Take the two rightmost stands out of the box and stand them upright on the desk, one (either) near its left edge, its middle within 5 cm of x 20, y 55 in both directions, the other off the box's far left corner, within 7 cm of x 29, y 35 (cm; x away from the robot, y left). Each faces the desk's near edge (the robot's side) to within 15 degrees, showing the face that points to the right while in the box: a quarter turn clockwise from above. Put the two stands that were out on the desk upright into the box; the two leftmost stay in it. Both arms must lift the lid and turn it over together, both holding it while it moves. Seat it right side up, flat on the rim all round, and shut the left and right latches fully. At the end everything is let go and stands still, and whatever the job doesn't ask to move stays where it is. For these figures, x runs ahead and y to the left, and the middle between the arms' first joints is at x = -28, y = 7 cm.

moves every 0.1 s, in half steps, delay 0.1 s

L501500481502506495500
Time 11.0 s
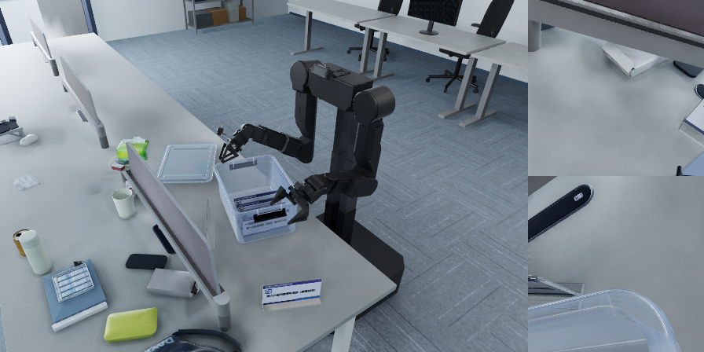C534 R450729623435563457480540589099e542740671 L512726528421535449439473575099e610740589

L505504461503510489500
L512498403499518476500
L516508367501528463500
L524508331497528456491
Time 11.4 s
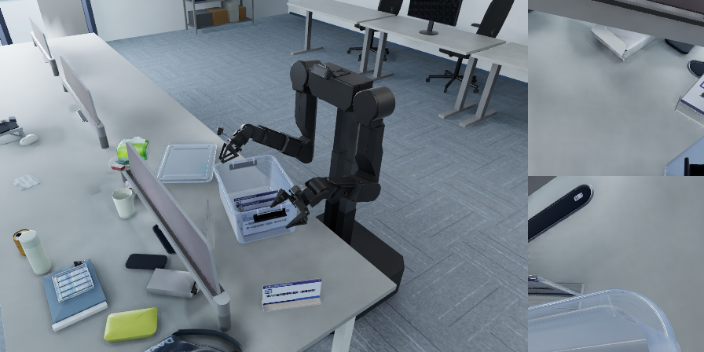C534 R450729623435563457480540589099e542740671 L513726513421552468453480586097e611733567

L526514330499530455491
L523518338498530454473
L525522342498528449478
L520530358500526453467
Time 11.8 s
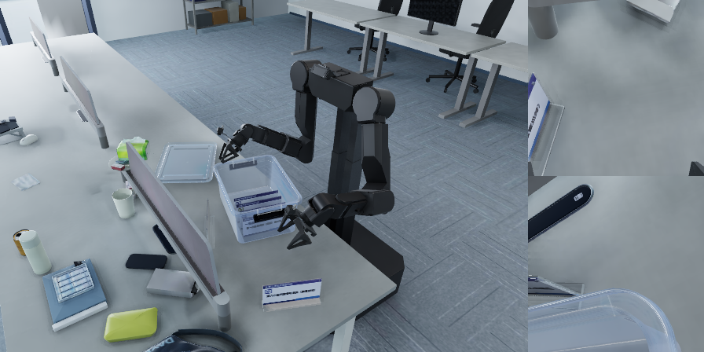C534 R450729623435563457480540589099e542740671 L516726484435574485473497596060e609714535

L521536364500522457478
L524568399502514465485
L524588422504504473500
L524584460506502481500
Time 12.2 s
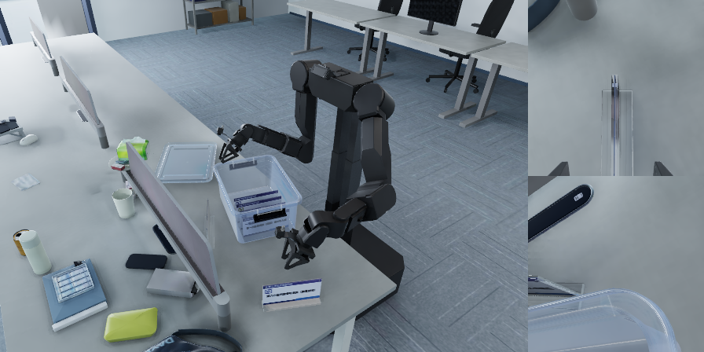C534 R450729623435563457480540589099e542740671 L516733467447584489486504599040e603699521

L522564477507498487500
L512530489
L503506494
L503502496
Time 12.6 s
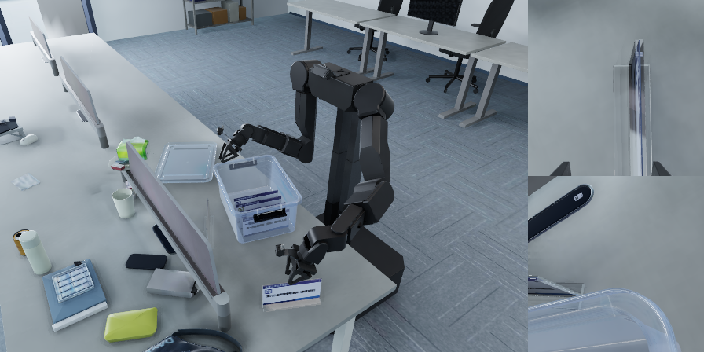C534 R450729623435563457480540589099e542740671 L518741465451587491485501599040e600696519

L503504496
L504504495
L504504495
L504504498
hold
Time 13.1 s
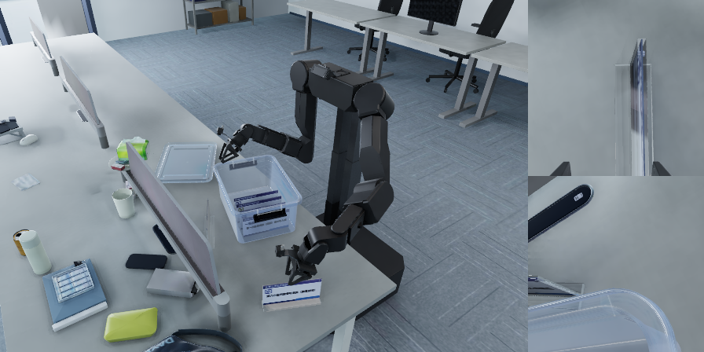C534 R450729623435563457480540589099e542740671 L519741465452587491485502599040e600695519

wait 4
L494496510499500498500
L487494518498500496500
L478512527501502493500
L473536539504502486500
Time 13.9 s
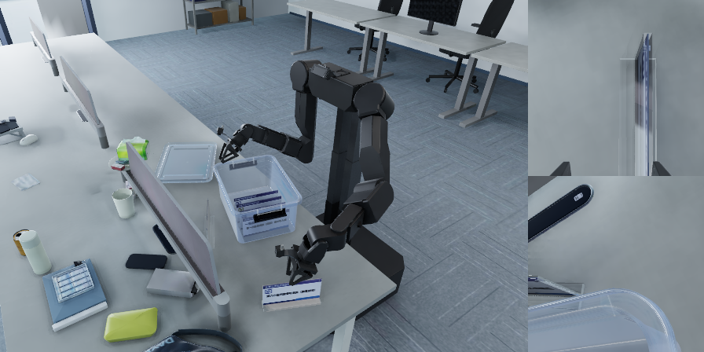C534 R450729623435563457480540589099e542740671 L518742466457590490484503599040e598696519

L478560532507502487500
L487566518509502491500
L505560504508498494500
L503548501
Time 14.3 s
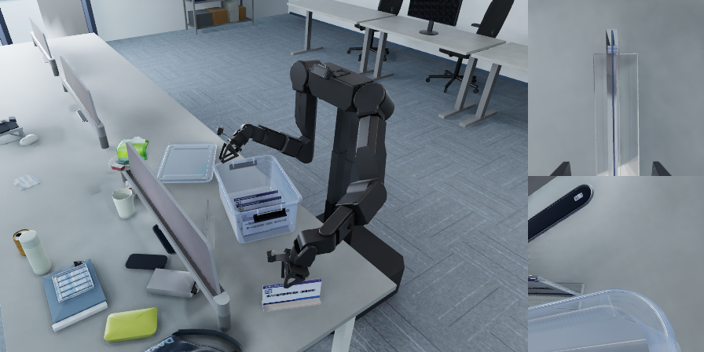C534 R450729623435563457480540589099e542740671 L516752469461592493484501599040e594697520

L501538506
L497526508
L493510508
L494502505
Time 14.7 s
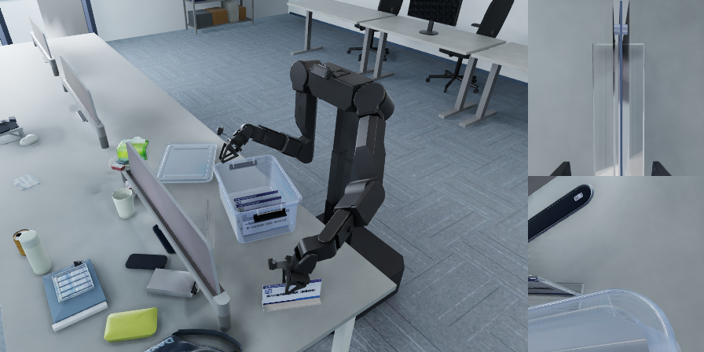C534 R450729623435563457480540589099e542740671 L517757469462592494484500599040e592696520

L494500505
L494500505
L492500506
L492500506
L492500506
L496500505
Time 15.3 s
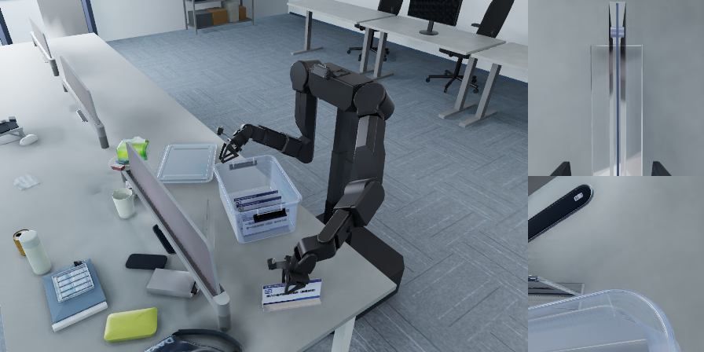C534 R450729623435563457480540589099e542740671 L516758469462592494484500599040e592696520

hold
hold
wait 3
L500500500500500500460
L500500500500500500460
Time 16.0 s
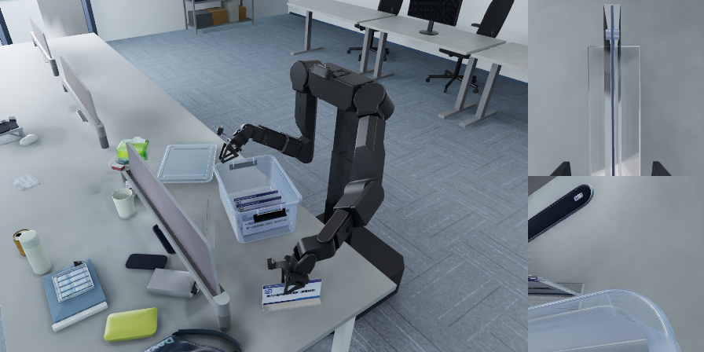C534 R450729623435563457480540589099e542740671 L516758469462592494485500599024e592696520

L500500500500500500475
L500500500500500500495
L498500501500500500495
L498500501500500500495
L500488500498500501495
L498474501496500505495
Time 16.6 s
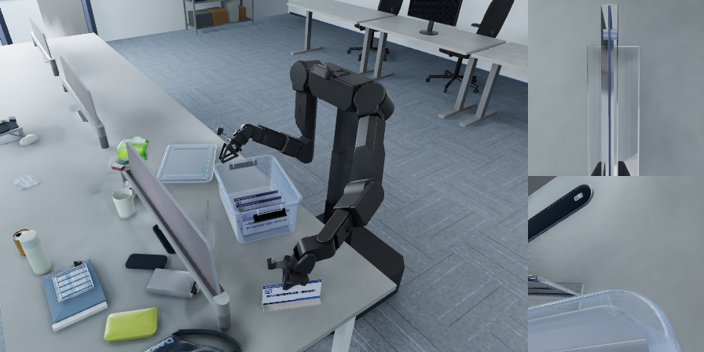C534 R450729623435563457480540589099e542740671 L517757470463593494485500599006e593697520

L495436503495502512495
L495404503494500514495
L496364500499498512495
L494340505509498504495
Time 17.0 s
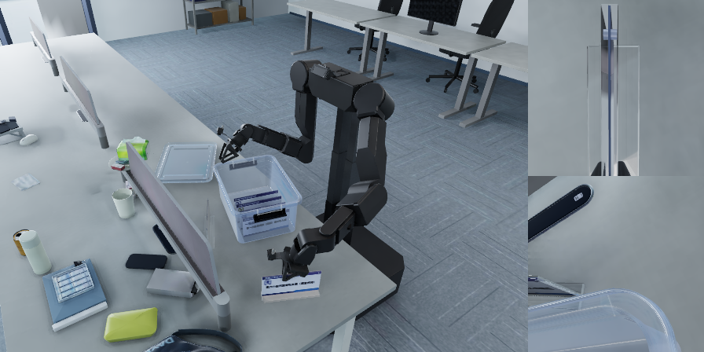C534 R450729623435563457480540589099e542740671 L517746475461592498485495599006e596699521

L484330508514498504495
L479328511514498506495
L475346538514496504495e539382437
L498374551503498489495e553366438
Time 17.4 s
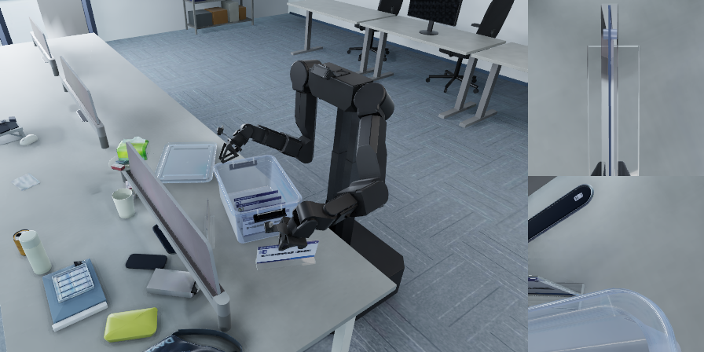C534 R450729623435563457480540589099e542740671 L511715482458589515481475595005e597691517

L491426586496502493495
L468464623495504498495
L452494658499506503495
L453504660497506504495e479516507
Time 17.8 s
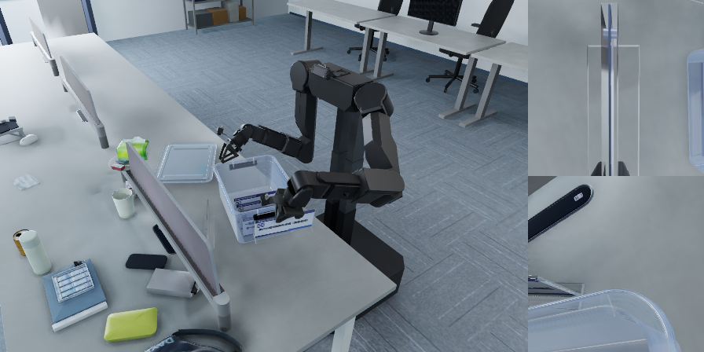C534 R450729623435563457480540589099e542740671 L507705501461591513474475593005e601681512

L458500656497506504495e471504504
L464496650496506502495
L455486650497506506495
L454490658501506506495
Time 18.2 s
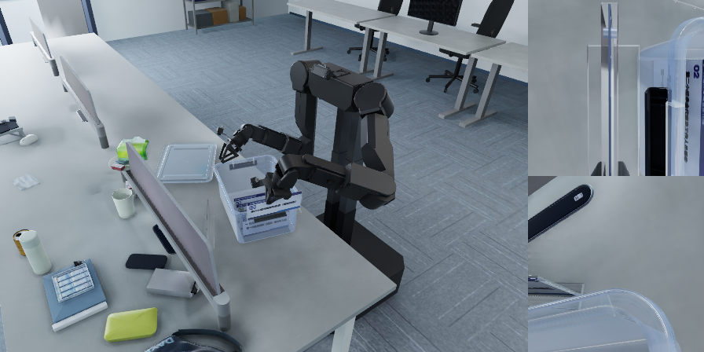C534 R450729623435563457480540589099e542740671 L500708529460591512471475593005e592685514

L458496656500504504495e414500518
L460496648e406488518
L463492644497506504495
L457492647498502505495
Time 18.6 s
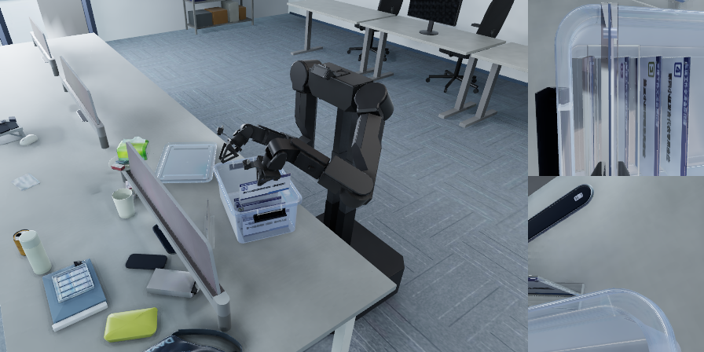C534 R450729623435563457480540589099e542740671 L491709561459591511468474591005e571687522

L461508649497502504495e383488553
L463518644496504502495e384480559
L471548617487506498495
L473580598483504498495
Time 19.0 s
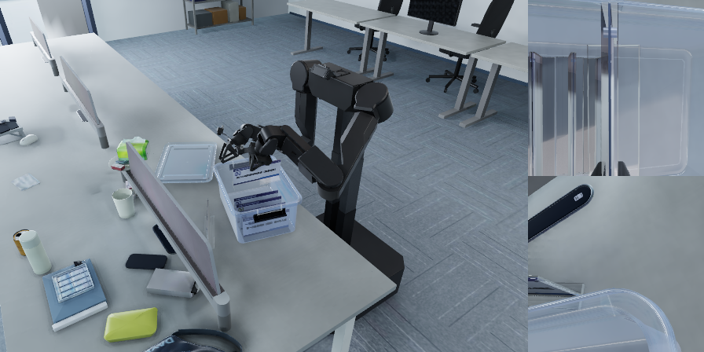C534 R450729623435563457480540589099e542740671 L483715588457590508470478593005e552688534

L479610572479498491495
L485626558478498489495e451530574
L484628551477498490495e459534576
L488622549477498490495
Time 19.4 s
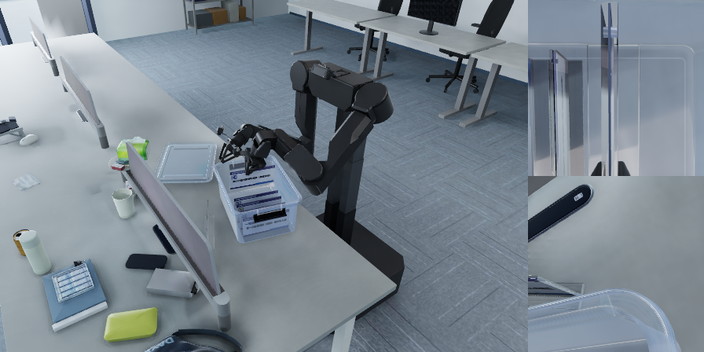C534 R450729623435563457480540589099e542740671 L480735599461592496470492595005e542694547

L488604533485496492495
L497586515492498493495
L498560492495496498495
L497548486497494499495
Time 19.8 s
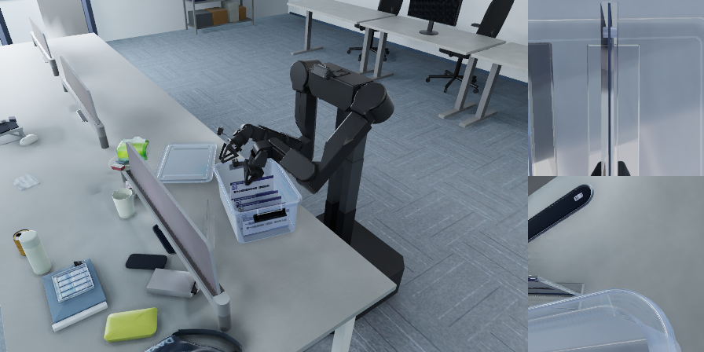C534 R450729623435563457480540589099e542740671 L480754606464593489470499595005e540702557

L495530487
L496518488
L498510492
L498504492
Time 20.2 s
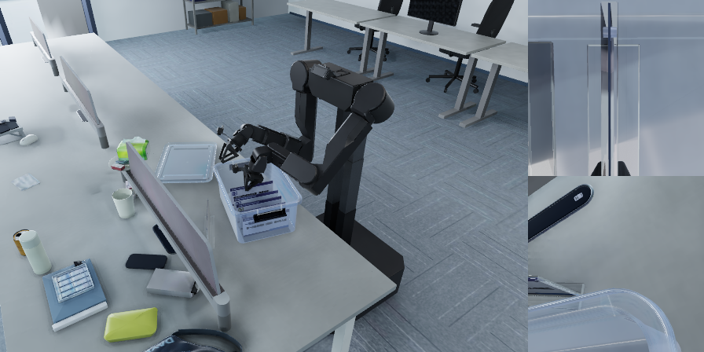C534 R450729623435563457480540589099e542740671 L479757605464593489469499595005e542705558

L496502493
L498502492
L499502494
L499502494
L499502494
L499502494
L500502496
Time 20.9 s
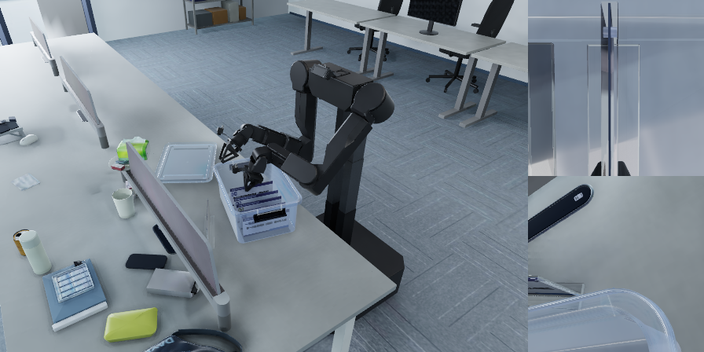C534 R450729623435563457480540589099e542740671 L479757605464593489468499595005e542705558

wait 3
L500500500499500498519
L500500500500500500519
L499500498498502501514
hold
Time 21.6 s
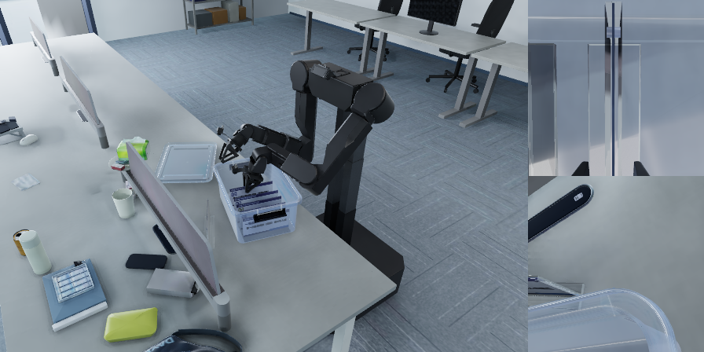C534 R450729623435563457480540589099e542740671 L479757604464593488468500595023e542705558

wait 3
L500484500
L500472500
L498428496
L499388494
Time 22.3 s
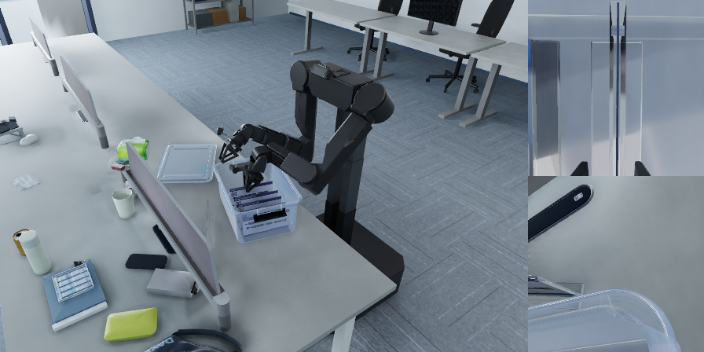C534 R450729623435563457480540589099e542740671 L480749604467594488466500594023e541699554

L514406450497506504500
L536450404497504499500
L547496405499498494500
L532500445504498498500
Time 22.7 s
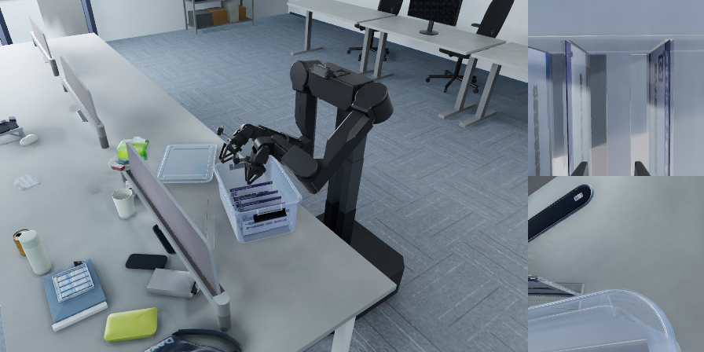C534 R450729623435563457480540589099e542740671 L484741587467593484466504594023e541691545

L512492501507504501500
L508494511506504499500
L508502507
L507502505
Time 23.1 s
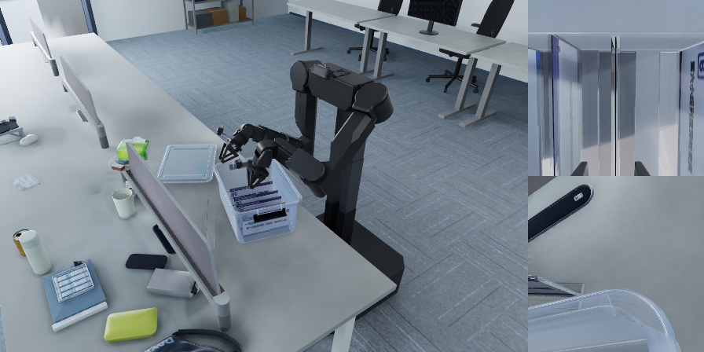C534 R450729623435563457480540589099e542740671 L485739587466593487468501595023e545690540

L506502503
L506502503
L505502502
L504502500
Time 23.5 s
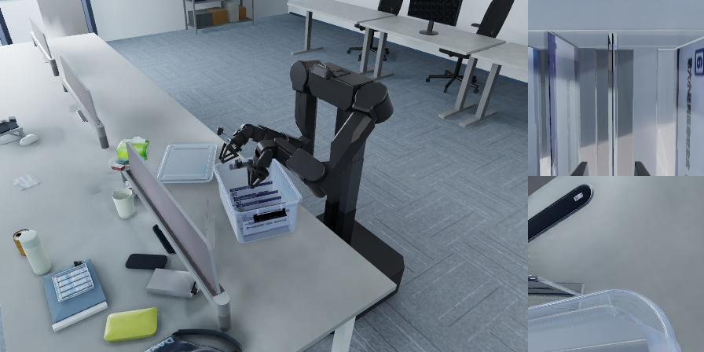C534 R450729623435563457480540589099e542740671 L485739588466593488468501595023e545691540

hold
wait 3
L500512500
L498524501
L501552502
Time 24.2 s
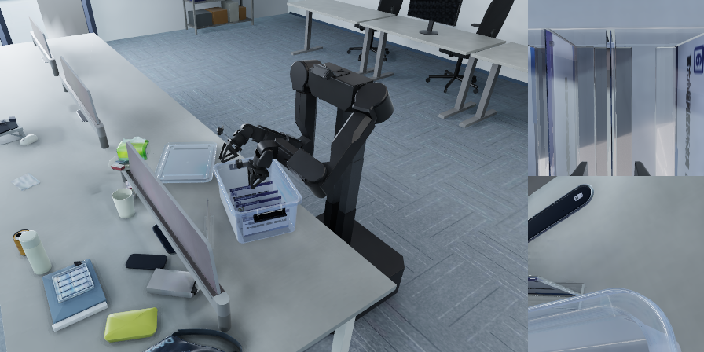C534 R450729623435563457480540589099e542740671 L486742589465593490470499595023e547694541

L499572498500496496500
L501574497501496493500
L497562495
L494538497
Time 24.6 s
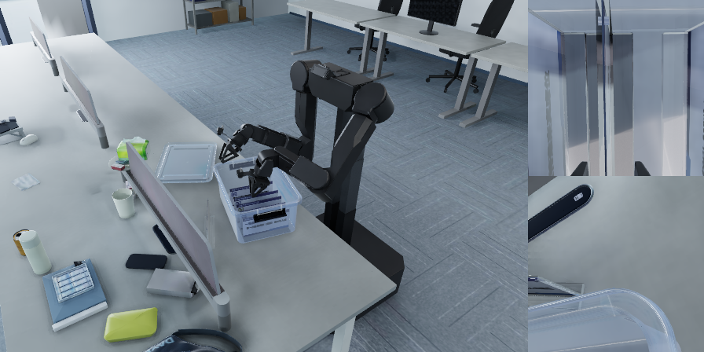C534 R450729623435563457480540589099e542740671 L486753589467594490470500595023e550700543

L496528497
L494512501
L494504501
L493500504
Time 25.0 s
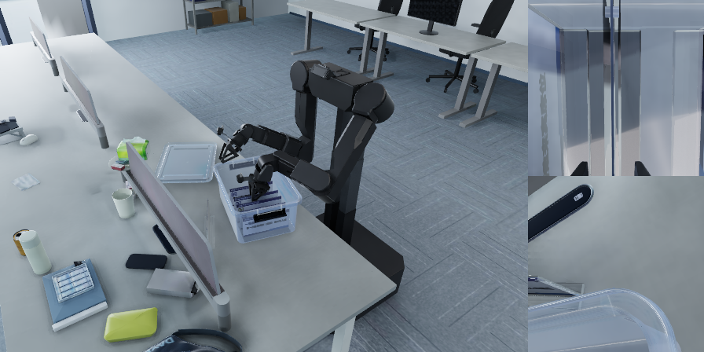C534 R450729623435563457480540589099e542740671 L486757588468594489469500595023e552703544

L493500504
L493500504
L493500504
L496500505
L496500502
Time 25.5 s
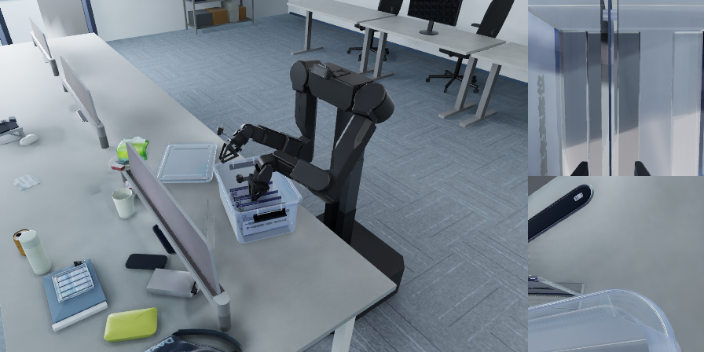C534 R450729623435563457480540589099e542740671 L486757588468594489468500595023e552703544

hold
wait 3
L500498500
L501498497
L501500497500500500477
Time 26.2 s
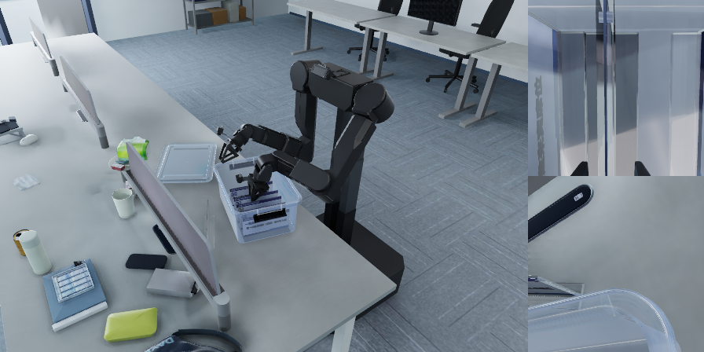C534 R450729623435563457480540589099e542740671 L486757588468594489468500595023e551703545

L502500499500500500477
L501500497500498500491
L501500497500498500495
L502500499500500500495
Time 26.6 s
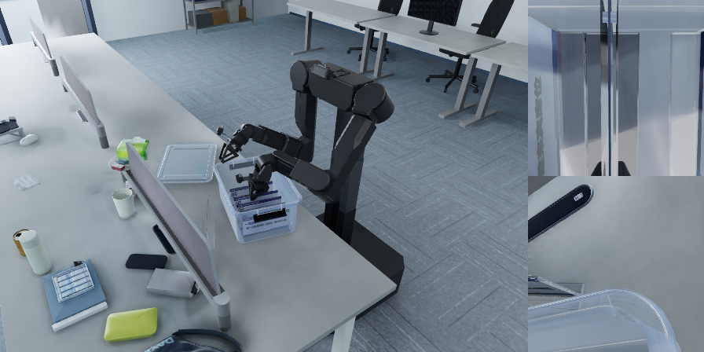C534 R450729623435563457480540589099e542740671 L486757588468594489468500595006e551702544

L502500499500500500495
L500486500
L500472500499500503495
L498436501
L496400505500506509495
L489360497502512521495
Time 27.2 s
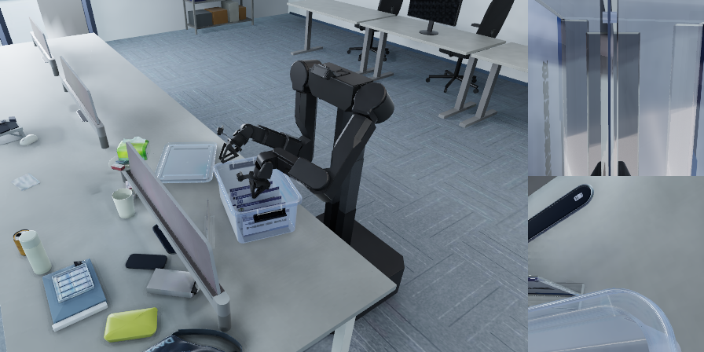C534 R450729623435563457480540589099e542740671 L486745589468594491468498595006e550695540

L501346484508514523495
L507340471509514522495
L507338471510514524495
L520360449504524520495
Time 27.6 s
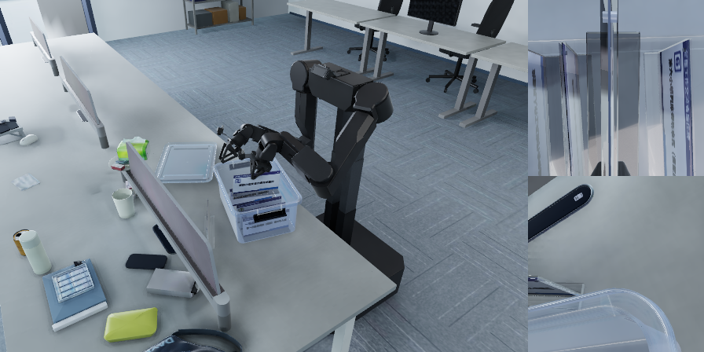C534 R450729623435563457480540589099e542740671 L487716584456590501479489597006e556681527

L536384422499534516495e600420407
L552438375490534507495e644428399
L554466349479536507495
L561500350480536497495
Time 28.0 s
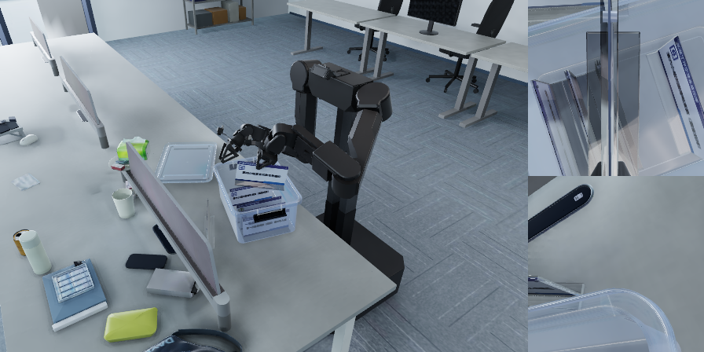C534 R450729623435563457480540589099e542740671 L496705566454588510509494599006e575670514

L558508348478534498495
L550506338478530498495
L551504335478530496495
L552510337479530495495
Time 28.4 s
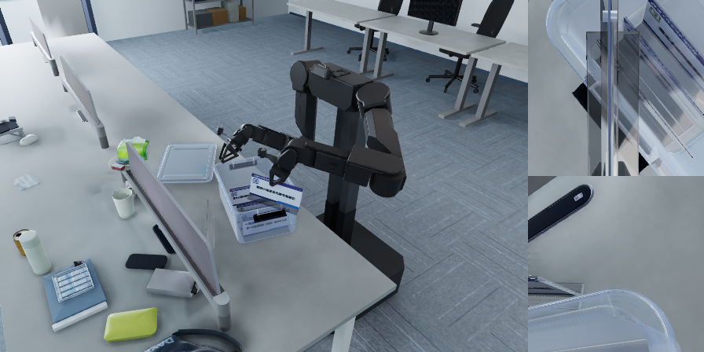C534 R450729623435563457480540589099e542740671 L508707540459590512542508590006e600660507

L552518337479528495495
L552540341486522494495
L550556350494518492495e517506502
L548578364497514490495e495524503
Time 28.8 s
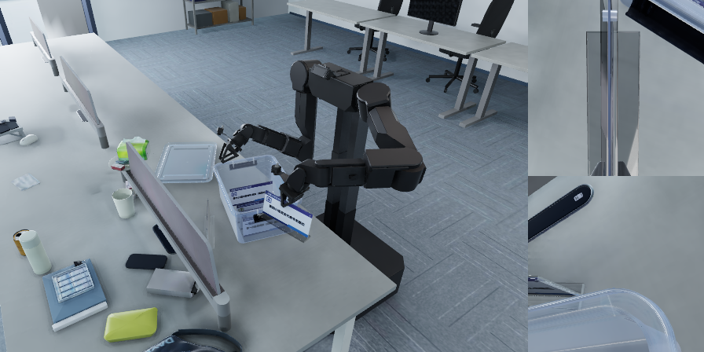C534 R450729623435563457480540589099e542740671 L520716511465593514567515573006e608657507

L540592379506506490495
L537600395510508488495
L531596400509510491495
L531592400511508492495
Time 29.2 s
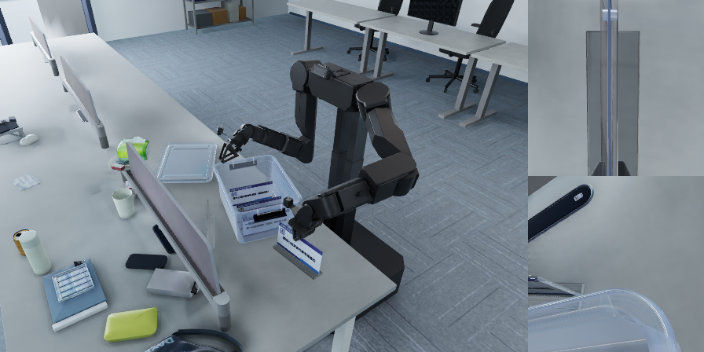C534 R450729623435563457480540589099e542740671 L529736489474594521578507563005e598661508

L532588406513506491495
L523578436509504491495
L518570452498502488495
L519558472496500493495
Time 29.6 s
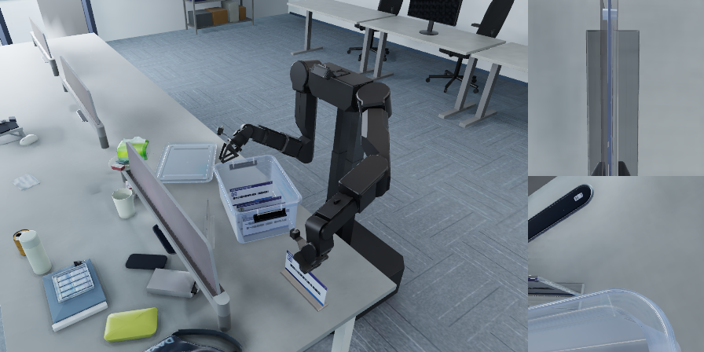C534 R450729623435563457480540589099e542740671 L531752479477593529581501559005e582665510

L518550482496496493495
L513532491
L515526490496498493495
L507512496
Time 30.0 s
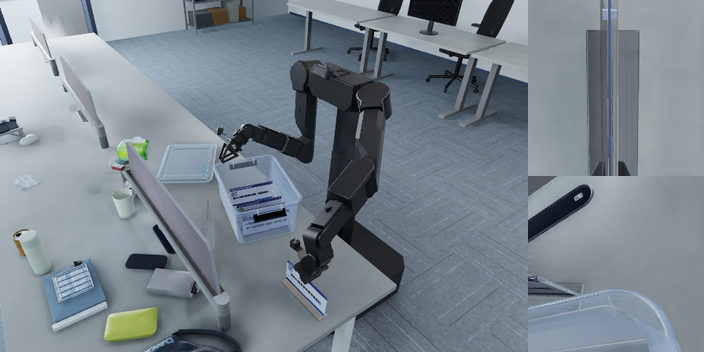C534 R450729623435563457480540589099e542740671 L532757478477593529580501560006e577667512

L505508497
L505504497
L505504497
L504504498
L505504497
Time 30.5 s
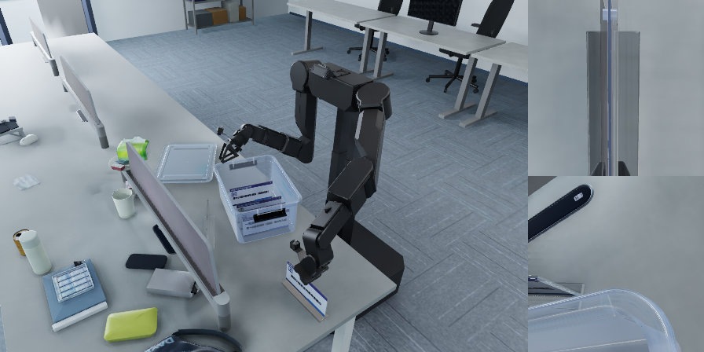C534 R450729623435563457480540589099e542740671 L532757478478593528580501560006e576668512

L504502498
hold
hold
hold
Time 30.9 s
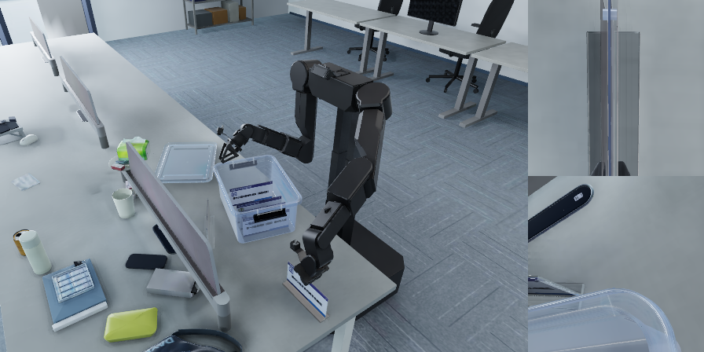C534 R450729623435563457480540589099e542740671 L532757478479594528580500560006e575668512

hold
L500500500500500500519
L500500500500500500519
L500500500500500500514
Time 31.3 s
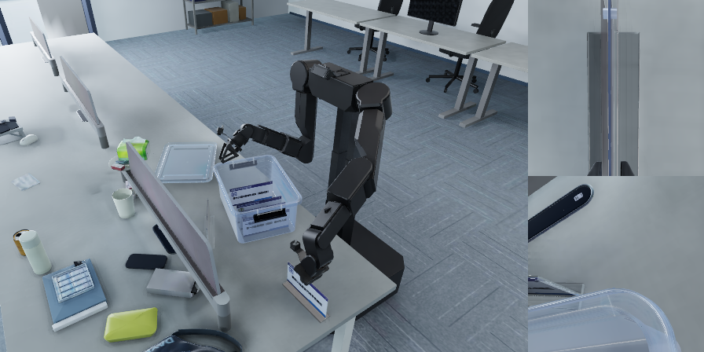C534 R450729623435563457480540589099e542740671 L532757478479594528580500560022e575668512

hold
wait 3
L500488500
L500476500
L496438509500498500500
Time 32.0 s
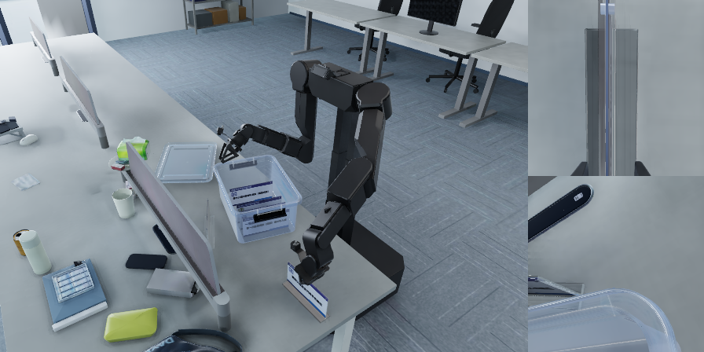C534 R450729623435563457480540589099e542740671 L534756478483595527579497561023e580665511

L489398510499496503500
L475366525497494506500
L469364544495490503500
L445398583493482508500
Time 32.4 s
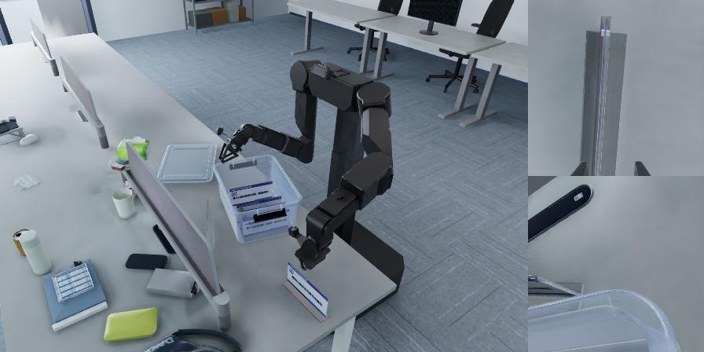C534 R450729623435563457480540589099e542740671 L528732484479596521573500569023e592660508

L447446605491468505500
L474490636490460485500e561484495
L481502661493466483500e542498498
L458500687499470494500
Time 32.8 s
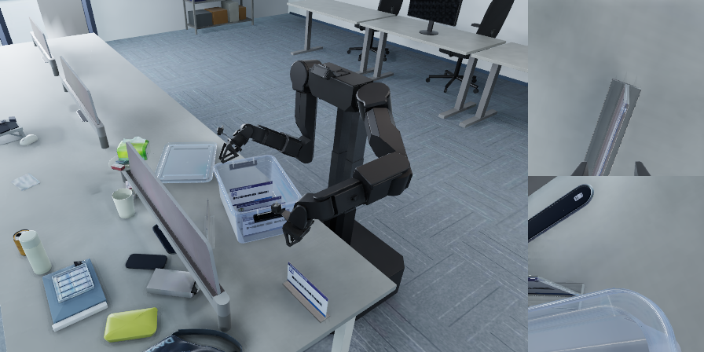C534 R450729623435563457480540589099e542740671 L519728501478597504543506590023e600662507

L449500690499472498500
L447498686502476504500
L443496675501474506500
L446494664499474507500
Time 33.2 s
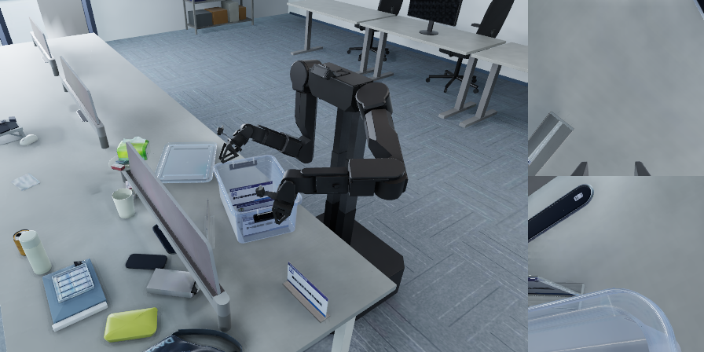C534 R450729623435563457480540589099e542740671 L508728530478597493513510599023e591670510

L445494662503472510500
L446496659504470512500
L451502659503470510500
L456516648506474511500e370526566
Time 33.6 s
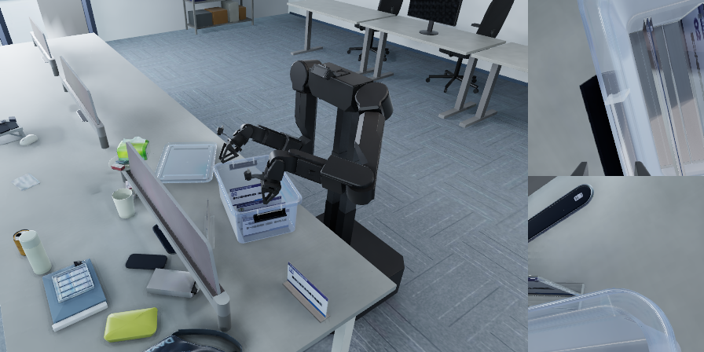C534 R450729623435563457480540589099e542740671 L496728557473595485482510598023e569680519

L458528635508476511500e381518570
L474540593506484508500
L472548567509492513500
L493556533510492506500
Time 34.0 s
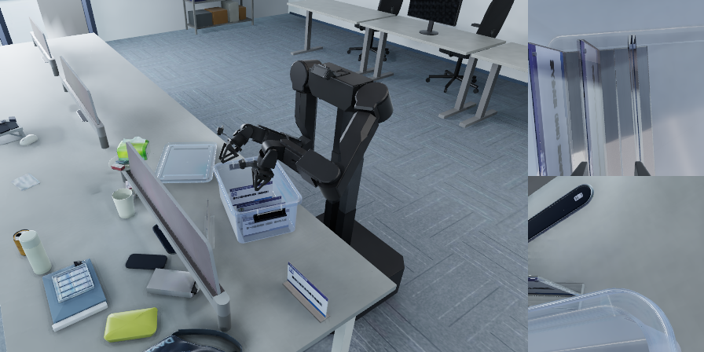C534 R450729623435563457480540589099e542740671 L490736576466593488472502596023e555687530

L502546517507492501500e501528515
L496512505e495498503
L495496503
L498496501
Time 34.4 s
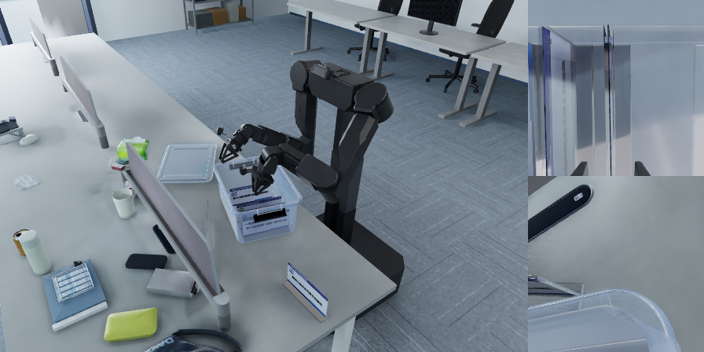C534 R450729623435563457480540589099e542740671 L489740578465593489469499595023e555691532

hold
hold
L500510500
L499522498
L504550498501496497500
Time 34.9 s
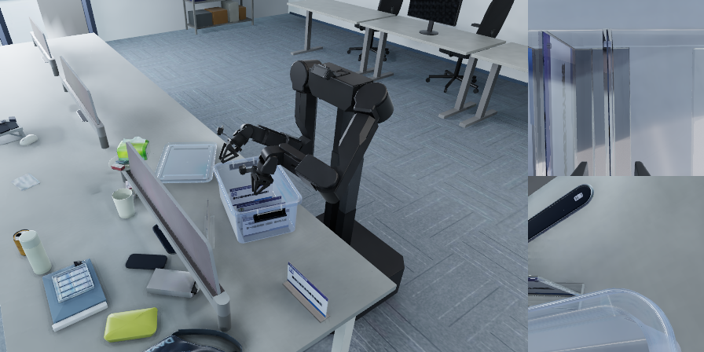C534 R450729623435563457480540589099e542740671 L488740577463592488469500595023e556693533

L508574498503494496500
L508576503503496496500
L504562500503496496500
L500540500
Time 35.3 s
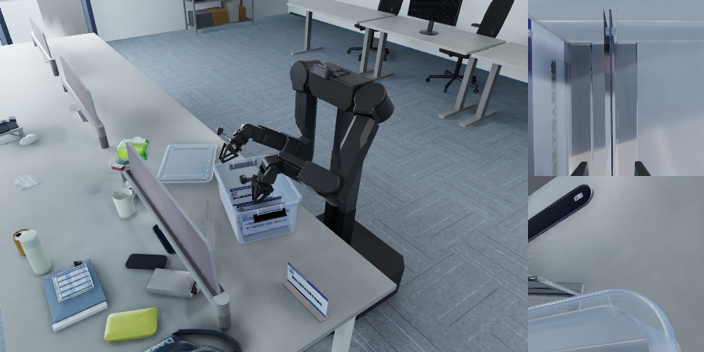C534 R450729623435563457480540589099e542740671 L489754577464592487468501595023e559700536

L504528503
L504514503
L505508504
L503504505
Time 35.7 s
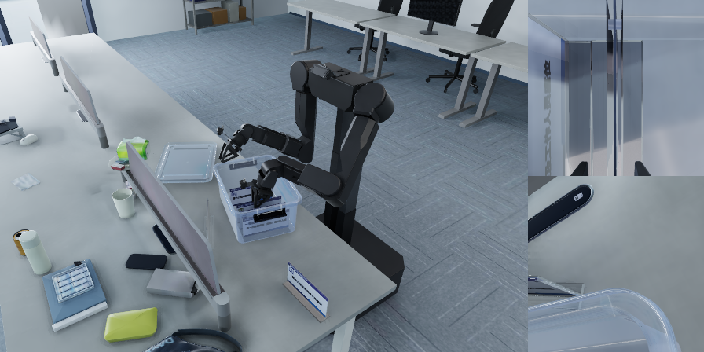C534 R450729623435563457480540589099e542740671 L489756576465593487467501594023e560702537

L503504505
L503504505
L503504505
L502504504
hold
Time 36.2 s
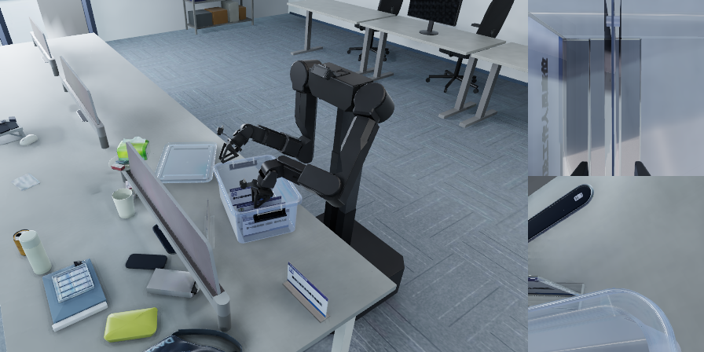C534 R450729623435563457480540589099e542740671 L489757577465593488467500594023e560702537

hold
hold
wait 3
L500500500500500500477
L500500500500500500477
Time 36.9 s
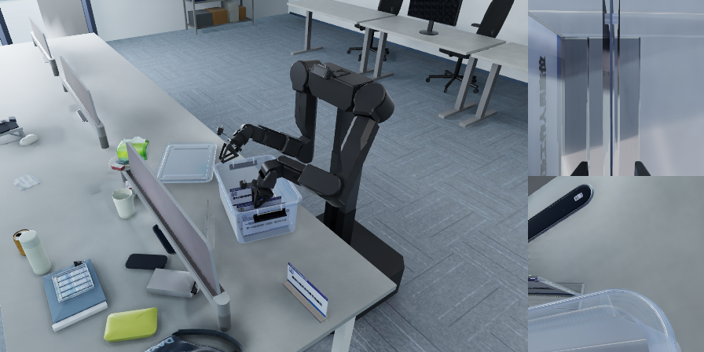C534 R450729623435563457480540589099e542740671 L489757577465593488467500594007e560702537

L500500500500500500491
L500500500500500500495
L500500500500500500495
L500500500500500500495
L500486500
L500474500
L498436501
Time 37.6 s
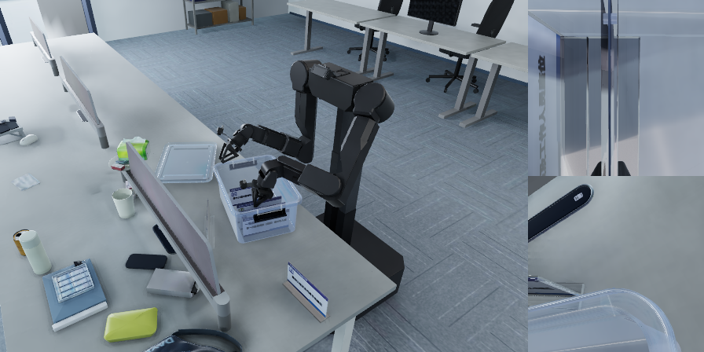C534 R450729623435563457480540589099e542740671 L491756577469594488465500594006e558699536

L496400500500504504495
L485354497501514515495
L490338489505518518495
L498336479508518519495
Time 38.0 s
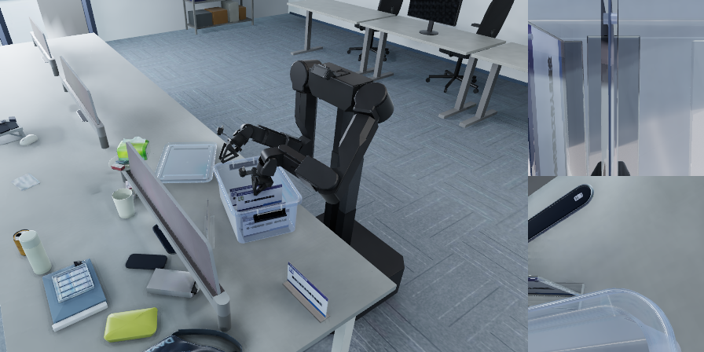C534 R450729623435563457480540589099e542740671 L489731577464593495473495596006e557687529

L498336479508520519495
L501358445500536513495e557398427
L503380408491550514495e592392418
L507428347479548511495
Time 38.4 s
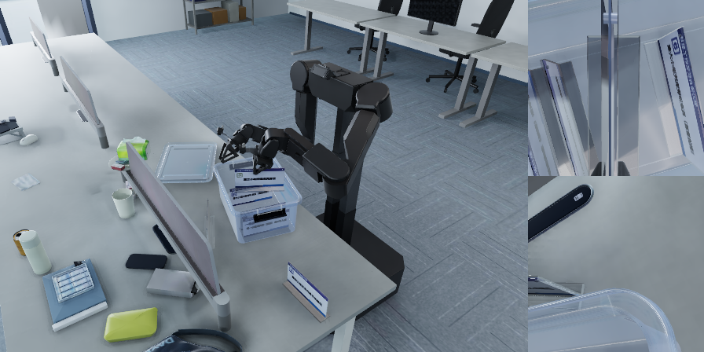C534 R450729623435563457480540589099e542740671 L490708568459591509509494599006e568671517

L512470333475552504495
L509500324474548498495
L505498321474548498495
L504500319477546499495
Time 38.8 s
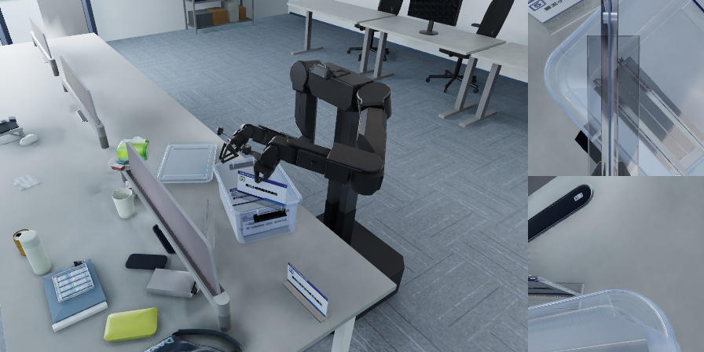C534 R450729623435563457480540589099e542740671 L493707545462592514551508586006e582660509

L506506318477546499495
L506546336482538496495
L505576359492528493495
L502612418505516488495
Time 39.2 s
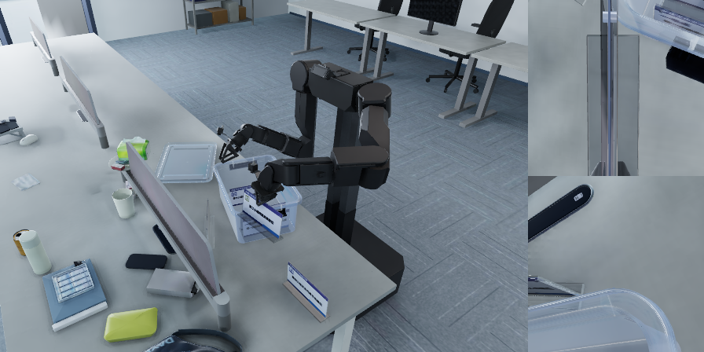C534 R450729623435563457480540589099e542740671 L495718514470594517580515559006e579658510

L496628462516504487495e434564528
L500634479516506487495e430564535
L497626481518502491495
L497596481510498493495
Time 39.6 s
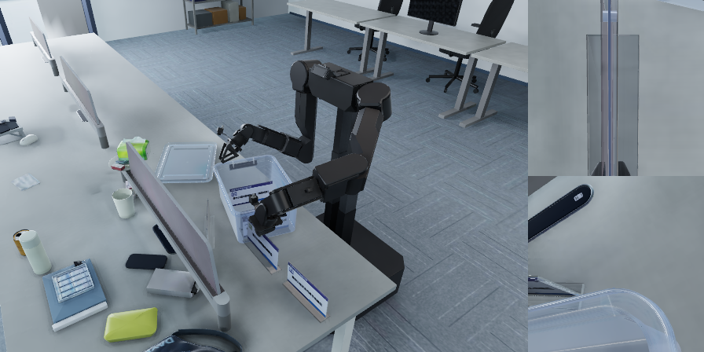C534 R450729623435563457480540589099e542740671 L494745512478592531584502554006e566667516

L499570480503496494495
L509558482497500495495
L508546485495498494495
L508528485495498496495
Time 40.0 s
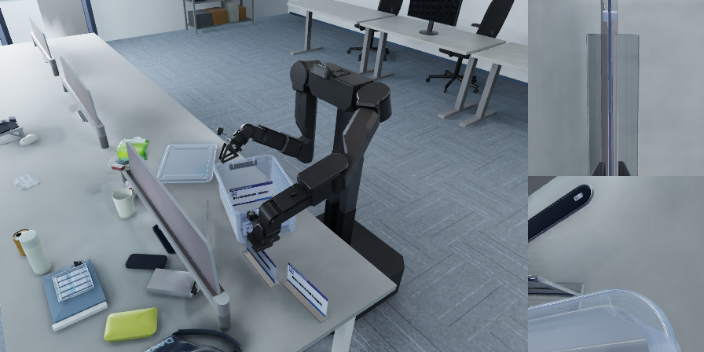C534 R450729623435563457480540589099e542740671 L494755511479592533584500554006e557669521

L505518488
L503508489
L503502489
L505500488
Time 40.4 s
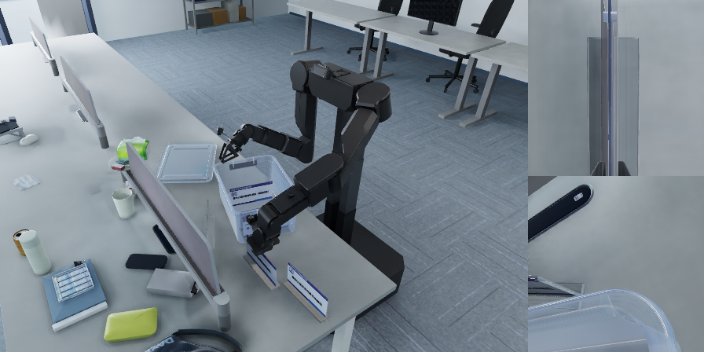C534 R450729623435563457480540589099e542740671 L494757511479592533584500555006e555670523

L503500489
L503498489
L503500489
L503500494
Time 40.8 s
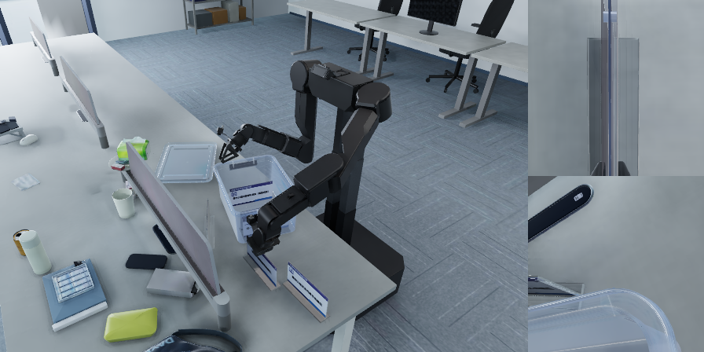C534 R450729623435563457480540589099e542740671 L494757511479592533584500555006e555670523

L503500494
L503500494
L504502495
L504502495
L503500496
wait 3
L500500500500500500519
L500500500500500500519
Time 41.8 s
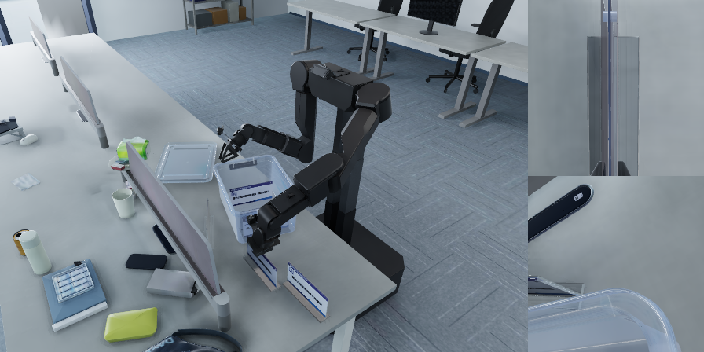C534 R450729623435563457480540589099e542740671 L494758510480593531584500554015e555670523

L499498503501500502514
L497498504
L496496505
L496496502
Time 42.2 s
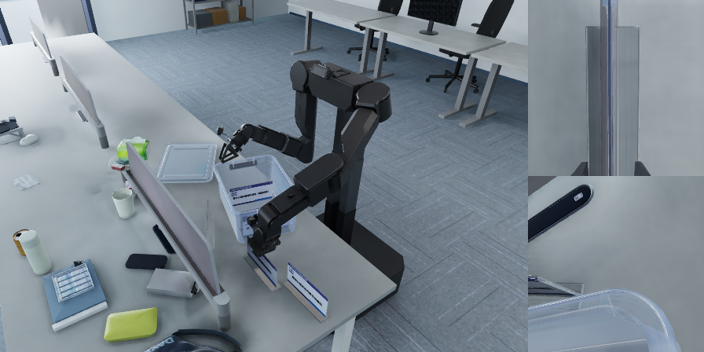C534 R450729623435563457480540589099e542740671 L495758509480593530584500554023e555670523

hold
R500494496493496508500 L500490500
R497490490487492514500 L500480500
R498498474487474527500e488502581 L497456504
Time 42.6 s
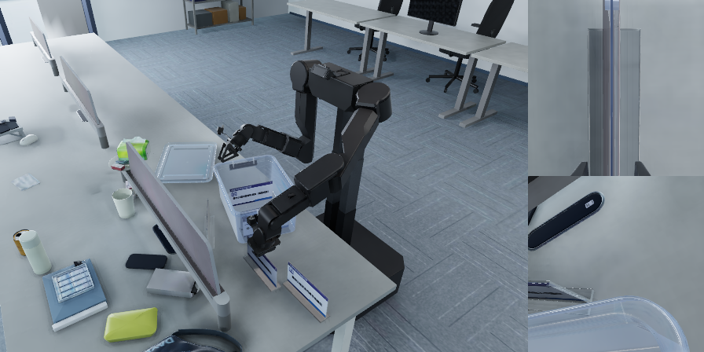C534 R450726619432552447470546583099e540740678 L496756509481593530583499555023e557669521

R490496460489460544500e467498613 L494434505
R484516452512446553500 L488418502501504506500
R484524427515438551500 L488416502501502506500
R480528415531436547490 L489440506
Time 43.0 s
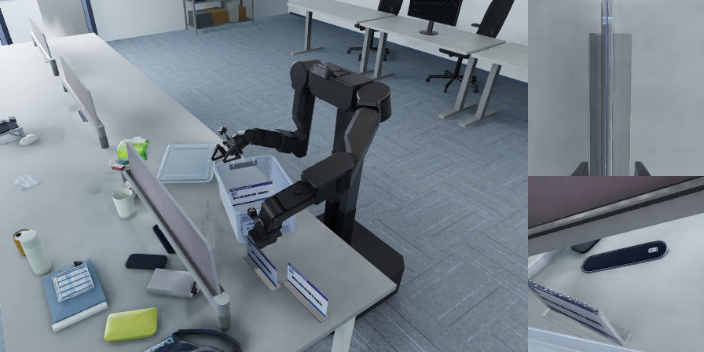C534 R449724608441528425429527566099e529737690 L495744509481593530583499555023e562666518

R468518417540438547490 L491462505e505476493
R463506418552440543473 L494482505e495478498
R465516426565446534478 L503494496495504498500
R467512429570452526465
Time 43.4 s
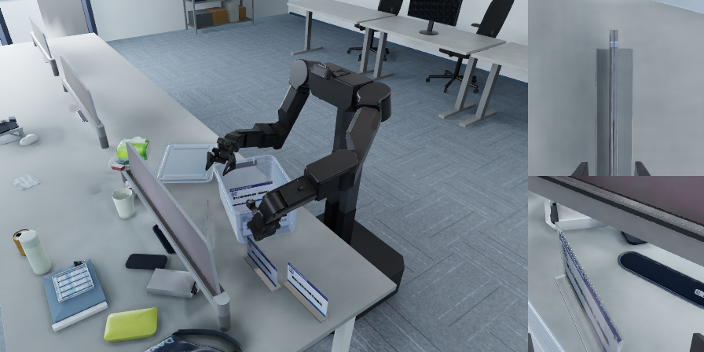C534 R446726590469544416405485527066e501725693 L494739509479593531584500555023e564663516

R467512434573458523477
R471522441572462507473
R472536451572468496487 Le490486503
R484552457562478476492 Le490484503
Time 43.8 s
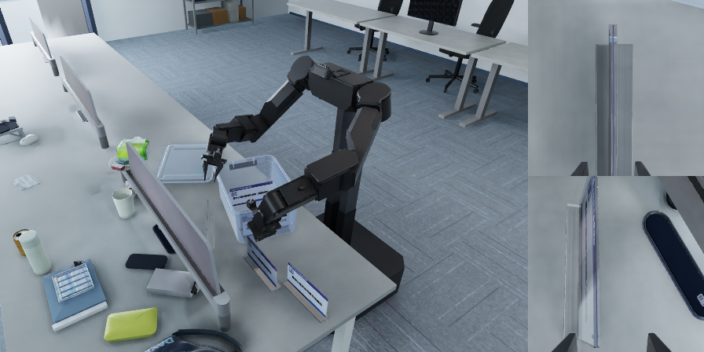C534 R440731579488584447405476482027e476705673 L494740510479592532584500555023e563662516

R497566461557486463500 L505498493496502497500
R495564482542494469500 L498498496
R493548495530500475500
R495528503518502486500
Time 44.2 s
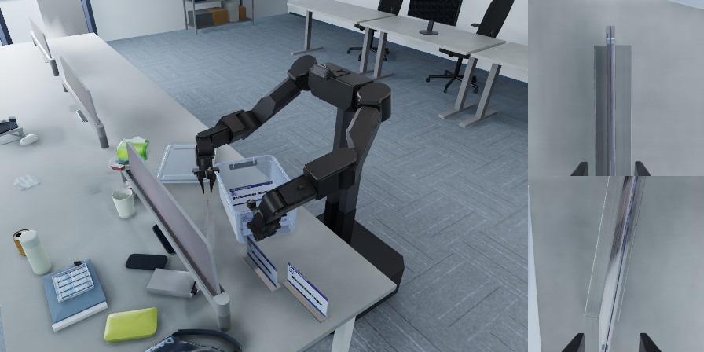C534 R439740575507595471404499473027e470693658 L495739510480593531584500554023e563661516

R501510497506502495500
R506500495
R507496492
R507496492
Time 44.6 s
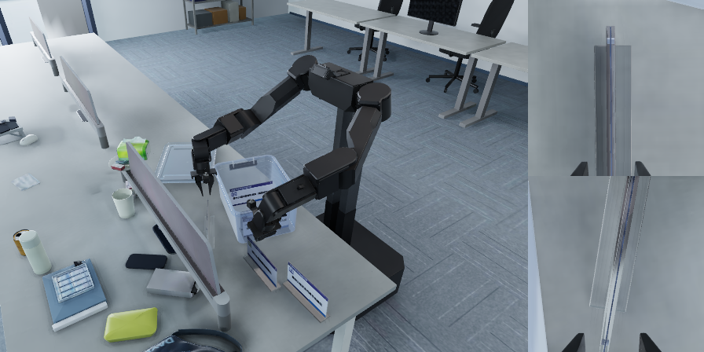C534 R439741576508596472404500474027e470691655 L495739510480593531584500554023e563660516

R507498492
R505498493
R503498494
R501496497
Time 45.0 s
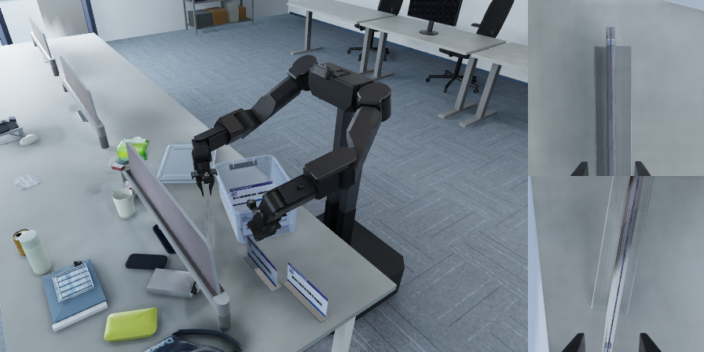C534 R440741575508596472404500473027e470691655 L495739510480593531584500554023e563660516

hold
hold
hold
R497510499
R497522499
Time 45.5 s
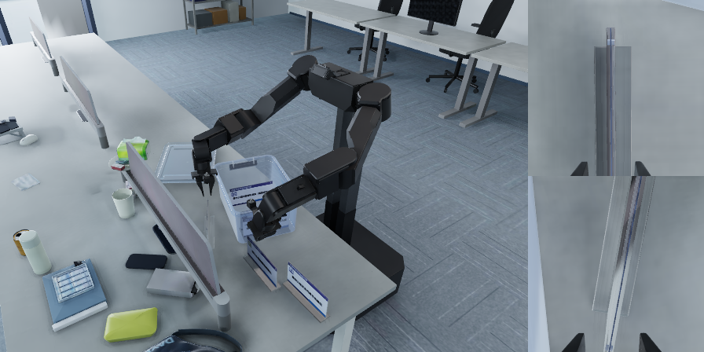C534 R440741574509595470404500473027e470690654 L494739510480593531584500554023e563660516

R494552505
R495576507
R498576510506504499500
R499564512506504499500
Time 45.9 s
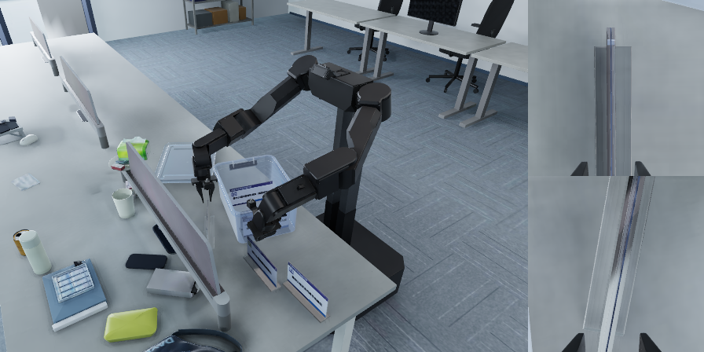C534 R439751573508595470404500473027e470689652 L494739510480593531584500554023e563660516

R498546510
R498534510506500499500
R495516507
R497506506
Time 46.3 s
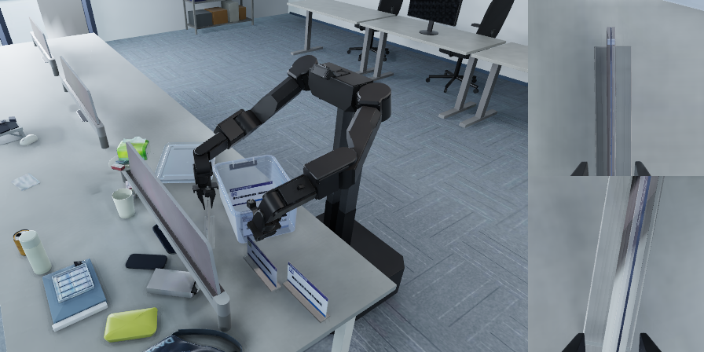C534 R440757574509595471404501473027e471689649 L495739510480593531584500554023e563660516

R497506506
R498506505
R499506507
R498506505
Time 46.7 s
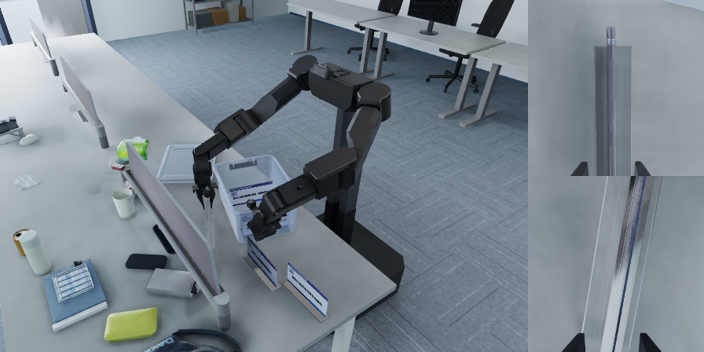C534 R439757574509595471404501473027e471688649 L495739510480593531584500554023e563660516

R500504504
R500504504
R501504502
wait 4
R501500502
R503500501
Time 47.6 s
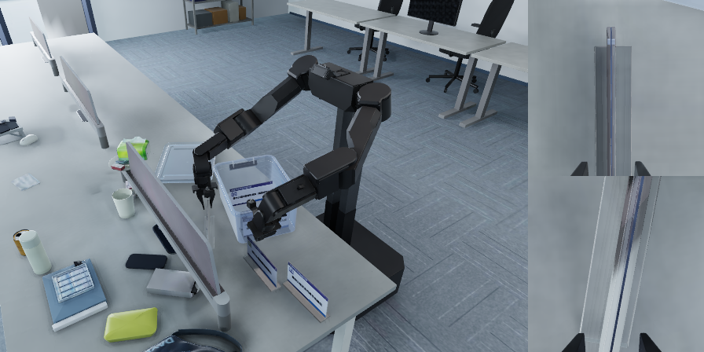C534 R439758574508596472404500473027e471688649 L495739510480593531584500554023e563660516

R504500500500500500473
R504502503500500500473
R504502500497500499487
R503502501499502498494
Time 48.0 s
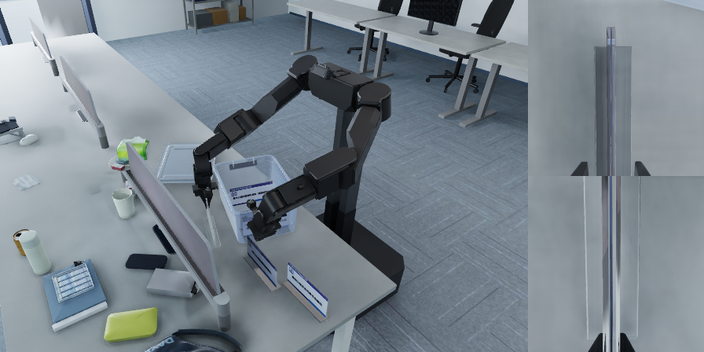C534 R439758575507596473404500473006e471688649 L495739510480593531584500554023e563660516

R503502501499502498494
R504502500497500499494
R502490499
R496478502
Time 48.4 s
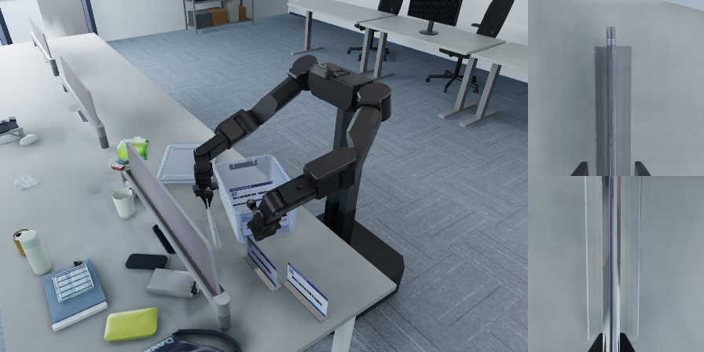C534 R441758574508596474404501473006e471689650 L495739510480593531584500554023e563660516

R483442502496498502494
R474406498492496506494
R473378492473480521494
R480360488456464532494
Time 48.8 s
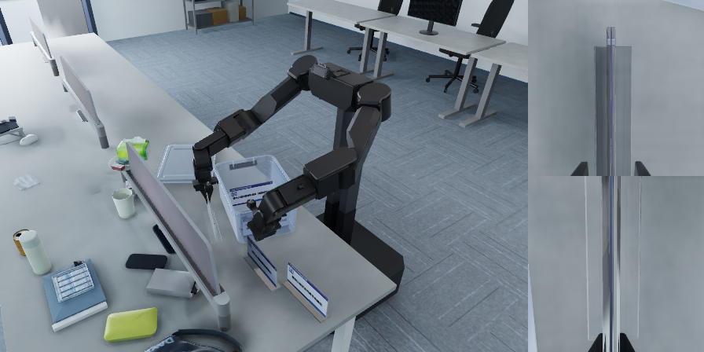C534 R439742574506593464407492463006e469690657 L495739510480593531584500554023e563660516

R484360495455458539494
R488370502459458542494
R510380502464452535494
R526388502469444532494
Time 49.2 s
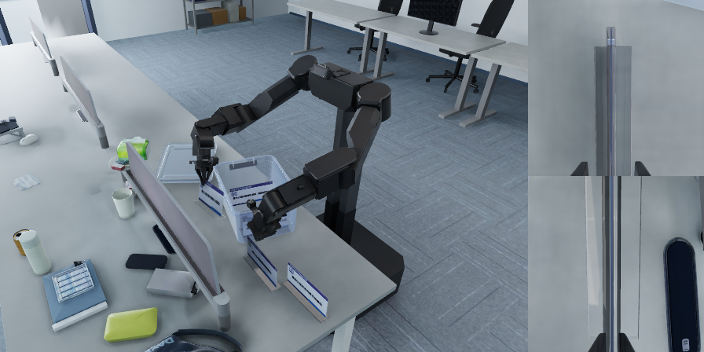C534 R440723574504581441425464445006e465686668 L495739510480593531584500554023e563660516

R546406505484440529494
R562418510494436523494
R578446511504434520494e468394508
R586466518512436519494e470386495
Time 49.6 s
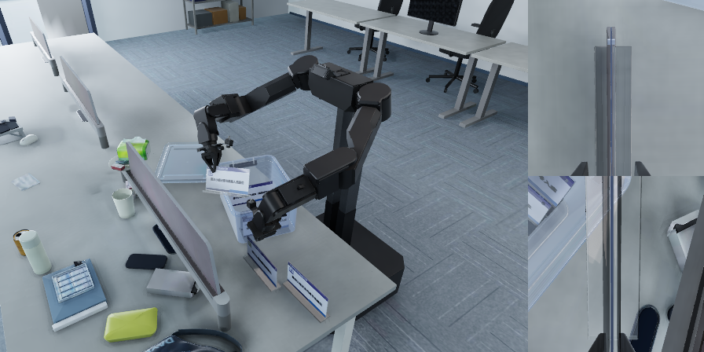C534 R457711576526579444466453418006e460672672 L495739510480593531584500554023e563660516

R586486525519434519494
R585498521521436518494
R574534515525440518494
R567566508530444518494
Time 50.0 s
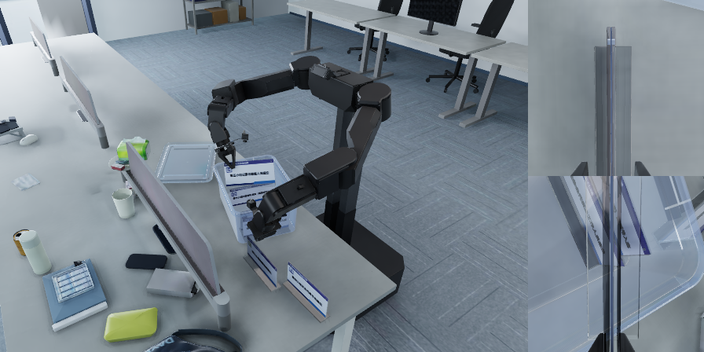C534 R473716582538588472508466406006e459658663 L494739510480593531584500554023e563660516

R547604503536460517494
R521618498534474518494e531494391
R495620496532484517494e537510395
R482620500533488519494
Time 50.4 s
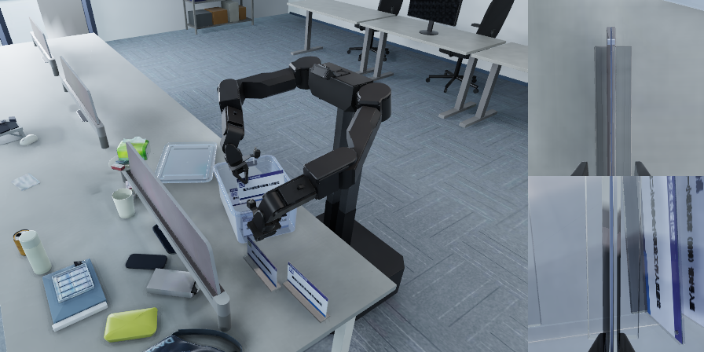C534 R479739583532595501530491405006e463657646 L494739510480593531584500554023e563660516

R484596495521496514494
R493578495511498508494
R487554498505500504494
R482538496503502505494
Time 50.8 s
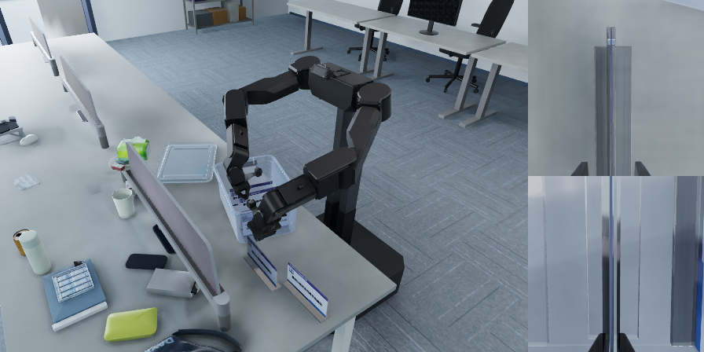C534 R479754583530595509532499405006e468662637 L494739510480593531584500554023e563660516

R487524493
R494516492
R495508494
R493502495
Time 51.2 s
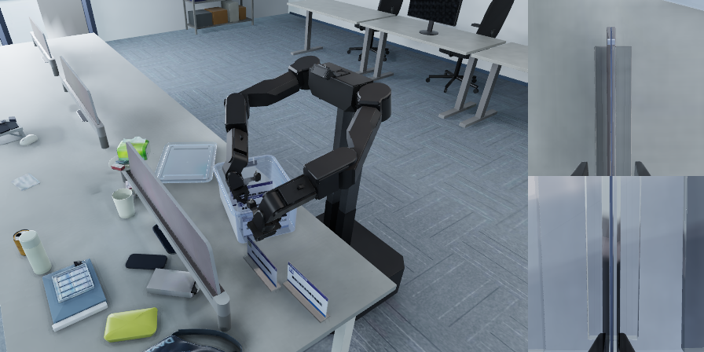C534 R479757583530595509532499405006e469665636 L494739510480593531584500554023e563660516

R493502495
R493502495
R493502495
R493502495
R496502497
R496502497
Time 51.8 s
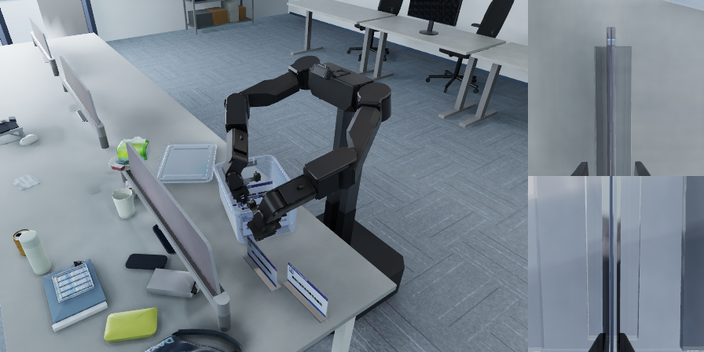C534 R478757583529595510532500405006e469665635 L494739510480593531584500554023e563660516

hold
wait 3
R498502501499500503518
R498500501498500501518
R501500502499500498515
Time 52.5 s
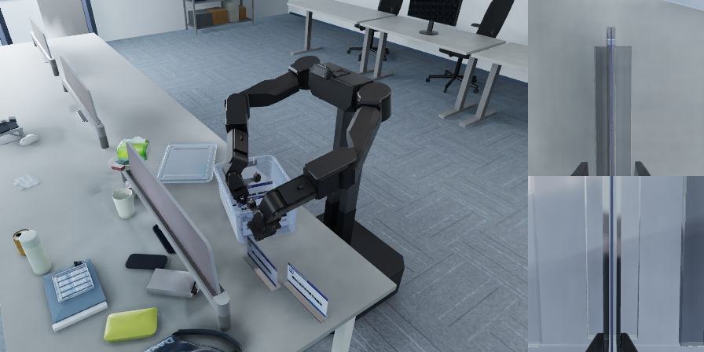C534 R478757582528596509532499405022e469665635 L494739510480593531584500554023e563660516

hold
hold
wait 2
R499488503 L502488508
R499476503 L506478515
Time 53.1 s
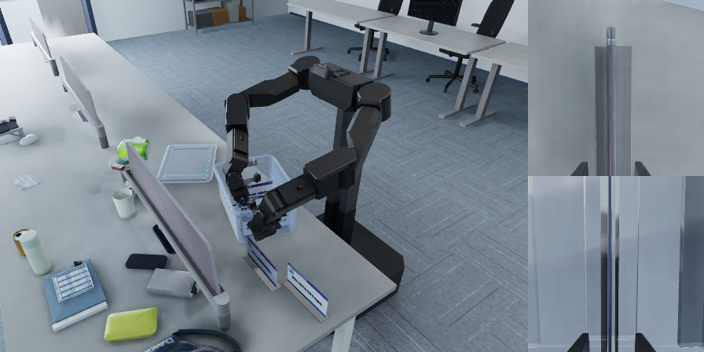C534 R478757583528596510532500405023e469663635 L494738511480593531583500556023e566660515

R498446501 L516456548
R494420497 L524440580
R488390495 L538444620502510504500
R490382503495498498500 L549454653505510502500
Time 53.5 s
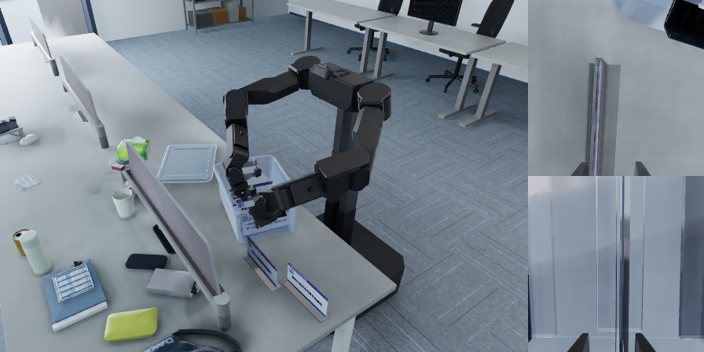C534 R478746583527596511532501405023e466658640 L496727521476592530579501561023e575658511

R479388542491506491500 L562466673509514500500
R467396579488516486500 L566472680513512500500
R447432618487528484500 L568480677517508498505
R444460629484534483500 L577494676520508494505
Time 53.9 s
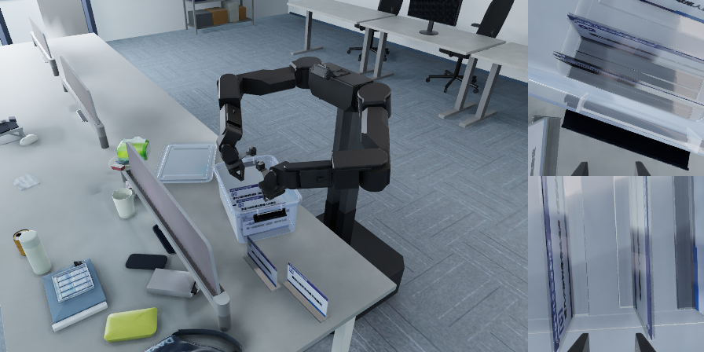C534 R471728597535594501521493403023e460649659 L505720551475590537578497562025e585659508

R455484630485538481500 L581502675524504494506
R460506634487542480500 L582504674525502496500e513564507
R462520633487546480500 L585508670528502492506e507580514
R457520633489550483500 L582506674533502494500
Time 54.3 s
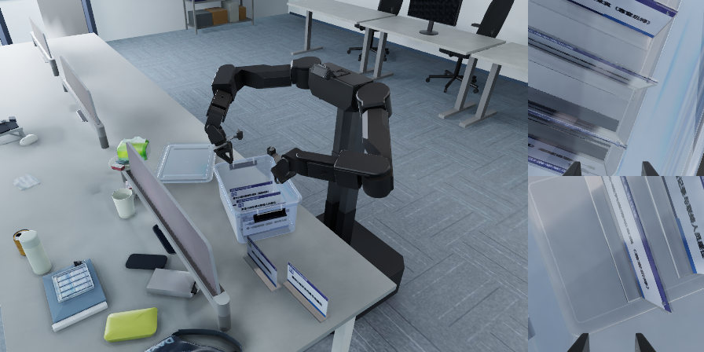C534 R461728623544588480490483402023e458651693 L518723581477584548574483565032e587668510

R454522631492554484505e538510641 L575506673536500495505
R454524628492556484505 L577510672537498494500
R449530631495562487500 L577522667541496487506
R443536636499568485500 L580530668544494486505e502640572
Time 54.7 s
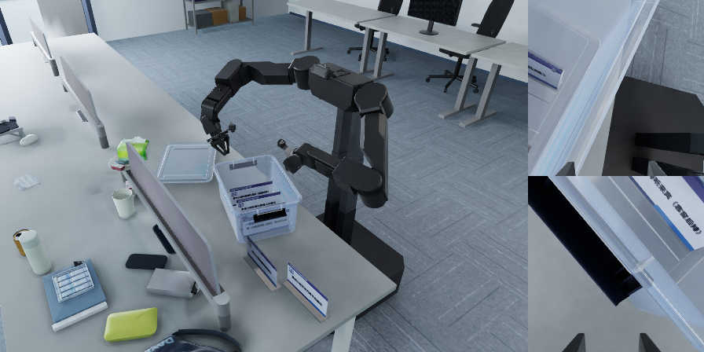C534 R452735652540580456446481418027e467654721 L531728616476569568565460564039e587692520

R441538637501572486500 L570538662545488483500e518650590
R440540635504578486500 L569540660553484477500
R444544634507580487500 L547552649552480475500
R445548635510580485500 L536574641551476468500
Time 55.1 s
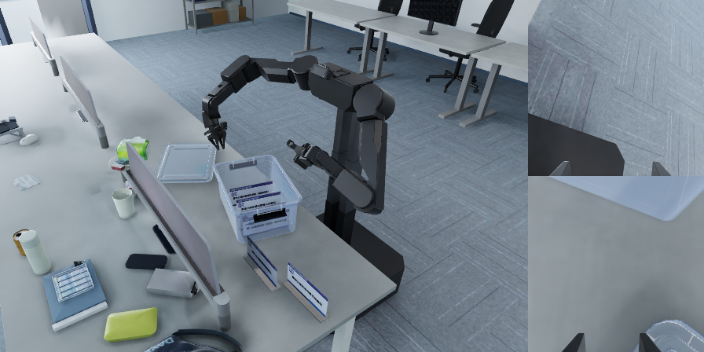C534 R442744676521578441410491457027e475655734 L541735647473543586549429551040e592716539

R452556620513574486500 L514598635550470458500
R456562605514570488500 L500606629550468453500
R476552567510542493500 L470618615545466452500e541578646
R490542541507518496500e503522501 L449628601540466447500e527564651
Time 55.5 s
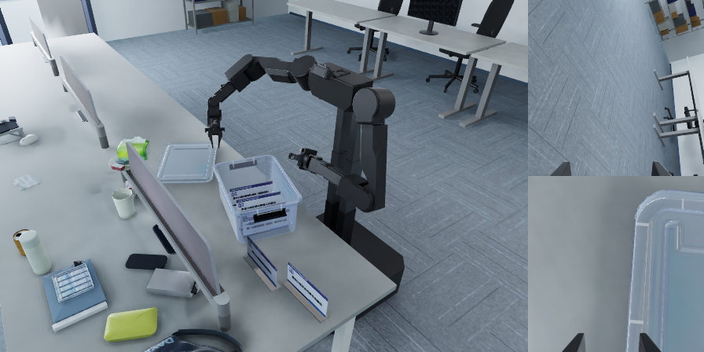C534 R436753691503581442400500493027e478656738 L541750670465520592519406527040e597732560

R495518512502508499500e503516501 L436626577530470455500
R492504497 L438622558521476462500
R493496486 L454594529509484475500
R493496488 L473568512502492487500
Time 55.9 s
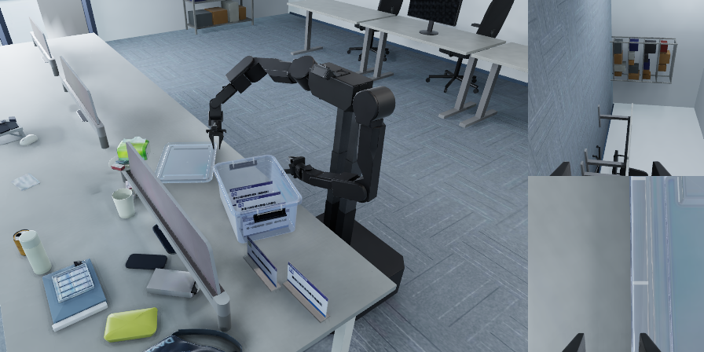C534 R436756695502583444400501497027e478658739 L528770683454513588491401509040e597739581

R495498487 L493530504502496495500
R495498487 L498516501
R496498488 L498496505
R496498493 L499494507
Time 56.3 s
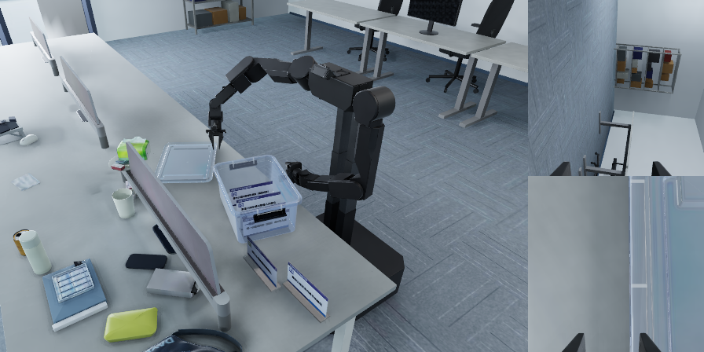C534 R436757694502582443400500496027e478658739 L528774682453514587489401510040e595739584

R495498496 L499494507
L501494506
hold
hold
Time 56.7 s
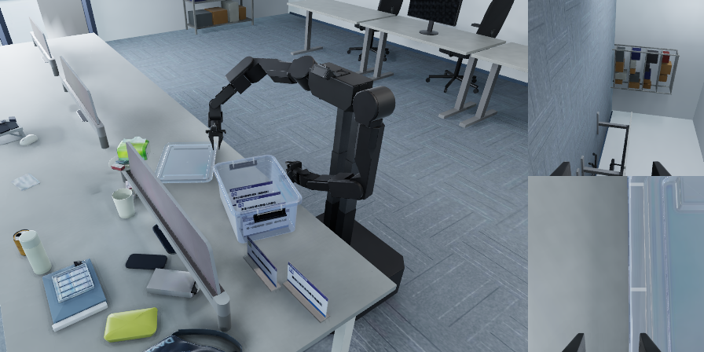C534 R436757694502582443400500497027e478659738 L528773683453513587489401509040e595740585

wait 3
R498508501
R498518501
R495544503
R497566506
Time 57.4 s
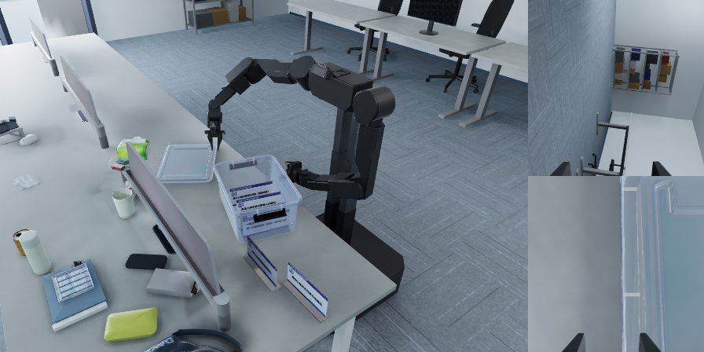C534 R433758692501580440400499498027e477661736 L528773683453513587489401509040e595740585

R499576512505498497500
R502572517507500496500
R500556522508502498500
R505544522507500501500
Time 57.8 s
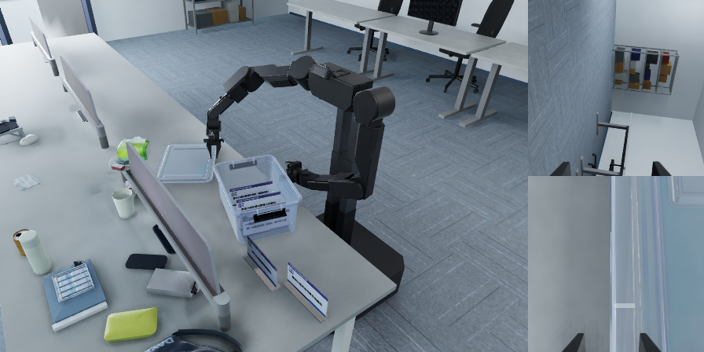C534 R432771691501580440400499498027e473670729 L528773683453513587489401509040e595740585

R506536520506498499500
R511534517505498497500
R508528511
R512522514
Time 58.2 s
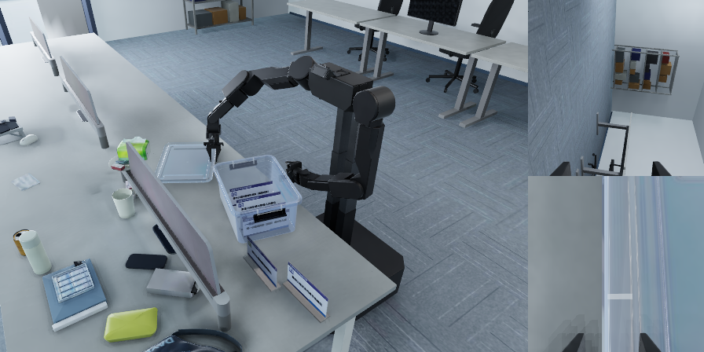C534 R432775691501580440400500498027e473673727 L528773683453513587489401509040e595740585

R508516516506498499500
R510514515506496499500
R510512515506496499500
R509512513
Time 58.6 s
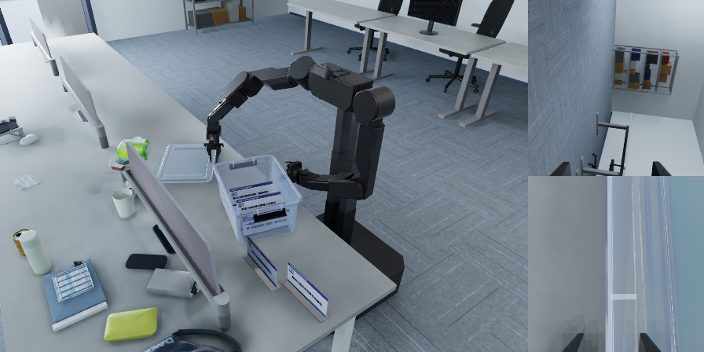C534 R432775692501580441400499498027e473673726 L528773683453513587489401509040e595740585

R510510511
R510510511
R509508509
R505504504
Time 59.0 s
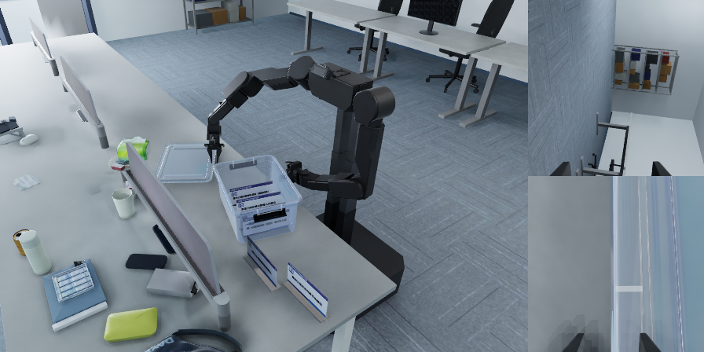C534 R433776693501581442400500497027e473674726 L528773683453513587489401509040e595740585

hold
hold
R501500502500500500489
R500500500500500500489
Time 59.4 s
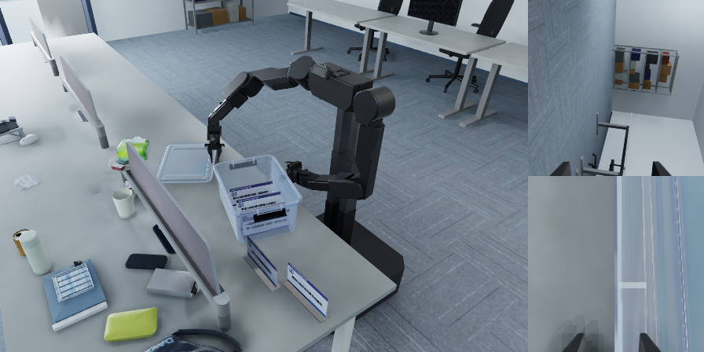C534 R433777693502582442400500497019e473674726 L528773683453513587489401509040e595740585

R500500500500500500477
R500500500500500500484
hold
hold
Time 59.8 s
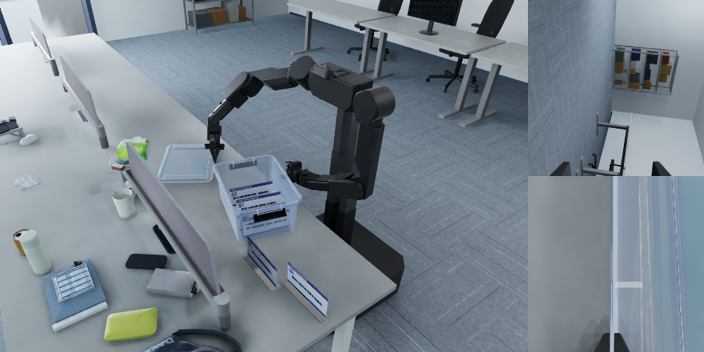C534 R433777693501582442400500497002e473674726 L528773683453513587489401509040e595740585

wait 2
R510496506499498498498
R522494511501496497498
R549490528502488495498
R574484542501482493498
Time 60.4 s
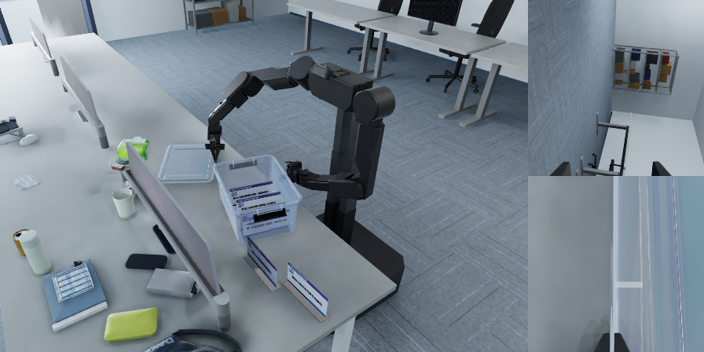C534 R436776694505582442400501493002e474672728 L528773683453513587489401509040e595740585

R586486552502480495498
R591488552501476497498
R596492544499474498498
R596492540498474496498
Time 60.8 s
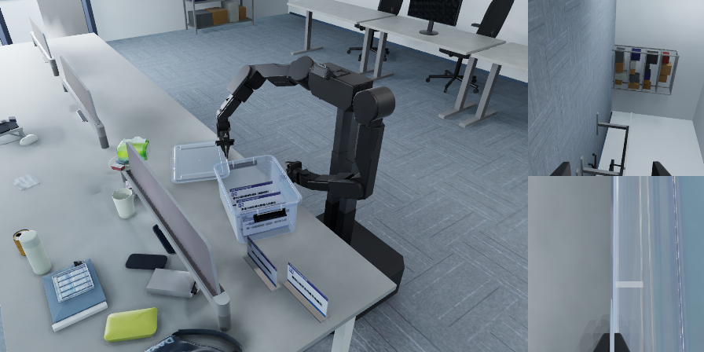C534 R452776704514583445403501476002e477667736 L528773683453513587489401509040e595740585

R597490542498472496498
R595490543498470496498
R595490543500468496498
R594490541501466497498
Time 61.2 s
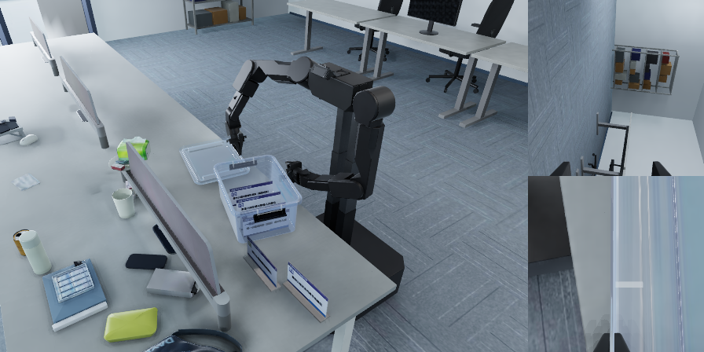C534 R470776713527583450411502454002e481663741 L528773683453513587489401509040e595740585

R596490540498464496498
R597490542498462496498
R588490538500462496498
R581488530500462496498
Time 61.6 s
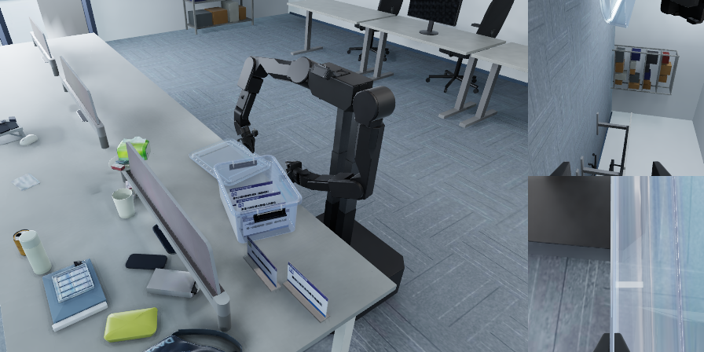C534 R487776721541583461428502430002e483660743 L528773683453513587489401509040e595740585

R557488518499474498498
R539488509498484496498
R517490507499492498498
R507490505
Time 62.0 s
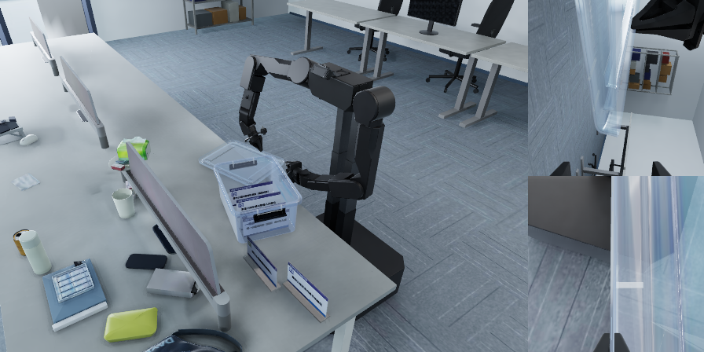C534 R495776723547582467440502420002e483659744 L528773683453513587489401509040e595740585

R505490504
R503490505
R503492505
R503492505
R502492504
R501496502
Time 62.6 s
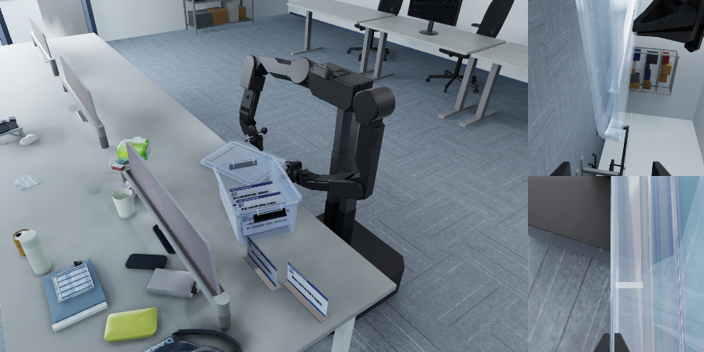C534 R496775724547582467440503420002e483659744 L528773683453513587489401509040e595740585

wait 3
L494502505502500499500
L489504513
L476506528503500496500
L470506538504500495500
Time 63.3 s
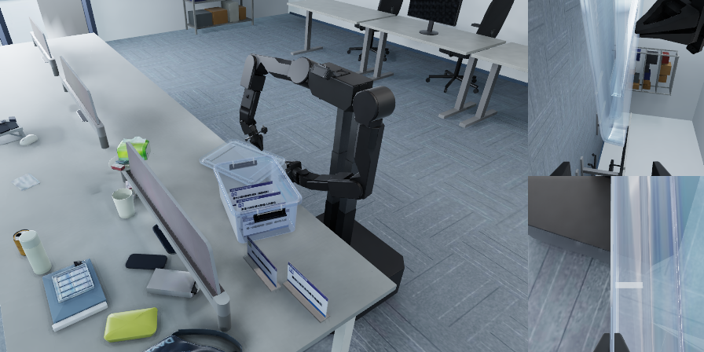C534 R496775724547582467440503420002e484658744 L526774685453513587488401508040e594740588

L469506536
L476510531
L482512518
L487508514
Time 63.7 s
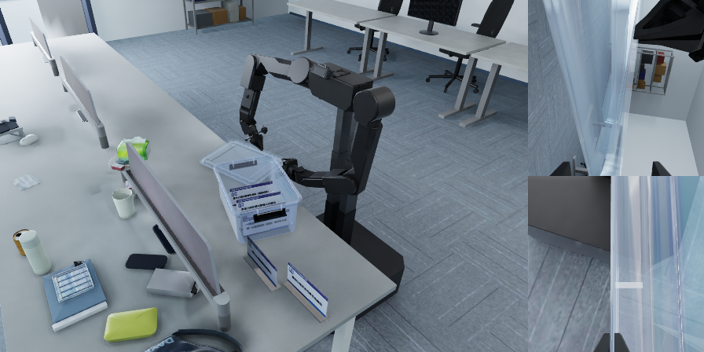C534 R496775724547582467440503420002e484658744 L523775692453512588486401506040e589740594

L492504506
L495500503
L496500500500500500460
L496500500500500500460
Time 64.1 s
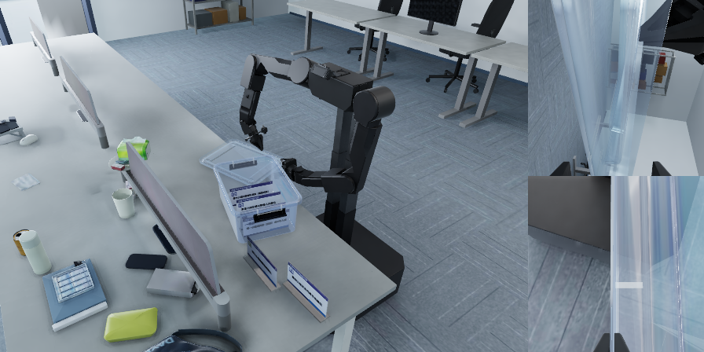C534 R496775724547582467440503420002e484658744 L522775693453512587486401506020e589740595

L496500500500500500475
L496500500500500500485
L496500500500500500485
L496500500500500500485
R504496503499502503498 L497494499497502504490
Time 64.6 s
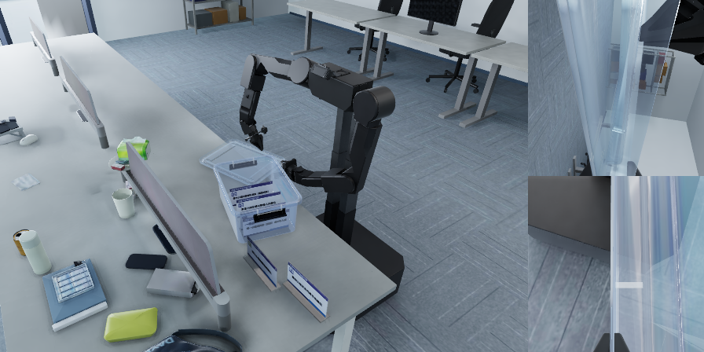C534 R496775724547582467440502420002e484658745 L522775693453512587486401506015e588739595

R506492508496506505498 L498490501496506505490
R519482515490512507498 L500476500489512510490
R525474521485516510498 L503468501483516516490
R534464518481520512498 L504452500482522521490
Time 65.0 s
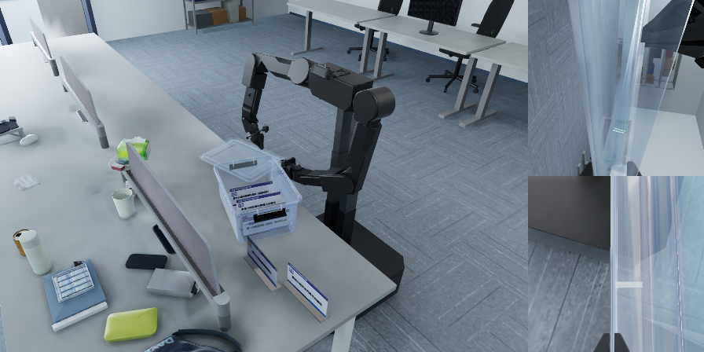C534 R497772727535582456433490427002e486655747 L521771694460517590492402516015e584739592

R538464512480520513498 L505448493478524523490
R537456501474520516498 L501434481474522527490
R537450492472522519498 L501426477472524528490
R534438466467520524498 L502408456469524532490
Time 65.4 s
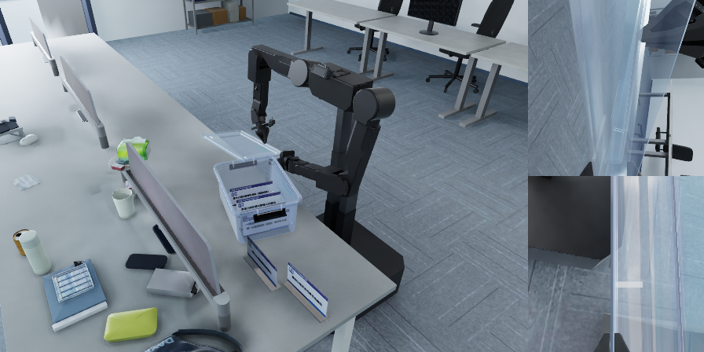C534 R501763727513576436427464442002e487651749 L520759691470530591512407535015e576735582

R528432447465520528498 L497394438466522538490
R521426416464516526498 L497392413470518541490
R516428401470512525498 L499392403474514541490e476460407
R506428384473506526498 L499402390477510537490e493460402
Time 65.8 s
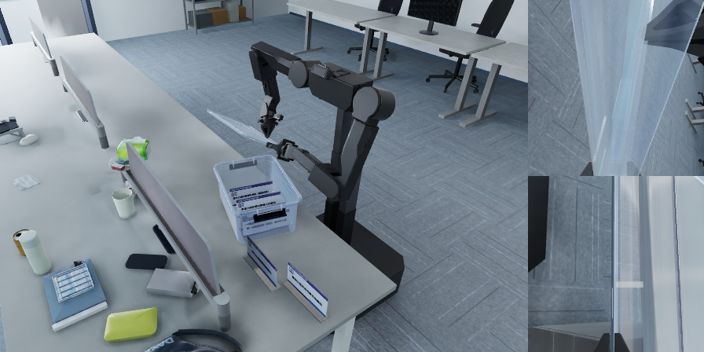C534 R502750714491562422433438459002e488650749 L518743677472543586537422551015e570729569

R502432379475504522498 L500408385483506532490
R492436369475502522498 L493416375485504533490
R484438362478502523498 L487420369487502532490
R482444358482502521498 L487430364488500529490
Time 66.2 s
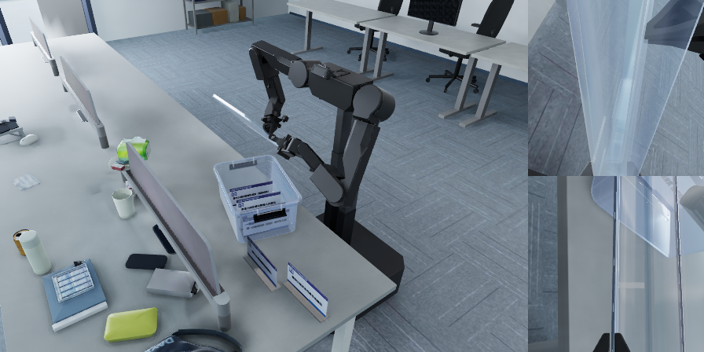C534 R502738691480550416444424469002e488650749 L518730655468548582552437557015e571719549

R484446357482500518498 L489436363490500528490
R483452353482500518498 L490444361490500523490
R483452353482502518498 L487448360490500523490e575432411
R483458353485502515498 L486454358491500521490e581432421
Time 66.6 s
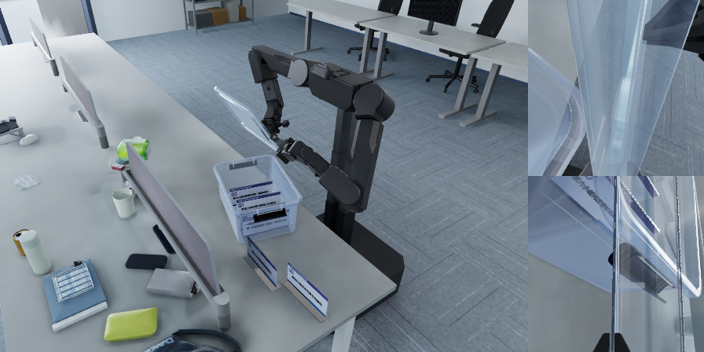C534 R499729661472540413454414476003e485657746 L515720625462547579563451560015e582703528

R483462353487500514498 L484460357493498517490
R479466353486502516498e479594459 L478466356491500516490
R479470353488502515498e477604444 L475472355492500515490
R483480364487504509498 L476484364492500511490
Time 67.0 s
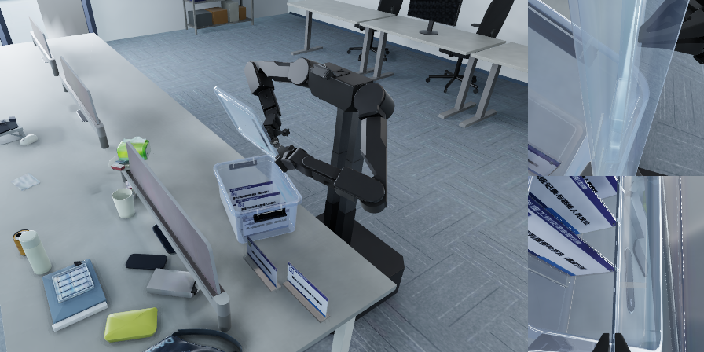C534 R496725637467533411462410480003e481671738 L512715601460547579569459560015e593692518

R482486372488504507498 L474492369491500509490
R480500384489506506498 L468498379492500506490e518470486
R478506394489506506498 L467504391493500504490e505482493
R478514412493506504498 L467512407494498501490
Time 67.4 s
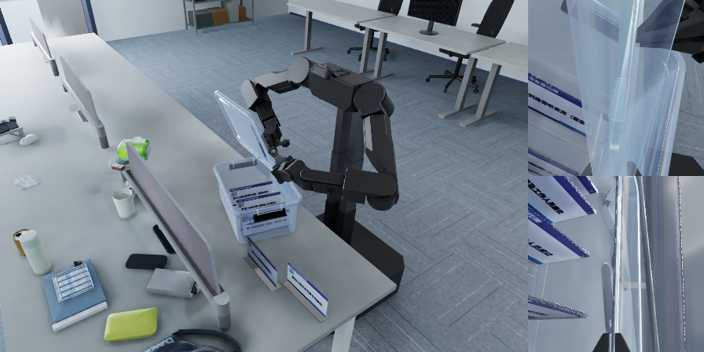C534 R493726616463528411465408486003e478688725 L509715580461548579574464558015e597685513

R477516422492506502498 L468512417494498501490
R478518437494506501498 L470514434496500500490
R480522449496506500498 L468518444496498497490
R485514463 L475512461
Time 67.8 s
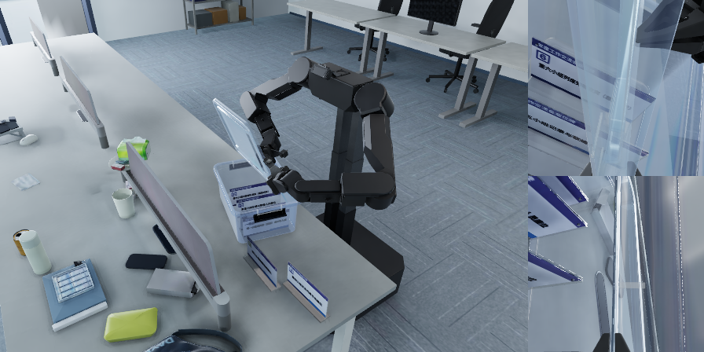C534 R490730605460524412464407491002e477696715 L505718569464550579576466556015e594683513

R489508474 L481506472497496499490
R493502483 L491502482
R495500487 L495498487
R498500488 L496498488
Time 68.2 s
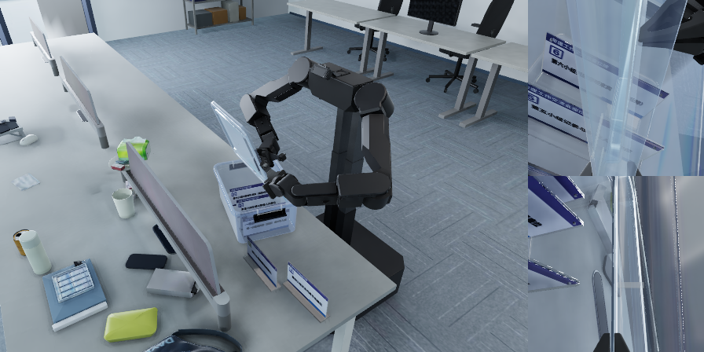C534 R489731603458523412465407492002e477698712 L503719567464550578575466557015e592683513

R498500488e503510494 L496498488
R498500488 L496498488
R501502488 L497498490
R503502494 L499498494
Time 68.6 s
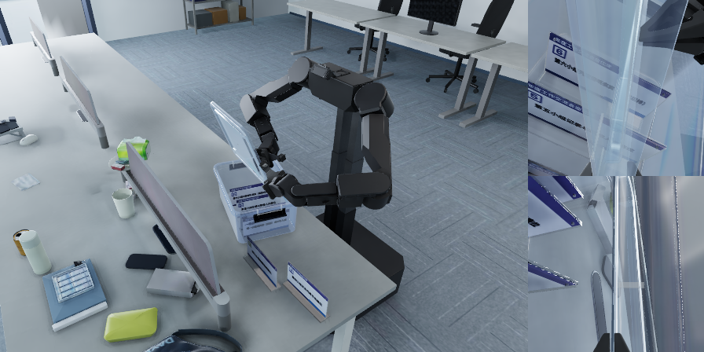C534 R488731602458523412466406492002e477698712 L502719566463551578575466557015e592683513

R503500496
R503498496
R504500498
R505500497
R504500498
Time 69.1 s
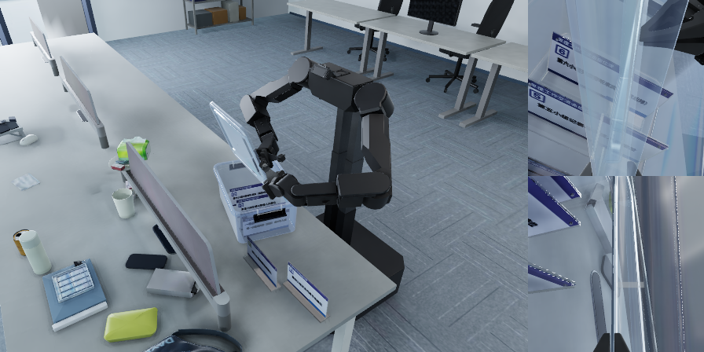C534 R488731601458523412465407492002e477699712 L502719566463551578574466558015e592683513

R504500498
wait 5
R502500499499500498514
R502500499499500498508
R500500500500500500505
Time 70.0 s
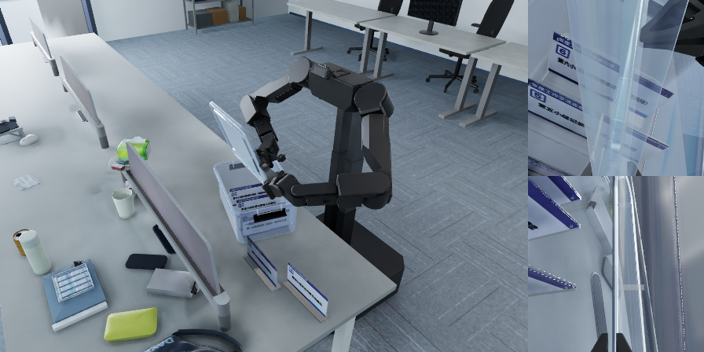C534 R489731600459523411464407493011e478699711 L502719565463551577574466558015e592683513

R490500507
R490498507
R492498506
R497494515
R500490525
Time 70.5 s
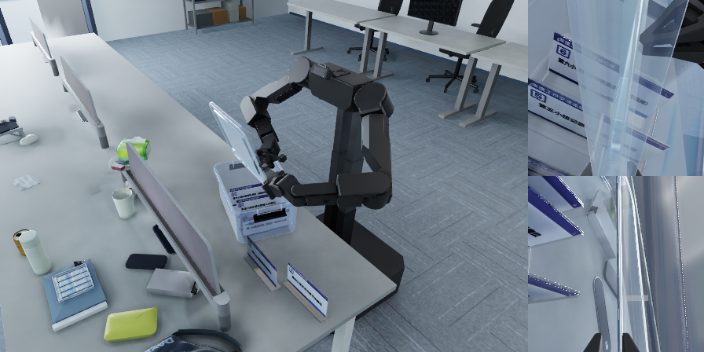C534 R489731601459523412464407492010e478698713 L502719565463551577574466558015e592683513

R507468553500500496500
R519448574498496488500
R501440606497492472504
R480440621494490463500
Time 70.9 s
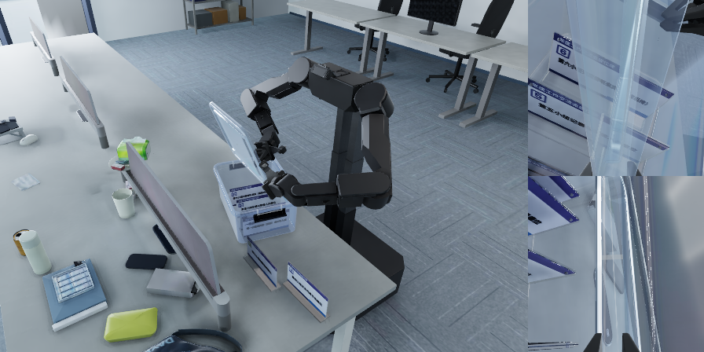C534 R490722617468527409450414492012e479682728 L502719565463551577574466558015e592683513

R449452631491488457514
R436466627487482450512
R417480616481478447518
R397492609477478444513
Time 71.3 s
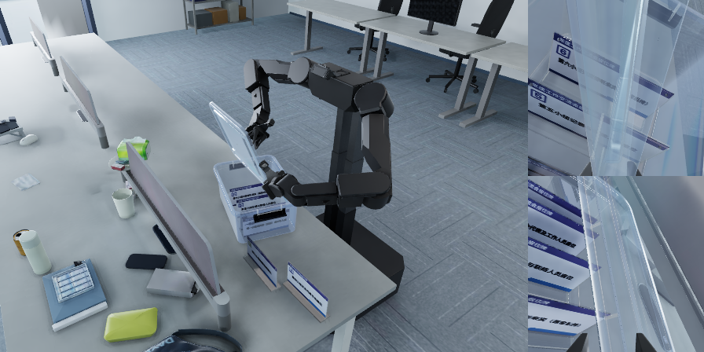C534 R485716639496523403419442489029e483660743 L502719565463551577574466558015e592683513

R389508590480480445511
R392516577482480440505
R398520556486480435500
R406526532492480434500
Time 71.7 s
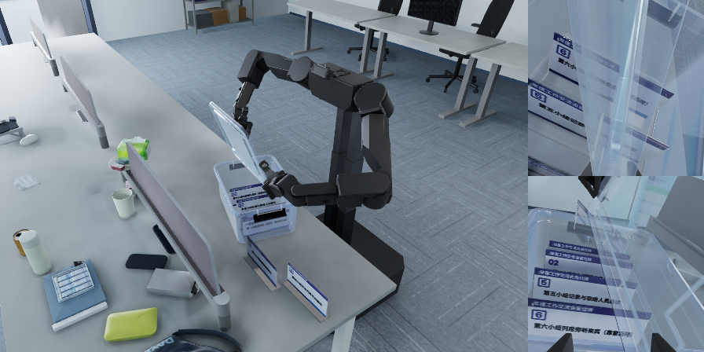C534 R471717656528500404404495472039e481657742 L502719565463551577574466558015e592683513

R412524505501482434500
R413528494515484438500e453574423
R424522488513492459500e463556434
R433516484504500482500
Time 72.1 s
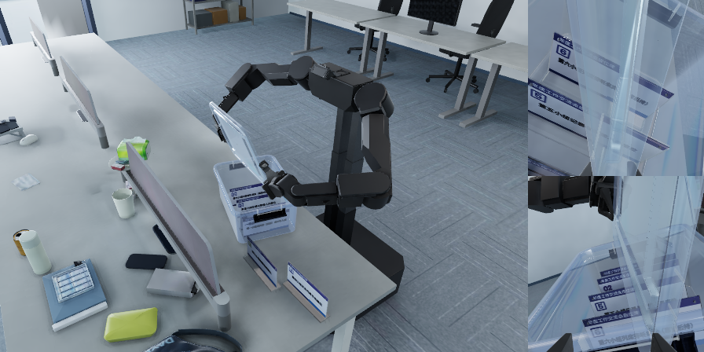C534 R460721656537491408414534462039e475666733 L502719565463551577574466558015e592683513

R462506493
R477502492
R493498495
R495498494
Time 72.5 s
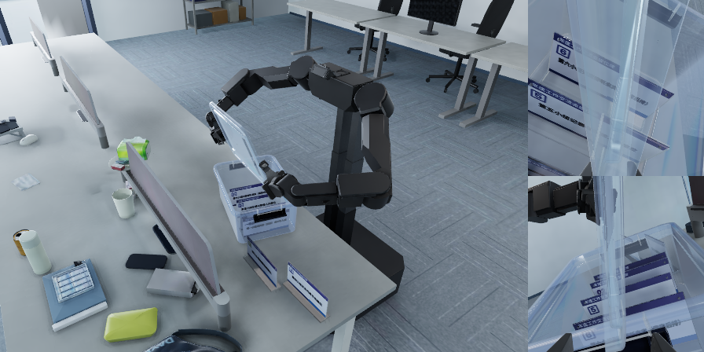C534 R455722656537491408415537462039e473670728 L502719565463551577574466558015e592683513

R496498493
R496498493
R496498493
R499500494
hold
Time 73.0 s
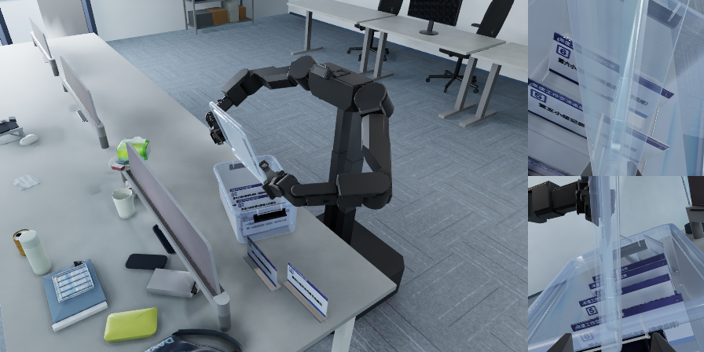C534 R455722655537491408415536462039e473670728 L502719565463551577574466558015e592683513

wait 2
R505498493
R511498487499500503500
R517490473496502502500
R529490464496502500500
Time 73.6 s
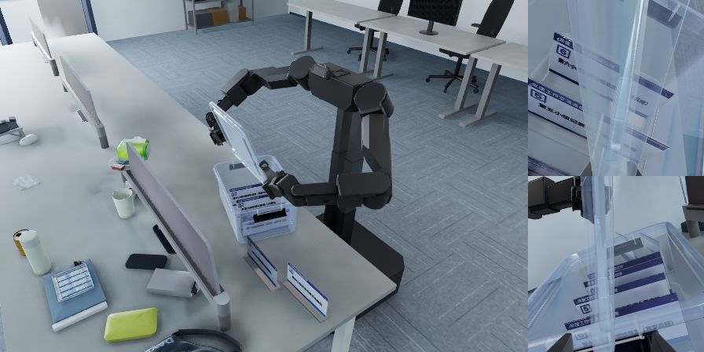C534 R455722652535492407413534464039e472670728 L502719565463551577574466558015e592683513

R533492469
R529494473
R520496483
R515496490
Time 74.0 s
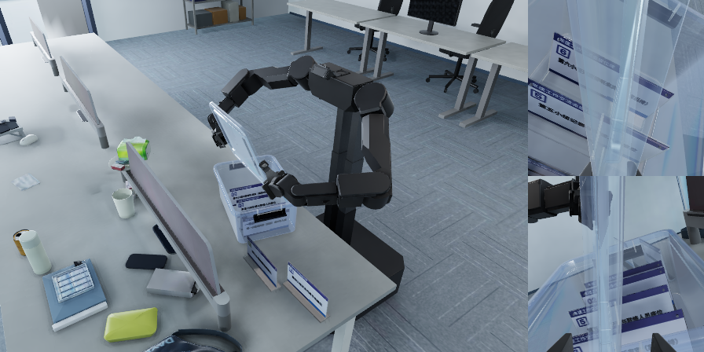C534 R459721646535492407413533464039e472670727 L502719565463551577574466558015e592683513

R511496494
R508494498
R504496500499498498461
R504494500499500498461
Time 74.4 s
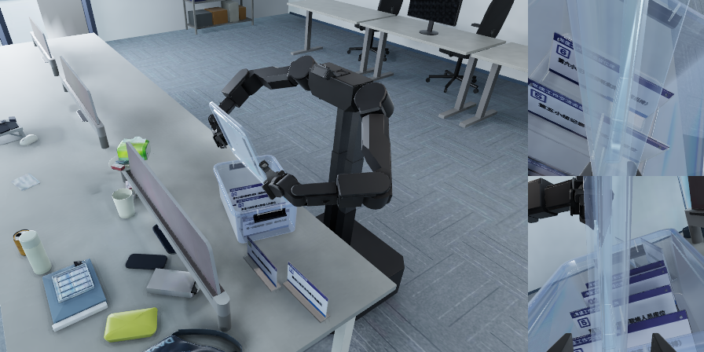C534 R459721645536491407413534464020e472670727 L502719565463551577574466558015e592683513

R504496498499500498476
R504496500499500498485
R504498500499500498485
R504496500499500498485
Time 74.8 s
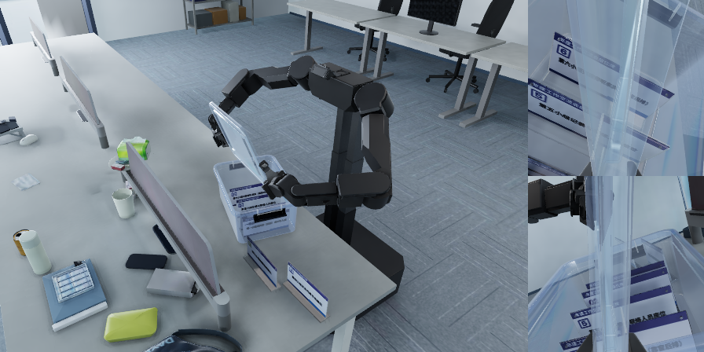C534 R459721645535491407413534464015e472670728 L502719565463551577574466558015e592683513

R501488502497498504490 L499496503498500505490
R498480505497498508490 L497490504498500510490
R496466500492498524490 L490484498493502526490
R492458497487500539490 L483478493487504541490
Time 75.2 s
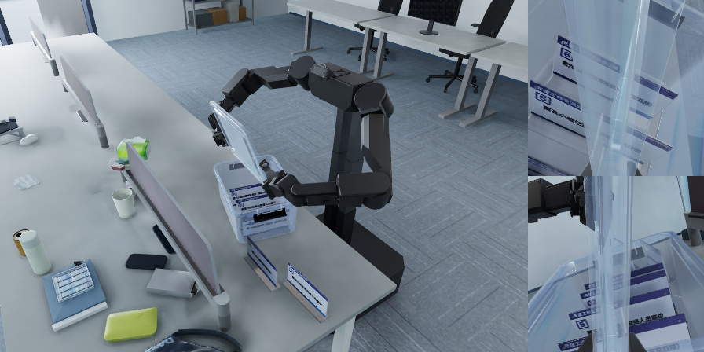C534 R459718645536492407410521463015e473669729 L500718564456550575578479559015e593685514

R493466490482504548490 L475484482485504549490
R493476488479506554490 L468492474482506552490
R495490487478506552490 L464502474484508551490
R496502484480508551490 L461510469485506553490
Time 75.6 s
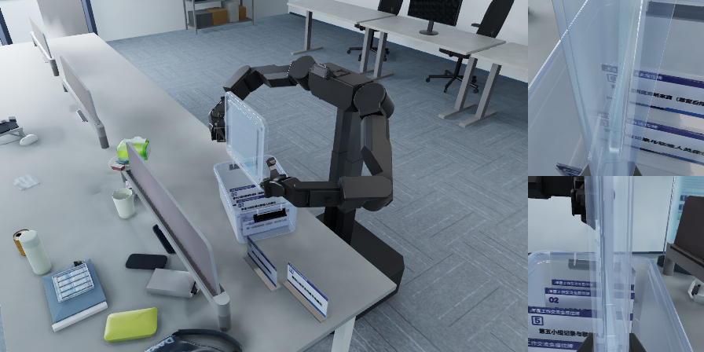C534 R456714640535492407408477467015e475668732 L494717558443541571582523553015e594692517

R500504482480506551490 L463508468488504554490
R501506481480504551490 L465504469487504552490
R500506482480506551490 L468502469485504553490e501524515
R503510480481506550490 L470504468483504554490e499516512
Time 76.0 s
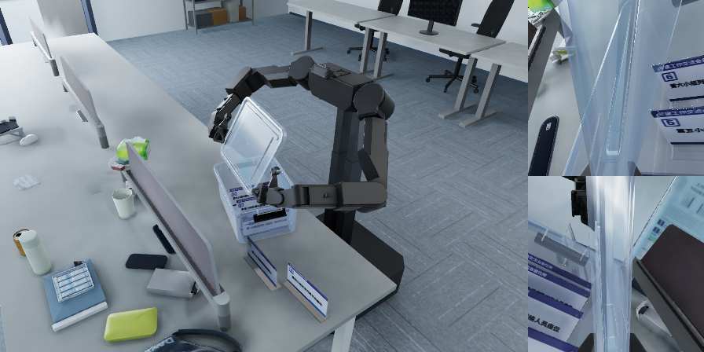C534 R455713636534492406425437478015e476670732 L487718551433525570567561543015e594699521

R503512485482504552490 L472506472486502555490
R507516487482504552490 L475510475485504553490
R510522488483506550490 L479512477484504551490
R512524489483506550490 L480514479483502550490
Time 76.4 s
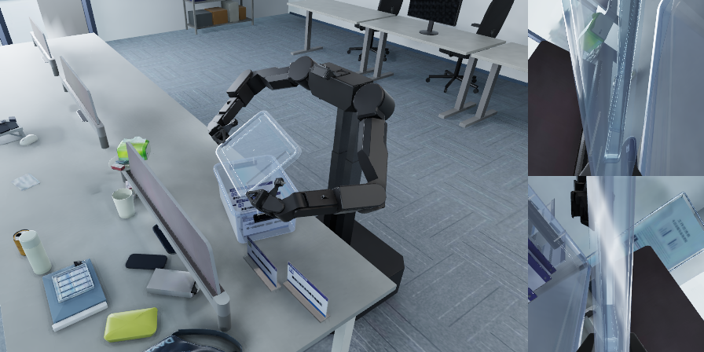C534 R456714633534492406453412490015e477674732 L483718547430506571540586532015e592702523

R513526491483504550490 L483512480485502549490
R513532491484504547490 L485512481485500549490
R511538490485504540490 L489516483486500541490
R506540490486504534490e512552485 L488518486489500535490
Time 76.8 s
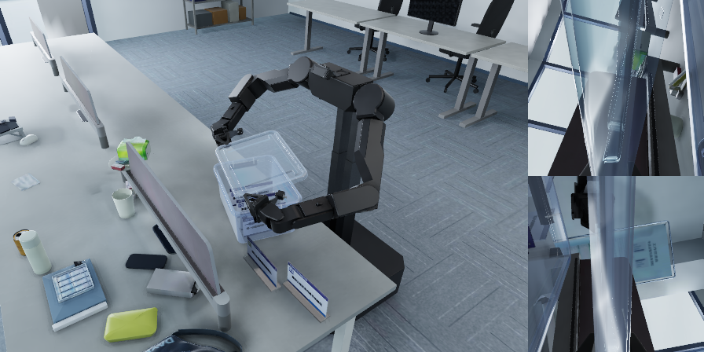C534 R458716631535492407489401505015e478680730 L481718544433490573505598518015e588706527

R503538492490504528490e512550485 L491516487491498530490
R499536494492504523490 L493516490494498523490
R496528497494504514490 L492510493497498515490
R496524497497502506490 L492506493497496508490
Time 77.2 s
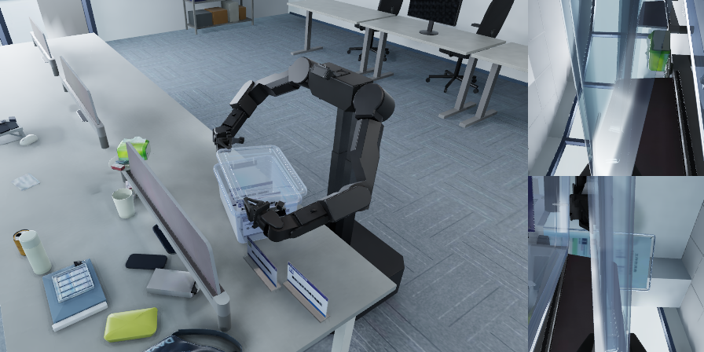C534 R459721630536491407508401512015e479686728 L481721542436482575487598512015e583709531

R497518499 L492500497
R496512497 L495498498e493492495
R497510499 L495496498e493492495
R498510501 L496496497
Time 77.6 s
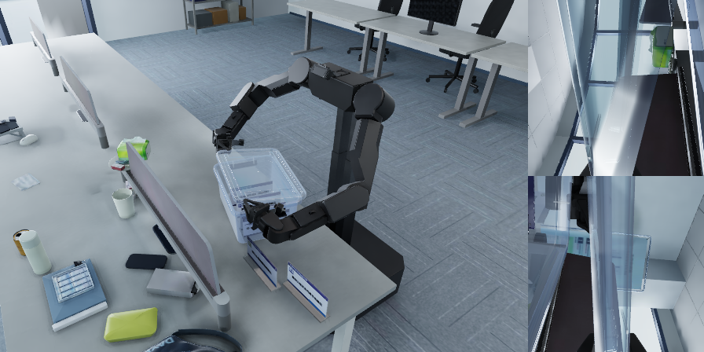C534 R459721630536491407509401513015e479688727 L480722542435481574485598512015e582709531

R498510501 L497496499
R498510501 L497496499
R502508499
R502508499
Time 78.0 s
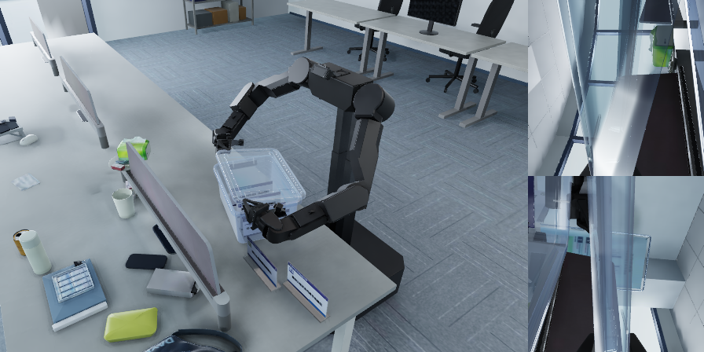C534 R459721630536491407509401514015e479688727 L480721541435481574485598512015e582708531

R503508501
R503506501
R501506502
hold
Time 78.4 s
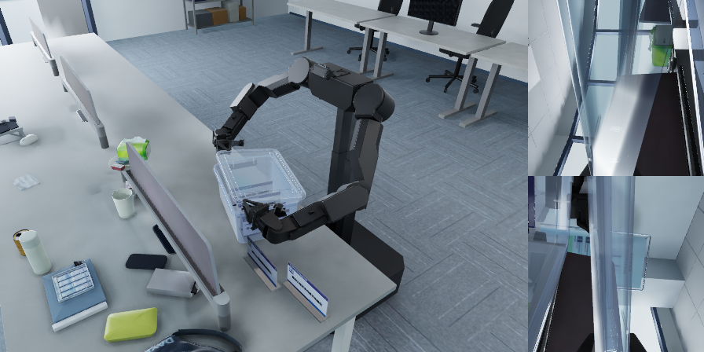C534 R459722629536490407509401514015e479689726 L480722541435482574485598511015e582708531

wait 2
R496504502 L500500500
R494506501 L498502501
R488512502500498500490 L496506502500498500490
R481518503 L495510503497496499490
R480520501497500499490 L497516504
R482518500 L499522503
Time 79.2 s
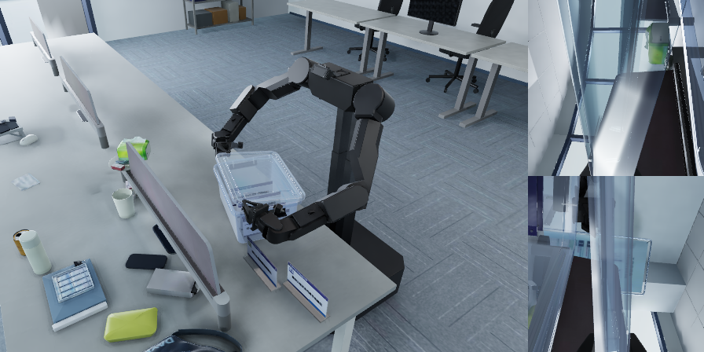C534 R458726629538490408509401514015e479691724 L479723541434483573485598509015e581708531

R485512501 L499522503
R488508502 L497520504e489496501
R488506502 L498512505e493496499
R488506502 L500508504
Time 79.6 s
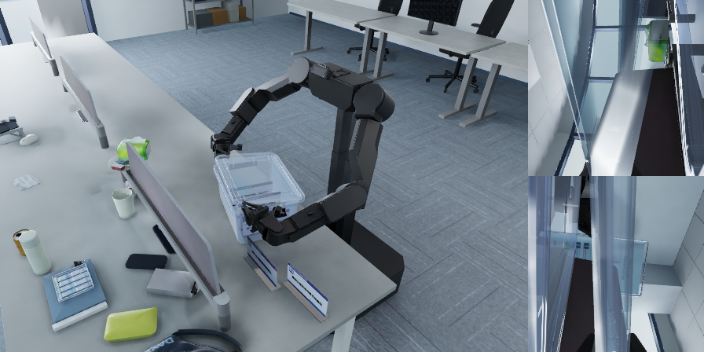C534 R458728629538489408508401515016e479693722 L479725541433482572485598510015e580708531

R489502501 L500504500
R487502500 L499504498
R484502495 L495506494
R477502492 L491506491
R481504494503504501490 L490510494503500501490
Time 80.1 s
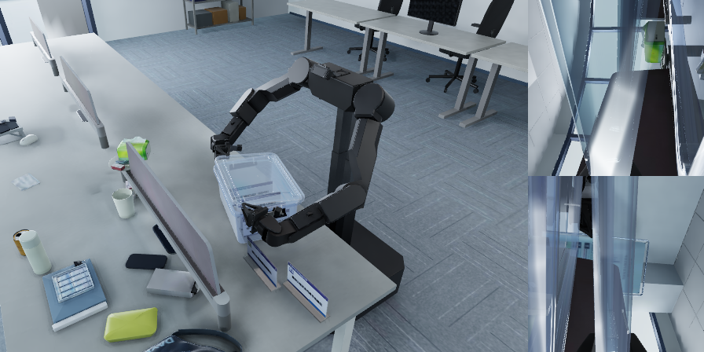C534 R457729629538489408508401515016e479694722 L479726541434483573486599510015e578707531

R484504495 L491510496
R487504498 L495510498
R490504498504502503490 L497508499
R490504498 Le492494497
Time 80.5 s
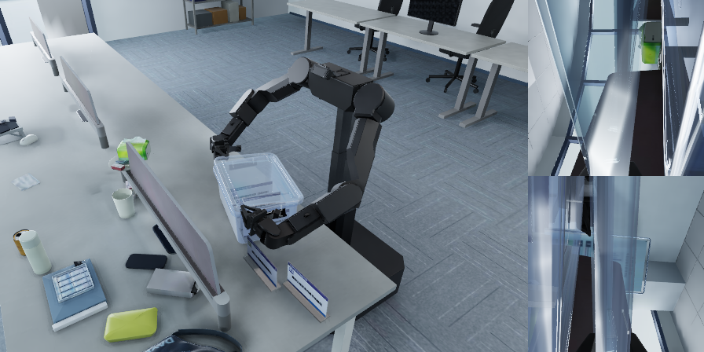C534 R456729628537490408508401514016e479694721 L478728540434482573485598510016e576707532

R491502500 Le494494497
R492504502
R494498501 L503504501
R496500500 L502504499
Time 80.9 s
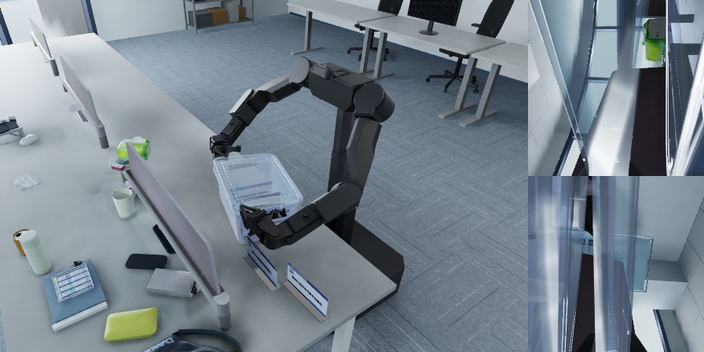C534 R456730628537491408508401513016e479694721 L477728540434482573485598511016e575706532

R496500500 L503506501
R494500501 L503506501
R494498501
R494500501
R496500500
R496500500
R496500500
R496500500
R496498500501500502509
R496498500
R496492500501500502514
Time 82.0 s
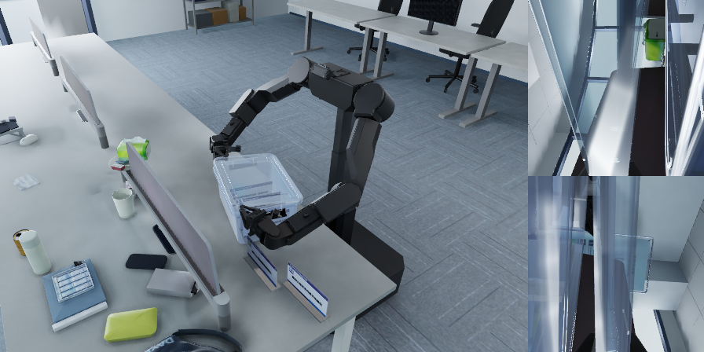C534 R456730628537491408508401513016e479694721 L477728540434482573485598511016e575706532

R496488500499500503507
R496486502
R495486503
R494486505
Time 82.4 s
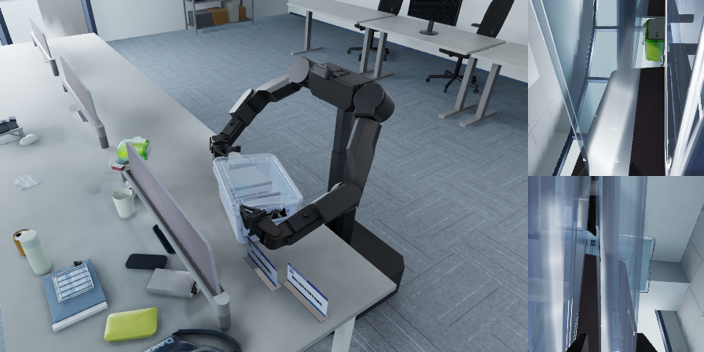C534 R456730628537491408508401512024e479694721 L477728540434482573485598511016e575706532

R491486509
R488484520
R482486530
R472486546 L499502498e495490494
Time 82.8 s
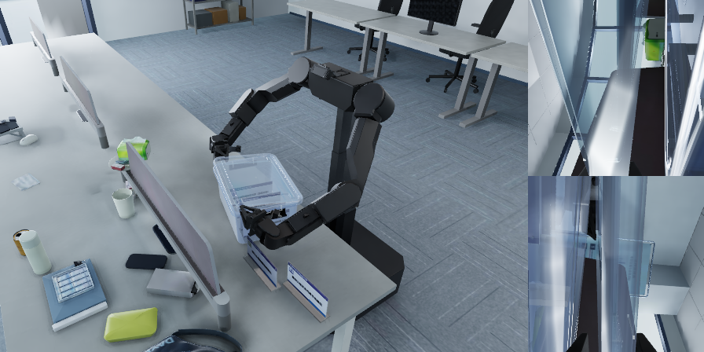C534 R456730630540491409508401513024e479693722 L477728540434481573484598511016e575706532

R465490562 L499506498e495490494
R466490556500506500500 L501514502496500497490
R475494543502506499500 L501512497
R495496530502506499506 L502508499499498498509
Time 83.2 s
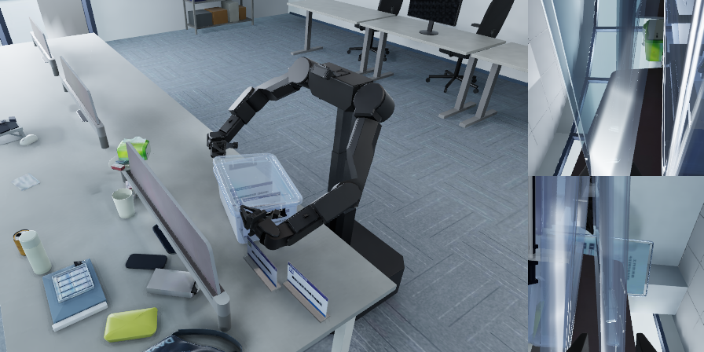C534 R452730637538492408509401512024e480691725 L477728540434481573484598511015e574706531

R505496527501508497506 L499506498
R530504541506508495523 L500498500497498499514
R553506545508508494520 L500492500500498500507
R572516546510504493530 L504492500
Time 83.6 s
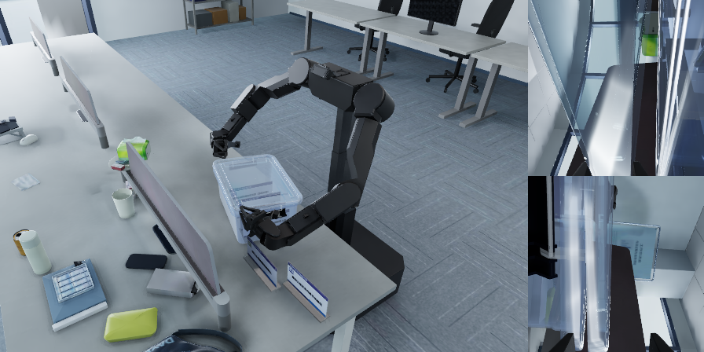C534 R455732643530495405507401508047e482690729 L477728540432483572485598509025e575705531

R577526539508504489521 L501494502e497488490
R573536518506504490521 L502496499e497488490
R566542506507502492511 L507500496
R543526500503502494508 L511492483
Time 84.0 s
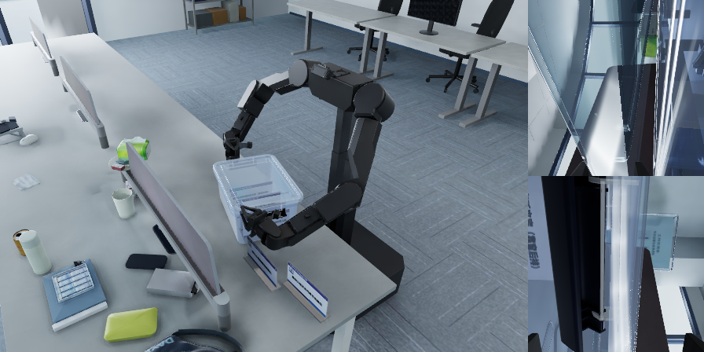C534 R468742648525500403501400500076e486689735 L478730540433483572486599510023e576704530

R530514498 L517492477
R520500494 L526492464
R512496493 L534494457
R510494497 L529494460
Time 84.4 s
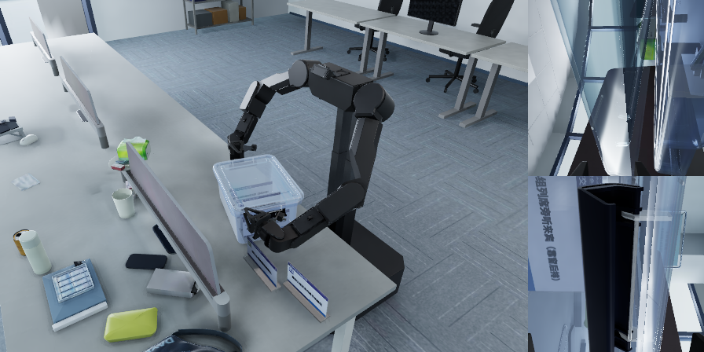C534 R470744647525501403501400499078e487690736 L483729536434483573486599509023e578703528

R510494497 L519494467
R510494497 L518498484500500500506
R510494497 L521504493499500498506
R507494496 L546512496496502493523
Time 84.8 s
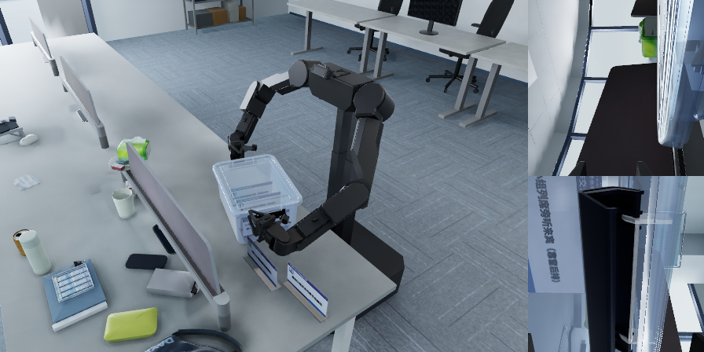C534 R471744647525500403500400500078e487690736 L486728531433484573486599508028e583702526

R503494496 L567520503494506489520e562482472
R501496497 L578532515493508486530e567482474
L577540525493510486521
L563550542494512489520
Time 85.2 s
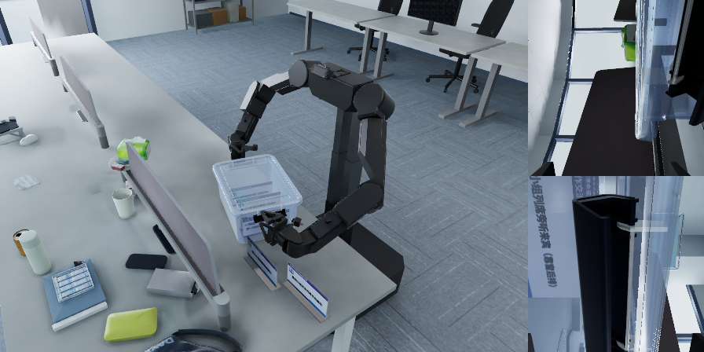C534 R471743647526500403500400500078e487690736 L500733531434494575494600502066e592700522

L545556546497508490511
L528542535498504492508
L520526526500504496500
L512510510
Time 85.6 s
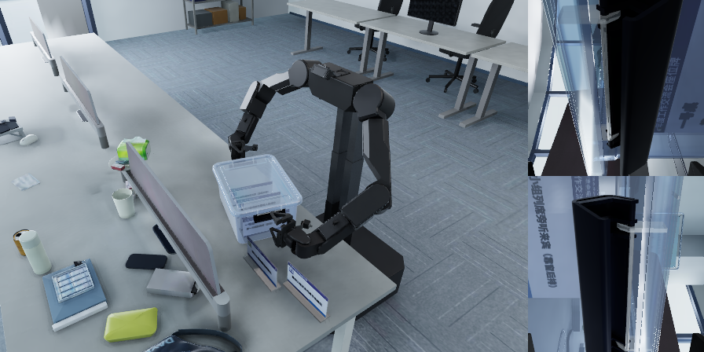C534 R471743647526500403500400500078e487690736 L506742537437499578499600500078e597701523

L505506506
L505506506
L505506506
L505506506
L505506506
L504504503
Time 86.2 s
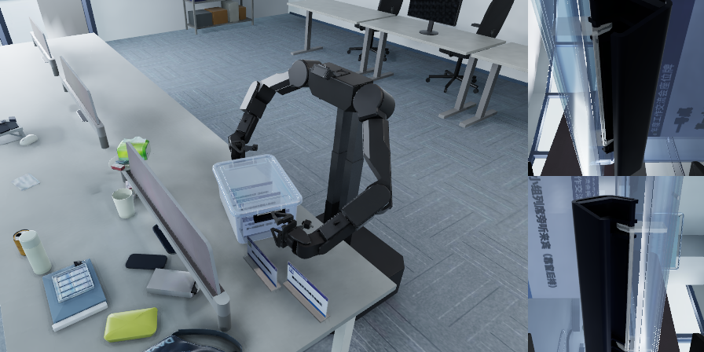C534 R472743647526500403500400500078e487690736 L507742538437499578499600500078e598702523

hold
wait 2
R501498497 L498498505
R501498493 L495496512
R504496482 L490494528
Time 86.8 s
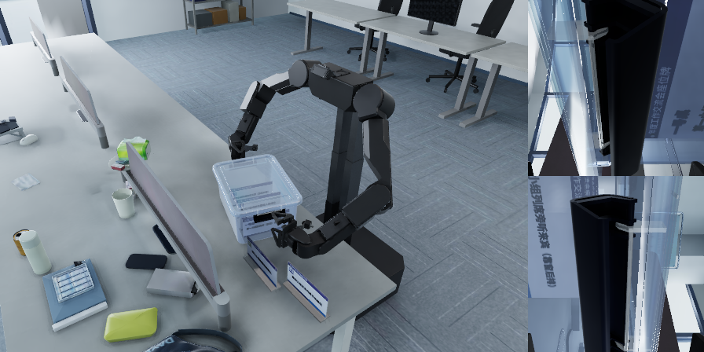C534 R472743646525500403499400500078e487690735 L506742539436499577499600500078e598702523

R506494472 L485494540
R509486461 L487490548
R505484459 L485490549
R503480458 L488492538
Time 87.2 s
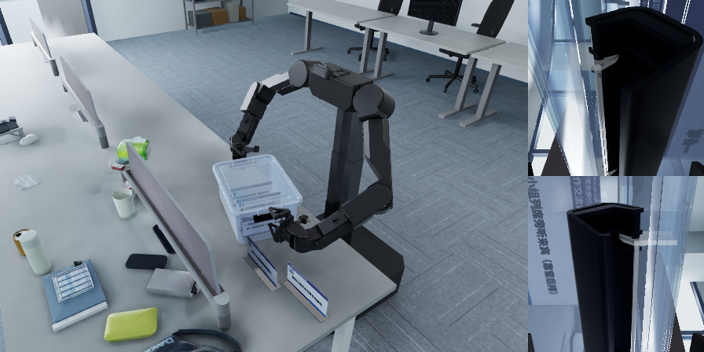C534 R473743641524500403499400500078e487691734 L503741546436499577499600500078e598702523

R505484461 L493494526
R503486471 L496494514
R500488479 L498492510
R497490490 L500488500
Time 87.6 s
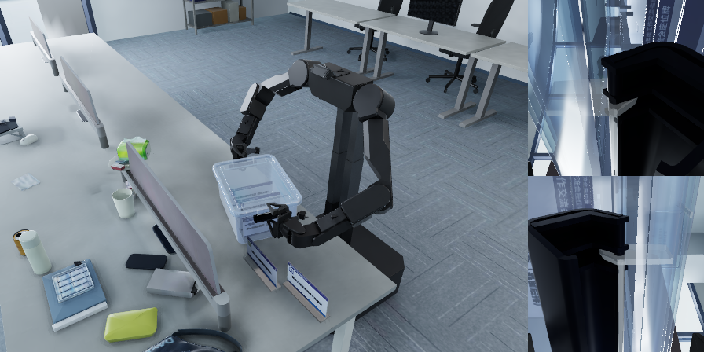C534 R474741636525499403498400500078e486692733 L503739549437499578499600501078e599702523

R497488495 L502482495
R495482498 L502478487
R493474504 L503476485
R488470511 L500474482
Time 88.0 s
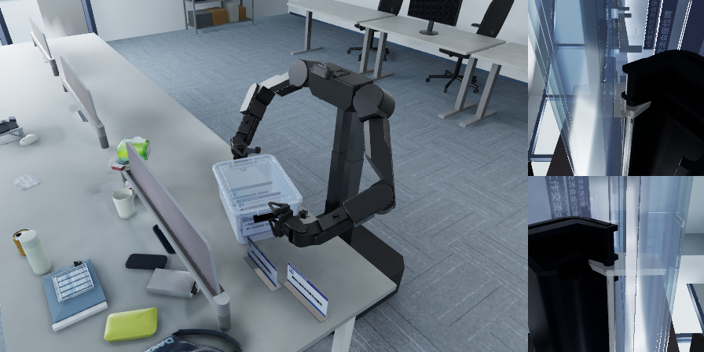C534 R476739635526499403498400501078e486691734 L505738547437500578501600500078e601700521

R483470520 L497468481
R480470522 L495462482
R482468521 L493458483
R484464517 L493454488499500507500
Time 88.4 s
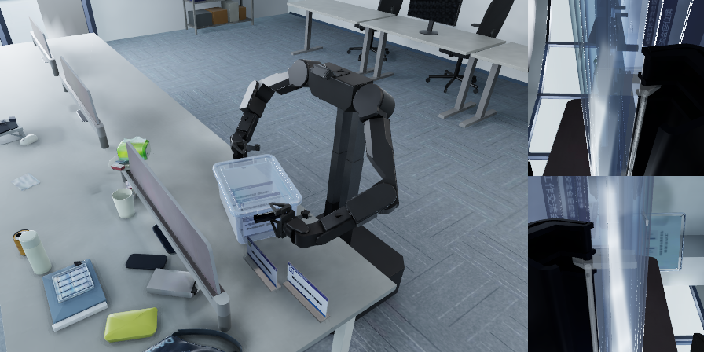C534 R474737639526500403498400499079e486688735 L506736545437502578503600500079e602698520

R485462515 L491452491499500507500
R486460512 L490450494501502506500
R487458509 L489448497501502506500
R488456507 L485448506502500508500
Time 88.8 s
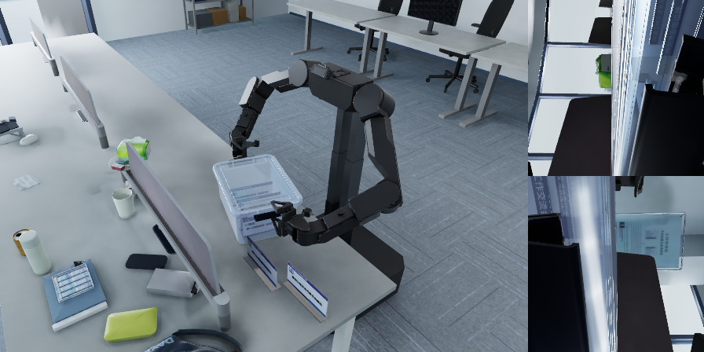C534 R474733641526501403498400498080e486683738 L507732543437503578504600500079e604695518

R489452501 L482450514502500508500
R492456493 L484460517502502508500
R494458485 L485466519502504508500
R495462482 L486474516502504508500
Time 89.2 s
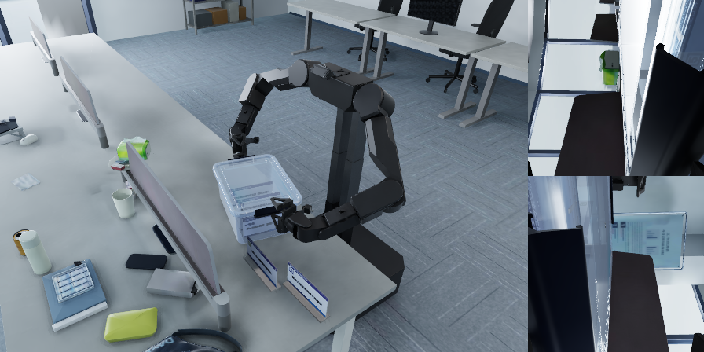C534 R474730642525502403497400497080e485680739 L506729543436503577503600499079e605694517

R495464482494500505500 L486476516501504506500
R496468484493498504500 L486478516501504506500
R497470486493498504500 L488480515501504506500
R496474488496498505500 L488482515503504505500
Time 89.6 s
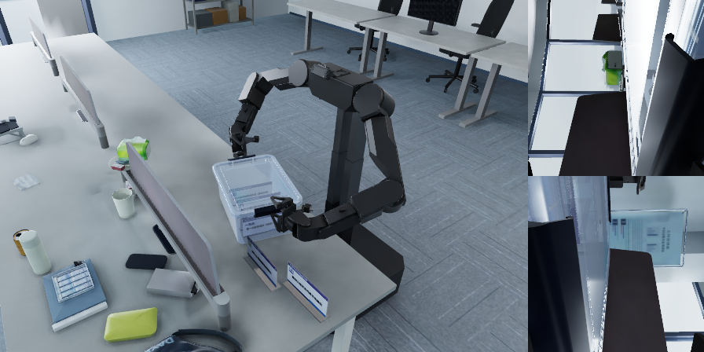C534 R473728641525502403498400498080e485679740 L506728543436502577502600499079e605693517

R499478489 L488482515503504505500
R497478490 L490486515
R496480493 L490490512
R497484495 L490490512
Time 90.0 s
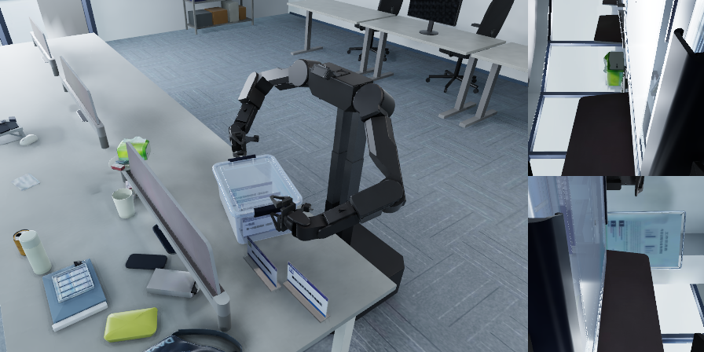C534 R473728640525502403498400498080e485679740 L506727543437502577502600499079e605693517

R497484495 L490490512
R497484495 L492490511
R499488494 L492490511
R499488494 L492490511
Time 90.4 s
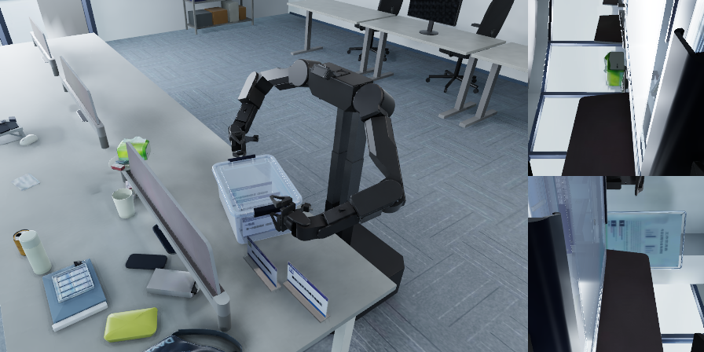C534 R473727640525502403499400498080e485678740 L506727543437502577502600499079e605693517

R501488493 L492490511
R502488495 L492492511
R502490495 L492490511
R502490495 L492490511
R502490495 L492492511
R502490495 L492490511
R502490495 L492490511
R502490495 L492492511
R502490495 L492490511
R497488504 L496488502
R496484514 L500486491
R488480542 L514478466
R482478568 L527476440
R499480598507504501500 L567474456496494497500
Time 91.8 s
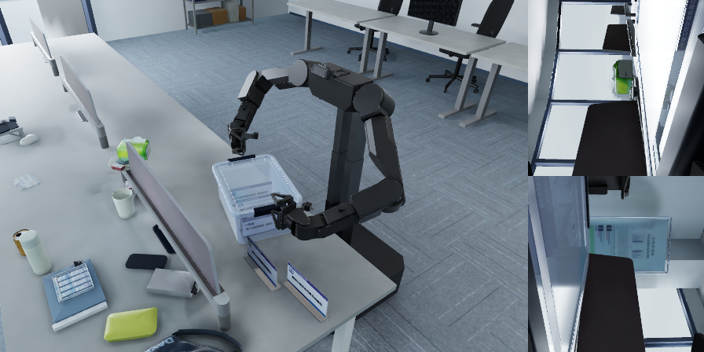C534 R472719647527496404501400505080e486671743 L508721542440497580498600502079e611690516

R528480609511506499500 L604472479495490496500
R551474602511502494500 L632468514497496495500
R556470590511502494500 L624474539
R544486567511502494500 L613466542
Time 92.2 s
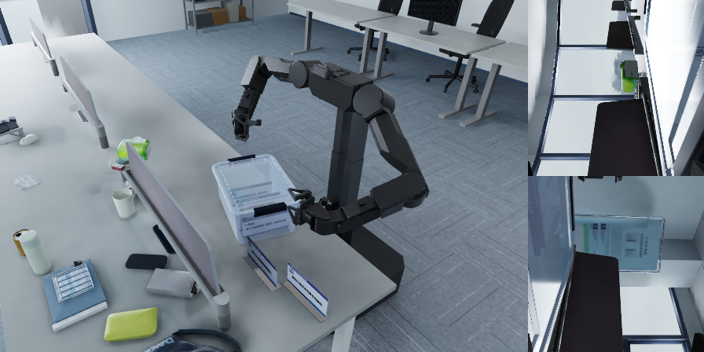C534 R479710662525496403503400505080e488658748 L527716544438499578499600501079e624681515

R531500549511500494500 L606468534
R510510528507502496500 L579482517
R505518518509502495500 L554490508
R498518517510502497500 L524500494
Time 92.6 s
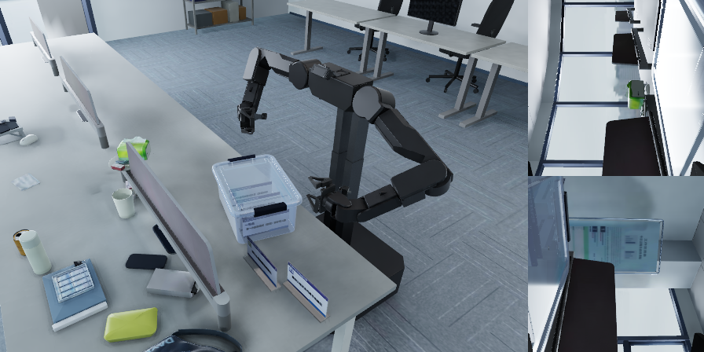C534 R483708666526496404501400504080e489651750 L542709552439498579498600501079e636672515

R498516517510502497500 L513506491
R496516518508502498500 L509510482497496495500
R496516518508502498500 L509510482497496495500
R494516514508504498500 L509510482497496495500
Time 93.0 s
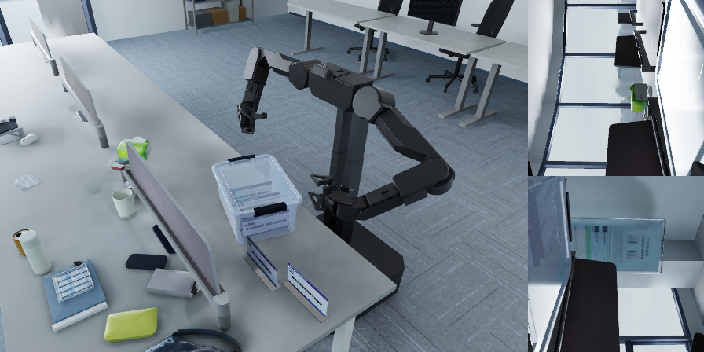C534 R484709667526498404500400503080e489650750 L542709552439498579498600501079e637671515

R496510509 L509510482498496496500
R497508506 L507508483498496496500
R497506504 L503506489
R499504503 L502506490
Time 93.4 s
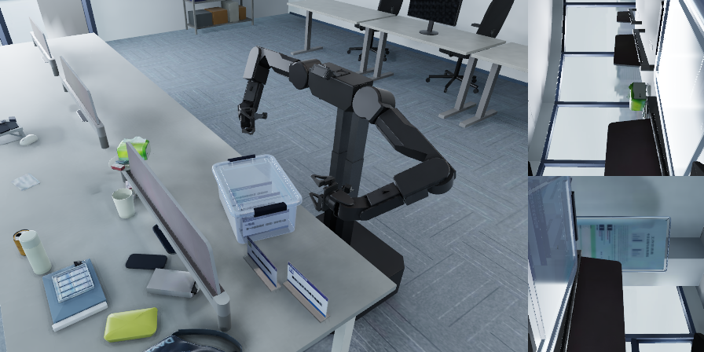C534 R483709668526499403500400501080e489650750 L543709551439499579499600501079e638670515

L501504493
L501502497
hold
hold
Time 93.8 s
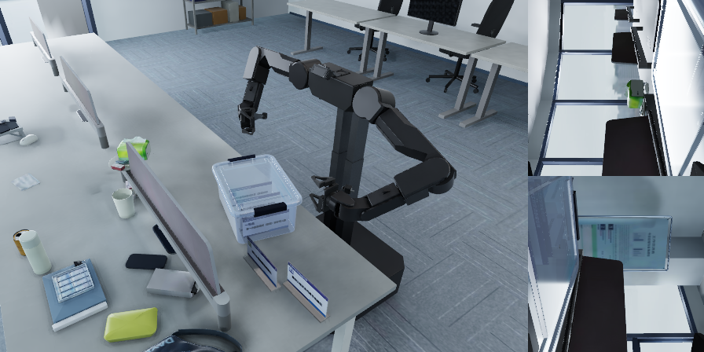C534 R483710668525499403500400501080e489650750 L543710550438499578499600501079e638670515

hold
hold
hold
hold
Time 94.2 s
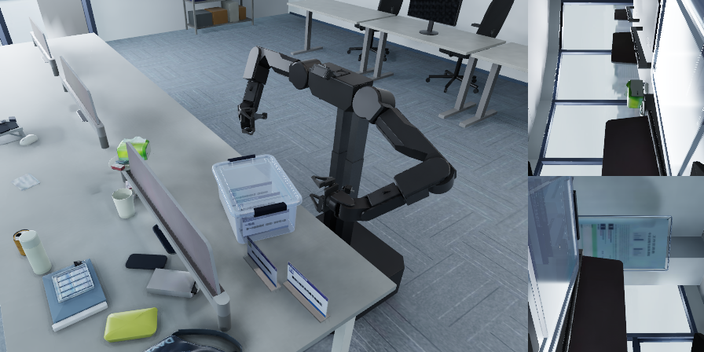C534 R483710668525499403500400501080e489650750 L543710550438499578499600501079e638670515

hold
hold
hold
hold
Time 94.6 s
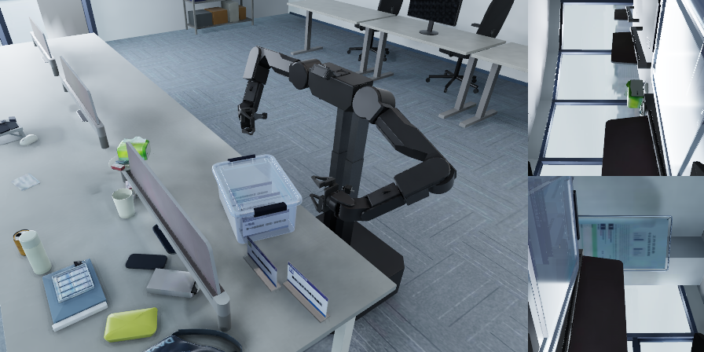C534 R483710668525499403500400501080e489650750 L543710550438499578499600501079e638670515

hold
hold
hold
hold
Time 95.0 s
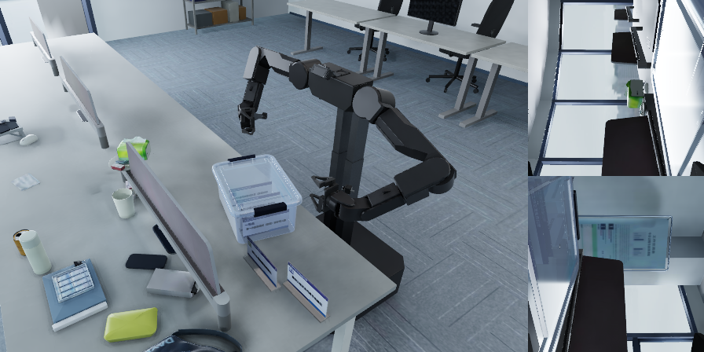C534 R483710668525499403500400501080e489650750 L543710550438499578499600501079e638670515

done
